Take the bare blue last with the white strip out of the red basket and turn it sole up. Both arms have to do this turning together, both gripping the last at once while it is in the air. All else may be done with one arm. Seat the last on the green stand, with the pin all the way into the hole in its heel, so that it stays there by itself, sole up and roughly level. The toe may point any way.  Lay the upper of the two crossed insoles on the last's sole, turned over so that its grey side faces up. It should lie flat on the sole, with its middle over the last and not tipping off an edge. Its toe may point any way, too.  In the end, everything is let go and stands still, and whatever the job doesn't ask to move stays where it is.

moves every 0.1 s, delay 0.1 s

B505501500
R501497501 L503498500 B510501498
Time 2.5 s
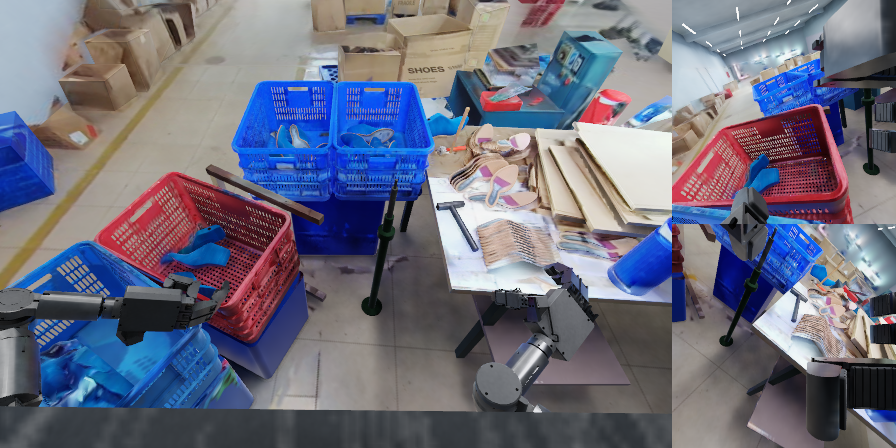C549 R610665343480567571402492480124e605631239 L406672351469546583595508531129e389627262 E500548

R501497501 L503498500 B515502497
R501498501 L502499501 B518502496
L503499501 B520502495
L503499500 B520503495
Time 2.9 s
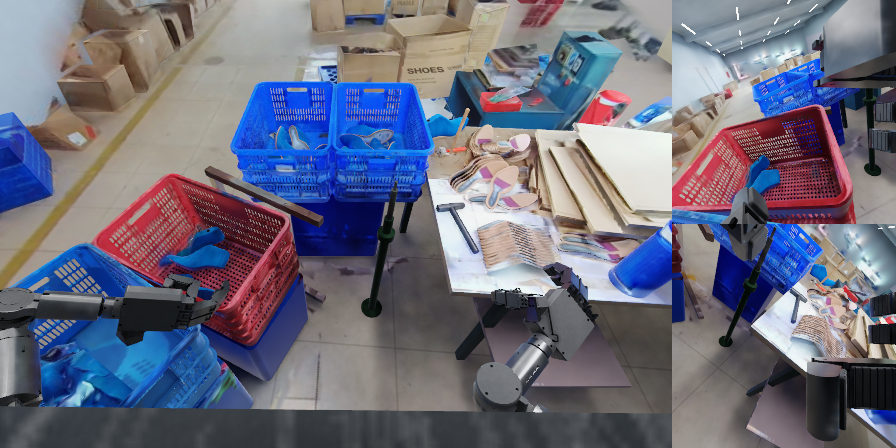C549 R610666341480567571402492480123e605632236 L406672349469546583595508531129e389627259 E500548

B520503495
B520503495
B520503495
B520502495
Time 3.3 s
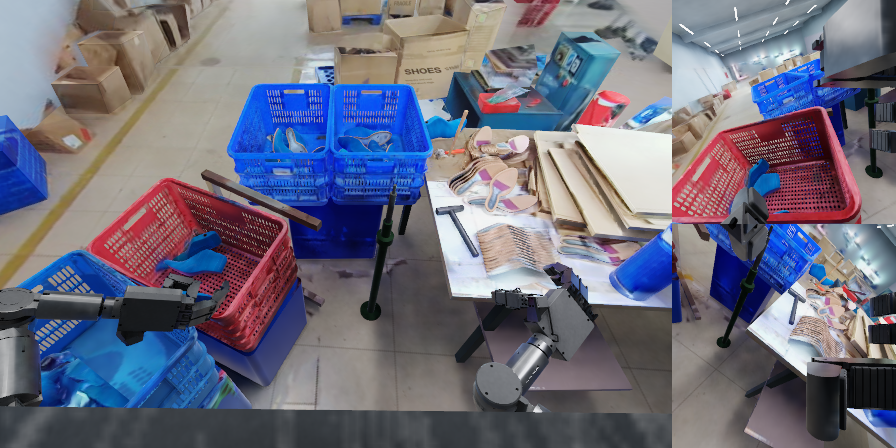C549 R612666344481567571402492481123e606632239 L408673354470546583595508530129e390628264 E500548

B520502495
B520502495
B520503495
B520503495
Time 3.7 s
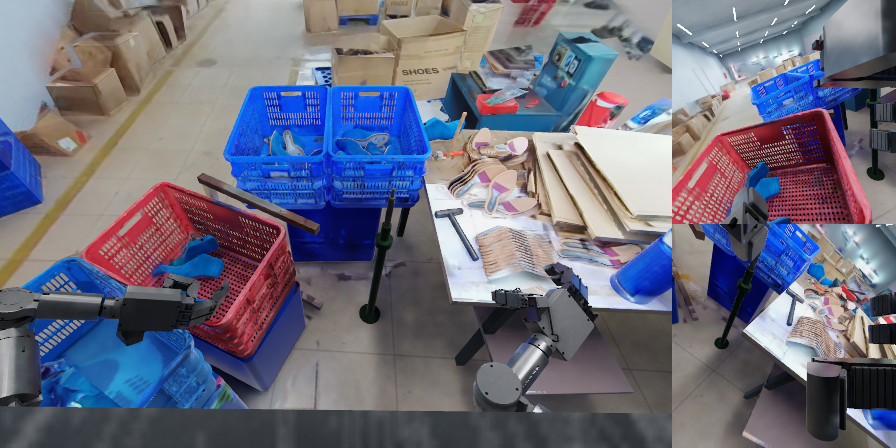C549 R612665343480567571402492480123e608630238 L408671350468546583595508532129e391626260 E500548

B520503495
B520503495
B520503495
B520503495
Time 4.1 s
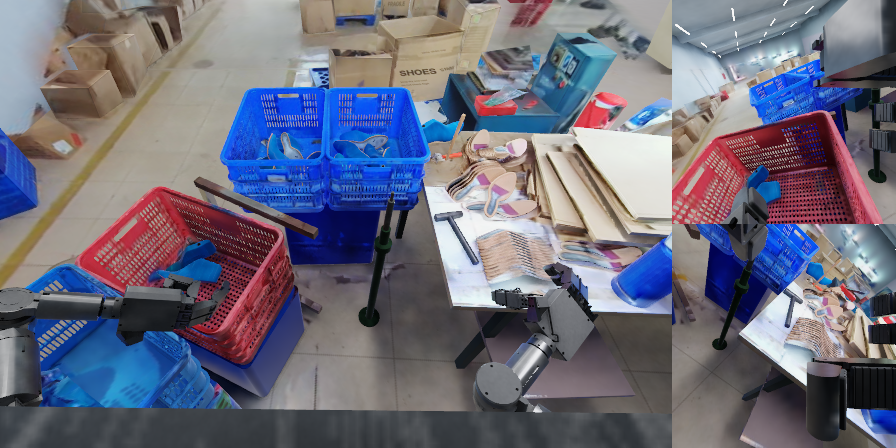C549 R613665343480567571402492480123e608631238 L408671349468546583595508532129e392627259 E500548

B520503495
B519503495
B519502495
B519502495
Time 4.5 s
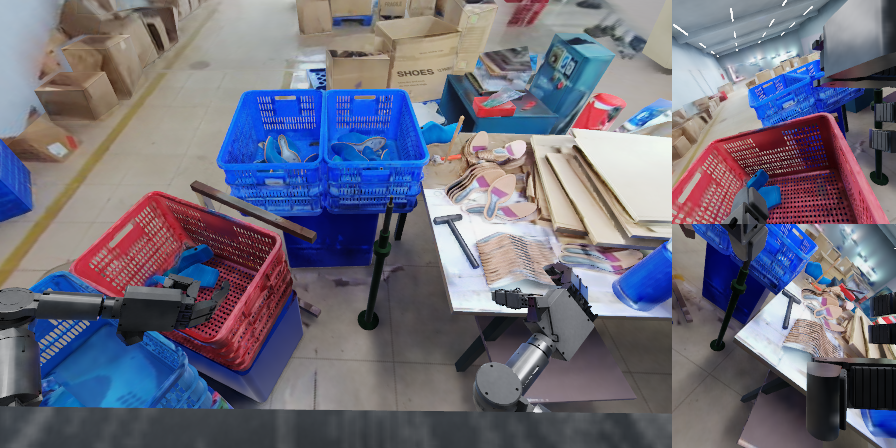C549 R611667340480567571402492480123e606633235 L407673347469546583595508531129e390628257 E500548

B520502495
B520503495
B520503495
B520503496
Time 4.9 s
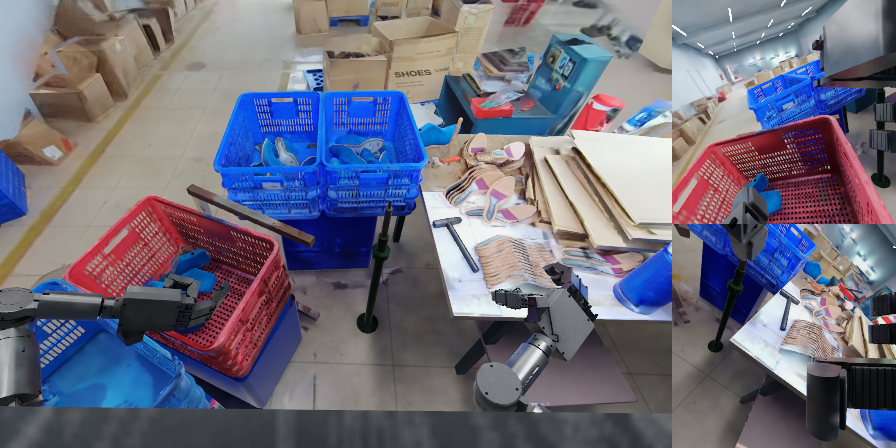C549 R610667344480567571402492480123e606633238 L406674350468546583595508532129e389629260 E500548

B520503496
B520503495
B520503495
B520503495
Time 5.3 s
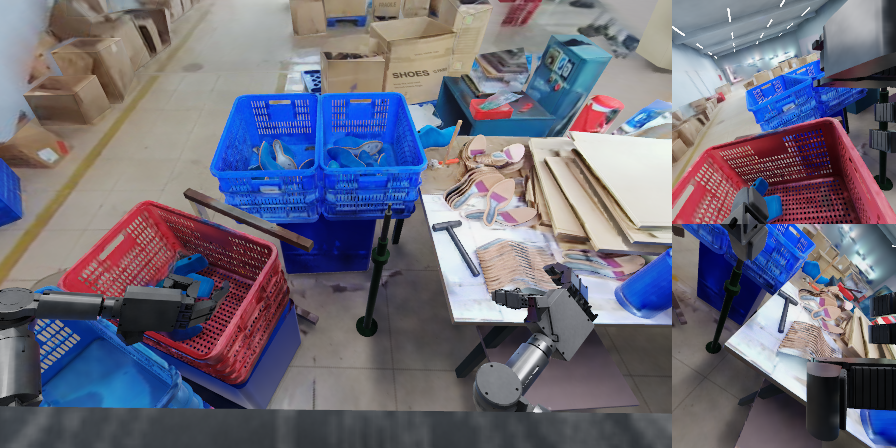C549 R611661343480567571402492480123e606627238 L406668350468546583595508532129e390623260 E500548

B520502495
B520502495
B520502495
B520503495
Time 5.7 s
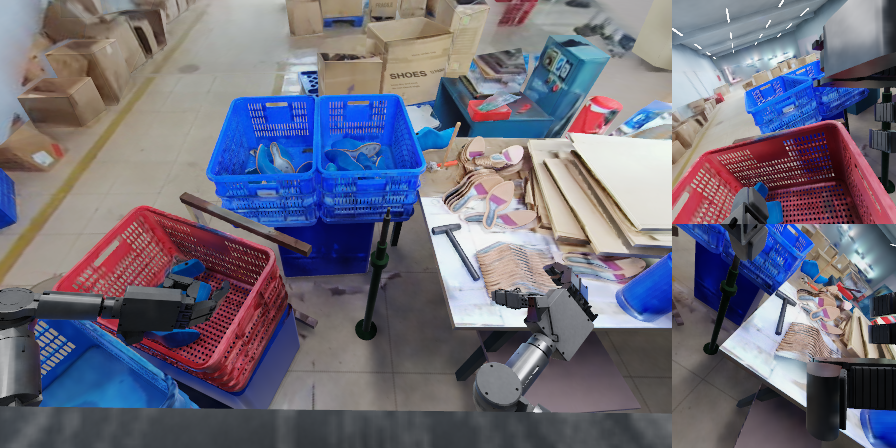C549 R610665344480567571402492480123e606631239 L406672351469546583595508532129e389627261 E500548

B520503495
B520503495
B520503495
B520503495
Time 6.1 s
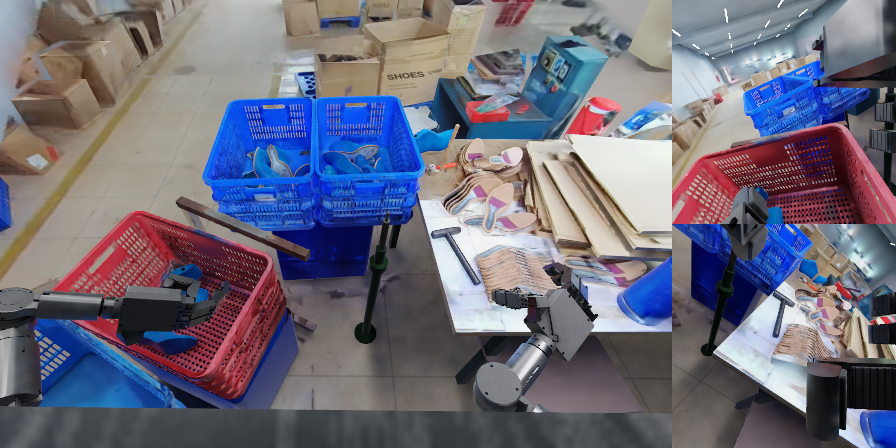C549 R611666341479567571403492479123e608632236 L407673346468546583594508532129e391628256 E500548

B520503495
B519503495
B519502495
B519502495
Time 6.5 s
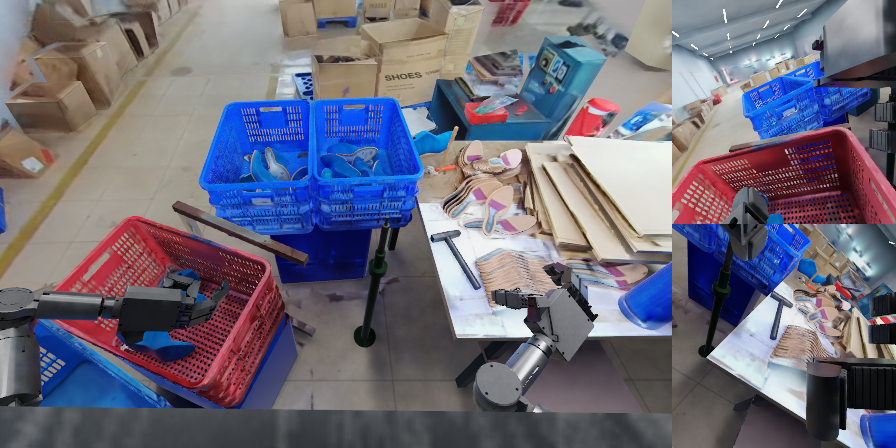C548 R612664343481567571402492481123e606630238 L407671352470546583595508530129e390626262 E500548

B520502495
B520502495
B520503495
B520503495
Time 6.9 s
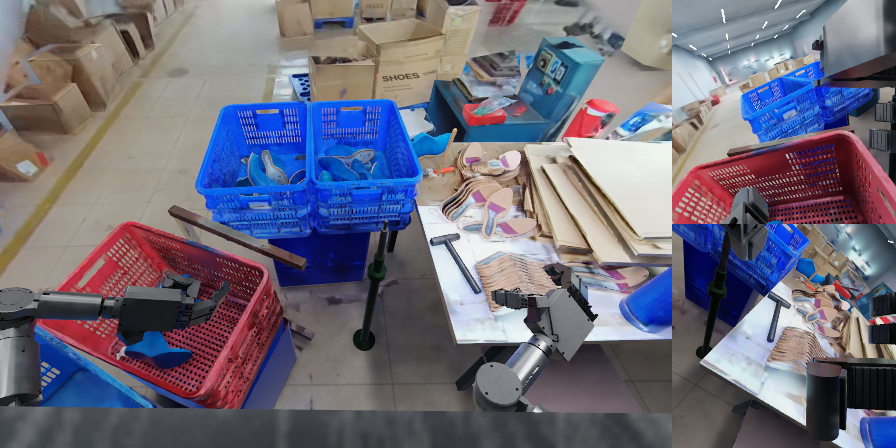C548 R609665340482567572402492482123e601631235 L404671351471546584595508529129e385626262 E500548

B520503496
B520502495
B520502495
B520502495
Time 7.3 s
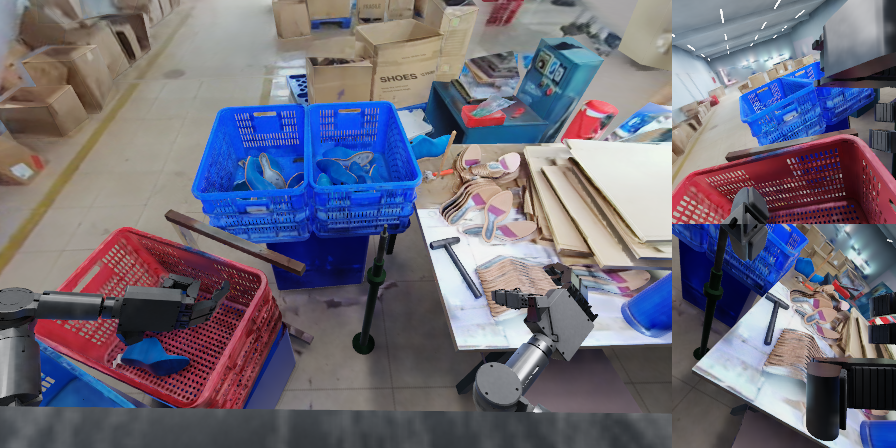C549 R606667346480567571402492479123e602633241 L402674352468546583594508532129e385629262 E500548

B520502495
B520502495
B520502495
B520502495
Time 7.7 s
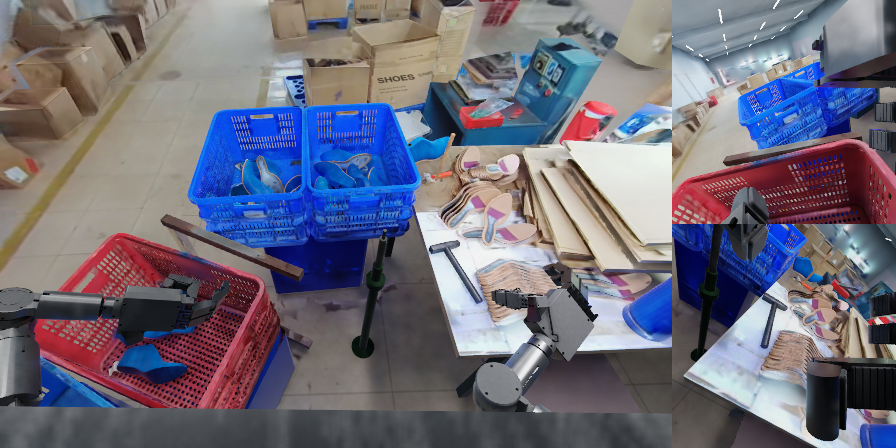C549 R611666342481567571402492481123e606632236 L407672350469546583595508531129e389628260 E500548

B520502495
B520502495
B520502495
B520502495
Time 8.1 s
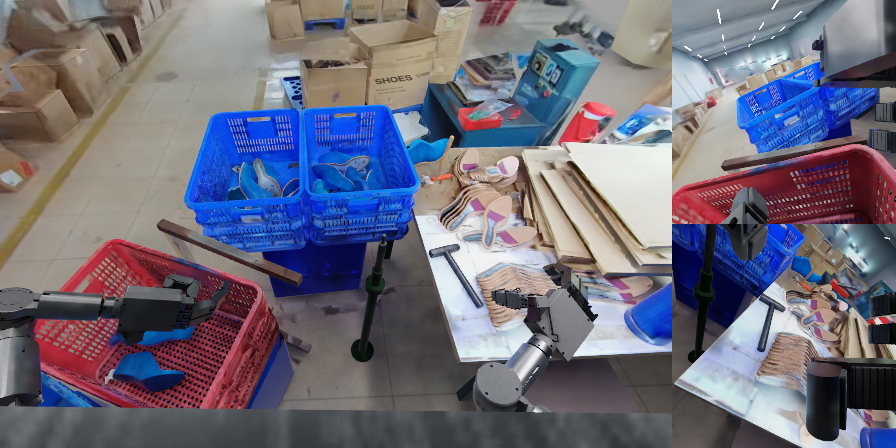C550 R612667343479567571403492479123e609633238 L407674348468546583594508533129e392629258 E500548

B520502495
B520502495
B519502495
B519502495
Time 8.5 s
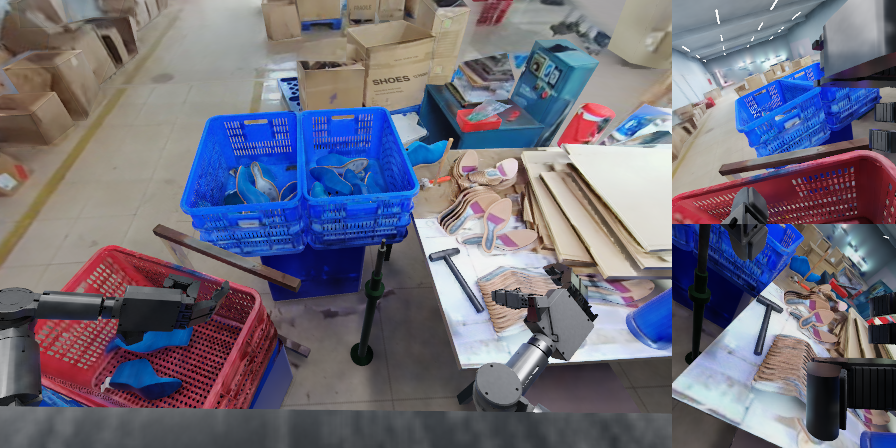C548 R608663343481567571402492481123e602628238 L404669352470546583595508530129e386624262 E500548

B519501495
B520501495
B520501495
B520501495
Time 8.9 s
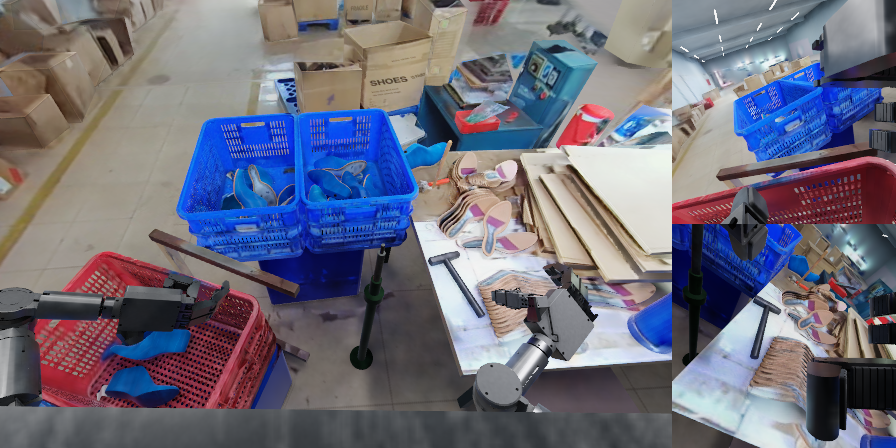C549 R609666344479567571403492479123e606632239 L405672349468546583594508532129e389628259 E500548

B520501495
B520501495
B520501495
B520502495
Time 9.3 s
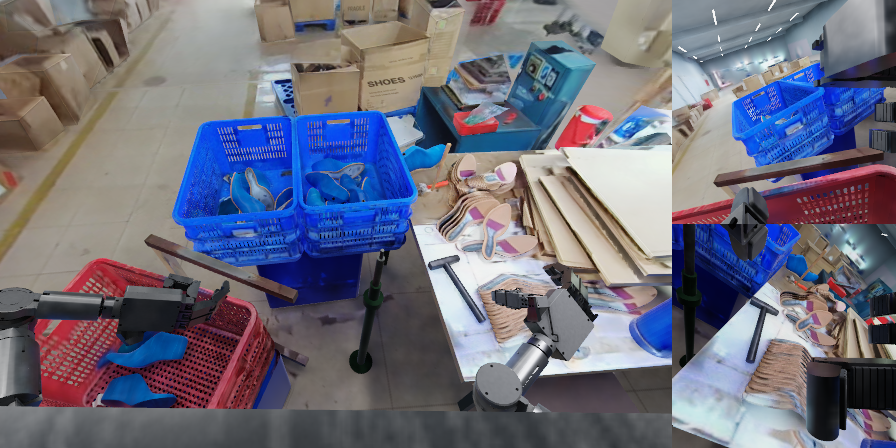C549 R609666341480567571402492480123e605632235 L405673347469546583595508532129e388628257 E500548

B520502495
B520502495
B520501495
B520501496
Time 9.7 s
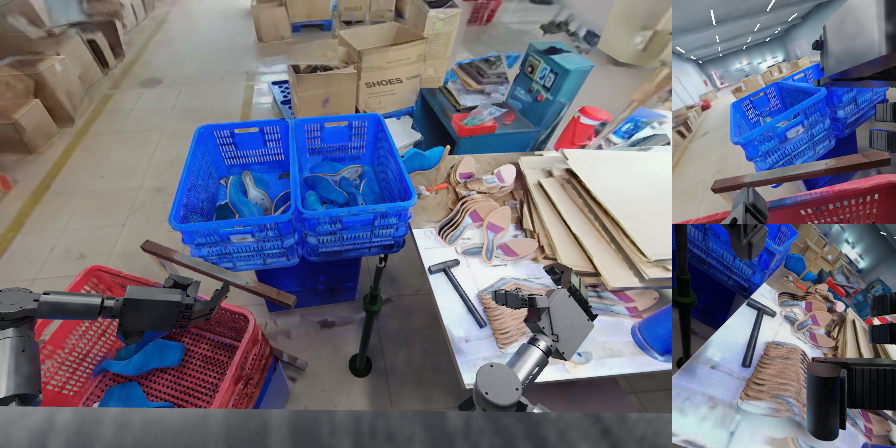C550 R609667339481567571402492481123e603633234 L404673348469546583595508531129e387628258 E500548

B520501495
B520501495
B520501495
B520501495
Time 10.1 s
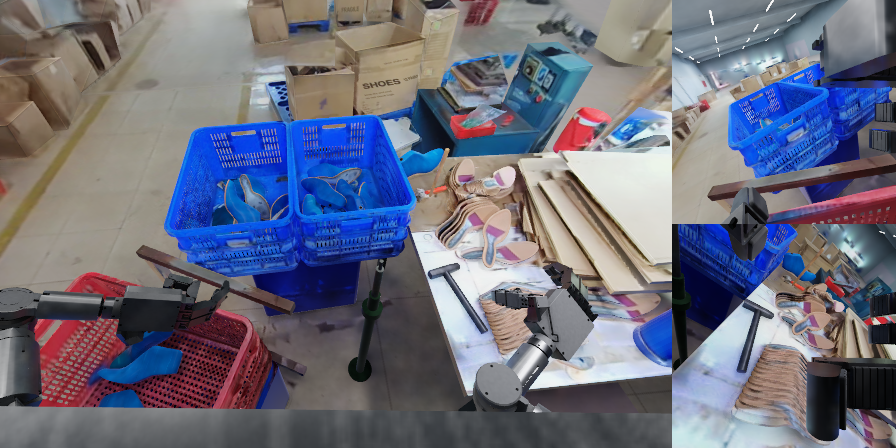C549 R613667341480567571402492480123e609633236 L409674347468546583595508532129e392629257 E500548

B520501495
B520501495
B520501495
B520501495
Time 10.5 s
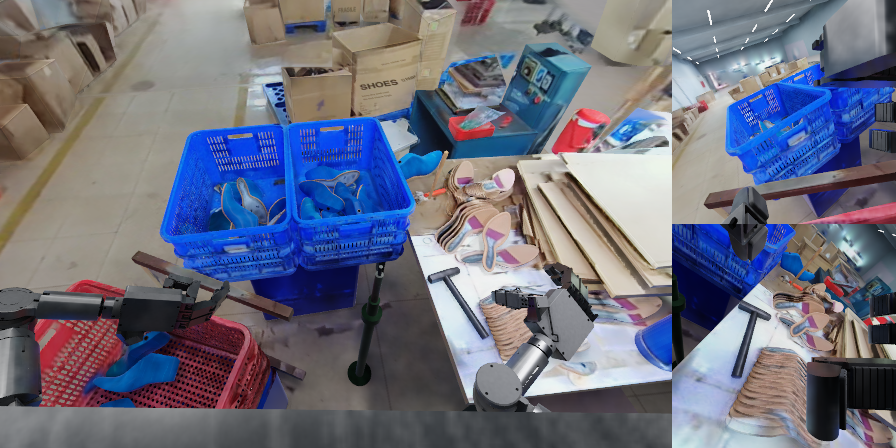C549 R612666342481567571402492481123e607632237 L408673350469546583595508531129e390628261 E500548

B520501495
B520502496
B520502495
B520502495
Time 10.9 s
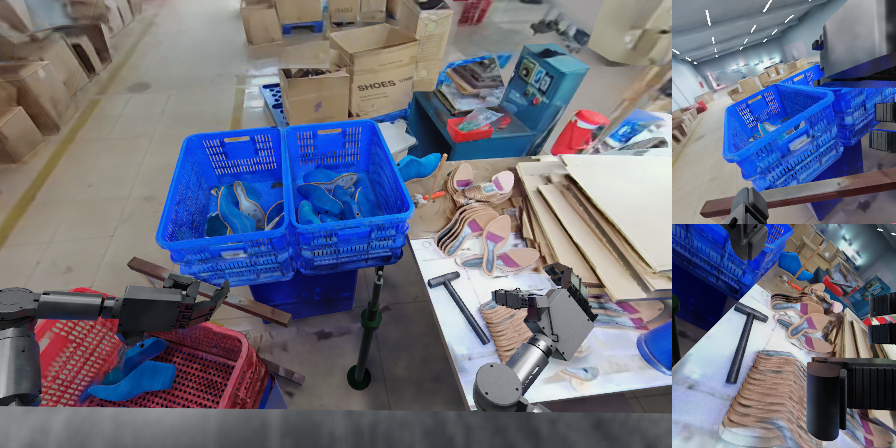C549 R608662344480567571402492480123e603628239 L404669351469546583595508532129e387624261 E500548

B520501495
B520501495
B520501495
B520501495
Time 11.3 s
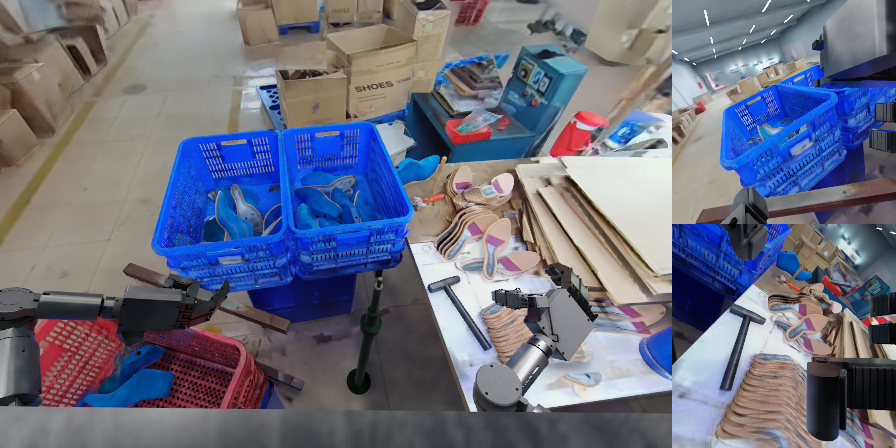C549 R610664341480567571402492480123e605630236 L406670349469546583595508531129e389626259 E500548

B520501495
B520501495
B520501495
B520501495
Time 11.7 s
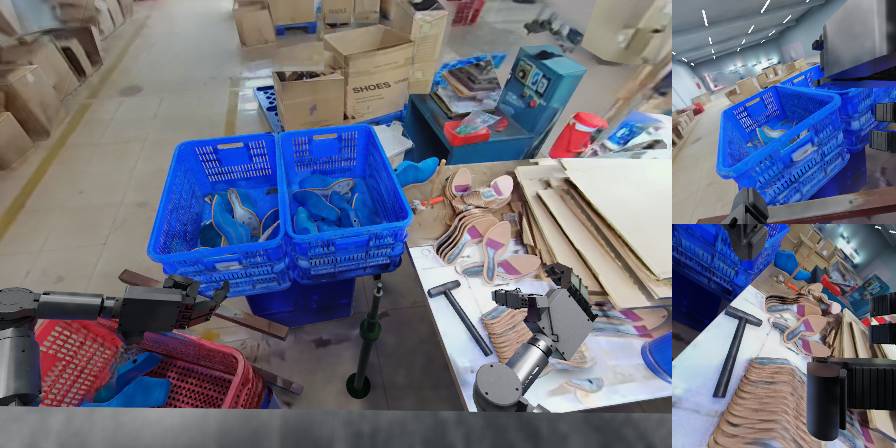C549 R611666342480567571402492479123e607632237 L407672348468546583594508532129e390627258 E500548

B520501495
B520502495
B520502495
B520502496
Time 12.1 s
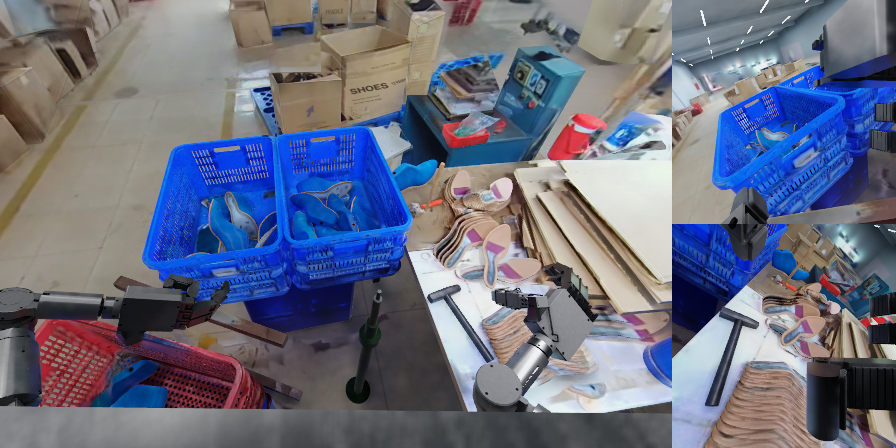C549 R611665343480567571402492480123e606631238 L406671349469546583595508532129e390626260 E500548

B520501495
B520501495
B520501495
B520501495
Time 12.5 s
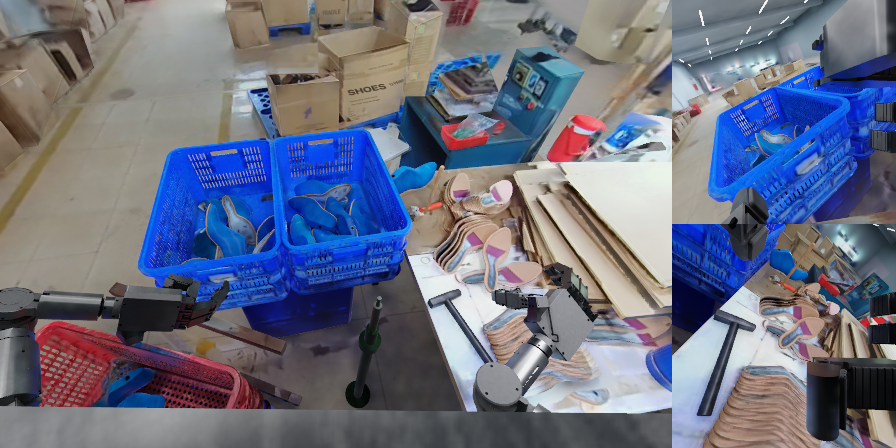C548 R607665343481567571402492481123e601631238 L403672352470546583595508530129e385627263 E500548

B520501495
B520501495
B520501495
B515501497
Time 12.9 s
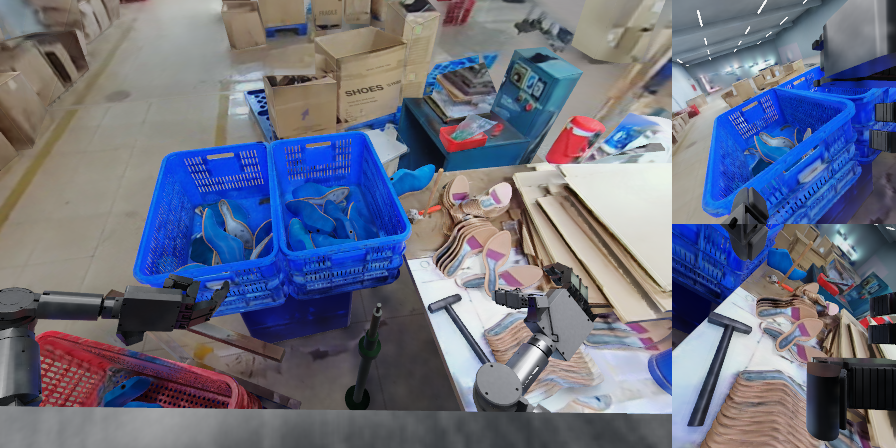C549 R612664343480567571402492480123e608630237 L408670349468546583595508532129e391626259 E500548

B510501498
B506500499
hold
hold
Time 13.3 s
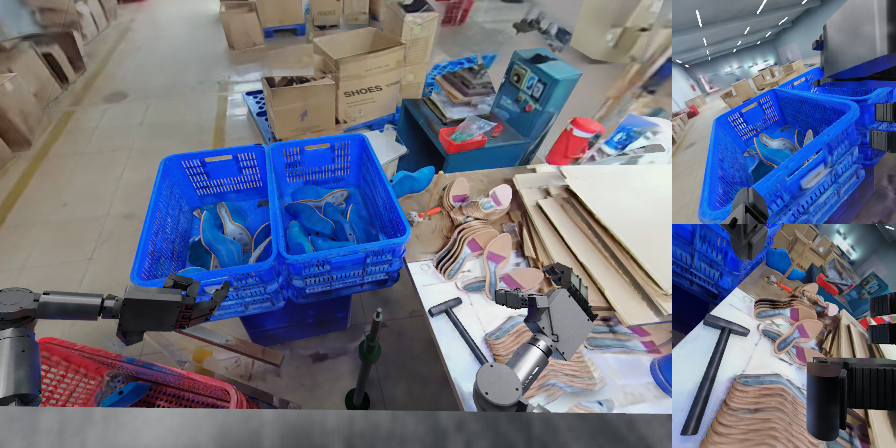C550 R611672339480567571402492480123e606638234 L407678345469546583595508532129e390633255 E500548

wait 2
R503485509494505490500 L500506488497503503495
R506471519488511481500 L501512476494506507495
R509451523483516474500 L499519461491509512500
R511440521477519468500 L496523451490512515500
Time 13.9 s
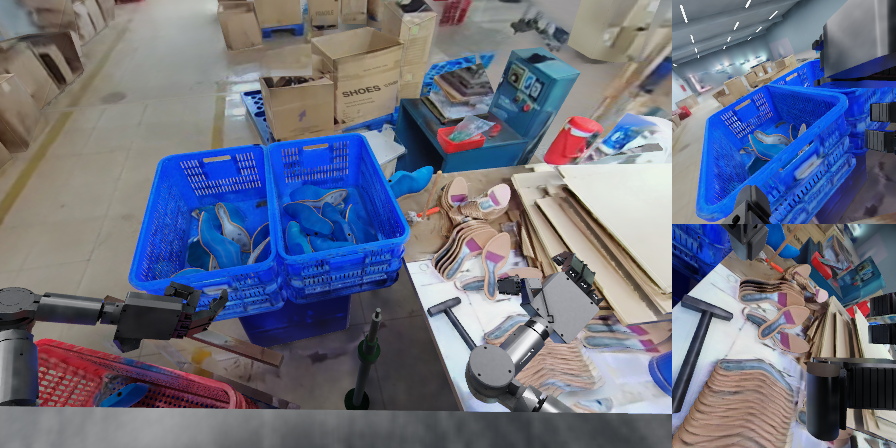C550 R615664343504579561401512491123e603637241 L407681339470549582595516525122e389634252 E500548

R512433513476520467500 L489524445490514518500
R513431505476520467500 L483523443490515520500
R513428496477521467500 L477520442491517521500
R513426490477523466500 L473517443492518521500
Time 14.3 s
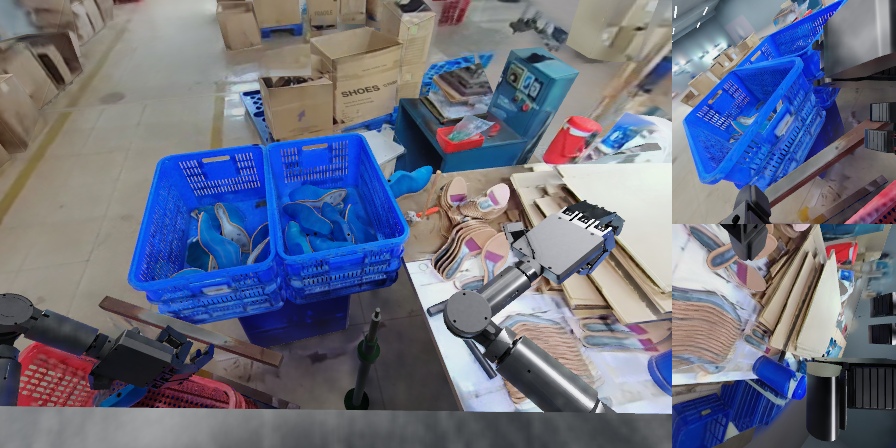C550 R620636346558579518419559505123e594633258 L402690316473552581590543502122e382634242 E500548

R506426489479523465500 L474513441492519517500e464489473
R499426491480522464500 L478510439491520514500e462485475
R487427495481522463500 L474508441489519513500
R479429498483522463500 L469507444488517513500
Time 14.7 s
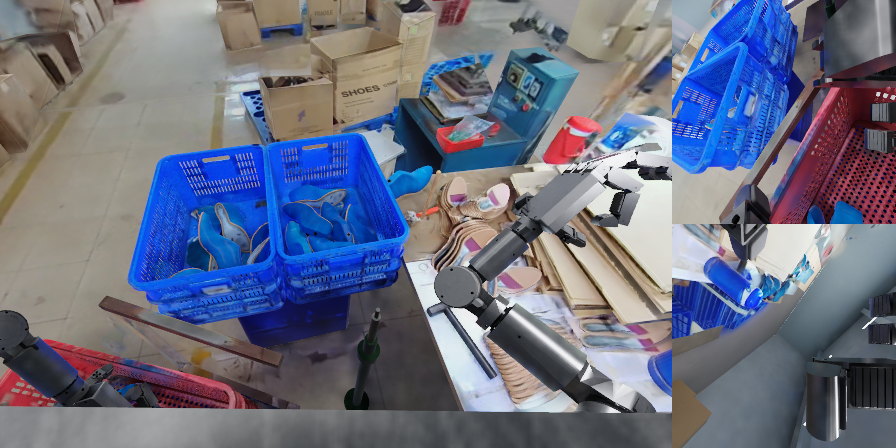C550 R621605341589536471462593499123e593628268 L392696291483557580573562471122e369630232 E500548

R468434500485523462500 L461507450490517515500
R460439502486523461500 L455507454491519516500e463474490
R450448506488524461500 L451506462493523516500e459469495
R444456508490525460500 L449505468495526515500
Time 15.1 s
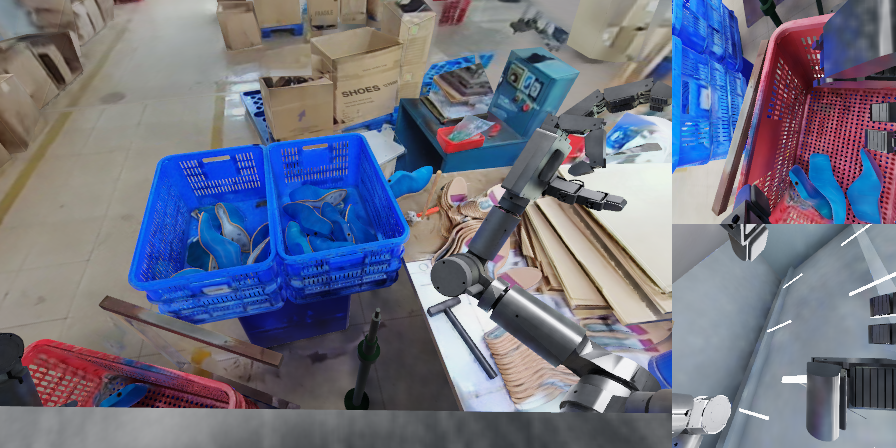C550 R607578342575475439515597479123e595624275 L375699271491565575547569445122e357622227 E500548

R438469511492525460471 L452507475496528513500
R435479513493525460471 L457510479495529511500
R433493516495526460510 L457513483494529511500
R434504518496526460500 L456515485494528512500
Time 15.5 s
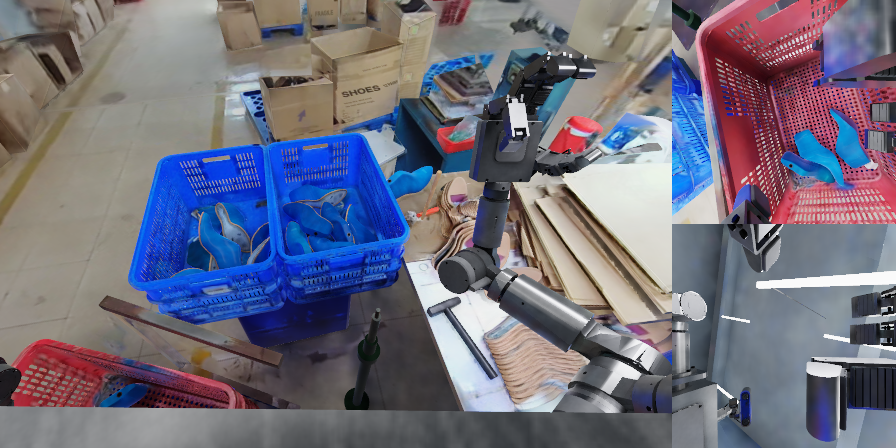C550 R579566347518436426554570453090e600621279 L356702261511571570507570429122e347612226 E500548

R440513518496525460500 L457514491494528513500
R448519516497525460500 L458514496495528513500
R462519513498525459500 L462512503496529512500
R474516509499524459500 L466510506495530511500
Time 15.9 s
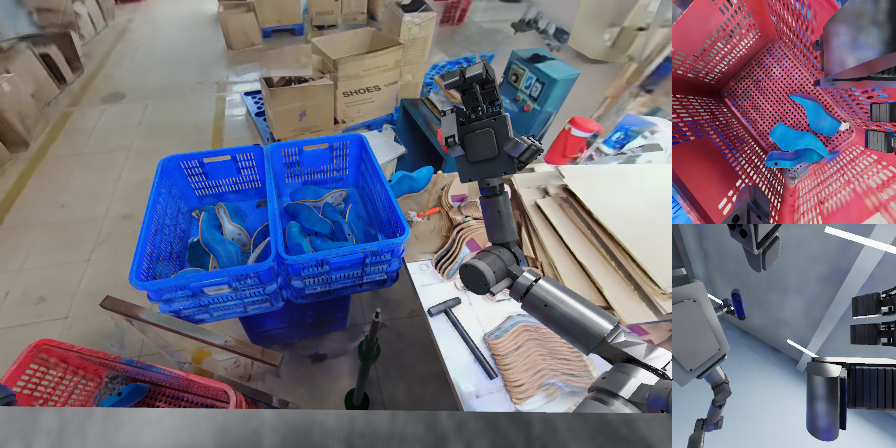C550 R555570354450442435561530427090e607623276 L338708257523580556463560429122e345610225 E500548

R484510507500524459500 L472509508495530510500
R490505506501524458500 L476508509495530509500
R493502506502520459500 L482507508495526508500
R494502506501517459500 L486506506495523507500
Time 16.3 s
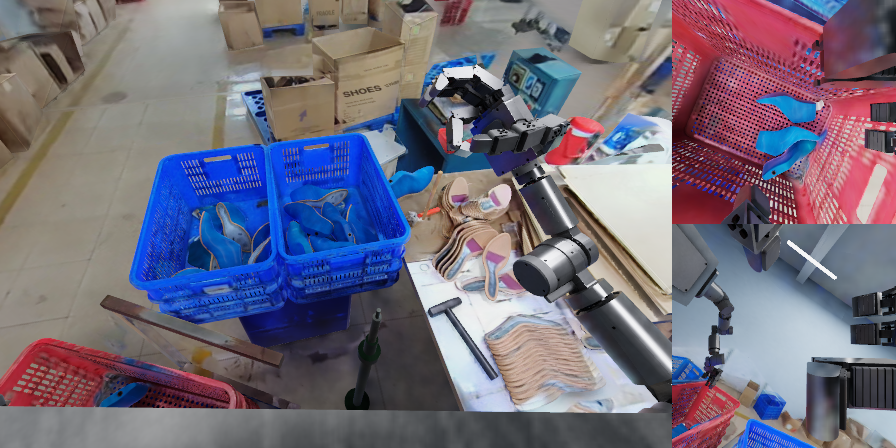C550 R548574358409489461540497408090e618626266 L326712261532587537428548449122e346610224 E500548

R497502501501512466500 L492505504496517505500
R501499496502507474500 L495503503497512504500
R501500497501503486500 L498501502499506502500
R501500499500501496500
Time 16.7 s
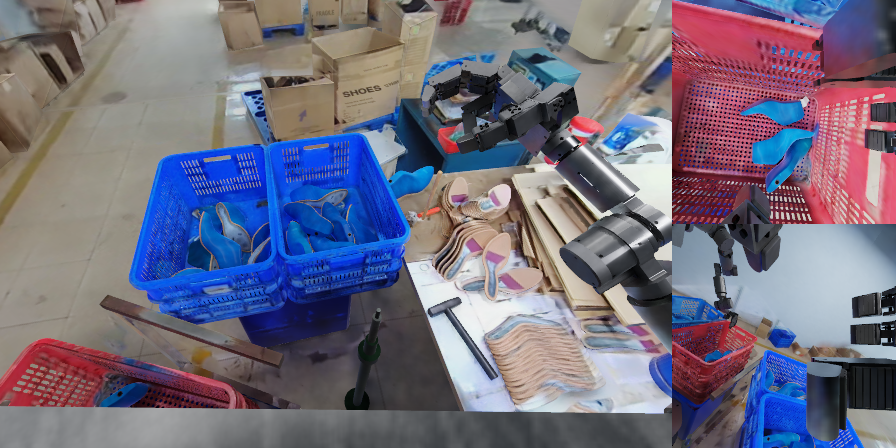C550 R547575358408531475521485403090e629621269 L323714262532591525415540465122e347610223 E500548

hold
hold
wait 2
R500507500e501506501 L500507500e500507500
R500513500e501513501 L500514500e500514500
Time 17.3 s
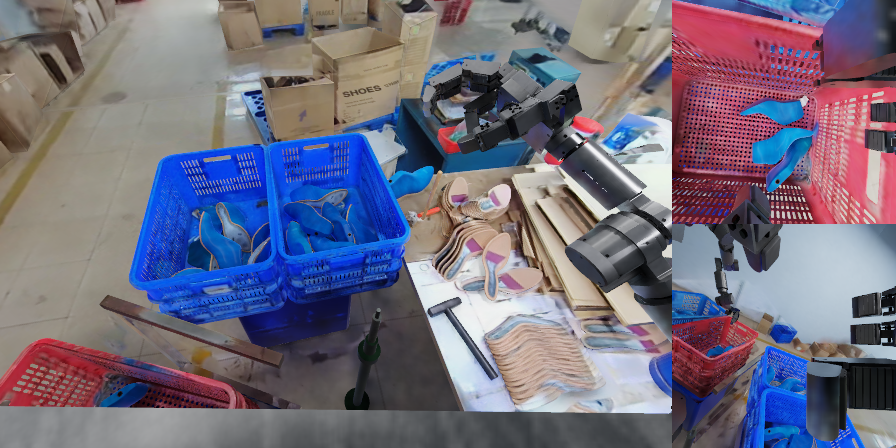C550 R547575357409533476521485403090e631620270 L323714262532591525415540465122e347611223 E500548

R500516500e501518503 L501517500e497518500
R500519500e501521503 L500519500e497520500
R500519500e500520501 L499518500e498519500
R500517500e501520503 L500517500e496519499
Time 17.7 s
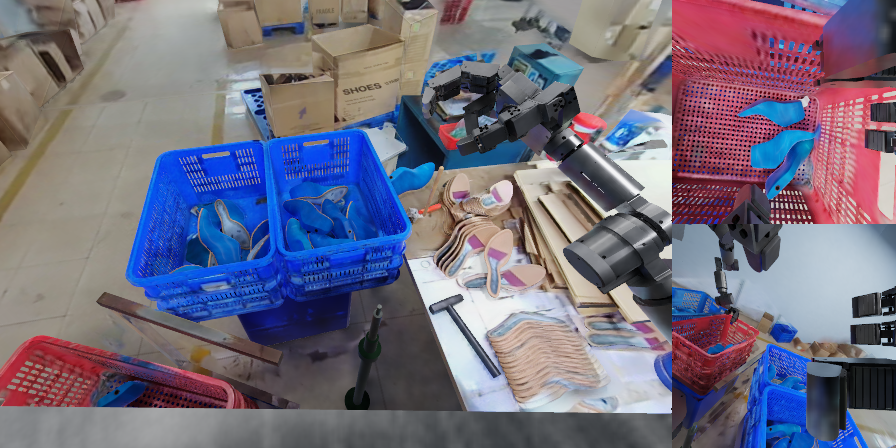C549 R547569359409533476520485403090e631614271 L323709264532591525415539465122e348605225 E500548

R500518500e501521504 L500519500e496520499
R500518500e501520502 L500519499e498519499
R500518500e500519501 L500518500e499518499
R500517500e501520503 L500517500e497518499
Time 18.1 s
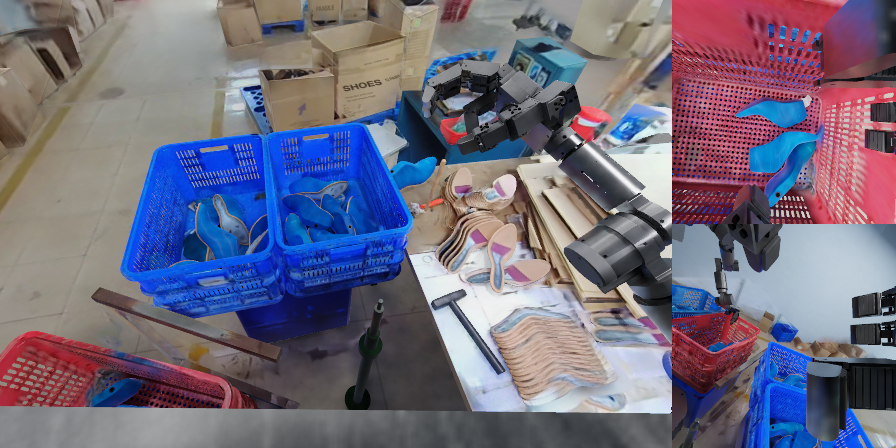C549 R543571360409533475521485403090e627616273 L319711264532591525415539465122e344607225 E500548

R500519500e501521503 L500519500e497520499
R500519500e501519501 L500519500e498519500
R500517500e501520503 L501517501e496519499
R500519500e501522503 L500518500e496520499
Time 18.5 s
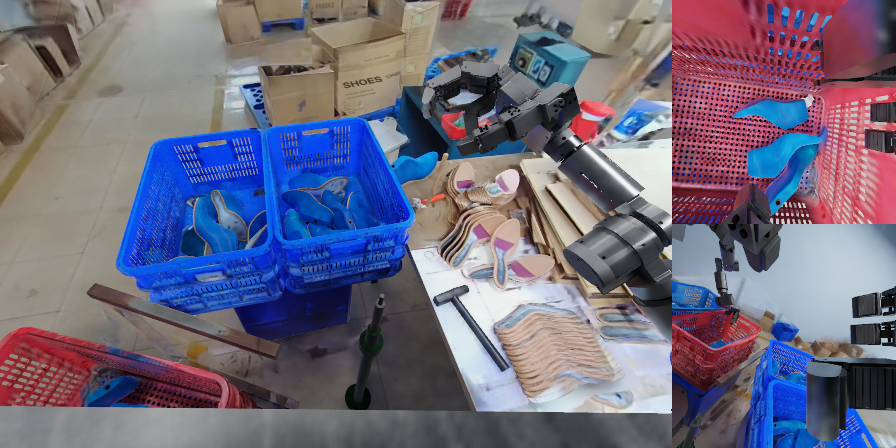C548 R548573360409533476520485403090e632617272 L325713266533591525415540466122e349609227 E500548

R500519500e500520502 L499518499e497519499
R500518500e500519501 L499518500e499518500
R500517500e501519503 L500517500e497519499
R500519500e501521503 L500519500e497520499
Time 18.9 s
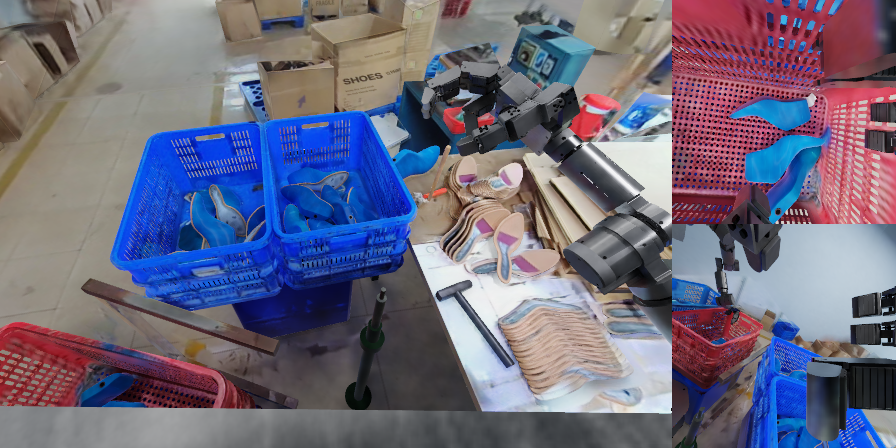C549 R545571360409533476520485403090e629615272 L321711266533591525415540466122e345607227 E500549

R500518500e500519502 L499519499e498519500
R500517500e501520503 L500517500e496519499
R500519500e501522503 L501519501e496521499
R500518500e501520502 L500518500e498519500
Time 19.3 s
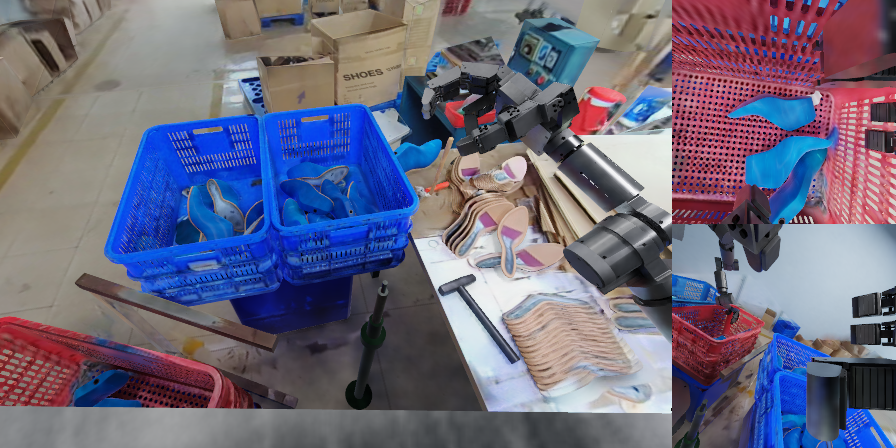C549 R547571359409533476520485403090e631615271 L324710264533591525415540466122e347606225 E500549

R500518500e500518501 L500518499e499518500
R500517500e501519502 L499517500e497518499
R500519500e501521503 L500519500e497520499
R500519500e500519501 L500519499e499519500
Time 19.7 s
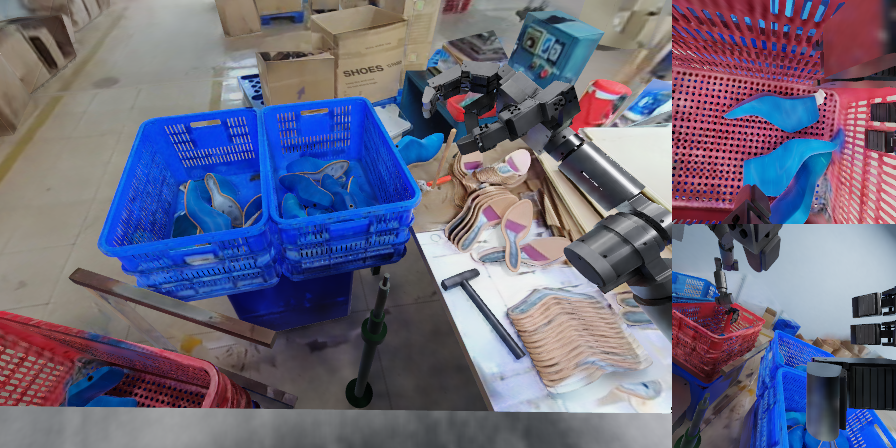C549 R547569360409533476520485403090e631614273 L324709265533591525415540466122e347605226 E500549

R500517500e501520503 L500517501e496519499
R500519501e501521503 L500518501e496520499
R500518500e501520502 L499518500e498519499
R500518500e500519501 L500519499e499518500
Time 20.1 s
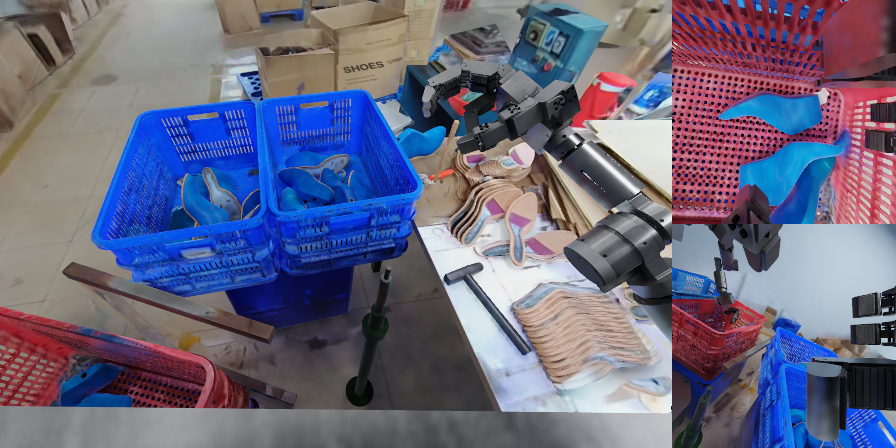C549 R545570361409533475520485403091e629614274 L322709266533591525415540465122e346605227 E500549

R500518500e500518500 L500518499e500518500
R500516499e501519502 L500517500e497518499
R500519500e501521502 L500519499e497520499
R500519500e500519501 L500518500e499519500
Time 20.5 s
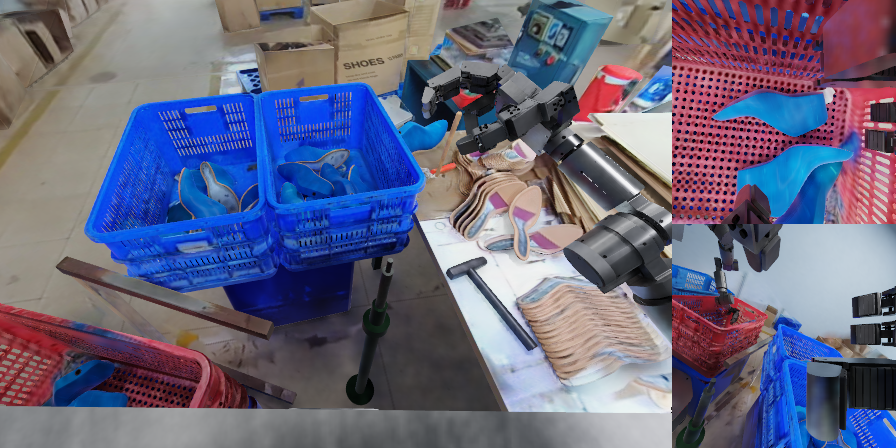C549 R544571360409533476520485403091e628616272 L320711266533591525415540466122e344607227 E500549

R500517500e501520503 L500517501e497519499
R500519500e501522503 L500519500e496520499
R500519500e501520502 L500519500e498519500
R500512500e500512501 L500512500e499512500
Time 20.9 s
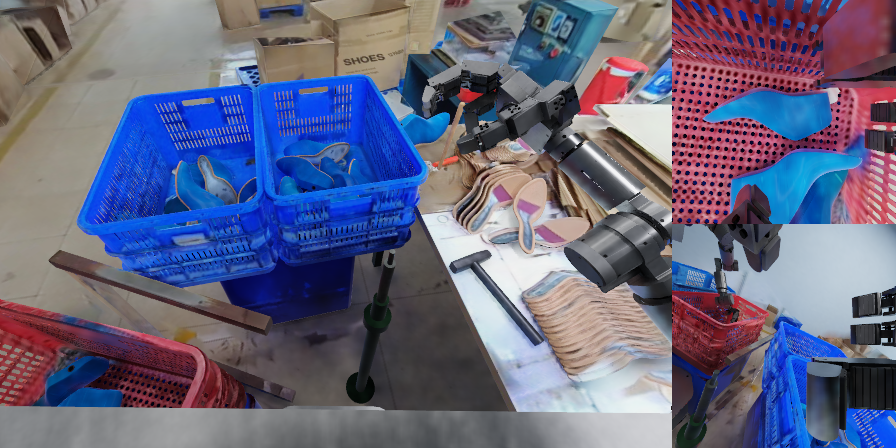C549 R548570360409533476520485403091e632615272 L324710265533591525415540466122e348606226 E500549

R500505500e501507503 L500504500e497506499
R500503500e501507504 L500503500e495505499
R500504500e500506502 L500505500e498505499
R500502500e500503501 L499503500e499503500
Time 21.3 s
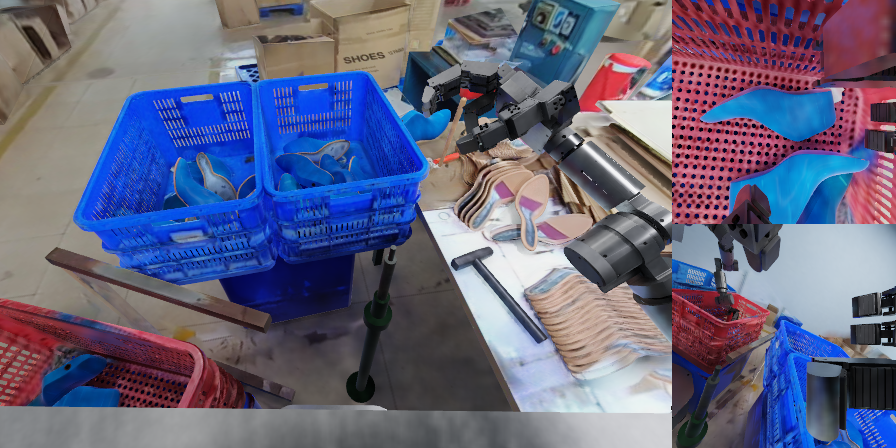C549 R549573356408533477519484403091e631618267 L324713264533591524415540467122e347609225 E500548

R500503500e501504501 L500503500e499503500
R500503500e501504501 L500503500e498504499
R500503500e501505502 L500503500e498504499
R500503500e501506502 L500503500e497504499
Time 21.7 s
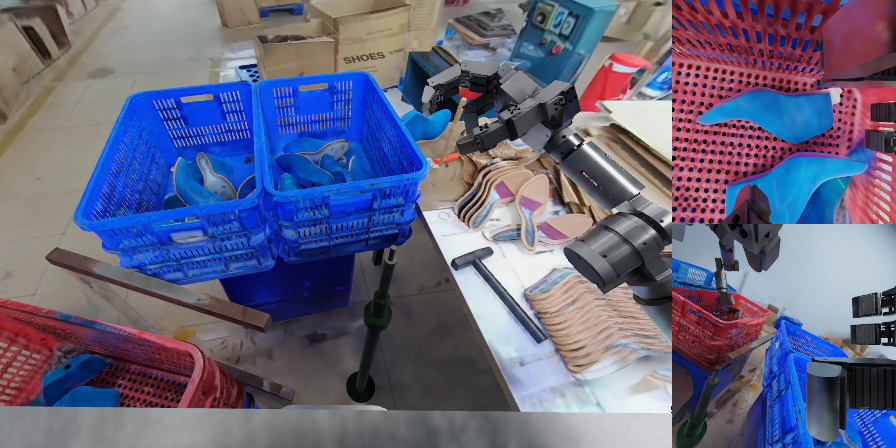C549 R549573356409533477519485403091e631618267 L323713264533591524414540467122e347609225 E500548

R500503500e501506503 L500503500e496504499
R500504500e500505501 L500504500e498504500
R500503500e500503500 L500503500e499503500
R500503500e501504501 L500503500e499503499
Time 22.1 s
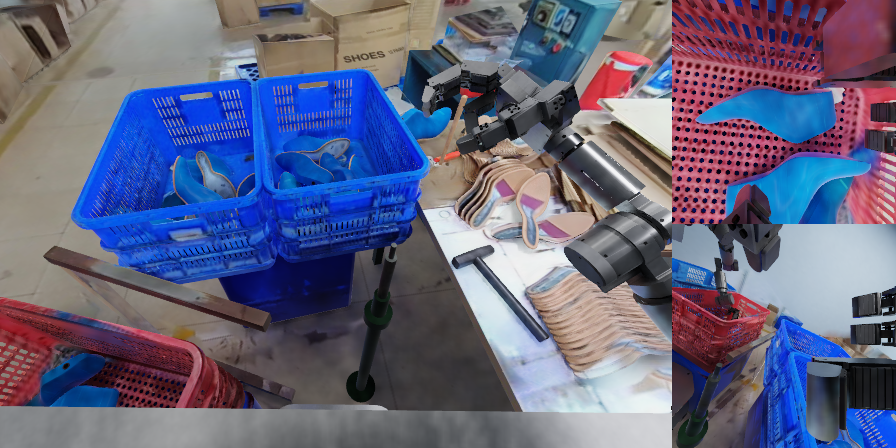C549 R549573356409533477519485403091e631618267 L324713264533591524415540467122e347609225 E500548

R500503500e501504502 L499503500e498503499
R500503500e501505502 L500503500e497504499
R500503500e501506502 L500503500e497504499
R500503500e501506503 L500503500e496504499
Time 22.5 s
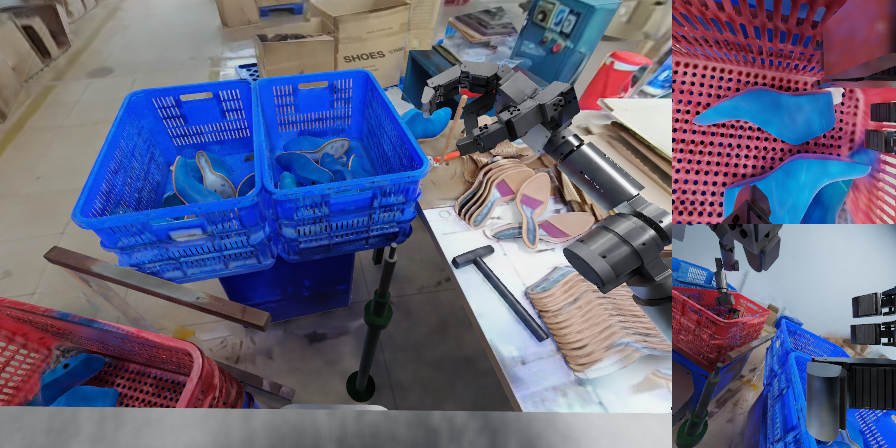C549 R549574356409533477519485403091e631618267 L324714264533591524415540467122e347609225 E500548

R500503500e500504501 L500503500e498503500
Re500501500 Le499501500
Re500501500 Le499500500
Re500501500 Le499500499
Re500501500 Le499500499
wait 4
L496511495497504499500
L492521491495507497500
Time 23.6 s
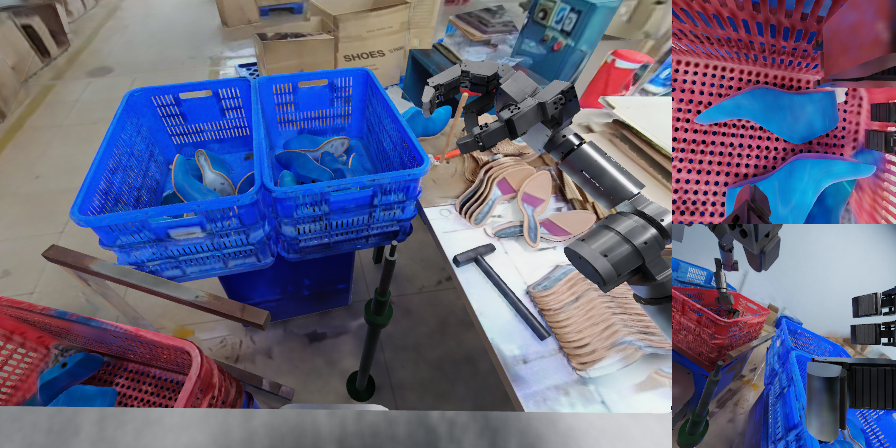C549 R544569362409533476520484403091e627614274 L320709267533591524415540466122e344605227 E500548

L491530490496508497500
L491536490496508497500
L496538494497505498500
L499537498
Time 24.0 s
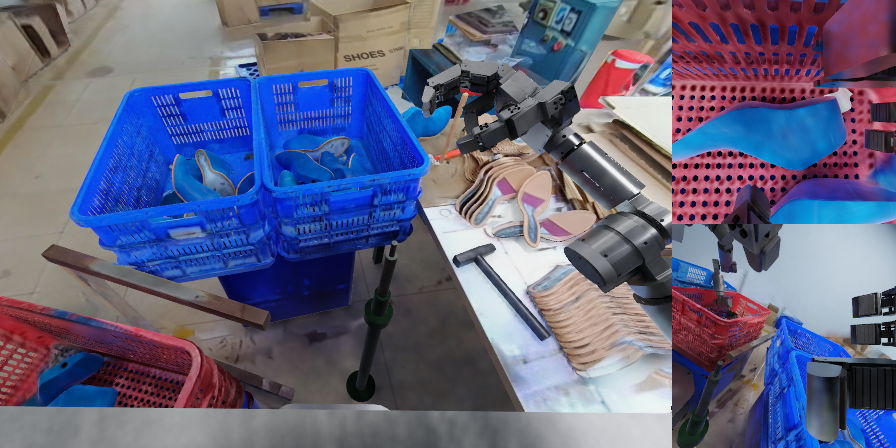C549 R544569362409533475520484403091e627614274 L315722262538591513413541473122e348609227 E500548

L502531500
L503525501
L502516502
L503511501
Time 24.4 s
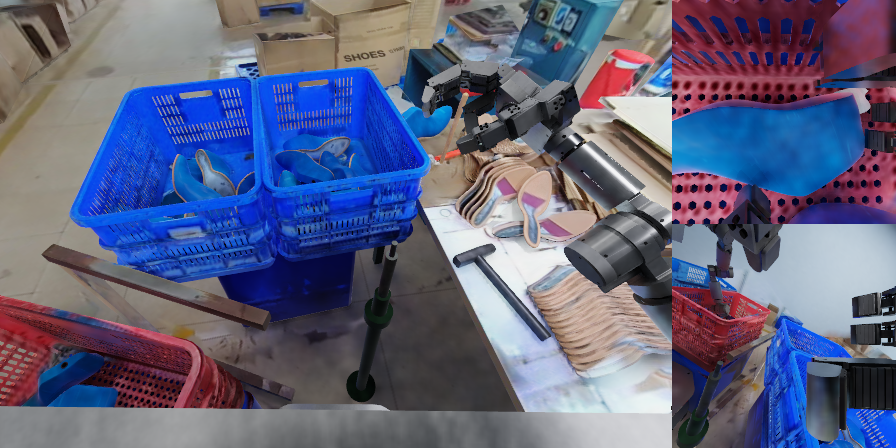C549 R544569362409533475520484403091e627614274 L314733261538592513412540473123e359618229 E500548

L507506500
L512502500
L520500501501498499500
L528500501501497498500
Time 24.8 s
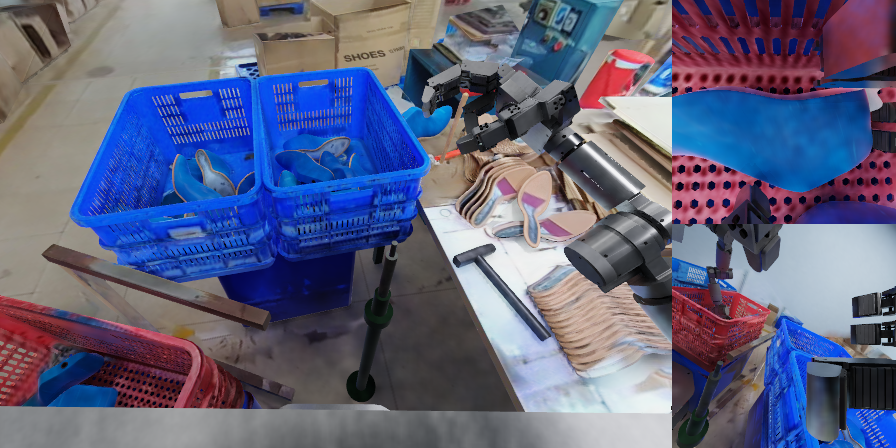C549 R544569362409533475520484403091e627614274 L318735263538591514413541473124e362620230 E500548

L538499502501496498500
L545499505502495497500
L549499510503494496500
L549498513502494496500
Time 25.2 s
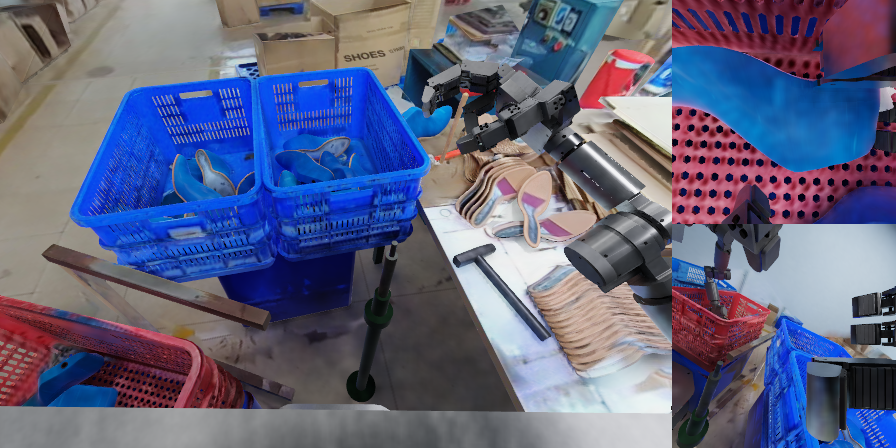C549 R544569362409533475520484403091e627614274 L334734264540590519416544469124e365621228 E500548

L549497515501496496500
L548497516501498496500
L548497518501499494500
L548496519500499493500
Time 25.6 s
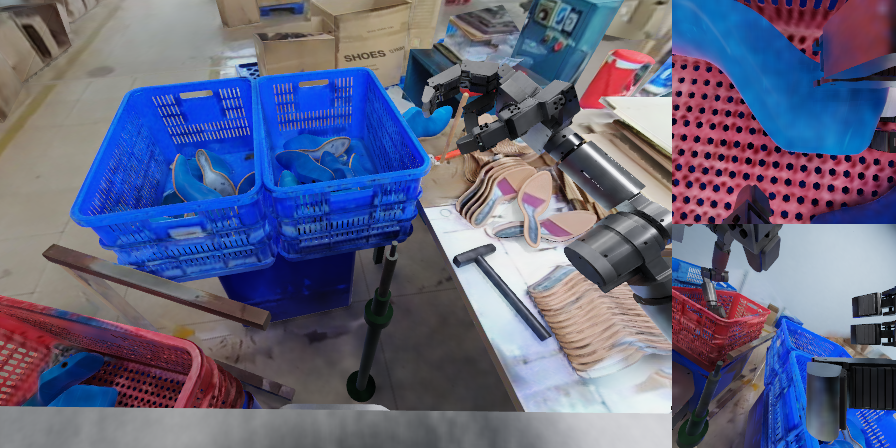C549 R544569362409533475520484403091e627614274 L354733269544587521420549464125e371624229 E500548

L543496516500499493500
L540496514501500493500
L500500500500500500500 B500500500
L500500500500500500500 B500500500
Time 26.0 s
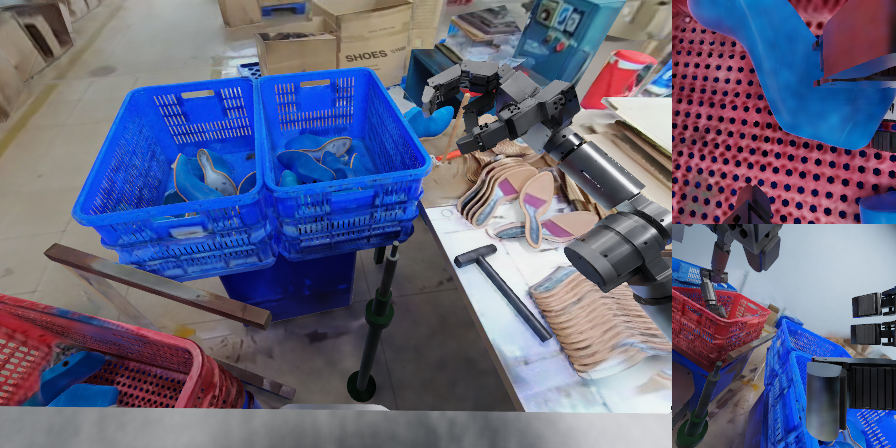C549 R544569361409533475520484403091e627614274 L365731273549585520423553464124e374625229 E500548

L508504506502500497500
L502503501
L500505501
L497502500
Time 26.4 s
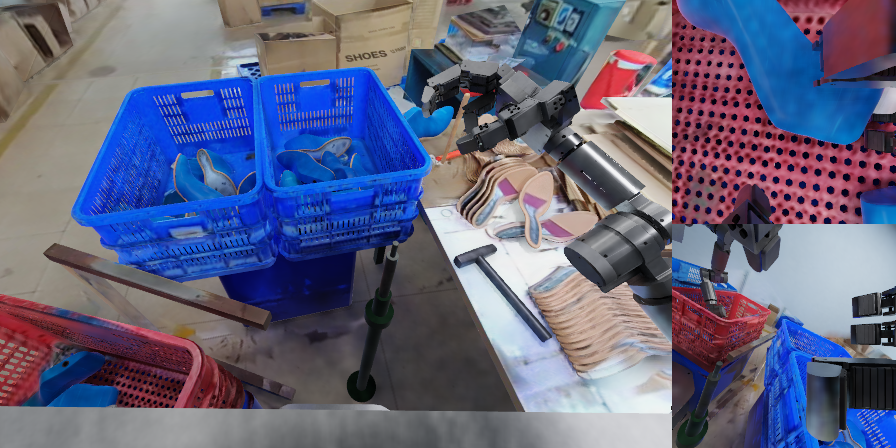C549 R544569361409533475520484403091e627614274 L365731274550584521424554465121e374625229 E500548

hold
hold
hold
L495491502
L490481503500500499500
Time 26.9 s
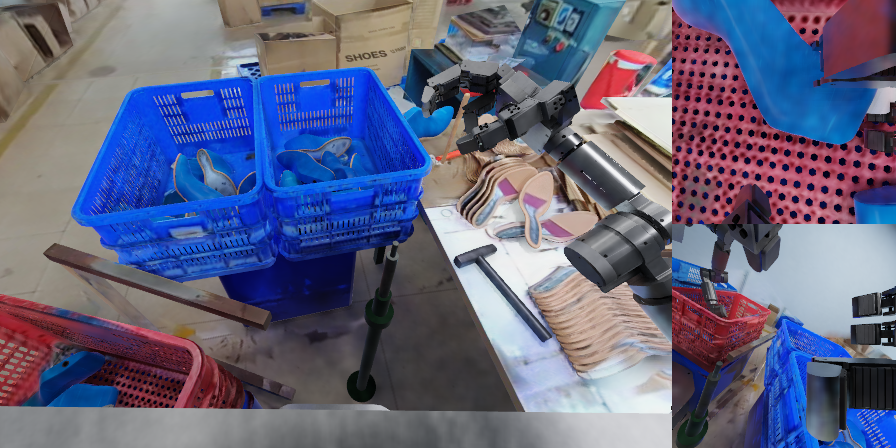C549 R544569361409533475520484403091e627614274 L365730274550584522424555465120e371624229 E500548

L485467497498503496500
L483457491497506493500
L495459478494515487500
L511464468490523482500
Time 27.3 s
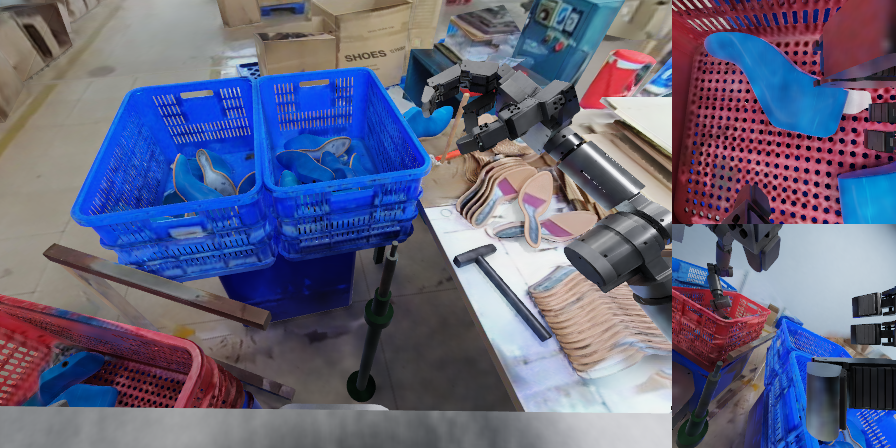C549 R544569361409533475520484403091e627614274 L361716272560579515427561469121e354613227 E500548

L520469462490527481500
L524472462491528482500
L527474462493529483500
L528474465495530484500
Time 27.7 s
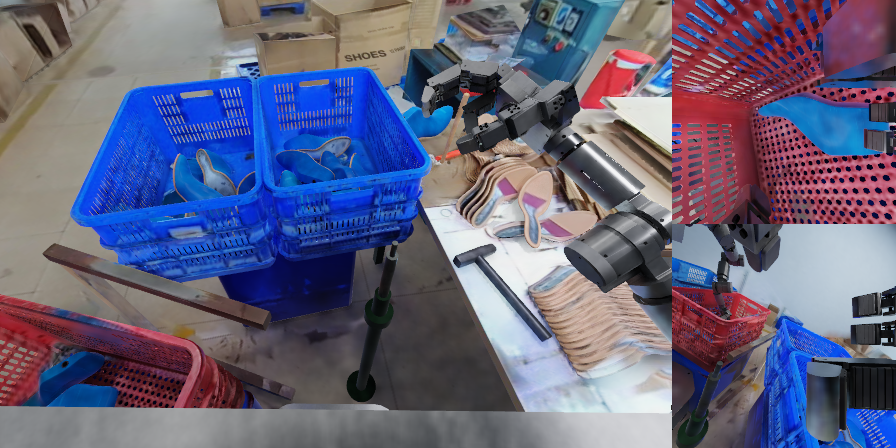C549 R544569361409533475520484403091e627614274 L371703258577560478437577488121e333590231 E500548

L528481480500531486500
L528487496505531487500
L529499519508531489500
L527509537511531490500
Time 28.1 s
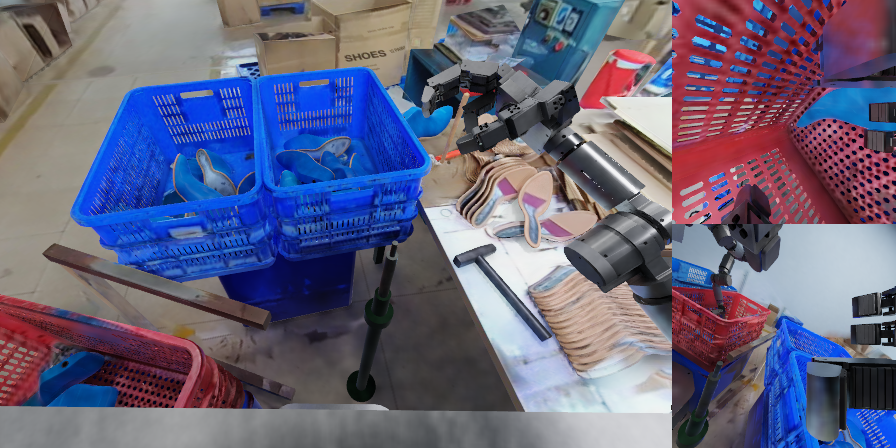C549 R544569361409533475520484403091e627614274 L383696251568545443454588515121e328579236 E500548

L528513544513530489500
L528514541512530489500
L526509526512530489500
L526504514512529489500
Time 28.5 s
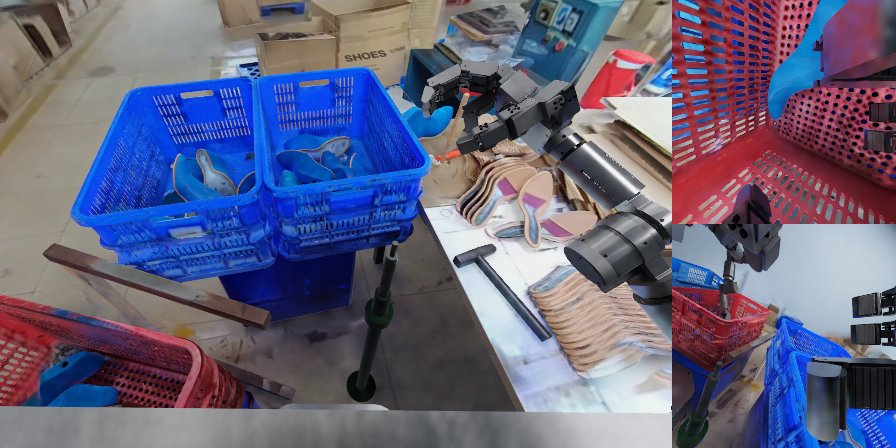C549 R544569361409533475520484403091e627614274 L394701267544549425482587546121e330585236 E500548

L515504500512531492500
L507503496513531494500
L496505490514531497500
L490506485515531498500
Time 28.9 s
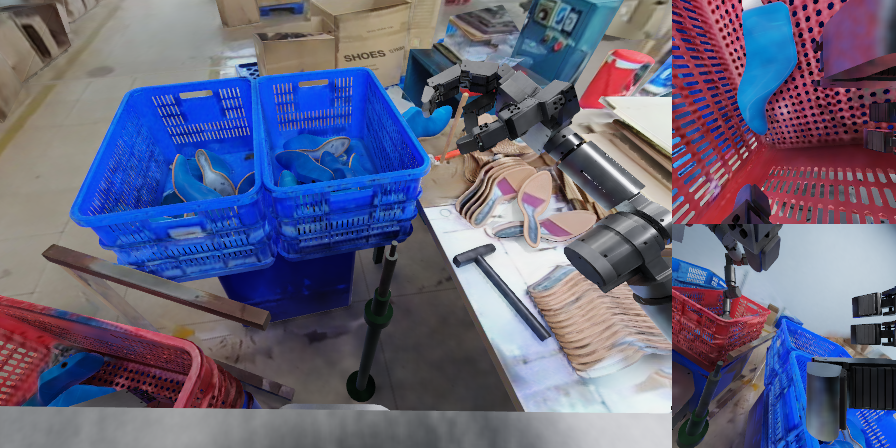C549 R544569361409533475520484403091e627614274 L399702267513561422516577562121e332589235 E500548

L482507484515530499500
L478507483515530500500
L472508483515529501500
L468508483516529501500
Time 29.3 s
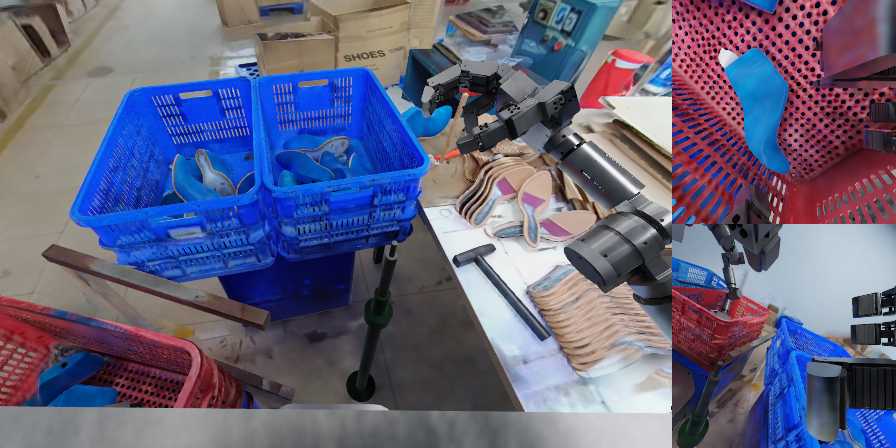C549 R544569361409533475520484403091e627614274 L390705261480578440546561564121e333592231 E500548

L468507485515527502500
L470507486513524502500
L476505489510517502500
L481503492508512501500
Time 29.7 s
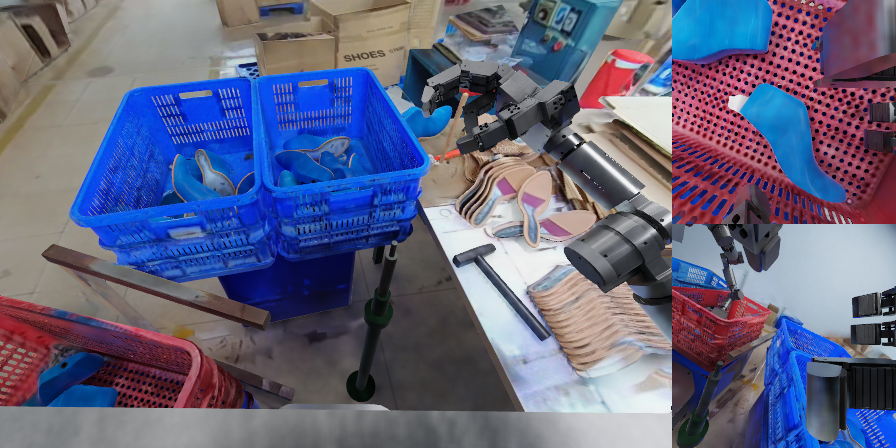C549 R544569361409533475520484403091e627614274 L377708255460587470567550555121e334592229 E500548

L490502496504507501500
L498501498
hold
hold
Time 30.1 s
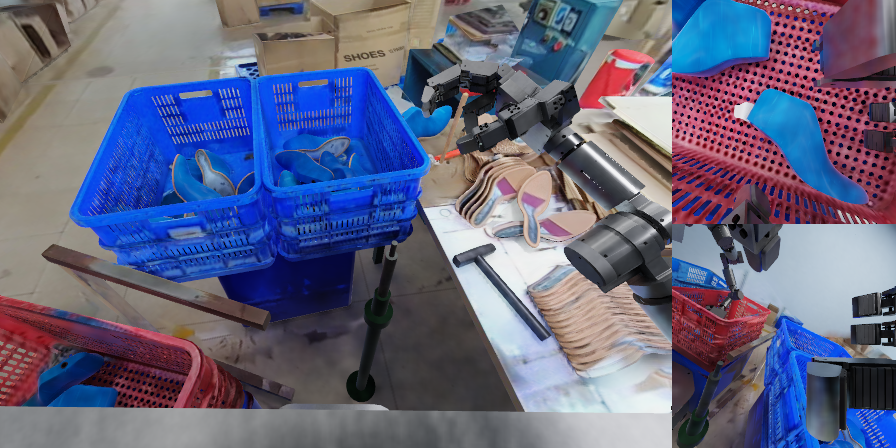C549 R544569361409533475520484403091e627614274 L374709254457588478571547552121e334593228 E500548

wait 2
L497514500
L494526500
L496530502500499499500
L496530502
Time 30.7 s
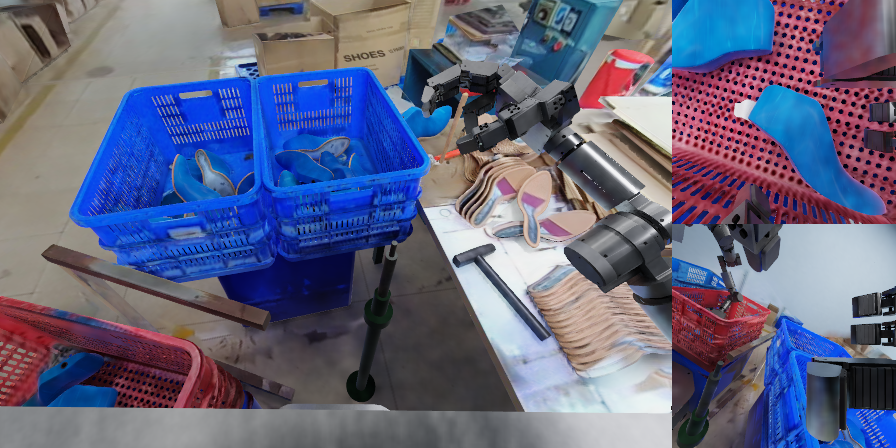C549 R544569361409533475520484403091e627614274 L371716253457587478571548551121e339600228 E500548

L498531500
L500531499
L503521500
L504511502
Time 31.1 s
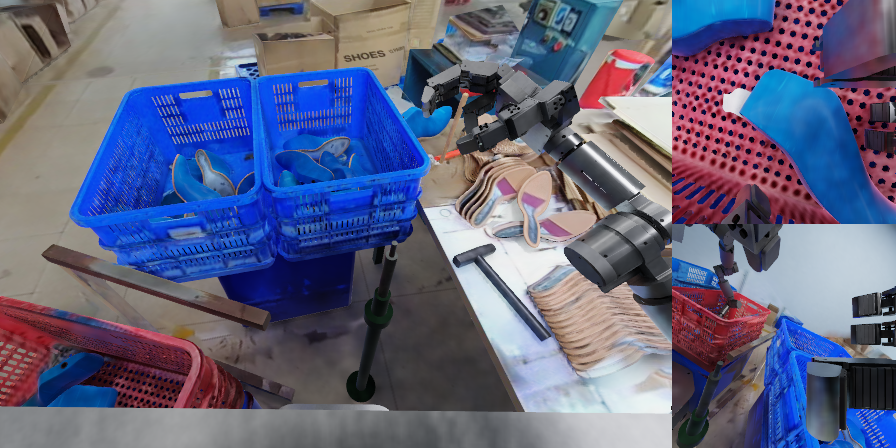C549 R544569361409533475520484403091e627614274 L369728252457587477571548551122e351613234 E500548

L501507501500500500495
L501505499500500500495
L502504499500500500488
L503503499500500500491
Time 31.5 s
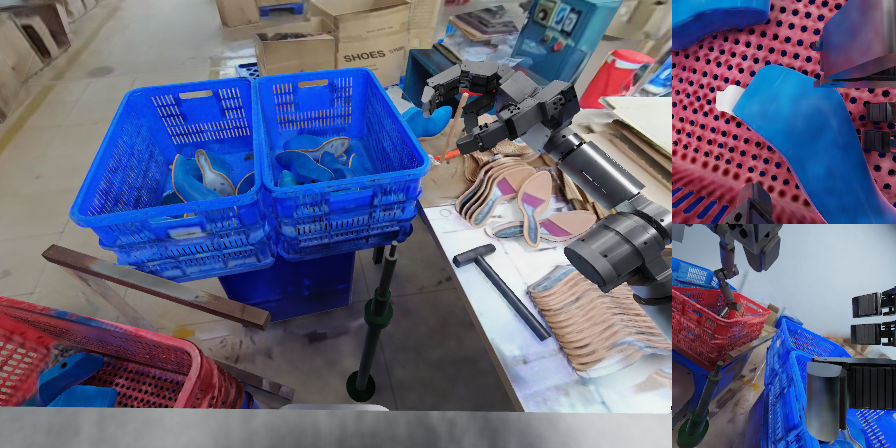C549 R544569361409533475520484403091e627614274 L370731252457587477571548551113e355617239 E500548

L504502499500500500494e506505494
L504502499500500500494e506506493
L502502498500500500471
L501501499500500500476
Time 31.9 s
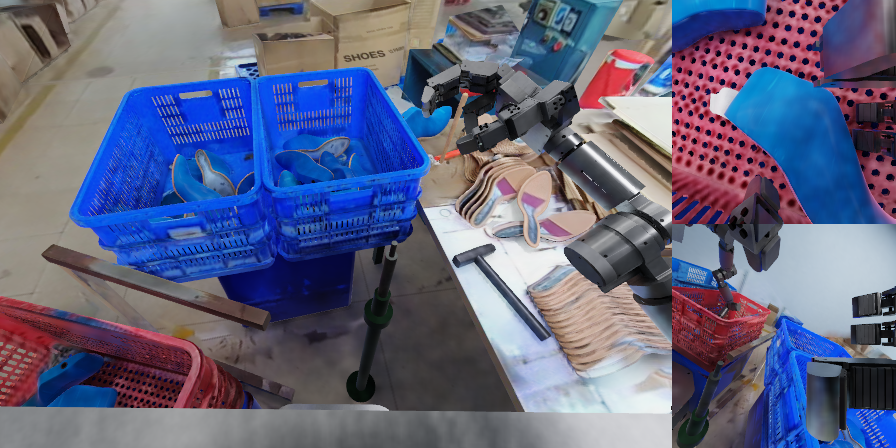C549 R544569361409533475520484403091e627614274 L371732253457588478571548552087e357618238 E500548

L500501500500500500507
hold
hold
hold
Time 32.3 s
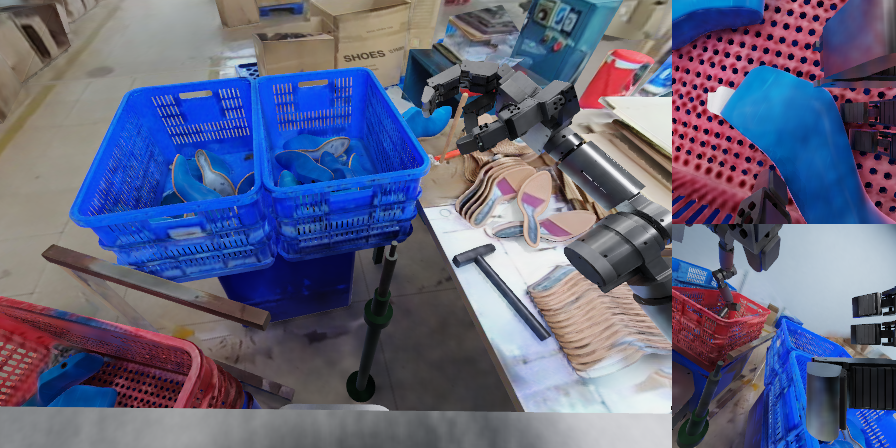C549 R544569361409533475520484403091e627614274 L371732253458588478571548552077e357618238 E500548

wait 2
L499500500500500500478
L500500500500500500478
L500500500500500500486
L500500499500500500486
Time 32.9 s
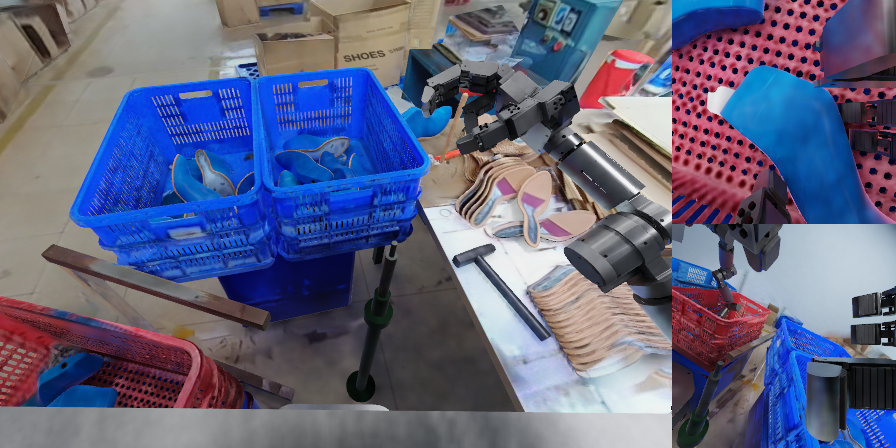C549 R544569361409533475520484403091e627614274 L371732253458588478571548552076e357618238 E500548

L500501499500500500486
hold
hold
hold
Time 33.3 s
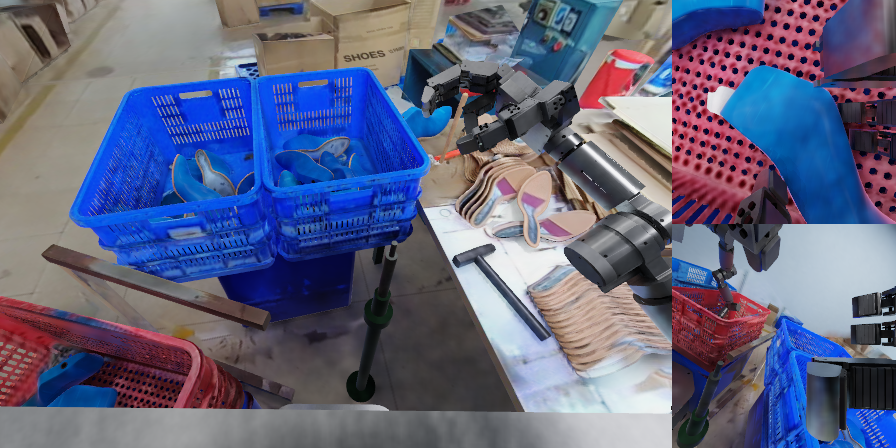C549 R544569361409533475520484403091e627614274 L371732253458588478571547552076e357618238 E500548

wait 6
L500493502
L500485504
L501473505
L501465507
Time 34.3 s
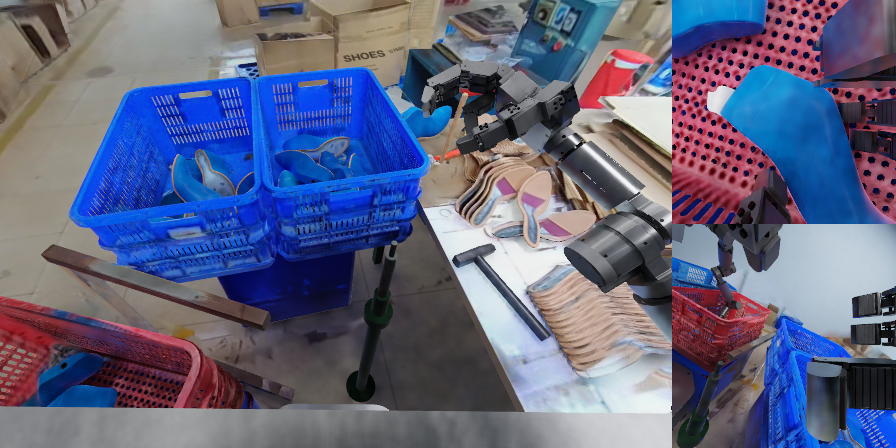C549 R544569361409533475520484403091e627614274 L372728254457588478571548552076e352614232 E500548

L505454512
L508447518498501499490
L514441525496501499490
L518437531495501499490
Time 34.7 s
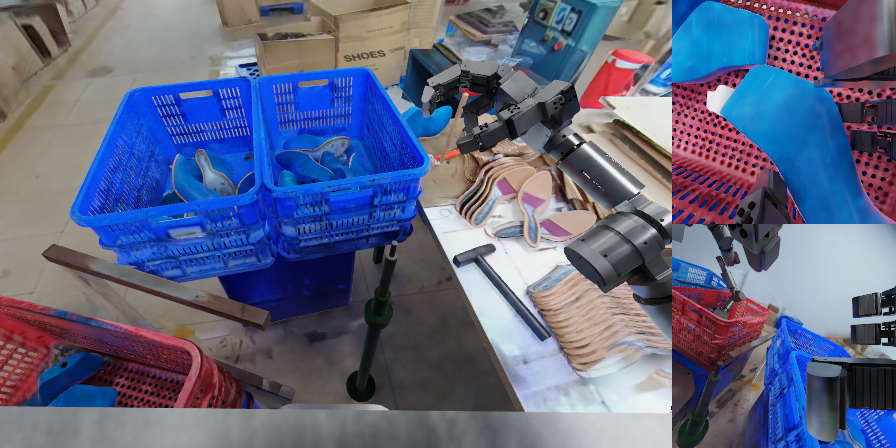C549 R544569362409533475520484403091e627614274 L375707261458587475571548551076e337596228 E500548

L520435531495502498490
L519435531494502497490
L513431525493500494490
L508426521495498491490
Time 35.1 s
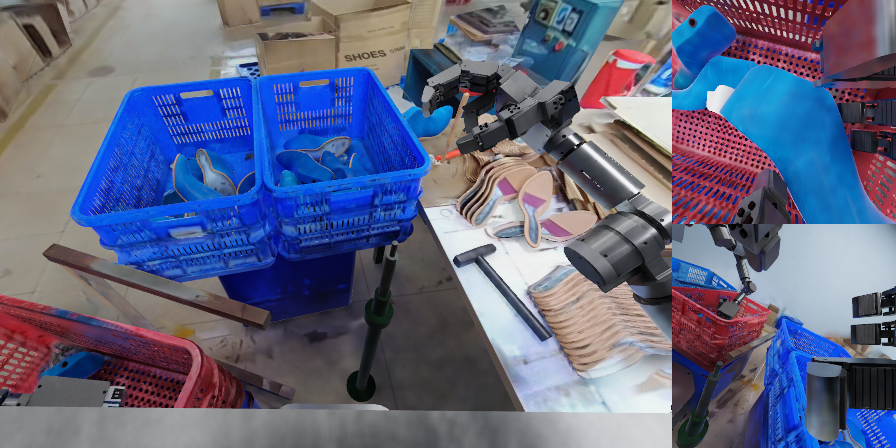C549 R544569361409533475520484403091e627614274 L383680273462587469574549546076e326571246 E500548

L502423516496491483490
L499422514498486475490
L498426513500483472490
L498430511501482472490
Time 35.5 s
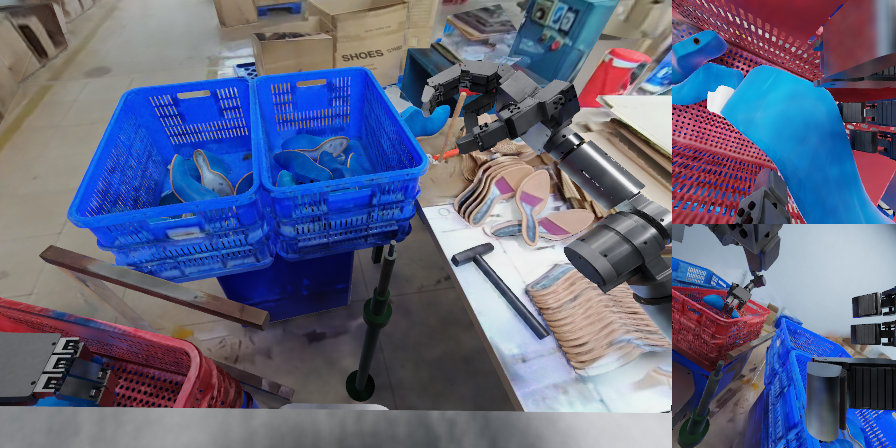C549 R544569361409533475520484403091e627614274 L384648279492592462579529554076e327550254 E500549

L505436521501482476490
L512439532501482480490
L524453546502485487490
L534466554502488493490
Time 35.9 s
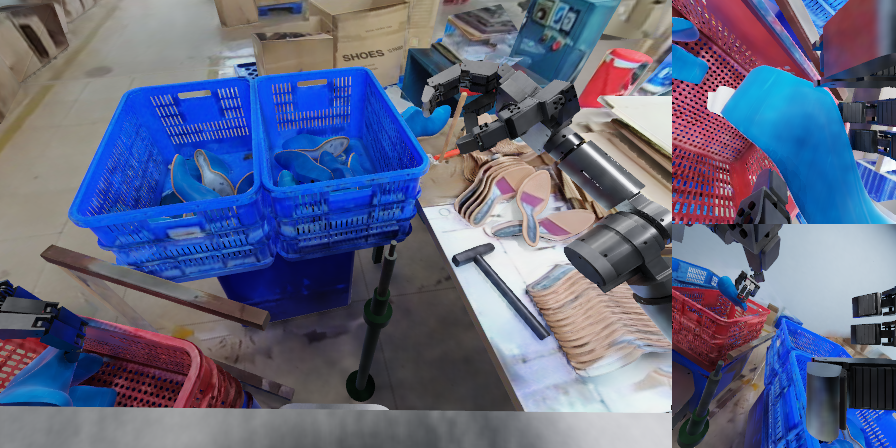C549 R544569362409533475520484403091e627614274 L388622290531589466567505574076e327544252 E500549

L540474557502491497490
L543478557502492498490
L546481556503492499490
L548482555502492499490
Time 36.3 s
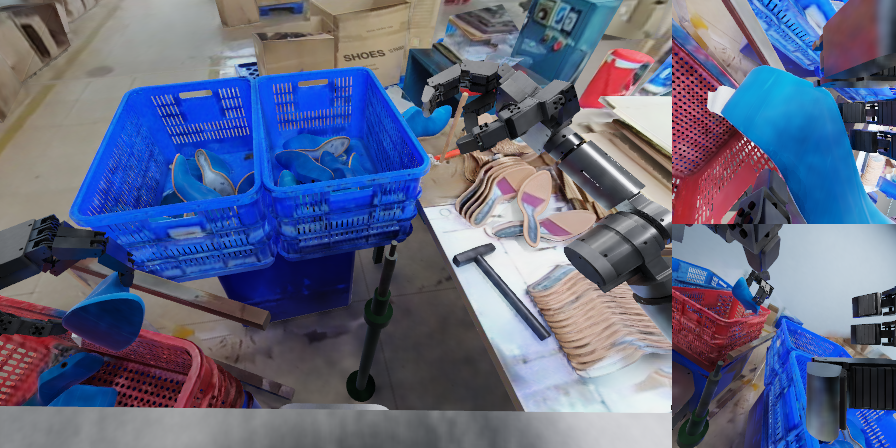C549 R544569361409533475520484403091e627614274 L405612314538589473557501582076e327547252 E500549

L551483552502493499490
L550490541501495500490
L531491530502495499490
L520497529503494501490
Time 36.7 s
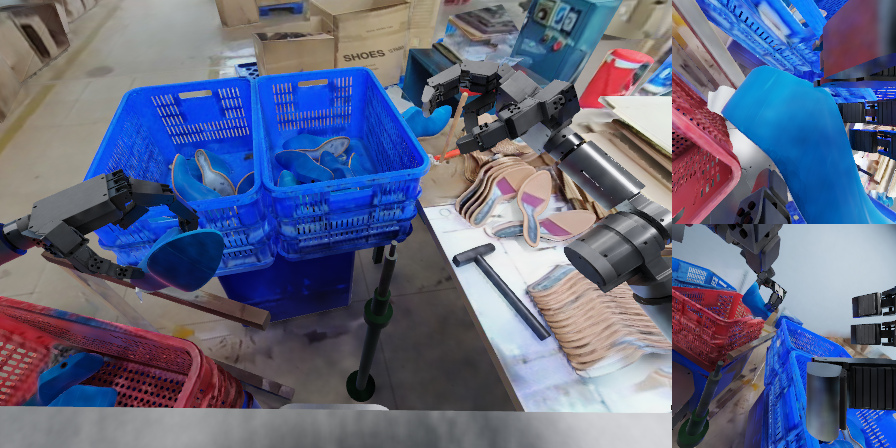C549 R544569361409533475520484403091e627614274 L425607332541588477550499587076e327568254 E500549

L527493523502496500490
L542486532504494500490
L533486525504496500490
L545487519503495499490
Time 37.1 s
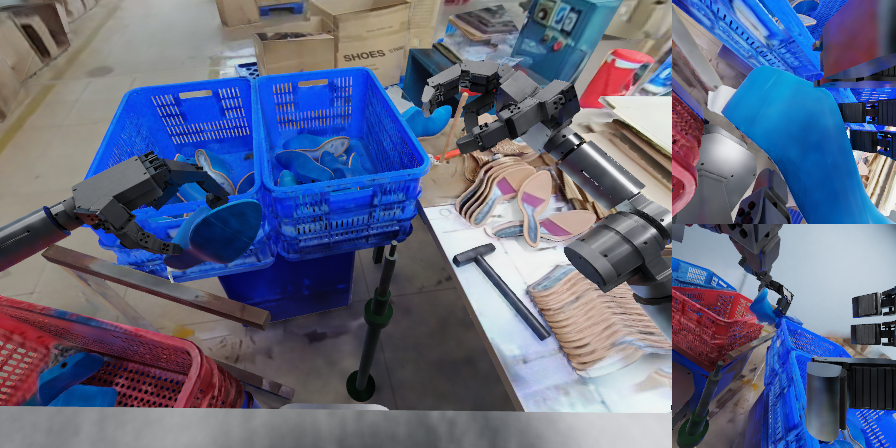C549 R544569361409533476520484403091e627614274 L437605342543589482543498590076e334582261 E500549

L563488522500492497490
L574486516496490497490
L577486507491489496490
L572491498487489496490
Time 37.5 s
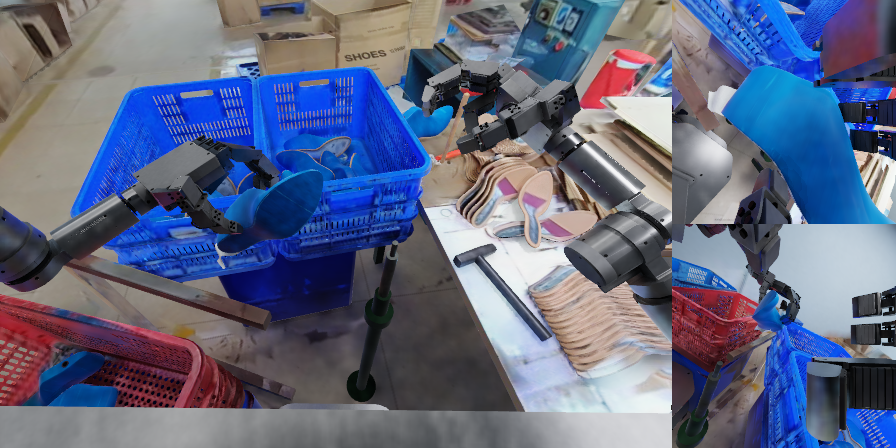C549 R544569361409533475520484403091e627614274 L462601350547587485529500596076e348582281 E500549

L568494493485490496490
L557496491487492496490
L547497490490493497490
L533498492492495498490
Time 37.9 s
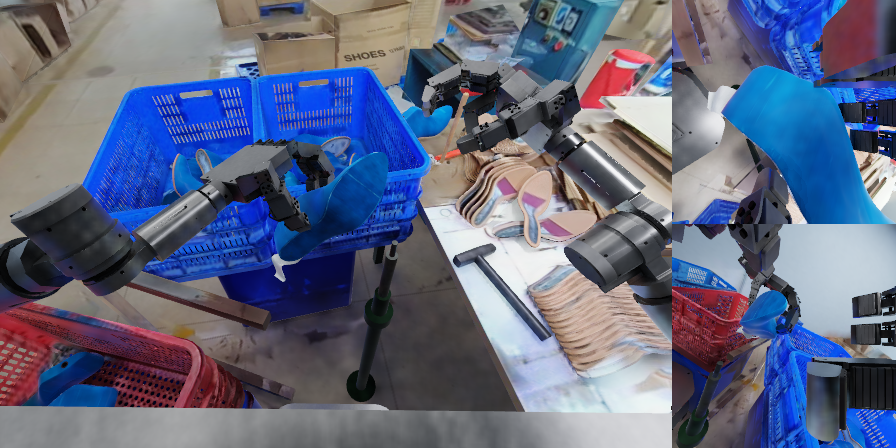C549 R544569361409533476520484403091e627614274 L488599348554581477516517597076e373586297 E500549

L525498493494497498490e532514502
L512499497497498499490e517511499
L504499498
hold
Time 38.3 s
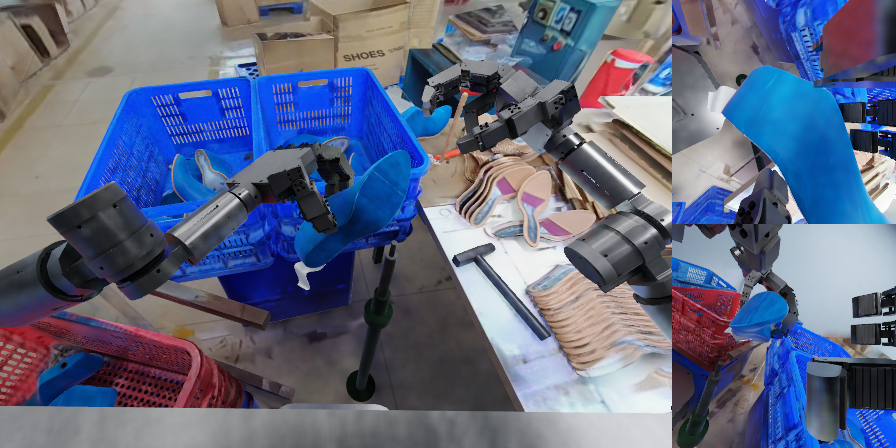C549 R544569361409533476520484403091e627614274 L495599346556579474511524596076e385591299 E500549

hold
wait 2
R492506496498501499500
R484510492497502498500
R475515488496503498500
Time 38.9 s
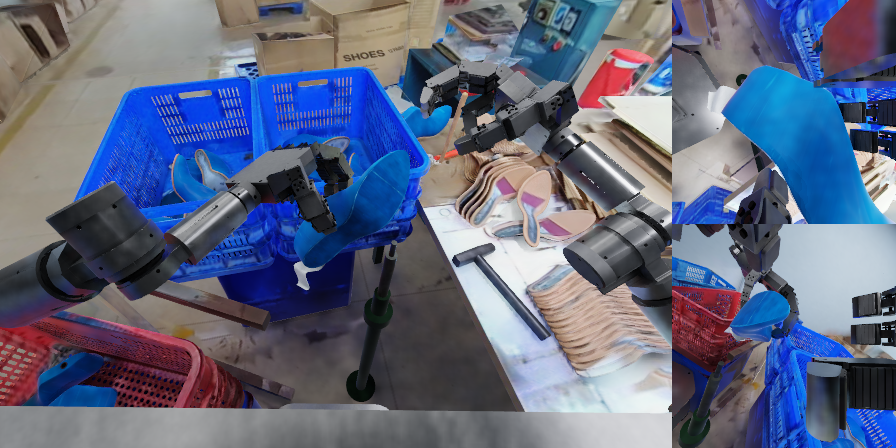C549 R542570361409534476519483403091e625615273 L495599346556579474511524596076e385591299 E500549

R470520487496503498500
R468522486
R469523486
R474521487
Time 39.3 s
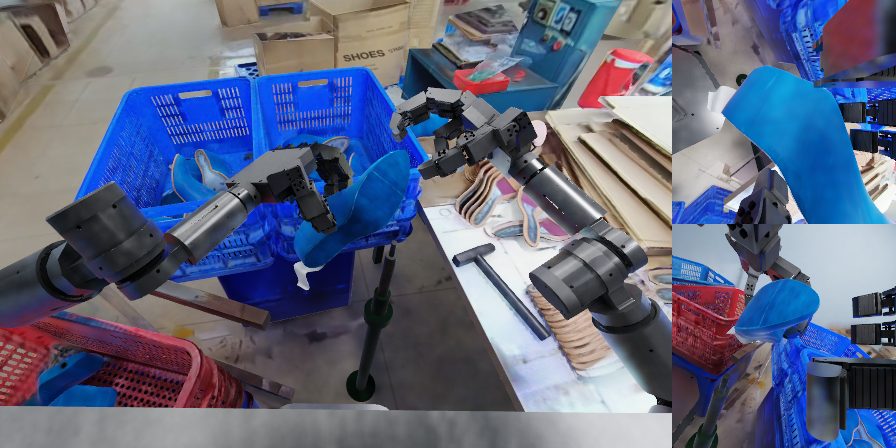C549 R529578355409535477516479404091e612622269 L495599346556579474511524596076e385591299 E500549

R478519489
R485514493500500501495
R489510495500500501495
R493504498500500500477
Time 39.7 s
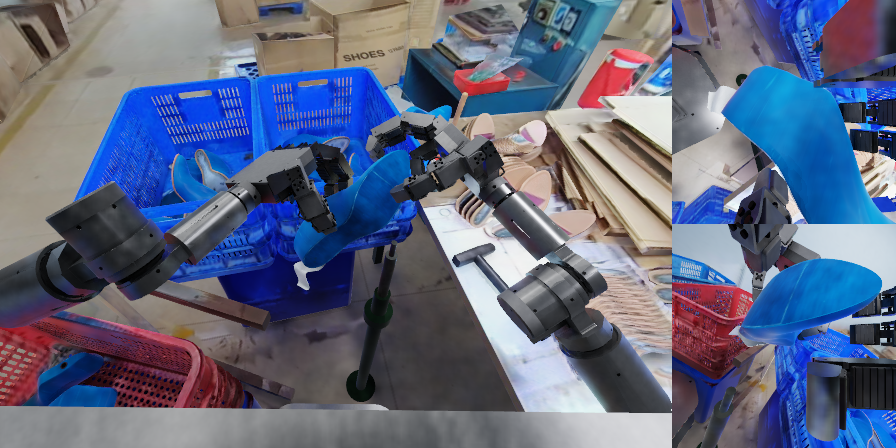C549 R521585351409534477516479404086e603627262 L495599346556579474511524596076e385591299 E500549

R495500501500500500478e500499504
R495498502500500500486
R496499502500500499478
R497499501500500500492
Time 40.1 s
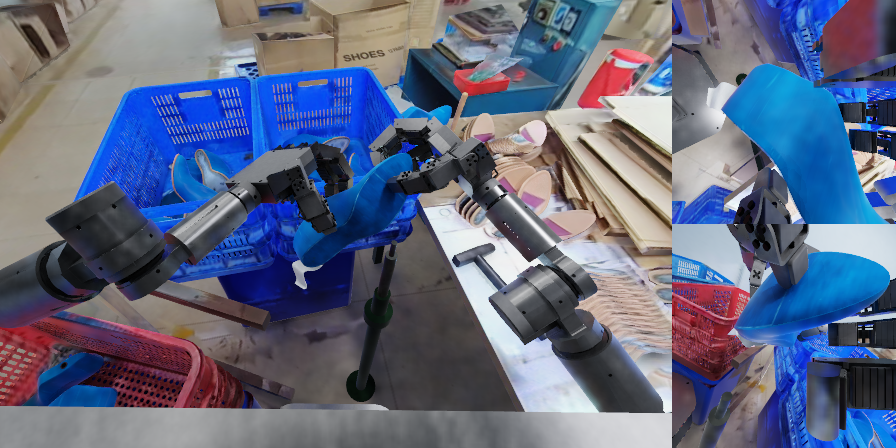C549 R519585351409535478516479404034e601627262 L495599346556578474511524596075e385591299 E500549

R497499501500500500484
hold
hold
hold
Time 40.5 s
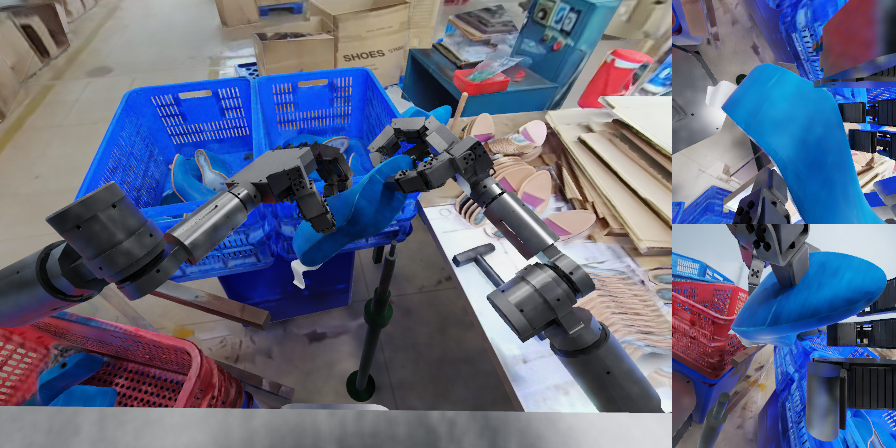C549 R518585352409535478515479404031e601626264 L495599346556579474511524596075e385591299 E500549

hold
R502498503497500498500 L503499501497500498490
R503496507493500496500 L506498502493500496490
R505494511488499494500 L509495504488500494490
R507492514484499492500 L511493505484499492490
R508491517482498490500 L514492505481499490490e514500503
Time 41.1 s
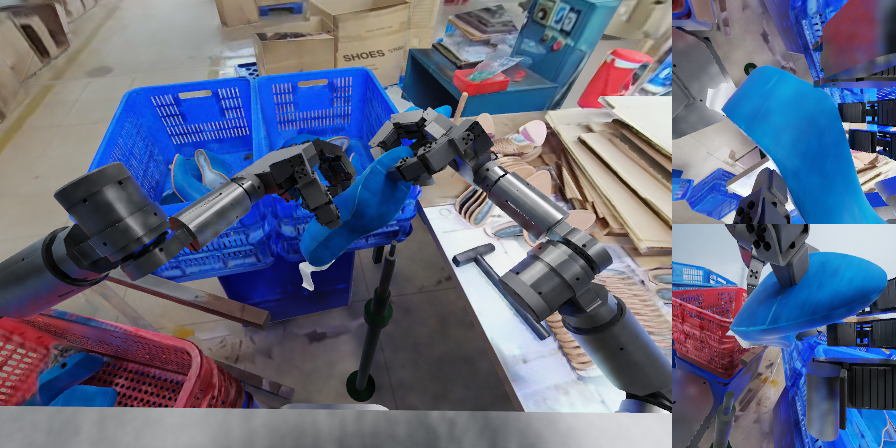C549 R520583356412537472514464408031e607619275 L498598347561571464512536592075e387589300 E500549

R509491518480498490500 L515491507480499489490e517502502
R509492518479499490500 L516491506479498489490
R509493518479498489500e517433542 L517491506479498489490
R509494517479498489500e512431535 L517491505479499489490
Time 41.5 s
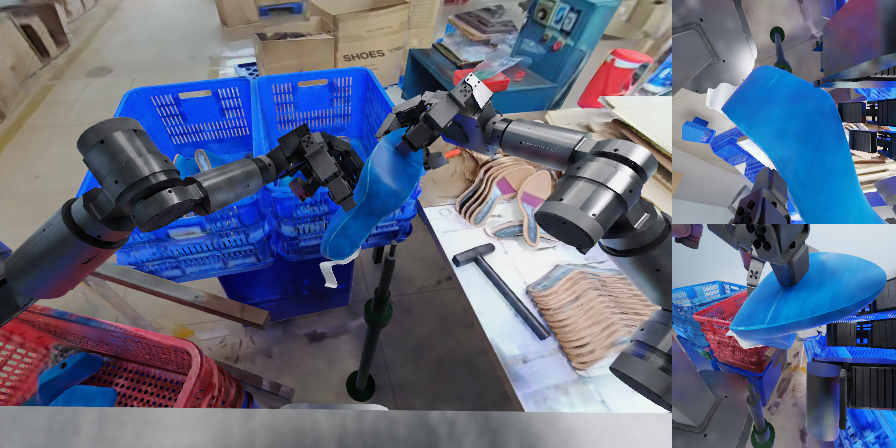C549 R524580363418539458509437423031e615597296 L504595350571547448517560578075e394589302 E500549

R510494517480499489500 L517490505479499489490
R509496516479498489500 L516491505479499489490e522503499
R509496515479498490500 L516491505479499489490e523504498
R508497512481499491500 L515492504480499489490
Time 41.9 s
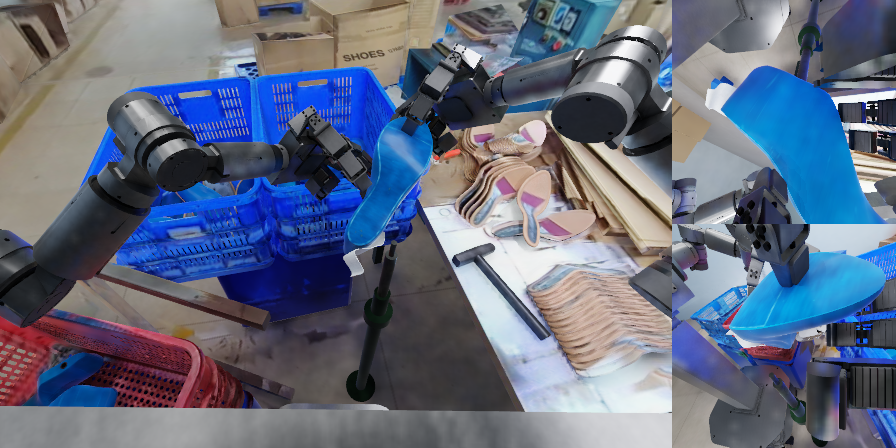C549 R528579370425536444499415447031e614571307 L511591353578518439527578557075e401588302 E500549

R507498511482499492500 L514492504482499490490
R505498508486499494500 L511494503487499493490
R502498504490499496500 L508495502490499495490
R500499502495500498500 L504497501495500497490
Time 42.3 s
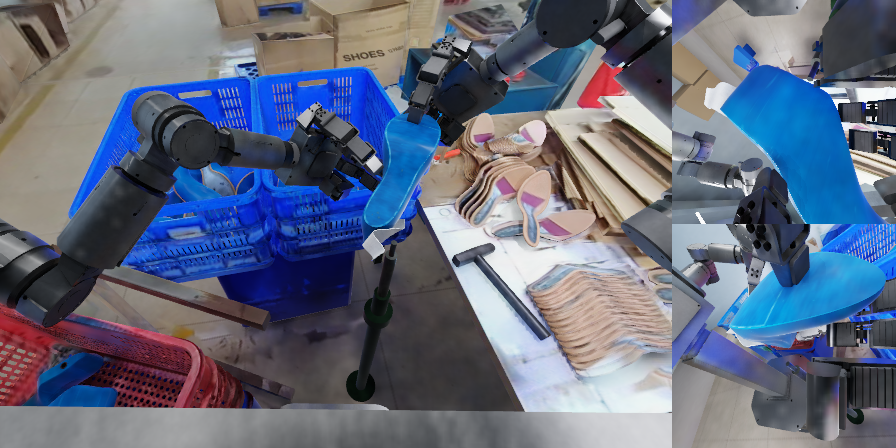C549 R531579375431531435490406467031e603553311 L516589354579494439535585538075e408587302 E500549

R498498500
hold
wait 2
R499501499500500500538
R499501499500500500538
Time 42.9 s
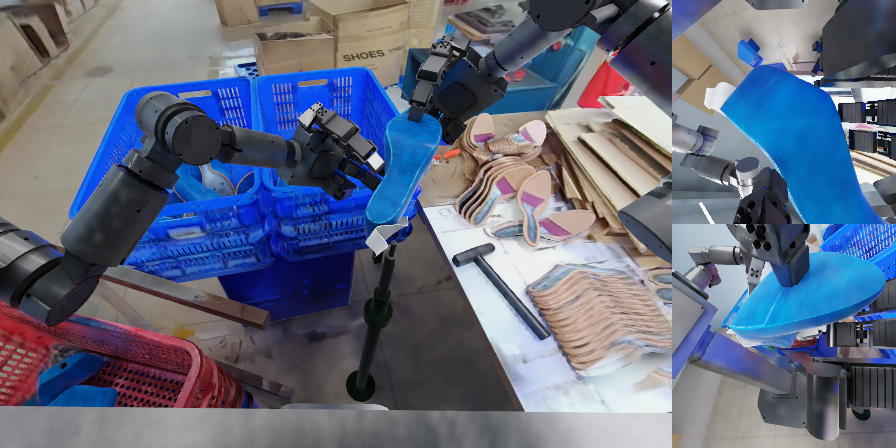C549 R532579375431530434488405470034e600549311 L516588354579492440537586536075e409587302 E500549

R499500499500499500519
hold
hold
hold
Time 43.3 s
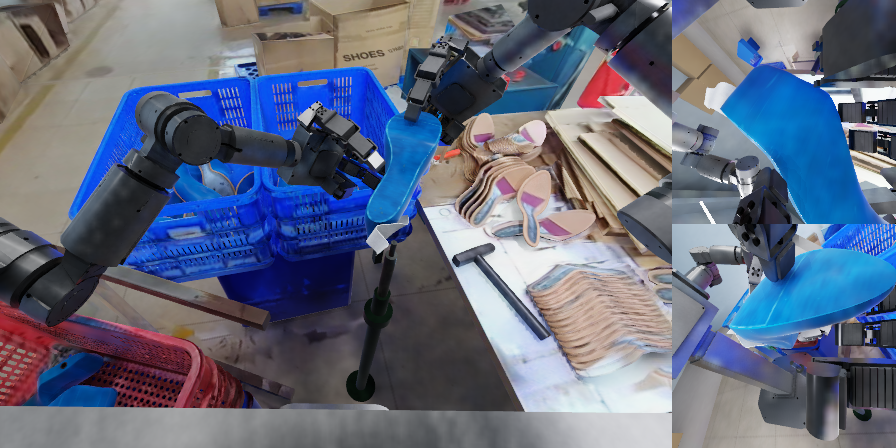C549 R531579375431530434488405470056e600549311 L516588355579491440537586536075e409587302 E500549

hold
R505498498501503499528
R510495497502505497528
R521493501502504496523
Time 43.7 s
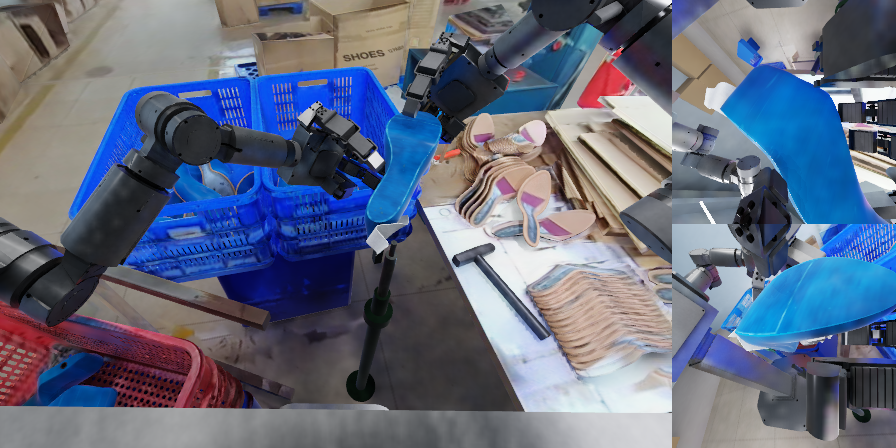C549 R531577374430531436487406469076e601549311 L516588355579491440537586536075e409587302 E500549

R530492505501504497513
R539493511500502499511
R547494517500501500507
R550505505502506509514 Le505504498
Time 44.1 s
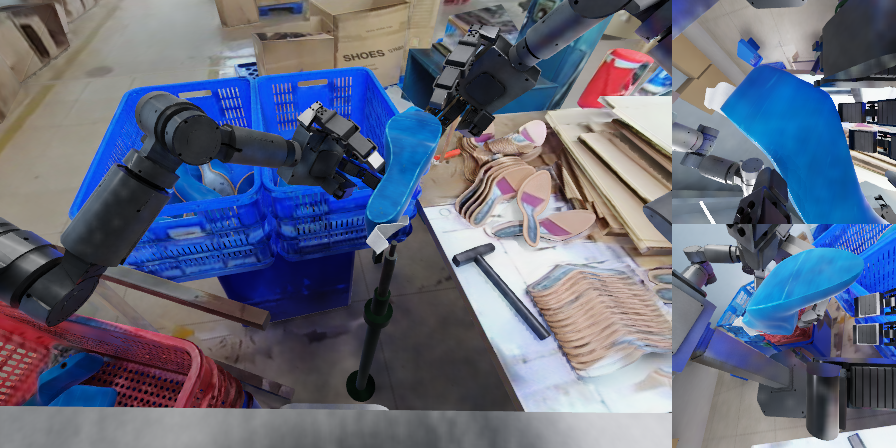C549 R545575376429534438482407469097e609549309 L516588355579491440537586536075e409587302 E500549

R532508495503506509512 Le506505497
R542521486503508511505e563546477
R533532472503512523500e577573455 L503503501500499501490
R526551460502514528500 L506505503
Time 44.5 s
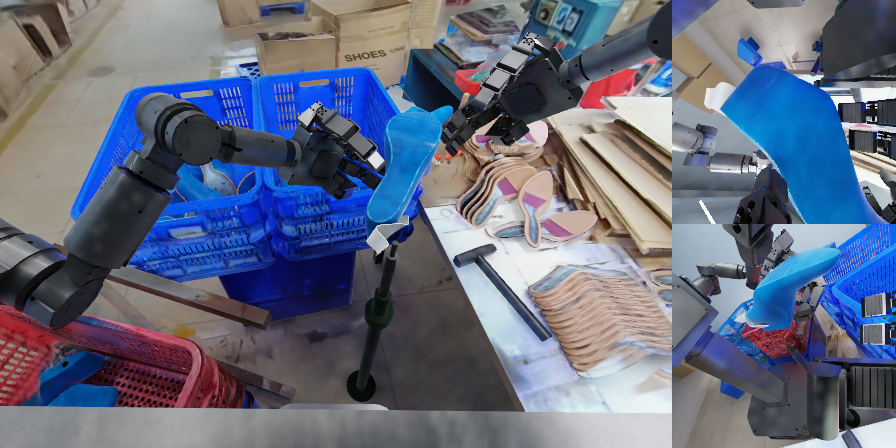C549 R560578374416521450497406465109e629565301 L516588355580491440537586536075e410588301 E500549

R511559457501512529500 L509506505501499501490
R505562458499510530500 L511507506501498501490
R501558464497508528500 L512508506500498502490
R497553469497507525500e496546434 L513509506500498502490
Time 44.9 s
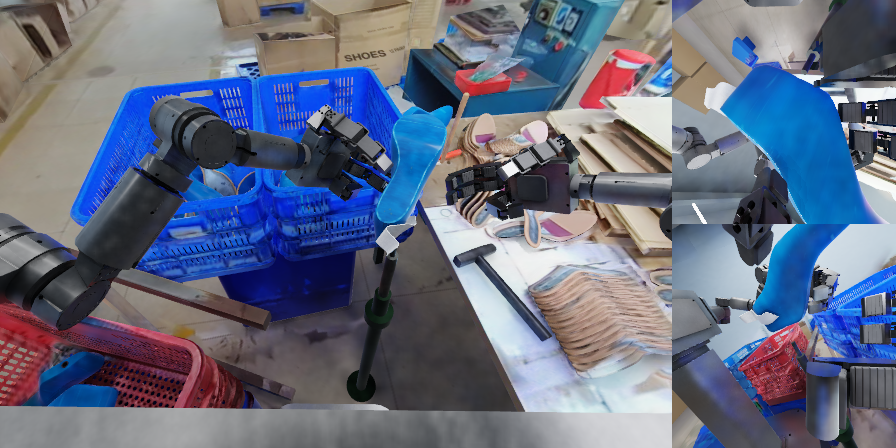C549 R566601357408483466530413462109e646600271 L520591357581493442534586538075e414587301 E500548

R495542476497505520500e495528451 L511506505
R495535480497504516500 L508505503501499501490
R497517490499502509500 L504503501e509505496
R499506497 Le506505496
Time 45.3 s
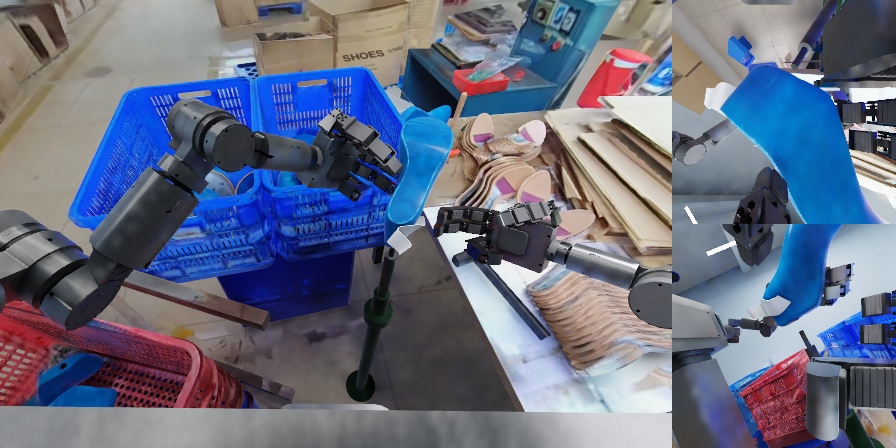C549 R564617348414458473550423461109e644613252 L524594359582495444532586539075e418586301 E500548

hold
hold
hold
L501504499499500499490
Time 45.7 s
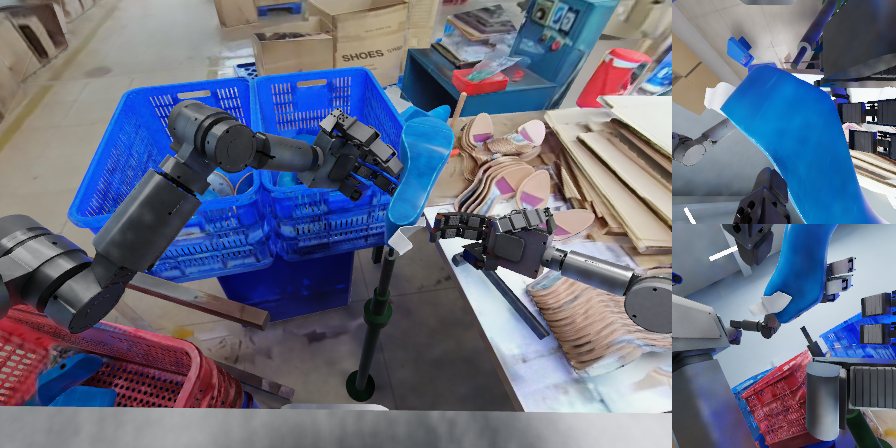C549 R563618347414456472551423462109e643614250 L524594359583495444532586539075e419587300 E500548

L501508499498500498490
L501510499
L501511499
L501509499
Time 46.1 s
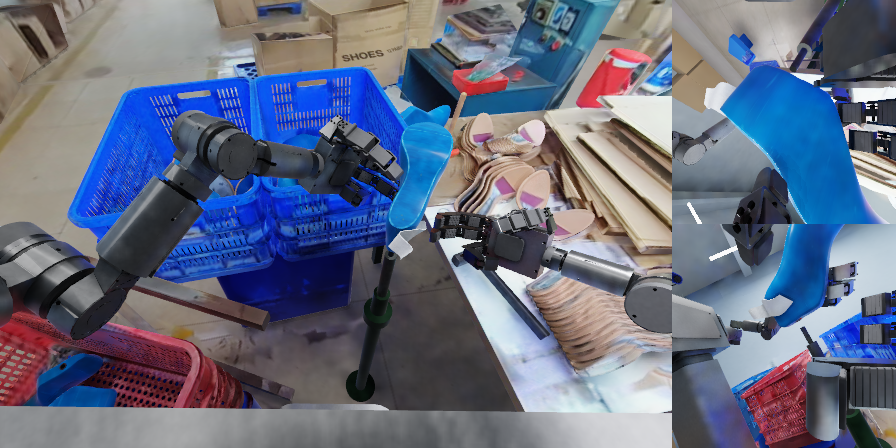C549 R563618347414456472551423462109e643614250 L525597358582493444533586538075e419589299 E500548

L500508499
L500507500
L500506500
L500505500
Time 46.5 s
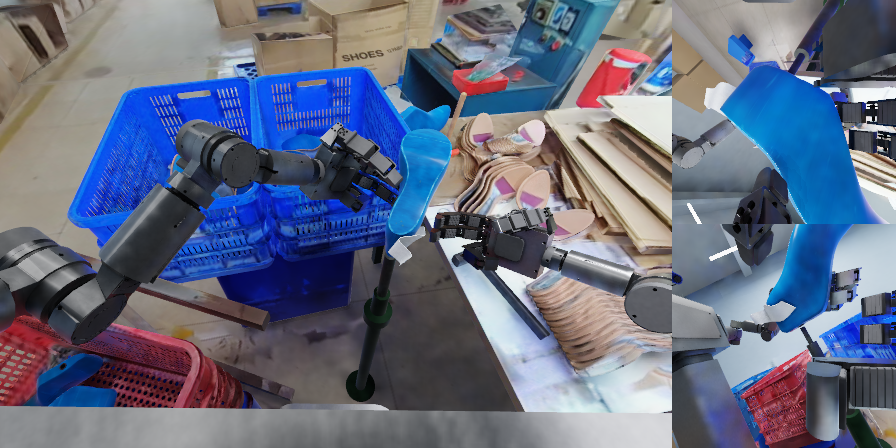C549 R563618347414456472551423462109e643614250 L525600358582493444533586538075e419590298 E500548

L500505500
L500506500
L500506500
L500504500
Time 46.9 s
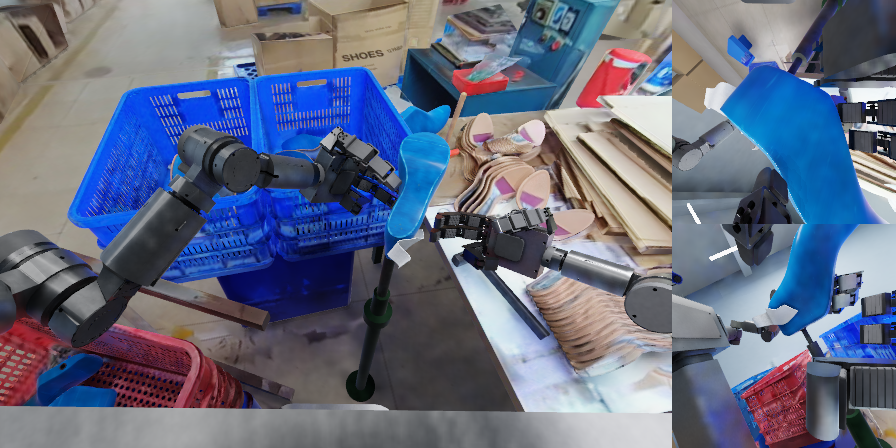C549 R563618347414456472551423462109e643614250 L525602358582493444533586538075e418591298 E500548

hold
hold
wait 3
L500504500
L500507500
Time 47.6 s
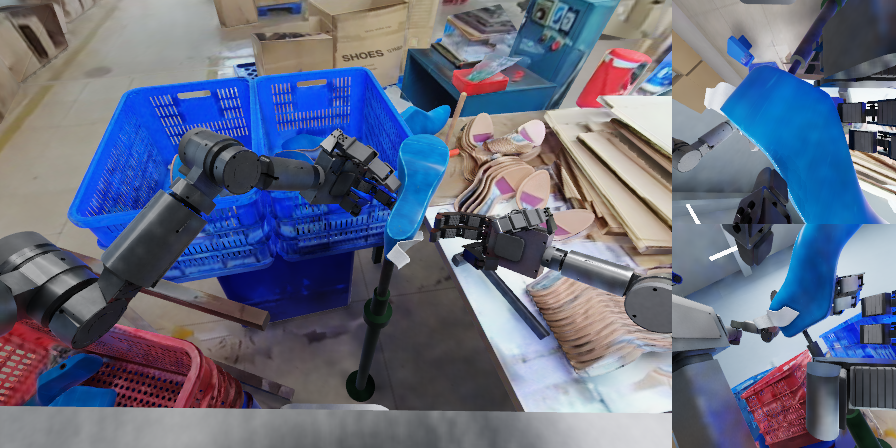C549 R563618347414456472551423462109e643614250 L525603358582493444533586538075e418592297 E500548

L500510500
L500512500
L500512500
L500512500
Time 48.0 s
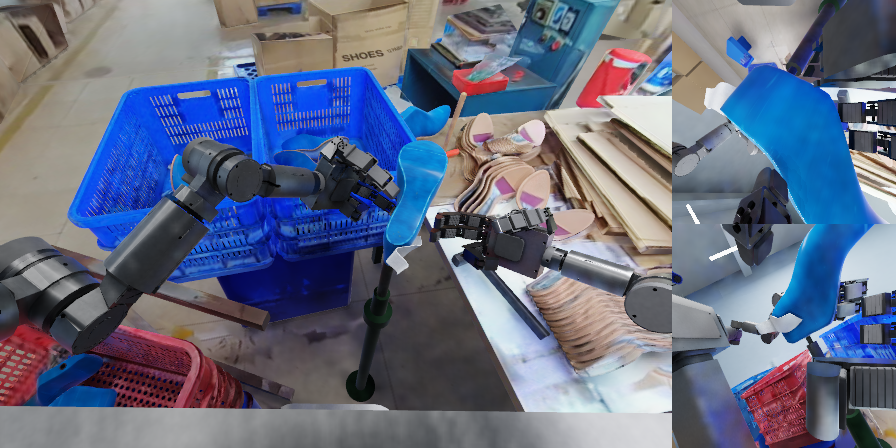C549 R563618347414456472551423462109e643614250 L525607358582493444533586538075e418593296 E500548

L500509500
L500506500
L500504500
L500503500
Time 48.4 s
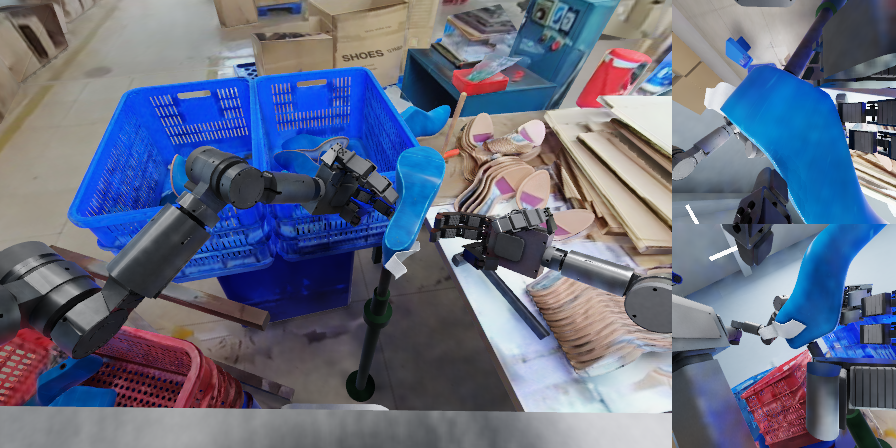C549 R563618347414456472551423462109e643614250 L525610358582493444533586538075e418595296 E500548

hold
hold
hold
hold
R496496504496496496500 L500501500500500500514
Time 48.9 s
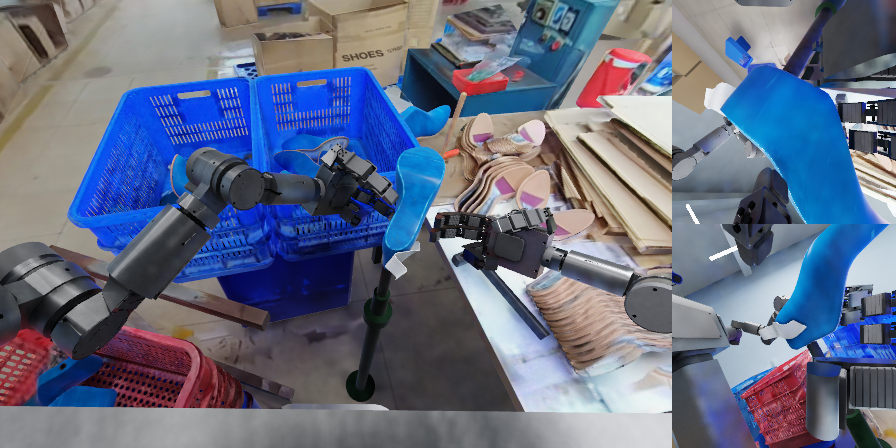C549 R563618347414456472551423462109e643613252 L525610358582493444533586538075e418595296 E500548

R492492509493493492500 L500500500500500500507
R493482507490488487500 L500500500500500500533
R494477502485484483500 L500501500500500500531
R508464493482483479500 L500503500500500500535
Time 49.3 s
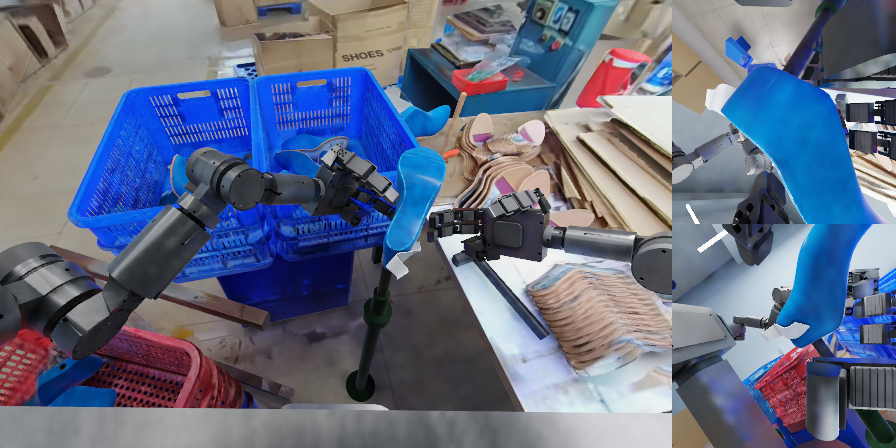C549 R560613350413465466544413479109e647602265 L525610358582493444533586538088e418595295 E500548

R520454483480482477500 L501504501499500500526
R526450491478492484500e503428540 L500504502500500500514
R525450501477502490500e496440528 L498503502500500500505
R519472507474512492500 L495503502
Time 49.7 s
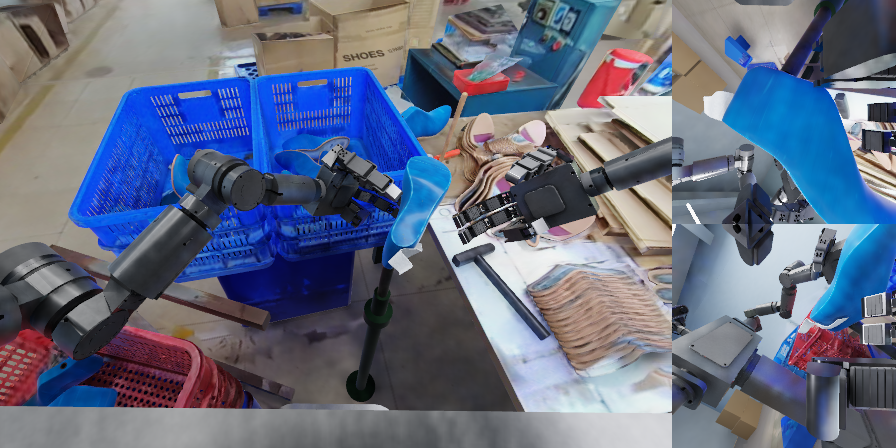C549 R568595346412475460521403516109e650575286 L525610359582492444534586538119e418595295 E500548

R512491511472519493500 L492503502
R512506510472522493500 L486502504
R514511510474524492500 L481501506
R521517508475524491500 L475499508
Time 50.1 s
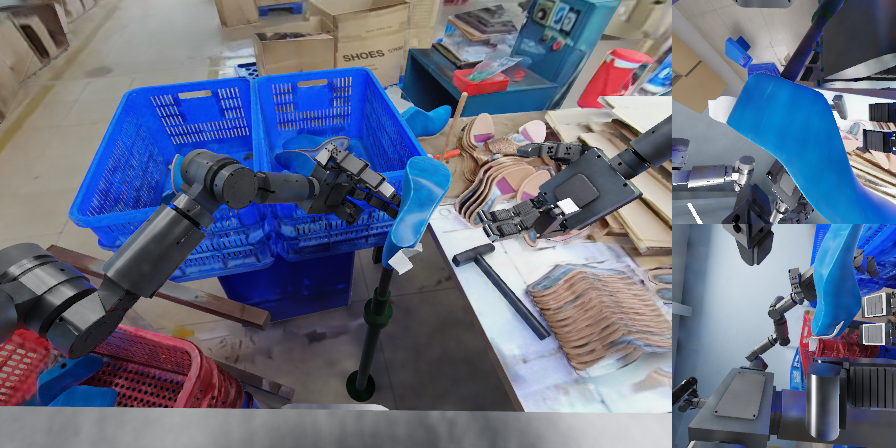C549 R575592351403476499521415548109e648563291 L521610360582492444534586538120e415595296 E500548

R525519507476525490500 L470498510
R529521503477527490500 L464493507
R533521499478527490500 L460489502
R539523495479527488500 L460483494
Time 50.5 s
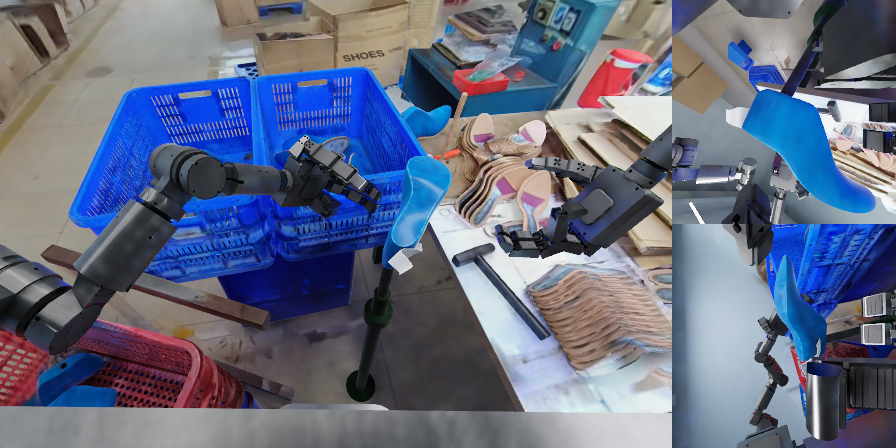C549 R585600353410497543533432566109e648559292 L508608363582492444534586538120e405597297 E500548

R542523493479527488500 L462478488
R546522489480528487500 L472476478
R548521487481528486500 L480474471
R550519482483528485500 L487475468
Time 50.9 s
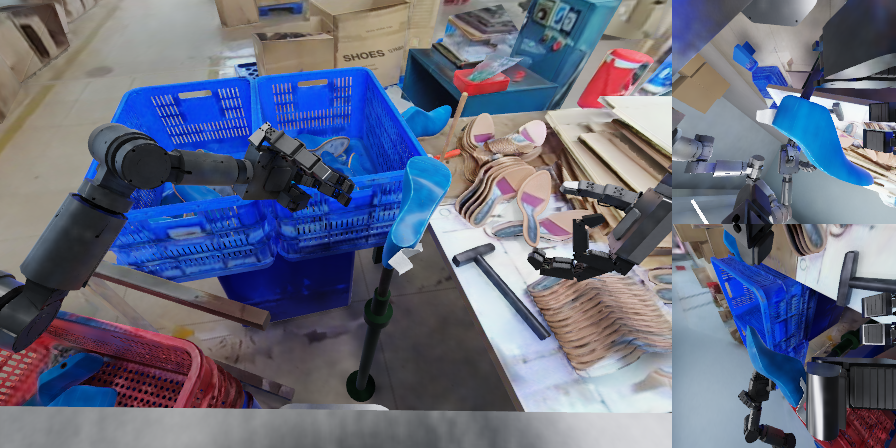C549 R604610349437530572551445567109e651556289 L495598356583492444534586538120e392597297 E500548

R551518478483528484500e509503491 L492477467
R551515472483528484500e509505490 L496482470
R551515468483527483500 L498485473
R546510467485525484500 L500489478
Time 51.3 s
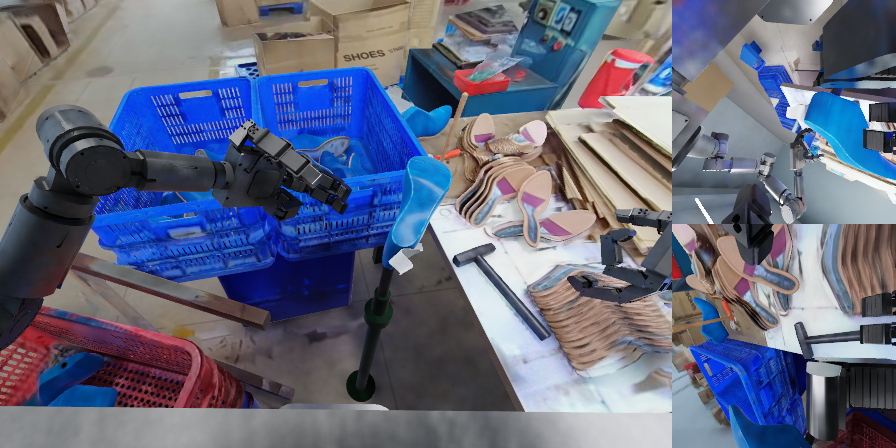C549 R626617340483560578564447555109e655555285 L492588343582491444535586537120e387596297 E500549

R540506467487523485500 L501491482
R529503473491517489500 L500496491
R521501480494512492500
R510501490497506496500e503506497
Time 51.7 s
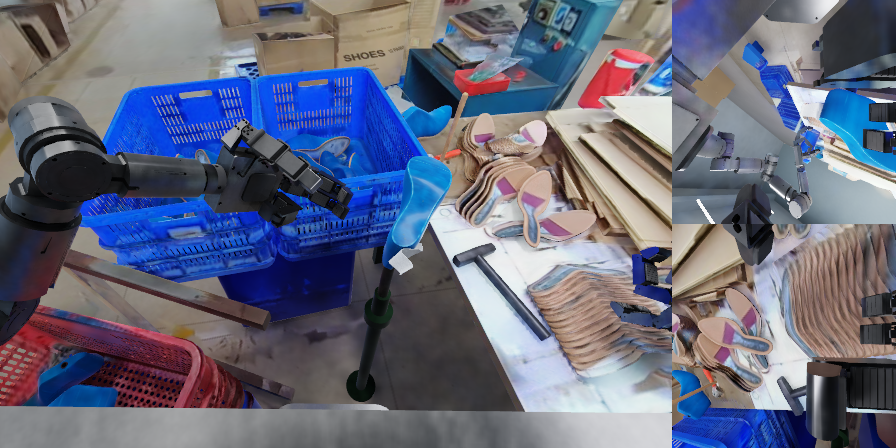C549 R641619327518573566569442544109e658552280 L492585337582491444535586537120e387595298 E500549

R502501497e500508500
hold
hold
hold
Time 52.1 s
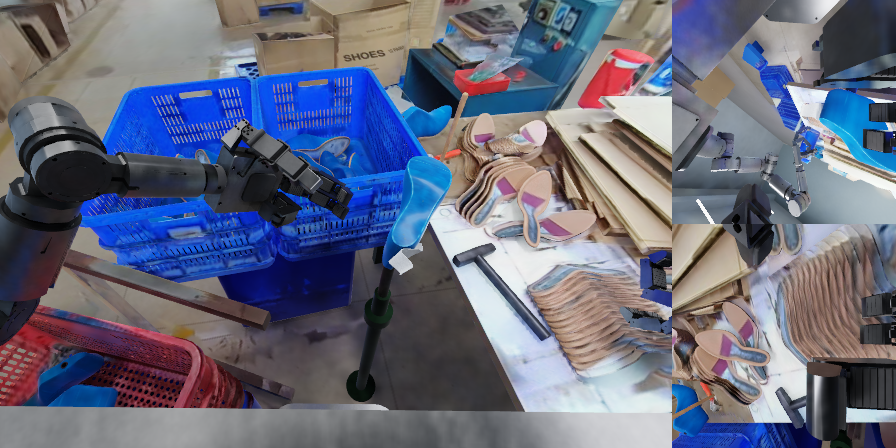C549 R643619325522573564569442543109e659553280 L492585337582491444535586538120e387595298 E500549

hold
B501498506
B501496511
B502494516
B503493518
B503493521
B503493521
B503493521
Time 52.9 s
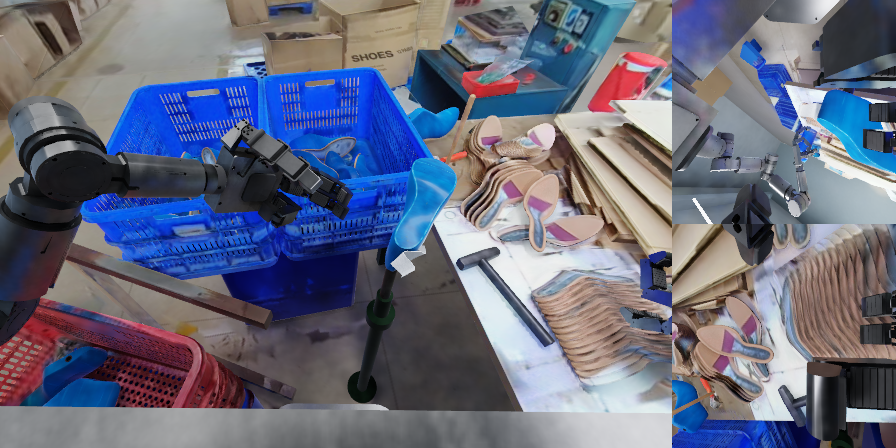C549 R643619326522573564569442543109e659553280 L492585337582491444535586538120e387595297 E500549

B503492521
B504492521
B504492521
B504492521
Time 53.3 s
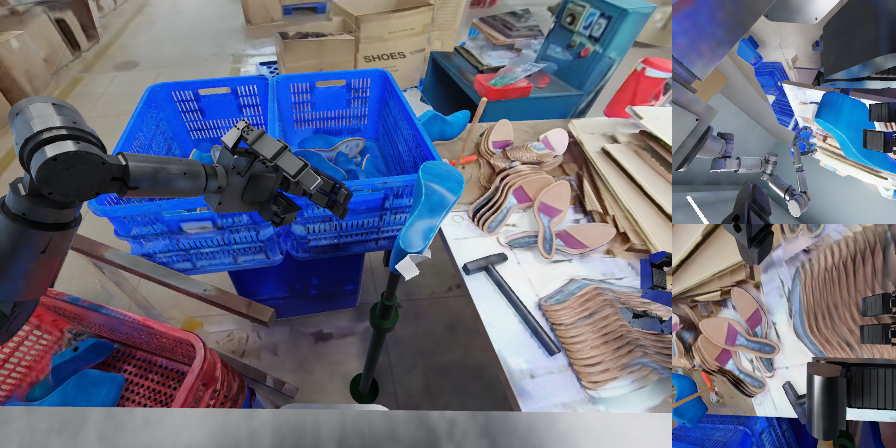C548 R645618326522573564569442543109e661552279 L494584336582491444535586538120e388594297 E500549

B504492521
B504492521
B504492521
B503493521
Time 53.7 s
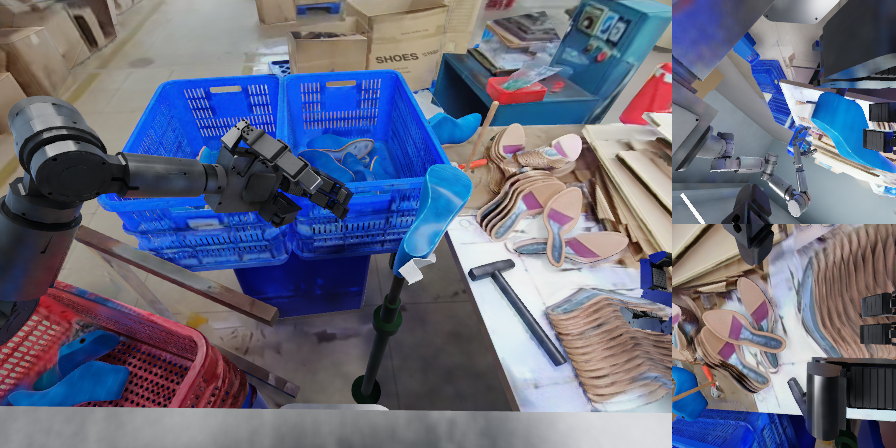C548 R645618326522573564569442543109e661552279 L494584336582491444535586538120e388594297 E500549

B503493522
B503493522
B504492522
B504492521
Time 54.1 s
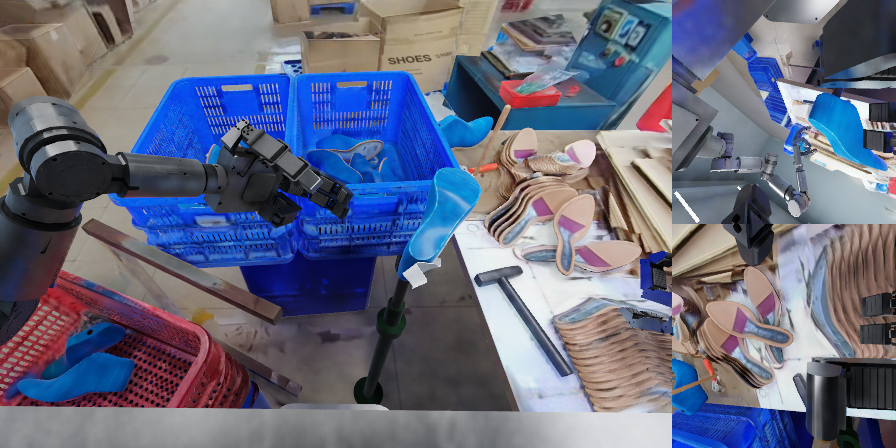C549 R645618321522573564569442542109e661553275 L494584333582491443535586538120e389594294 E500549

B504492521
B504492521
B504492521
B504492521
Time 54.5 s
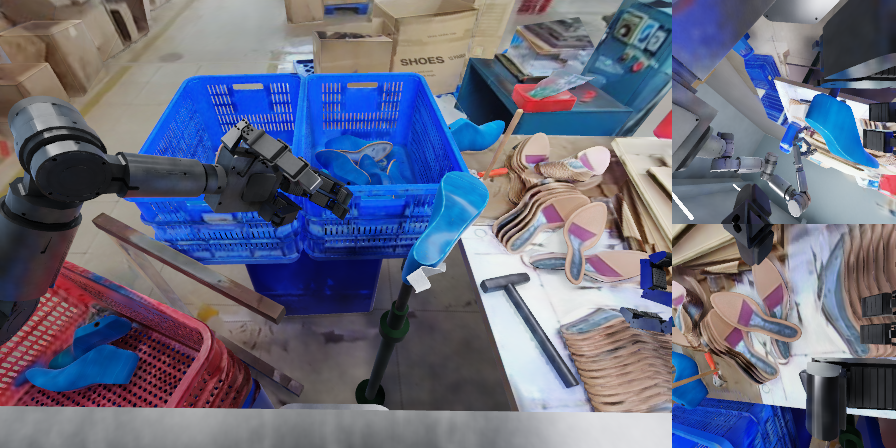C549 R642618321522573564569442543109e658553275 L491584332582491444535586538120e385594292 E500549

B503493521
B503493521
B503493521
B504492521
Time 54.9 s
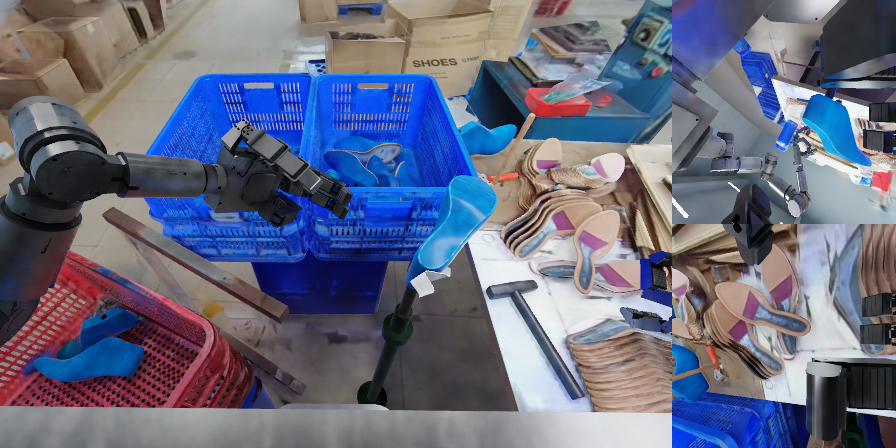C549 R642618321522573564569442543109e658553275 L491584332582491444535586538120e385594292 E500549

B504492522
B504492522
B504492521
B504492521
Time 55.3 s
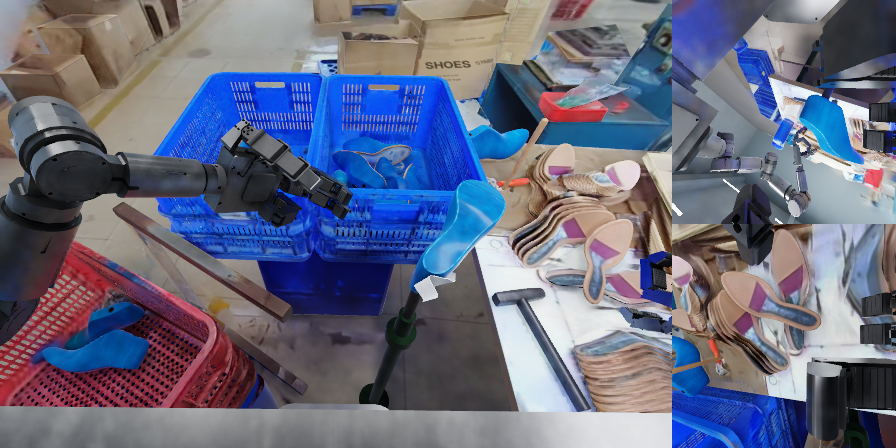C550 R645619323522573564569442543109e661554277 L494585333582491444535586538120e388595294 E500549

B503492521
B503492521
B503494516
B502496510
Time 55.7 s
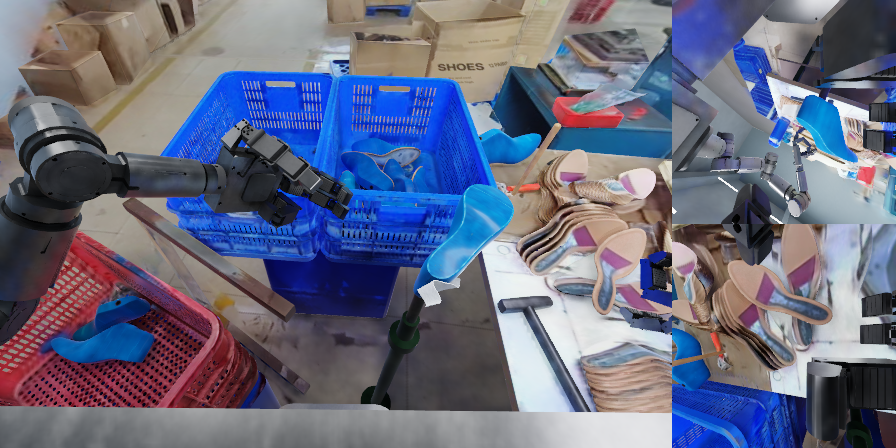C549 R640618324522573564569442543109e656553277 L489584333583491444534586538120e384594294 E500548

B502498506
hold
hold
hold
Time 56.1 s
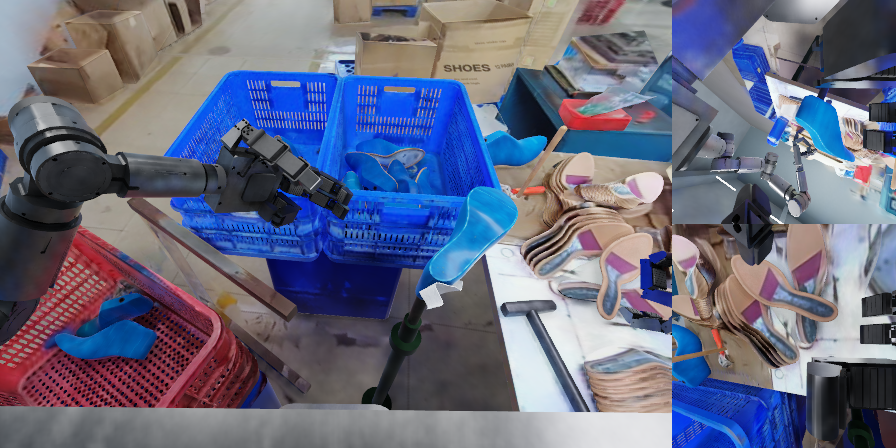C549 R640618323522573564569442543109e657553276 L489584333582491444535586538120e384594294 E500548

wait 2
R500509500505498499500
R500518501510495498500
R501530502511495497500
R501539502511496497500
R501537503506498499500e505519491
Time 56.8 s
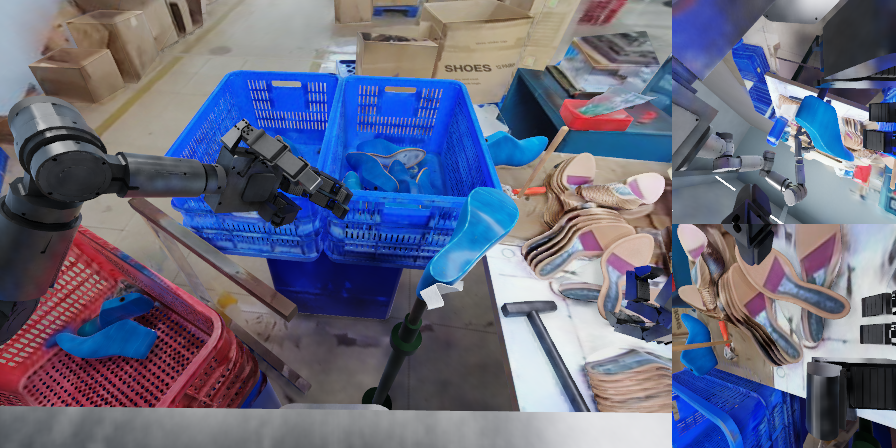C549 R639628324520563575565434539109e660555271 L489584333582491444535586538120e384594294 E500549

R502531504e498524501
R500523504
R500515504
R500509506
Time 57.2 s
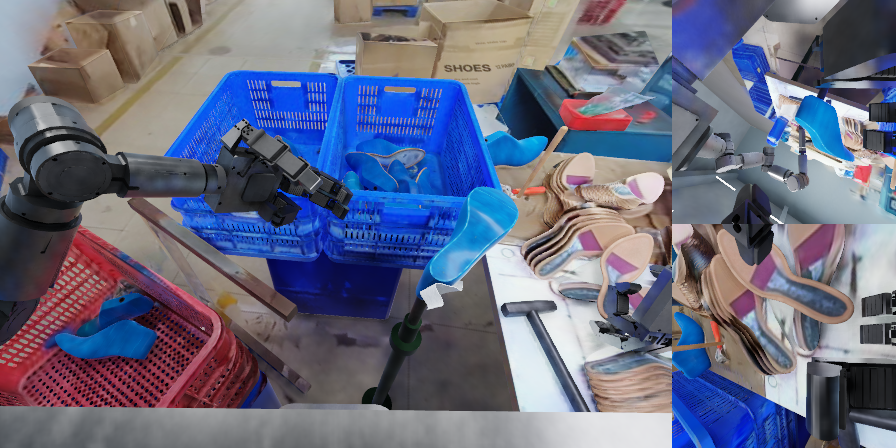C549 R640639325519561577564432537109e661561270 L489584333582491444535586538120e384594294 E500549

R500505508
R500502509
R501501510
R501498509
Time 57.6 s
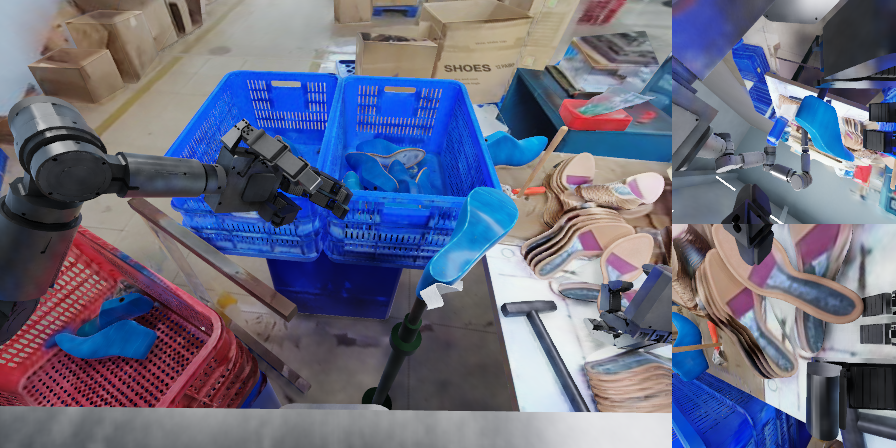C549 R640641328519561577564433538109e659563272 L489584333582491444535586538120e384594294 E500548

R500496507
R499494506
R498492506
R498491506
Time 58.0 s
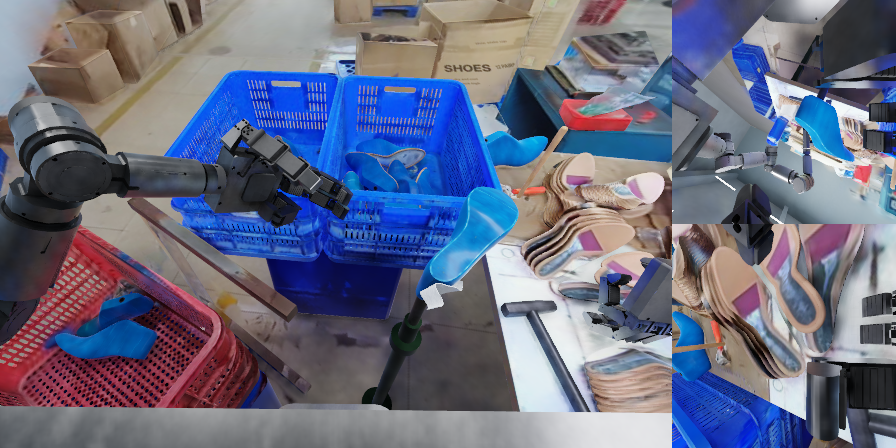C549 R640640331519561577564433538109e657564275 L489584333582491444535586538120e384594294 E500548

R498491506
R499495504
R500499502
hold
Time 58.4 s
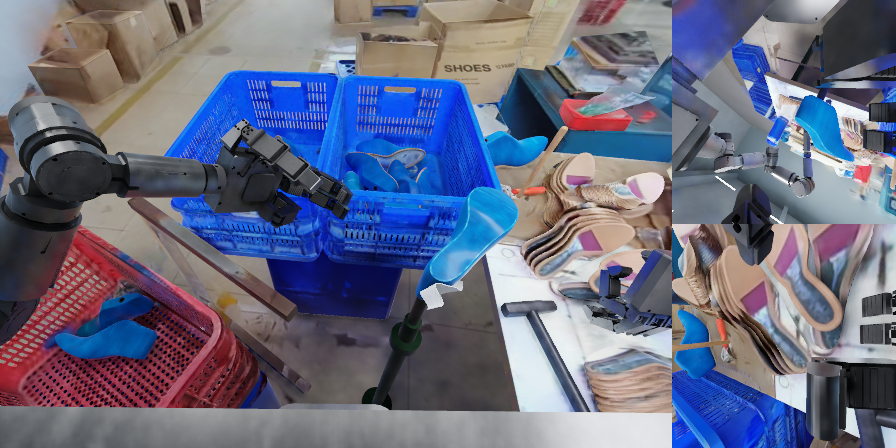C549 R640637333519561577564433538109e656563276 L489584333582491444535586538120e384594294 E500548

hold
hold
R500500500500503500491
R500500500500506500491
R500501502500509500505
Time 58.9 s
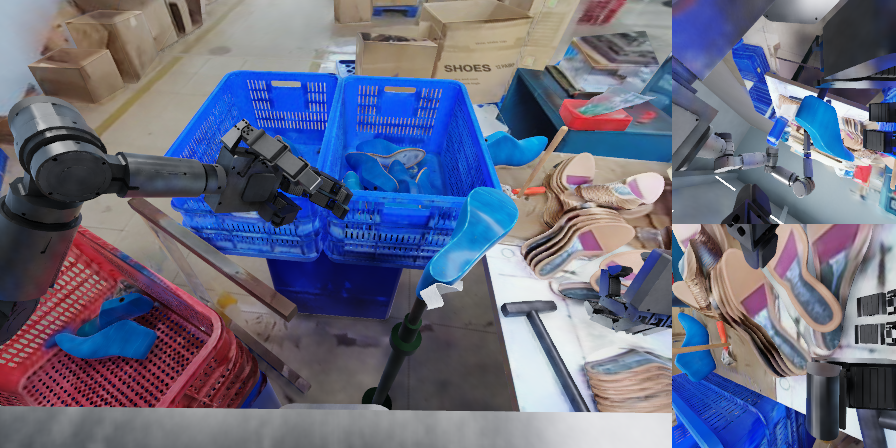C549 R640637333522561576564432536098e656563276 L489584333582491444535586538120e384594294 E500548

R500501503500512500500
R499501504500512500500
R500501506500512500500
R501502512500510500500
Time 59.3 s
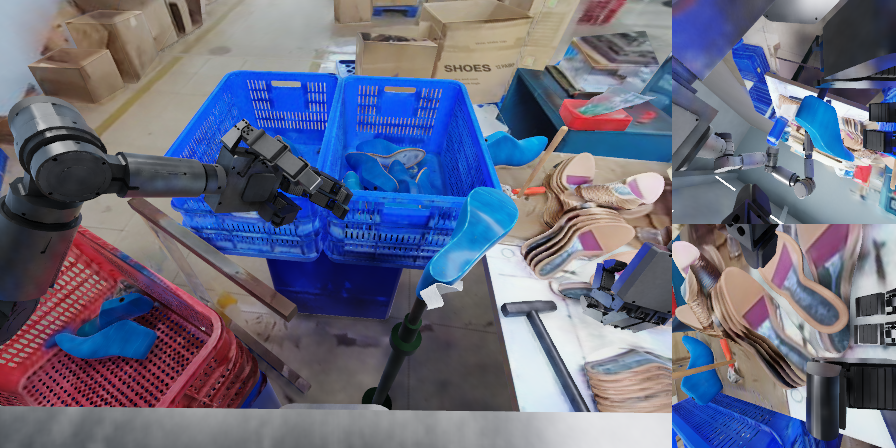C549 R641637334535561571569432524098e655564277 L489584333582491444535586538120e384594294 E500548

R502502516500507501500
R503502517500503501500
R505501517
R504501514
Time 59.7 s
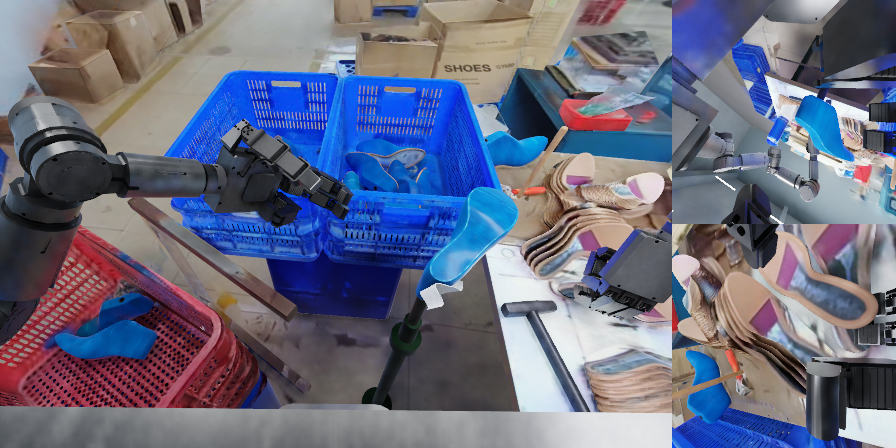C549 R642638340540562568572433518098e652565282 L489584333582491444535586538120e384594294 E500548

R503501511
R499502502500501500479
R496502494500501499479
R495505493501500500489
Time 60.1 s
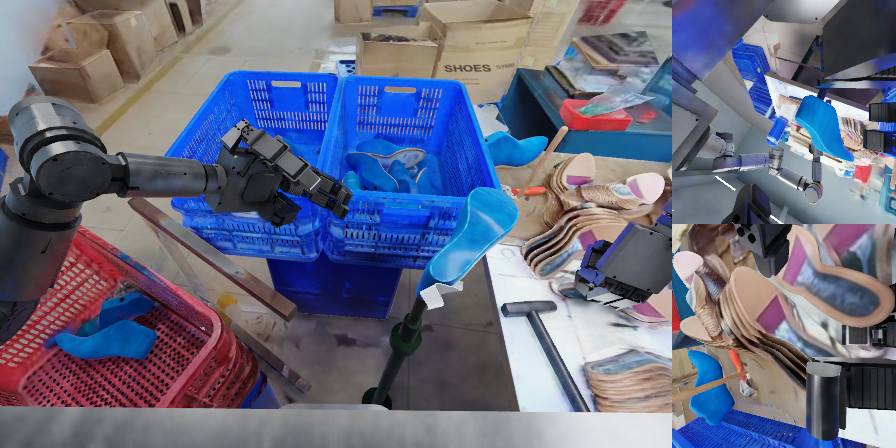C549 R642638344541561568572433518073e649565285 L489584333582491444534586538120e384594294 E500548

R496509494500499500482
R497510494500500500487
R497509495500500500486
R498508497500500500488
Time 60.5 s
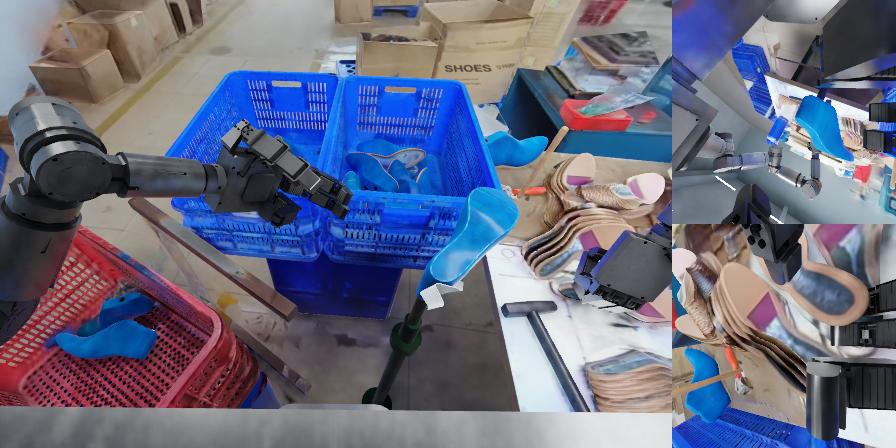C549 R640641341540561569572433517040e651567283 L489584333582491444535586538120e384594294 E500548

R498508499500500500492
R499507500500500500491
R499506500500500500495
R499505500500500500491
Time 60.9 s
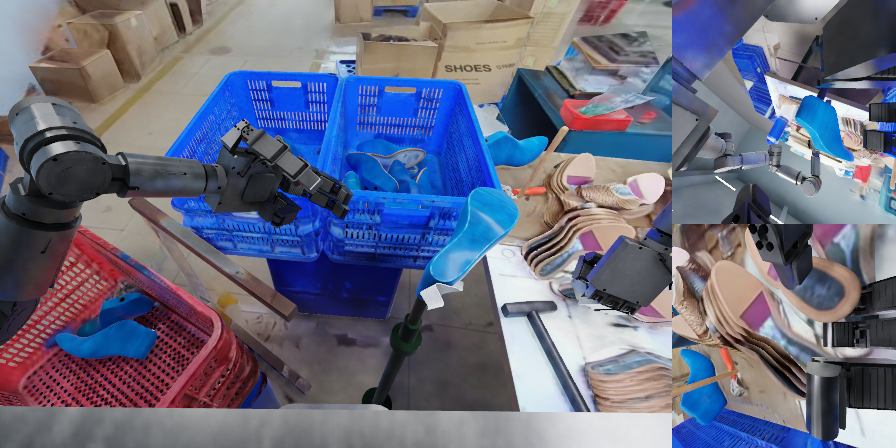C549 R639644341541561568572433517021e651568282 L489584333582491444535586538120e384594294 E500548

R499504499
R499503500500500500495
hold
hold
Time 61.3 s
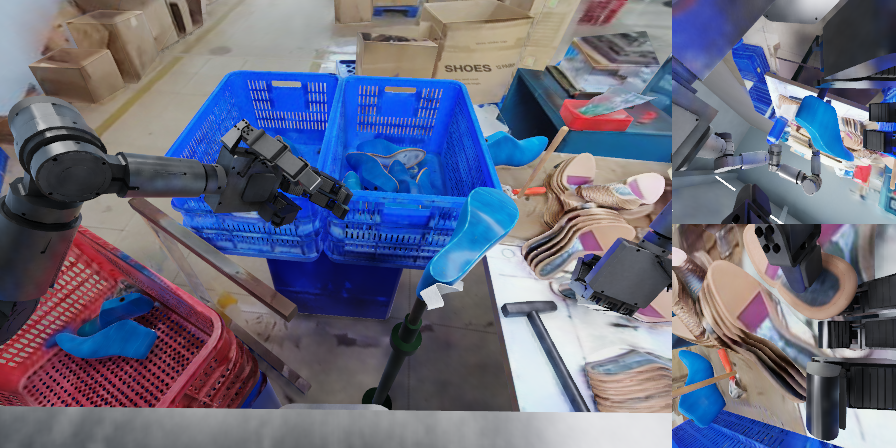C549 R639645341541561568572432517010e651568282 L489584333582491444535586538120e384594294 E500548

hold
hold
hold
hold
R500500500500500500495
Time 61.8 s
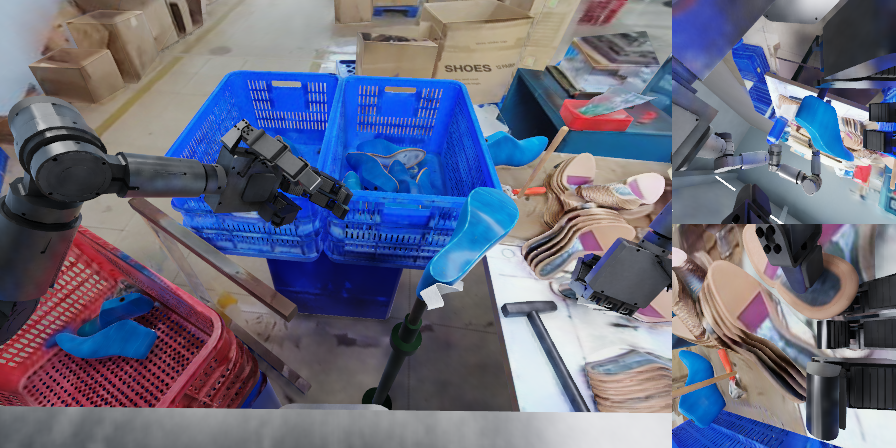C549 R639645341541560568572432517009e651568282 L489584333582491444535586538121e384594294 E500548

R500500499500500500495
hold
hold
hold
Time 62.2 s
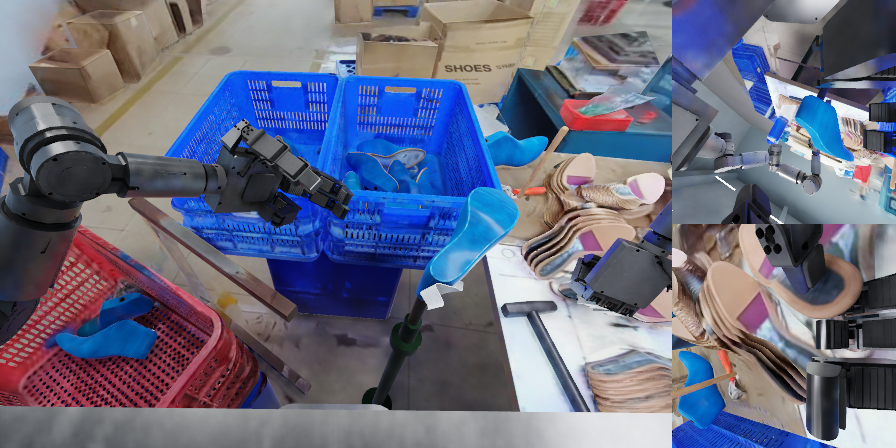C549 R640645341541560568572432517007e651569282 L489584333582491444535586538121e384594294 E500548

hold
hold
R500495500
R500489500
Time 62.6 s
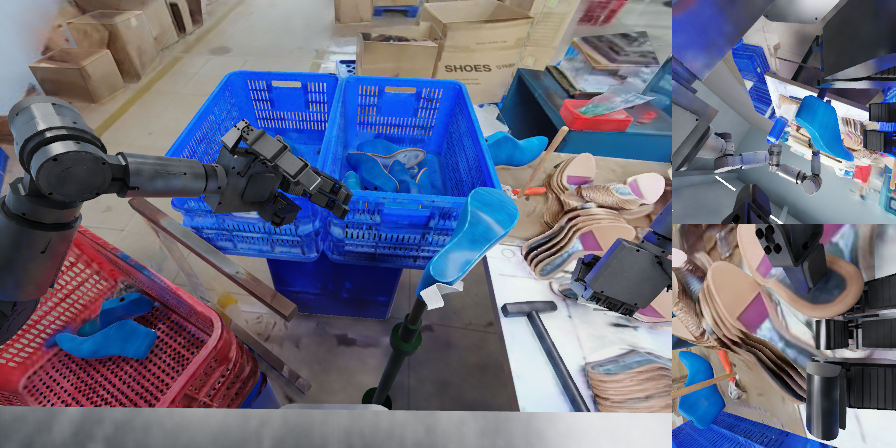C549 R640645341541561568572432517006e651568282 L489584333582491444535586538121e384594294 E500548

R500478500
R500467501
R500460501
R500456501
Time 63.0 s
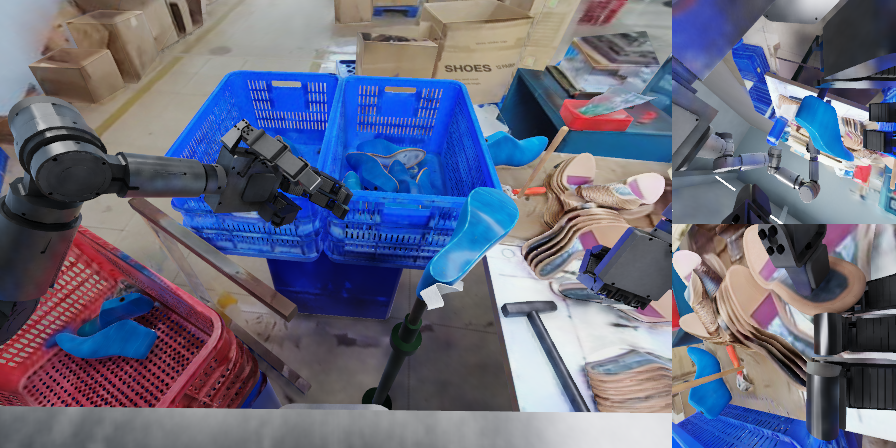C549 R639635340540561568572433518000e652564282 L489584333582491444535586538121e384594294 E500548

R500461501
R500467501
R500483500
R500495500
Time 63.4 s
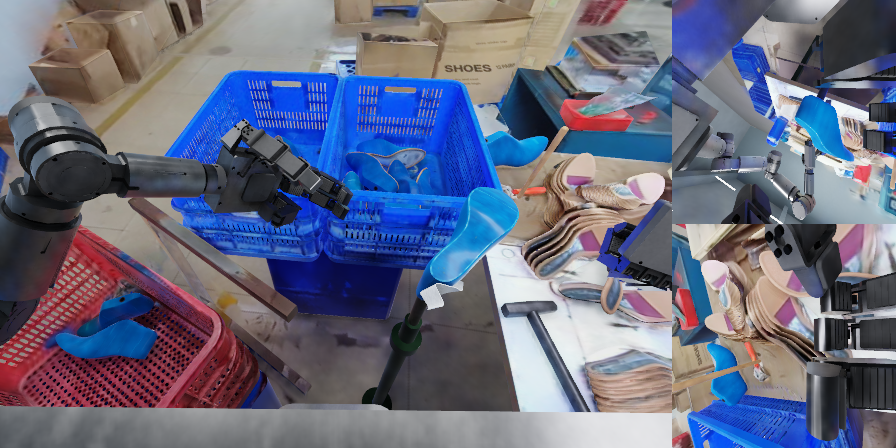C549 R639620341540561568571432518000e652558283 L489584333582491444535586538121e384594294 E500548

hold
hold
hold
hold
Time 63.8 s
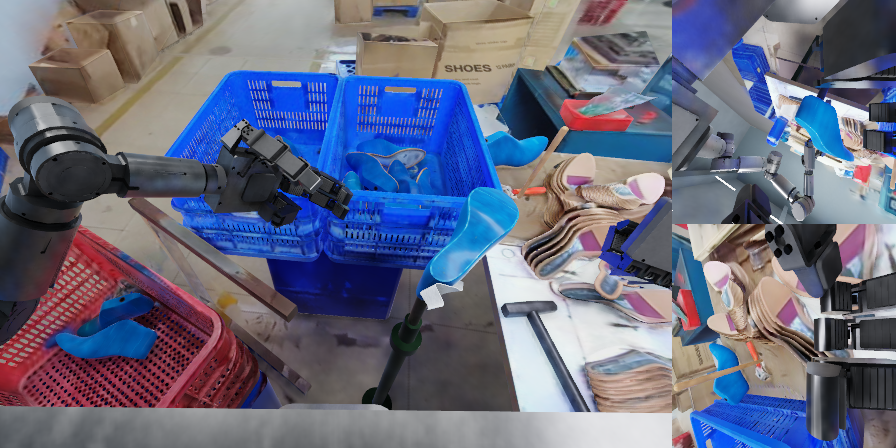C549 R639619341540561568572432518000e652557282 L489584333582491444535586538121e384594294 E500548

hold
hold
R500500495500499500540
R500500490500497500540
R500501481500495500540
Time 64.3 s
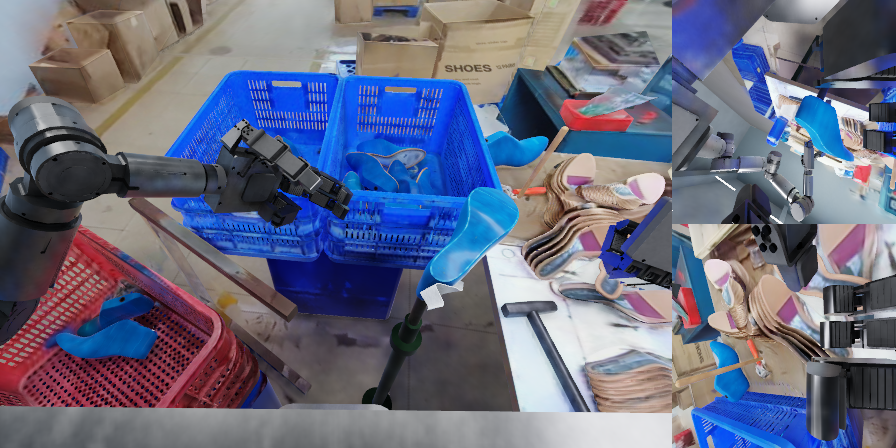C549 R639619340539560569572433518027e653557281 L489584333582491444534586538121e384594294 E500548

R499503473500494500540
R501514475500494500540
R502524479500495500540
R503530491499497500527
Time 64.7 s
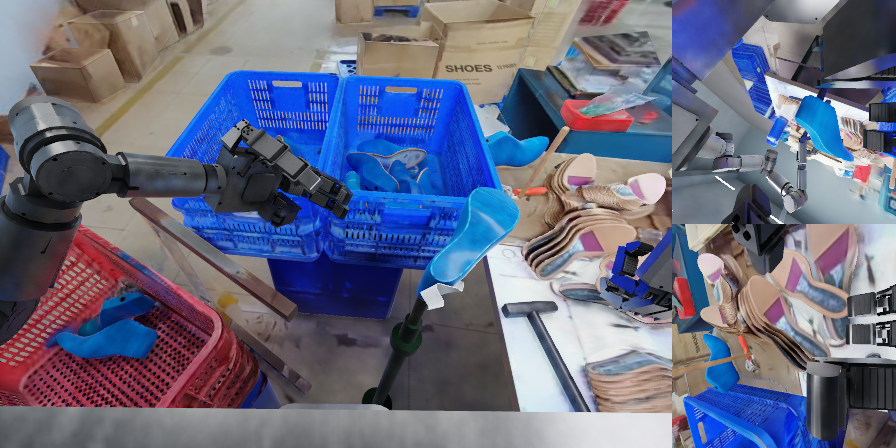C549 R638622330533560572570433524088e658557274 L489584333582491444534586538121e384594294 E500548

R503532502499499500511
R501525506
R501519505
R501510503
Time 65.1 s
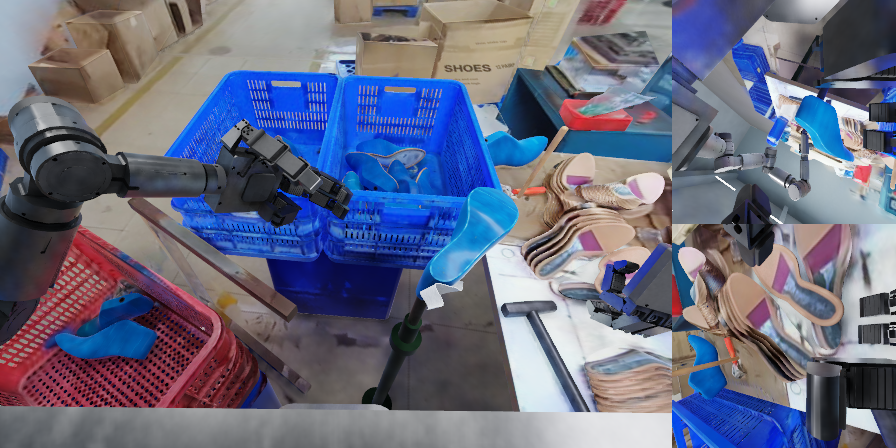C549 R640633330532561573569433525106e659560273 L489584333582491444534586538121e384594294 E500548

R500503501
hold
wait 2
R502503504500500500493
R504505508500501500493
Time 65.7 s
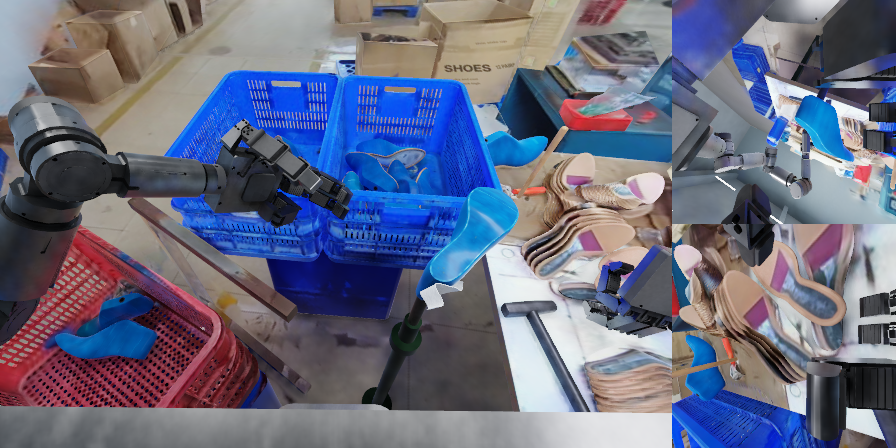C549 R640635331532561572569433525105e658562274 L489584333582491444534586538121e384594294 E500548

R506505514
R507505518
R505503519
R504502519
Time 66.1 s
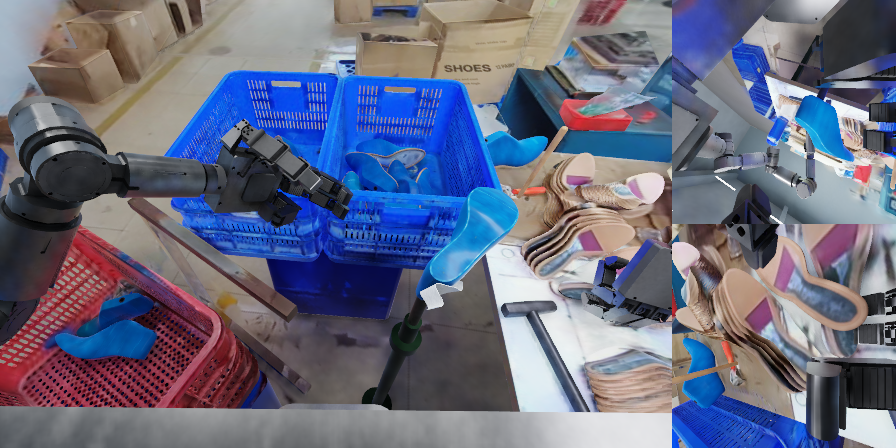C549 R643638337533561572570433525098e654564279 L489584333582491444535586538121e384594294 E500548

R502501516
R501500512
R499501503500500500480
R497503494500500500480
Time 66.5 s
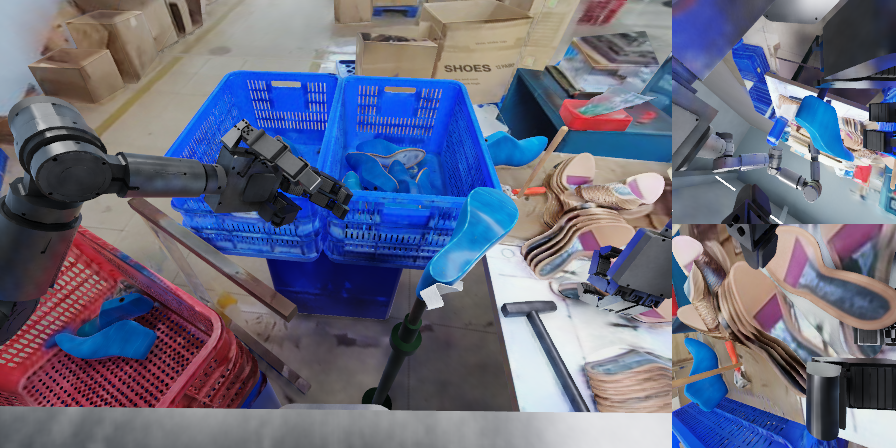C549 R643638342533561572570433525085e650565283 L489584333582491444534586538121e384594294 E500548

R496505492500500500488
R497509492500500500482
R497510494500500500488
R497509495500500500487
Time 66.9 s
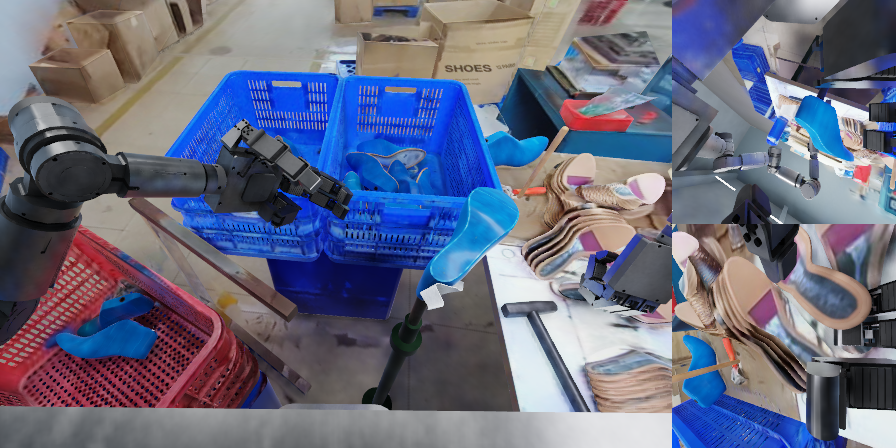C549 R642640340532561573570433525048e652566282 L489584333582491444535586538121e384594294 E500548

R498508497500500500489
R499508499500500500492
R499507500500500500489
R498506499500500500495
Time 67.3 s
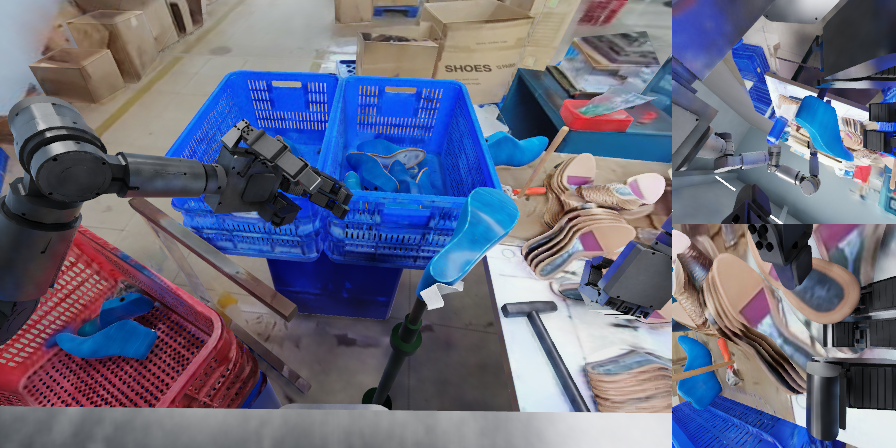C549 R641643339533561573570433525024e652567281 L489584333582491444535586538121e384594294 E500548

R499505499500500500493
R499504500
R499503500500500500494
hold
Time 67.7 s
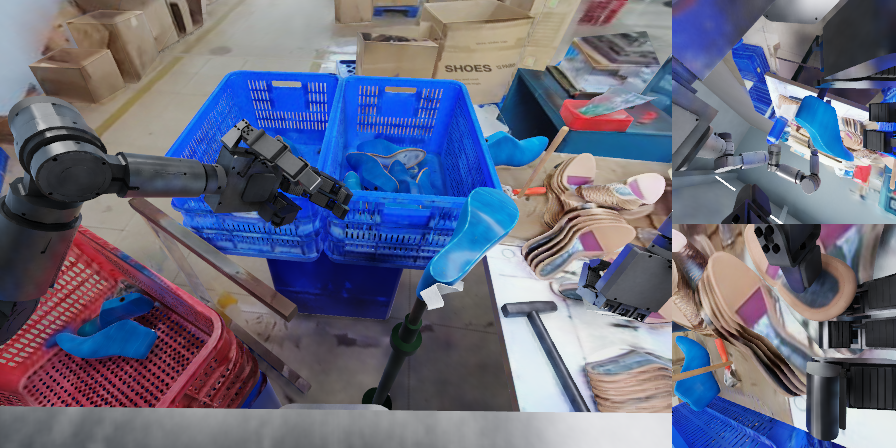C549 R641645339533561573570433525012e652568280 L489584333582491444535586538121e384594294 E500548

hold
hold
hold
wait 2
R500500500500500500493
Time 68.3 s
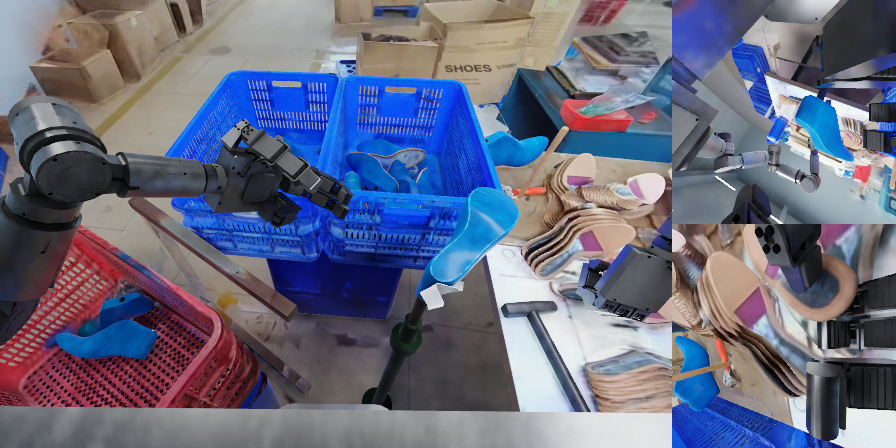C549 R641645339533561572570433525010e652568280 L489584333582491444535586538121e384594294 E500548

R500500500500500500493
hold
hold
hold
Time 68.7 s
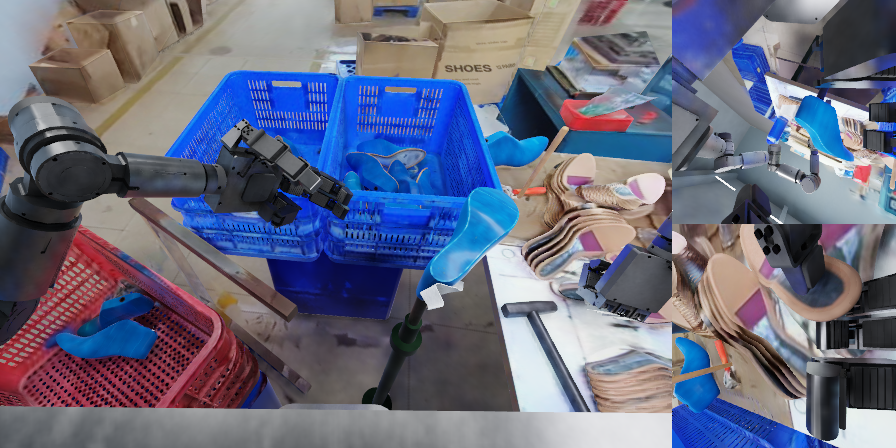C549 R641645339534560572570432524007e652568280 L489584333582491444534586538121e384594294 E500548

hold
hold
hold
hold
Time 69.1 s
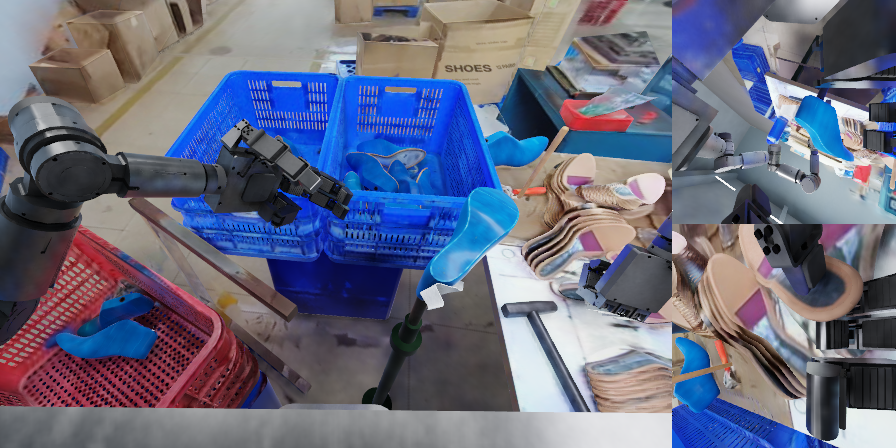C549 R641645339534560572570432524007e652568280 L489584333582491444534586538121e384594294 E500548

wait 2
R500497500
R500494500
R500488500
R500484500
R500479501
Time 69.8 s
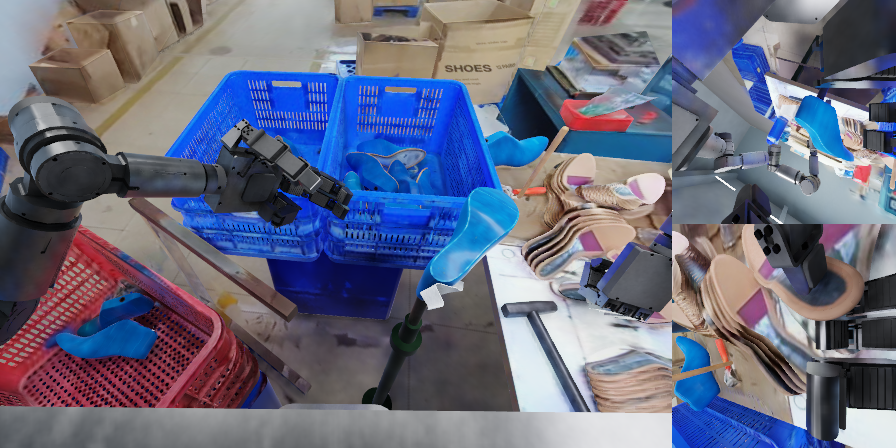C549 R640642338533561572570433525005e653567280 L489584333582491444534586538121e384594294 E500548

R500475501
R500473501
R500472500
R500472500
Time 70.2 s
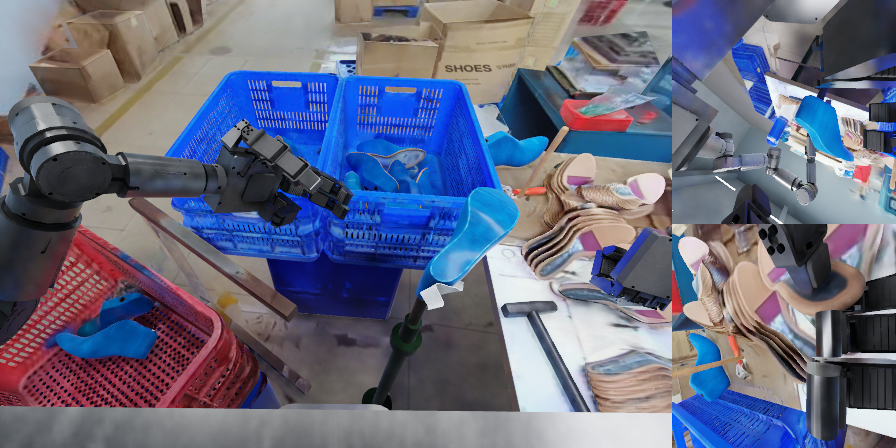C549 R640632339532561572570433526000e653562281 L489584333582491444534586538121e384594294 E500548

R500473501
R500477501
R500481500
R500490500
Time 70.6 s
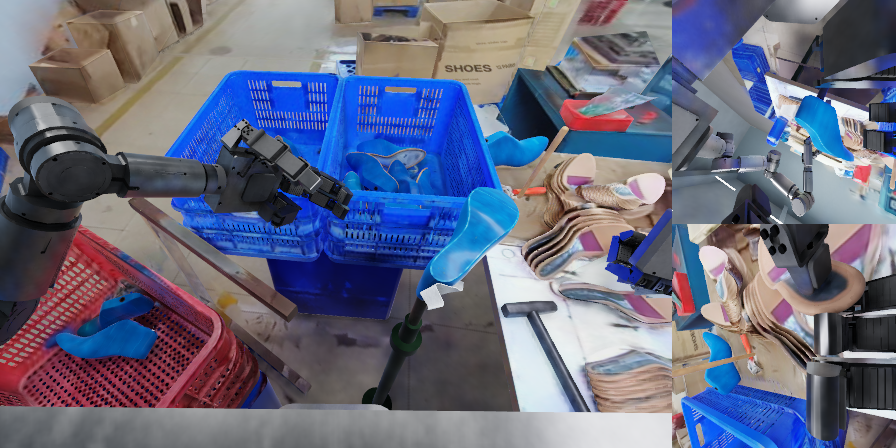C549 R641621339533561572569433525000e653558281 L489584333582491444534586538121e384594294 E500548

R500497501
hold
hold
hold
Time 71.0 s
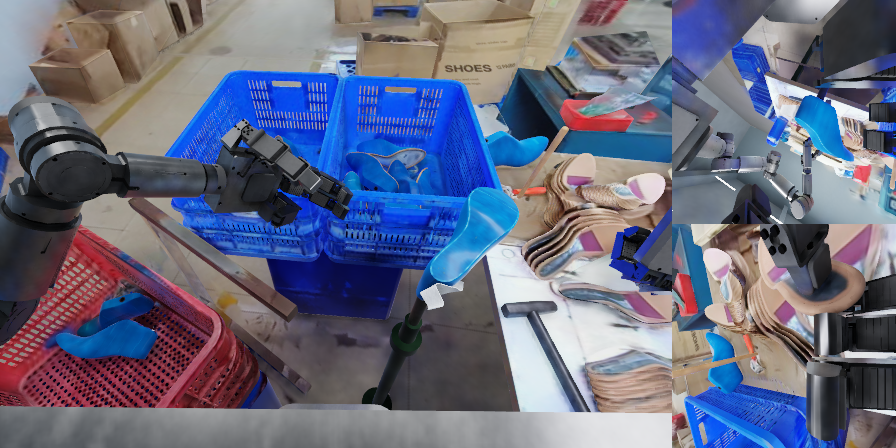C549 R641619339533561572569433525000e653557281 L489584333582491444534586538121e384594294 E500548

R492496504502498504500
R484491509505496509500
R474483514508494515500
R467476517511493518500
R462468519514491520500
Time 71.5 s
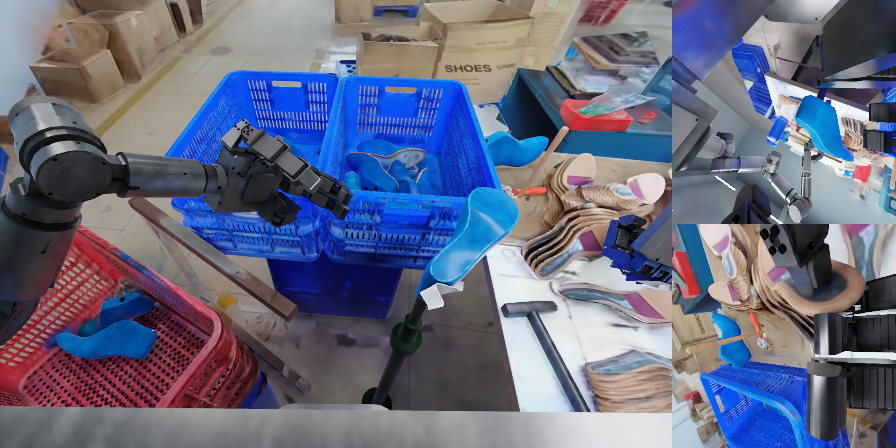C549 R632614343518558579578442525000e654557280 L489584333582491444534586538121e384594294 E500548

R459463519516490522500
R460460515516490522500
R460457512516490521500
R460457506516491520500
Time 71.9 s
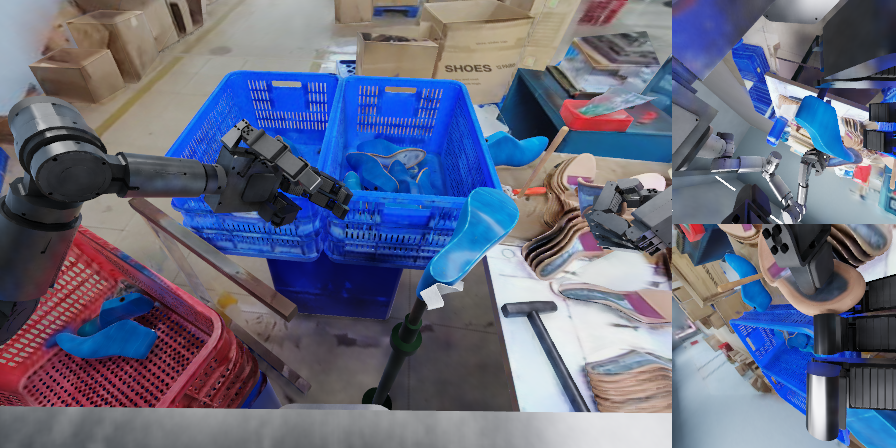C549 R615597351488538592589464527000e655557278 L489584333582491444534586538121e384594294 E500548

R460456501516491520500
R460459492516490520500
R459461485515490520500
R458469476512491519500
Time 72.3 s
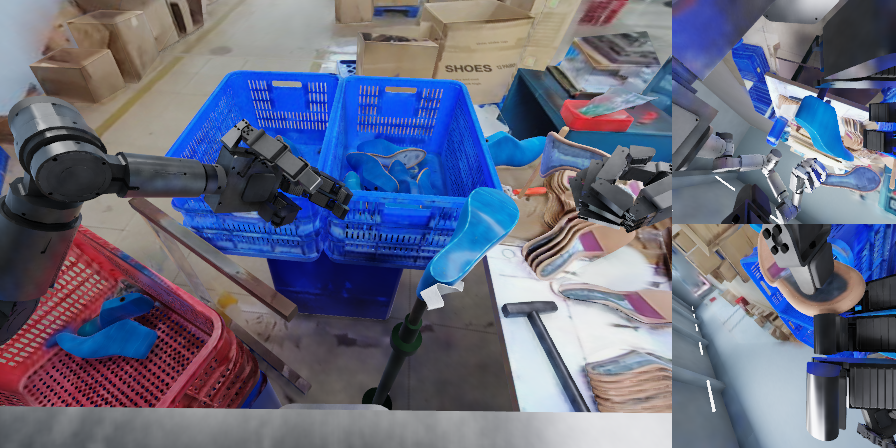C549 R597579350467508594593484534000e658562273 L489584333582491444534586538121e384594294 E500548

R457475470511490518500
R457485464509489518500
R457492460507490518500
R457503459505491522500
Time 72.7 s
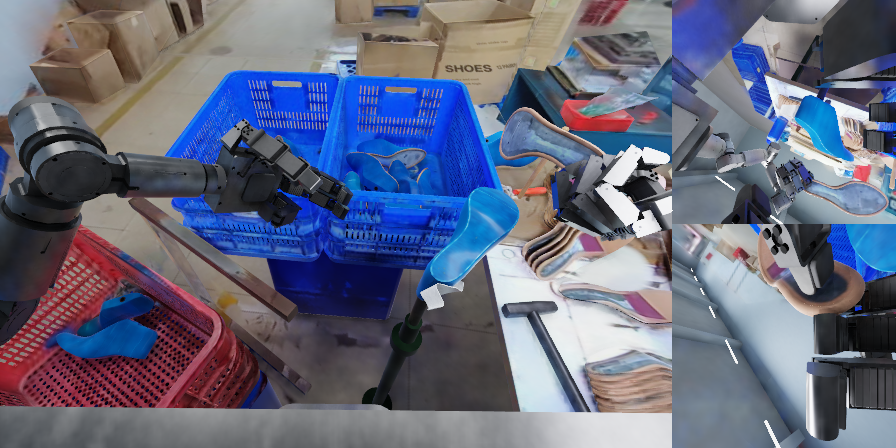C549 R579569336455482587589503546000e659573266 L489584333582492444534586538121e384594294 E500548

R457509460504491526500
R464518469503496529500
R471523476502500531500
R479528484501507531500
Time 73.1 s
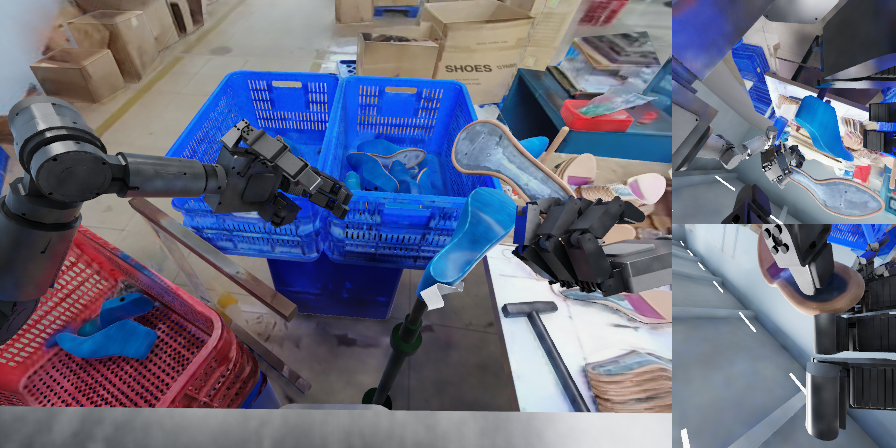C549 R563572322459458581577531555000e652596255 L489584333582492444534586538121e384594294 E500548

R484531489500512530500
R489531491498515525500
R492529492497516520500
R495523494498513514500
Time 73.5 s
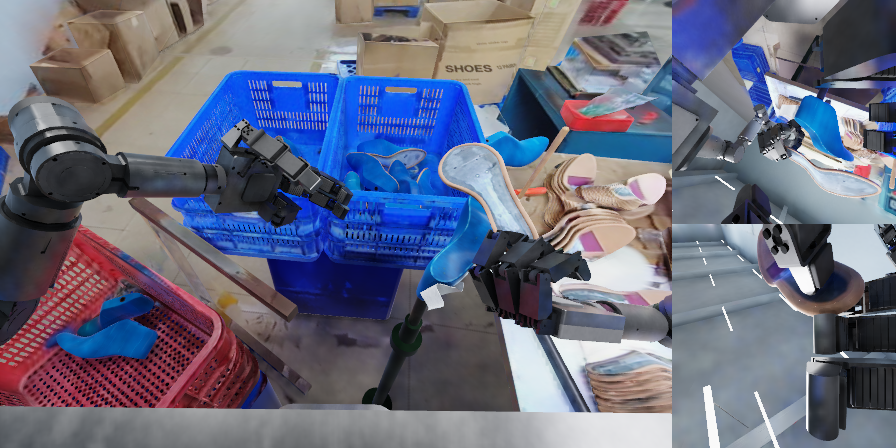C549 R557584317494446584568559543000e632620236 L489584333582492444534586538121e384594294 E500548

R497517496498509509500
R498508498498504504500
R499503499
hold
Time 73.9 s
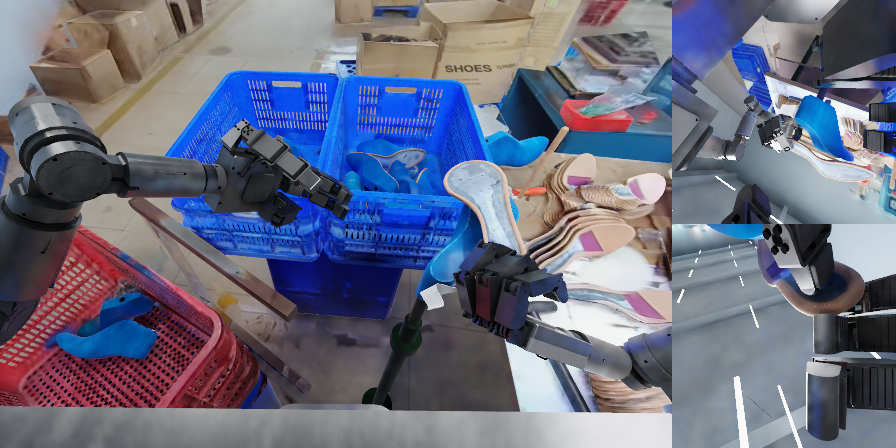C549 R556590316509448585565568534000e621625226 L489584333582492444534586538121e384594294 E500548

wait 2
R502503498502502499500
R503507496503503497500
R503511494502502496500
R503513494502503496500
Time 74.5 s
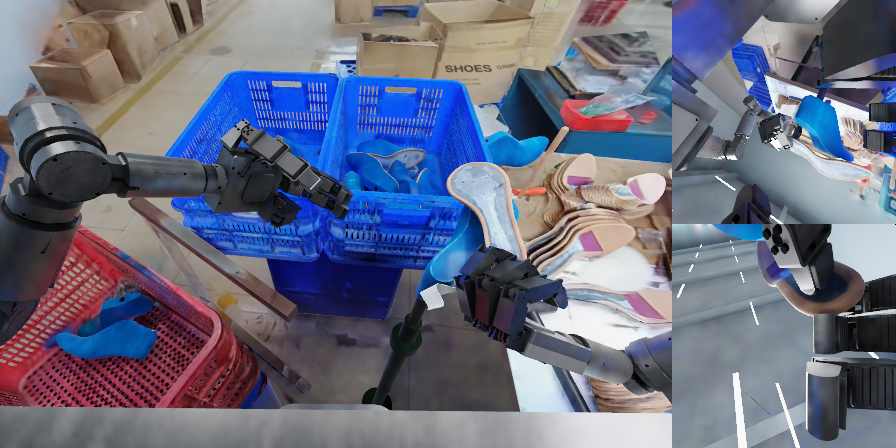C549 R556591314510446583568565534000e621625224 L489584333582492444534586538121e384594294 E500548

R502514496502502498500
R501515498
R500514499
R500512500
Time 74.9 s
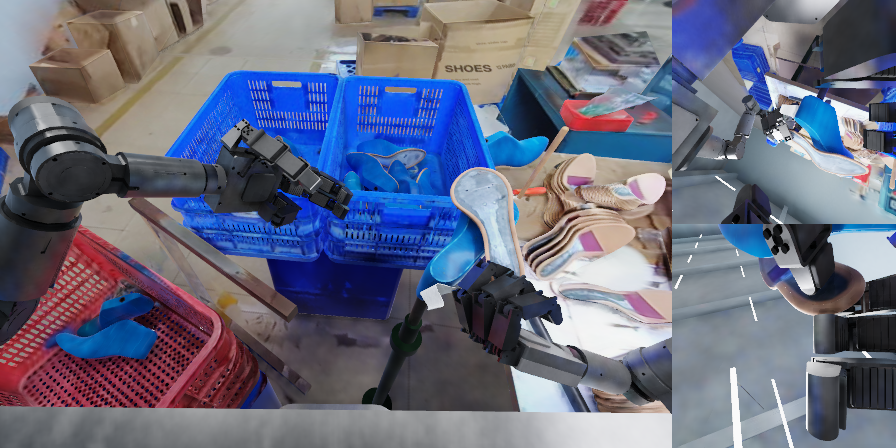C549 R557597312510443582570562534000e620625222 L489584333582492444534586538121e384594294 E500548

R500508500
R500506500
R500503500
hold
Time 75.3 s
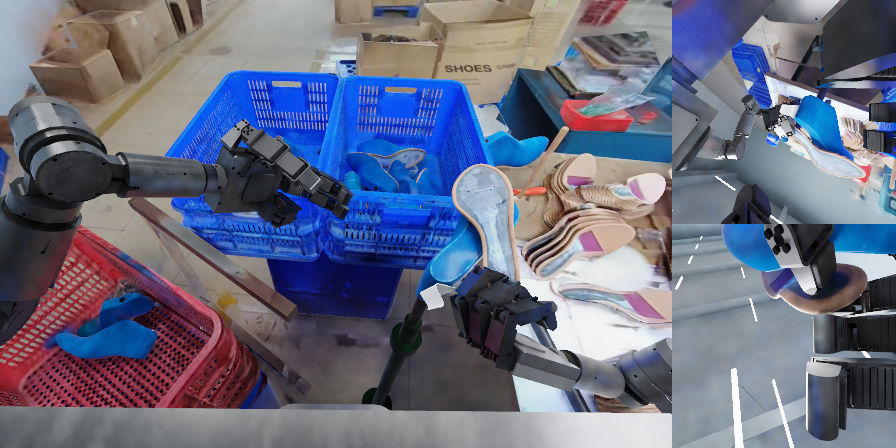C549 R557600312510443582570562534000e619625222 L489584333582492444534586538121e384594294 E500548

hold
hold
R502500503
R503498505
R503497505
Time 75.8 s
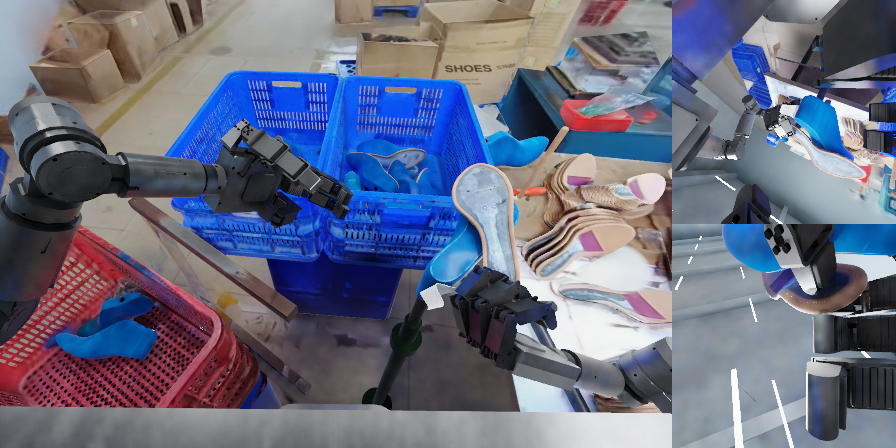C549 R557600313510444582570562534000e619625223 L489584333582492444534586538121e384594294 E500548

R503498504
R502499503500501499520
R501500501500501499520
R500500500500500500512
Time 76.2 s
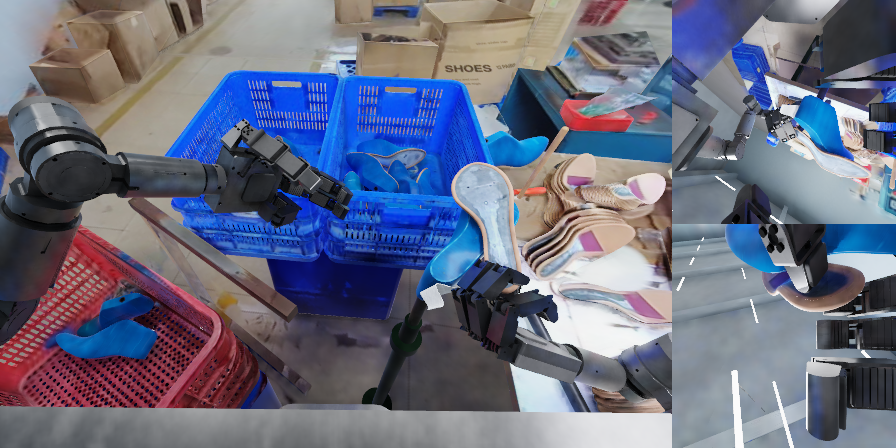C549 R558599315511444582571562533012e620625224 L489584333582492444534586538121e384594294 E500548

hold
hold
hold
R500500497500500500521
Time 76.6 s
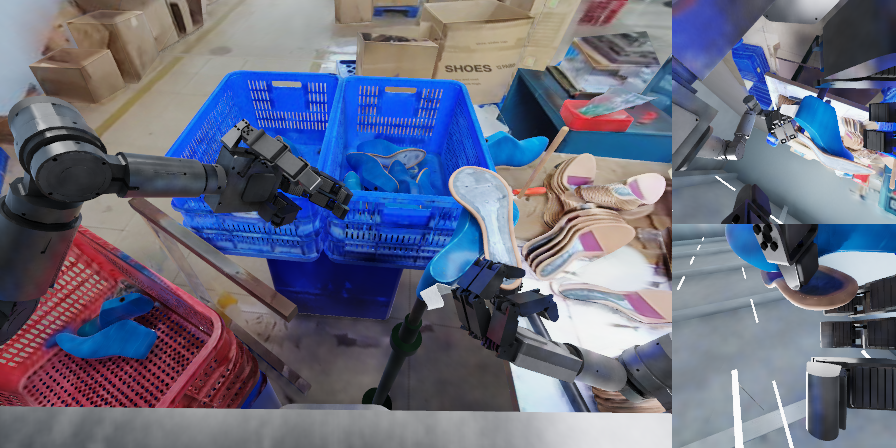C549 R558599315511444582571562533018e620625224 L489584333582492444534586538121e384594294 E500548

R500500494500500500521
R500501491500500500525
R499501489500500500517
R500499481500500500515
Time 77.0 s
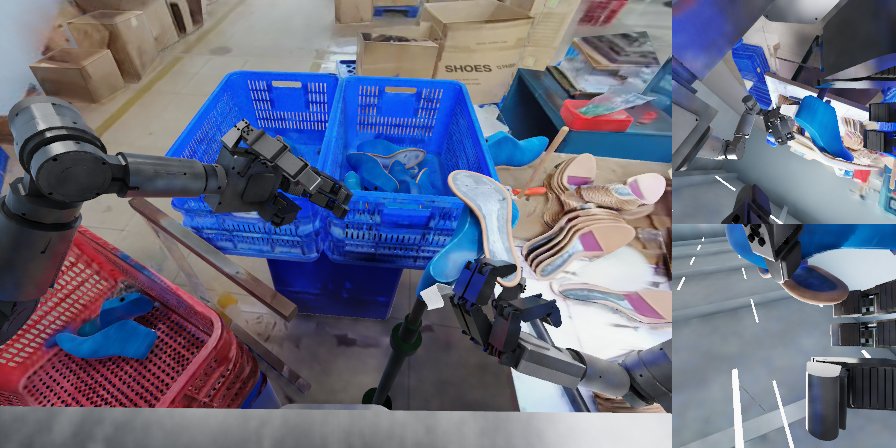C549 R558599312511444582571562533049e620625221 L489584333582492444534586538121e384594294 E500548

R502498474500500500509
R508496469500500500513
R514494466500500500510
R522490469500500500505
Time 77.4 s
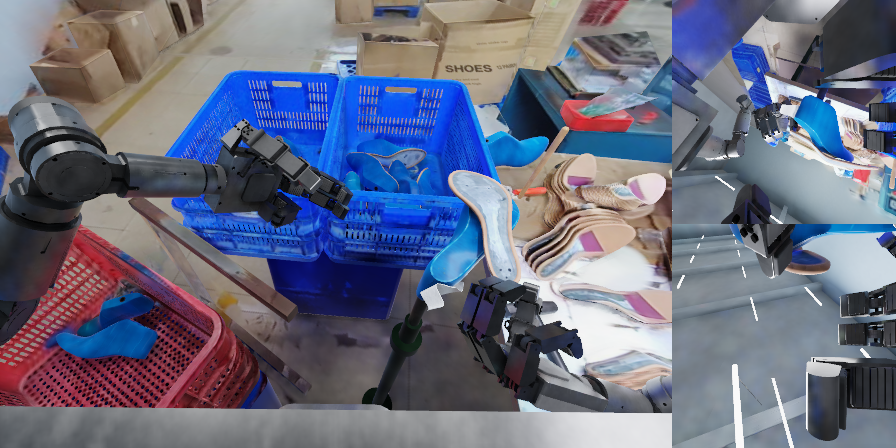C549 R561598301511443582571562534066e621621211 L489584333582492444534586538121e384594294 E500548

R527487474
R522489482
R516492489
R508496495
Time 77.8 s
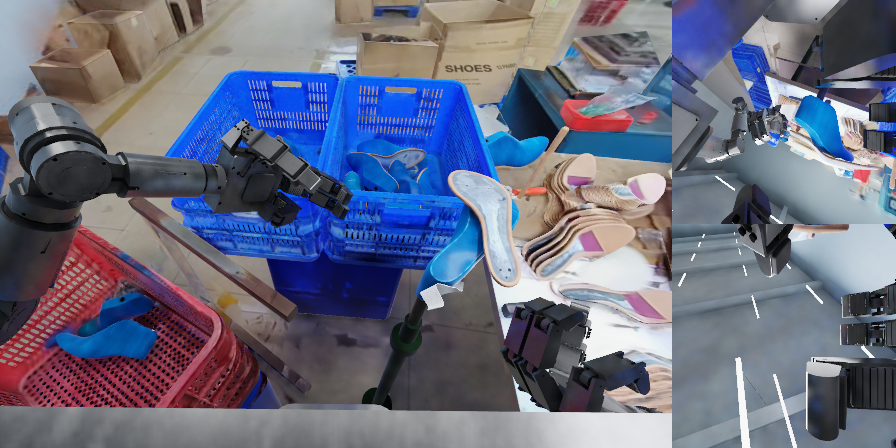C549 R570593291511443581571562534068e625615201 L489584333582492444534586538121e384594294 E500548

R502499499
hold
hold
hold
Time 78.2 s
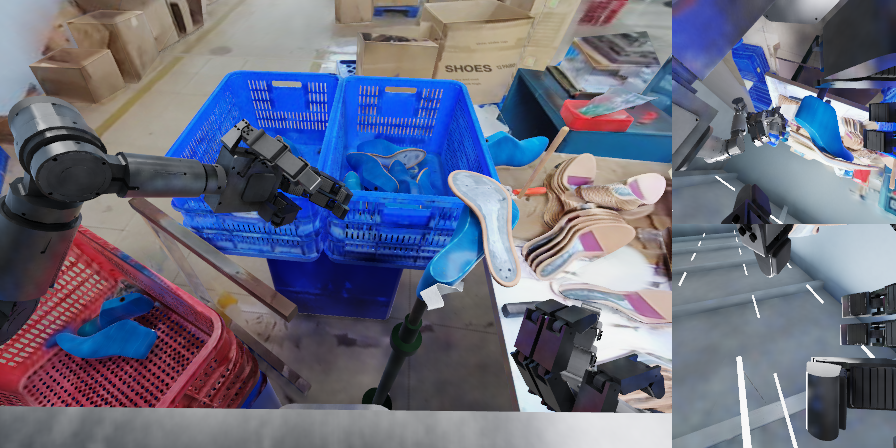C549 R572592291511443581571562533069e626614200 L489584333582492444534586538121e384594294 E500548

hold
hold
hold
hold
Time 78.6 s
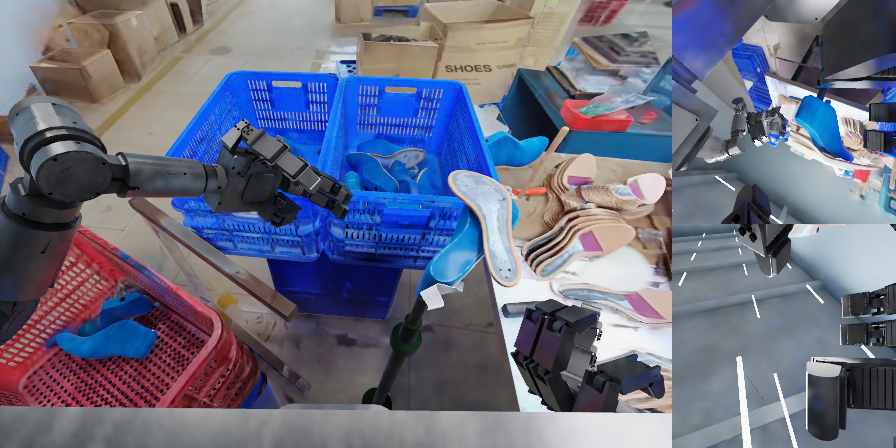C549 R572592291511443581571562533069e626614200 L489584333582492444534586538121e384594294 E500548

hold
hold
hold
hold
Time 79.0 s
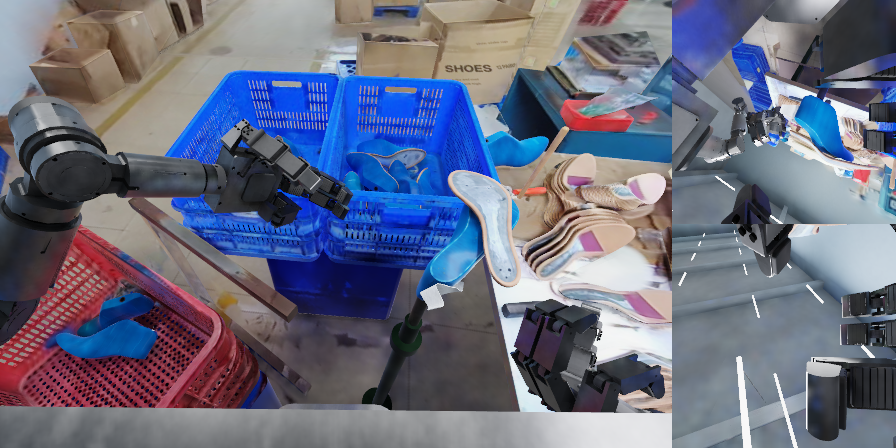C549 R572592291511443581571562533069e626614200 L489584333582492444534586538121e384594294 E500548

hold
hold
hold
hold
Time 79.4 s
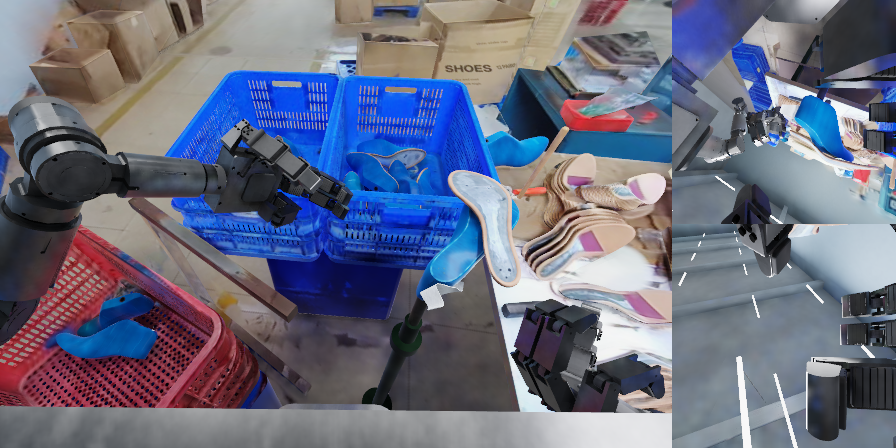C549 R572592291511443581571562533069e626614200 L489584333582492444534586538121e384594294 E500548

done
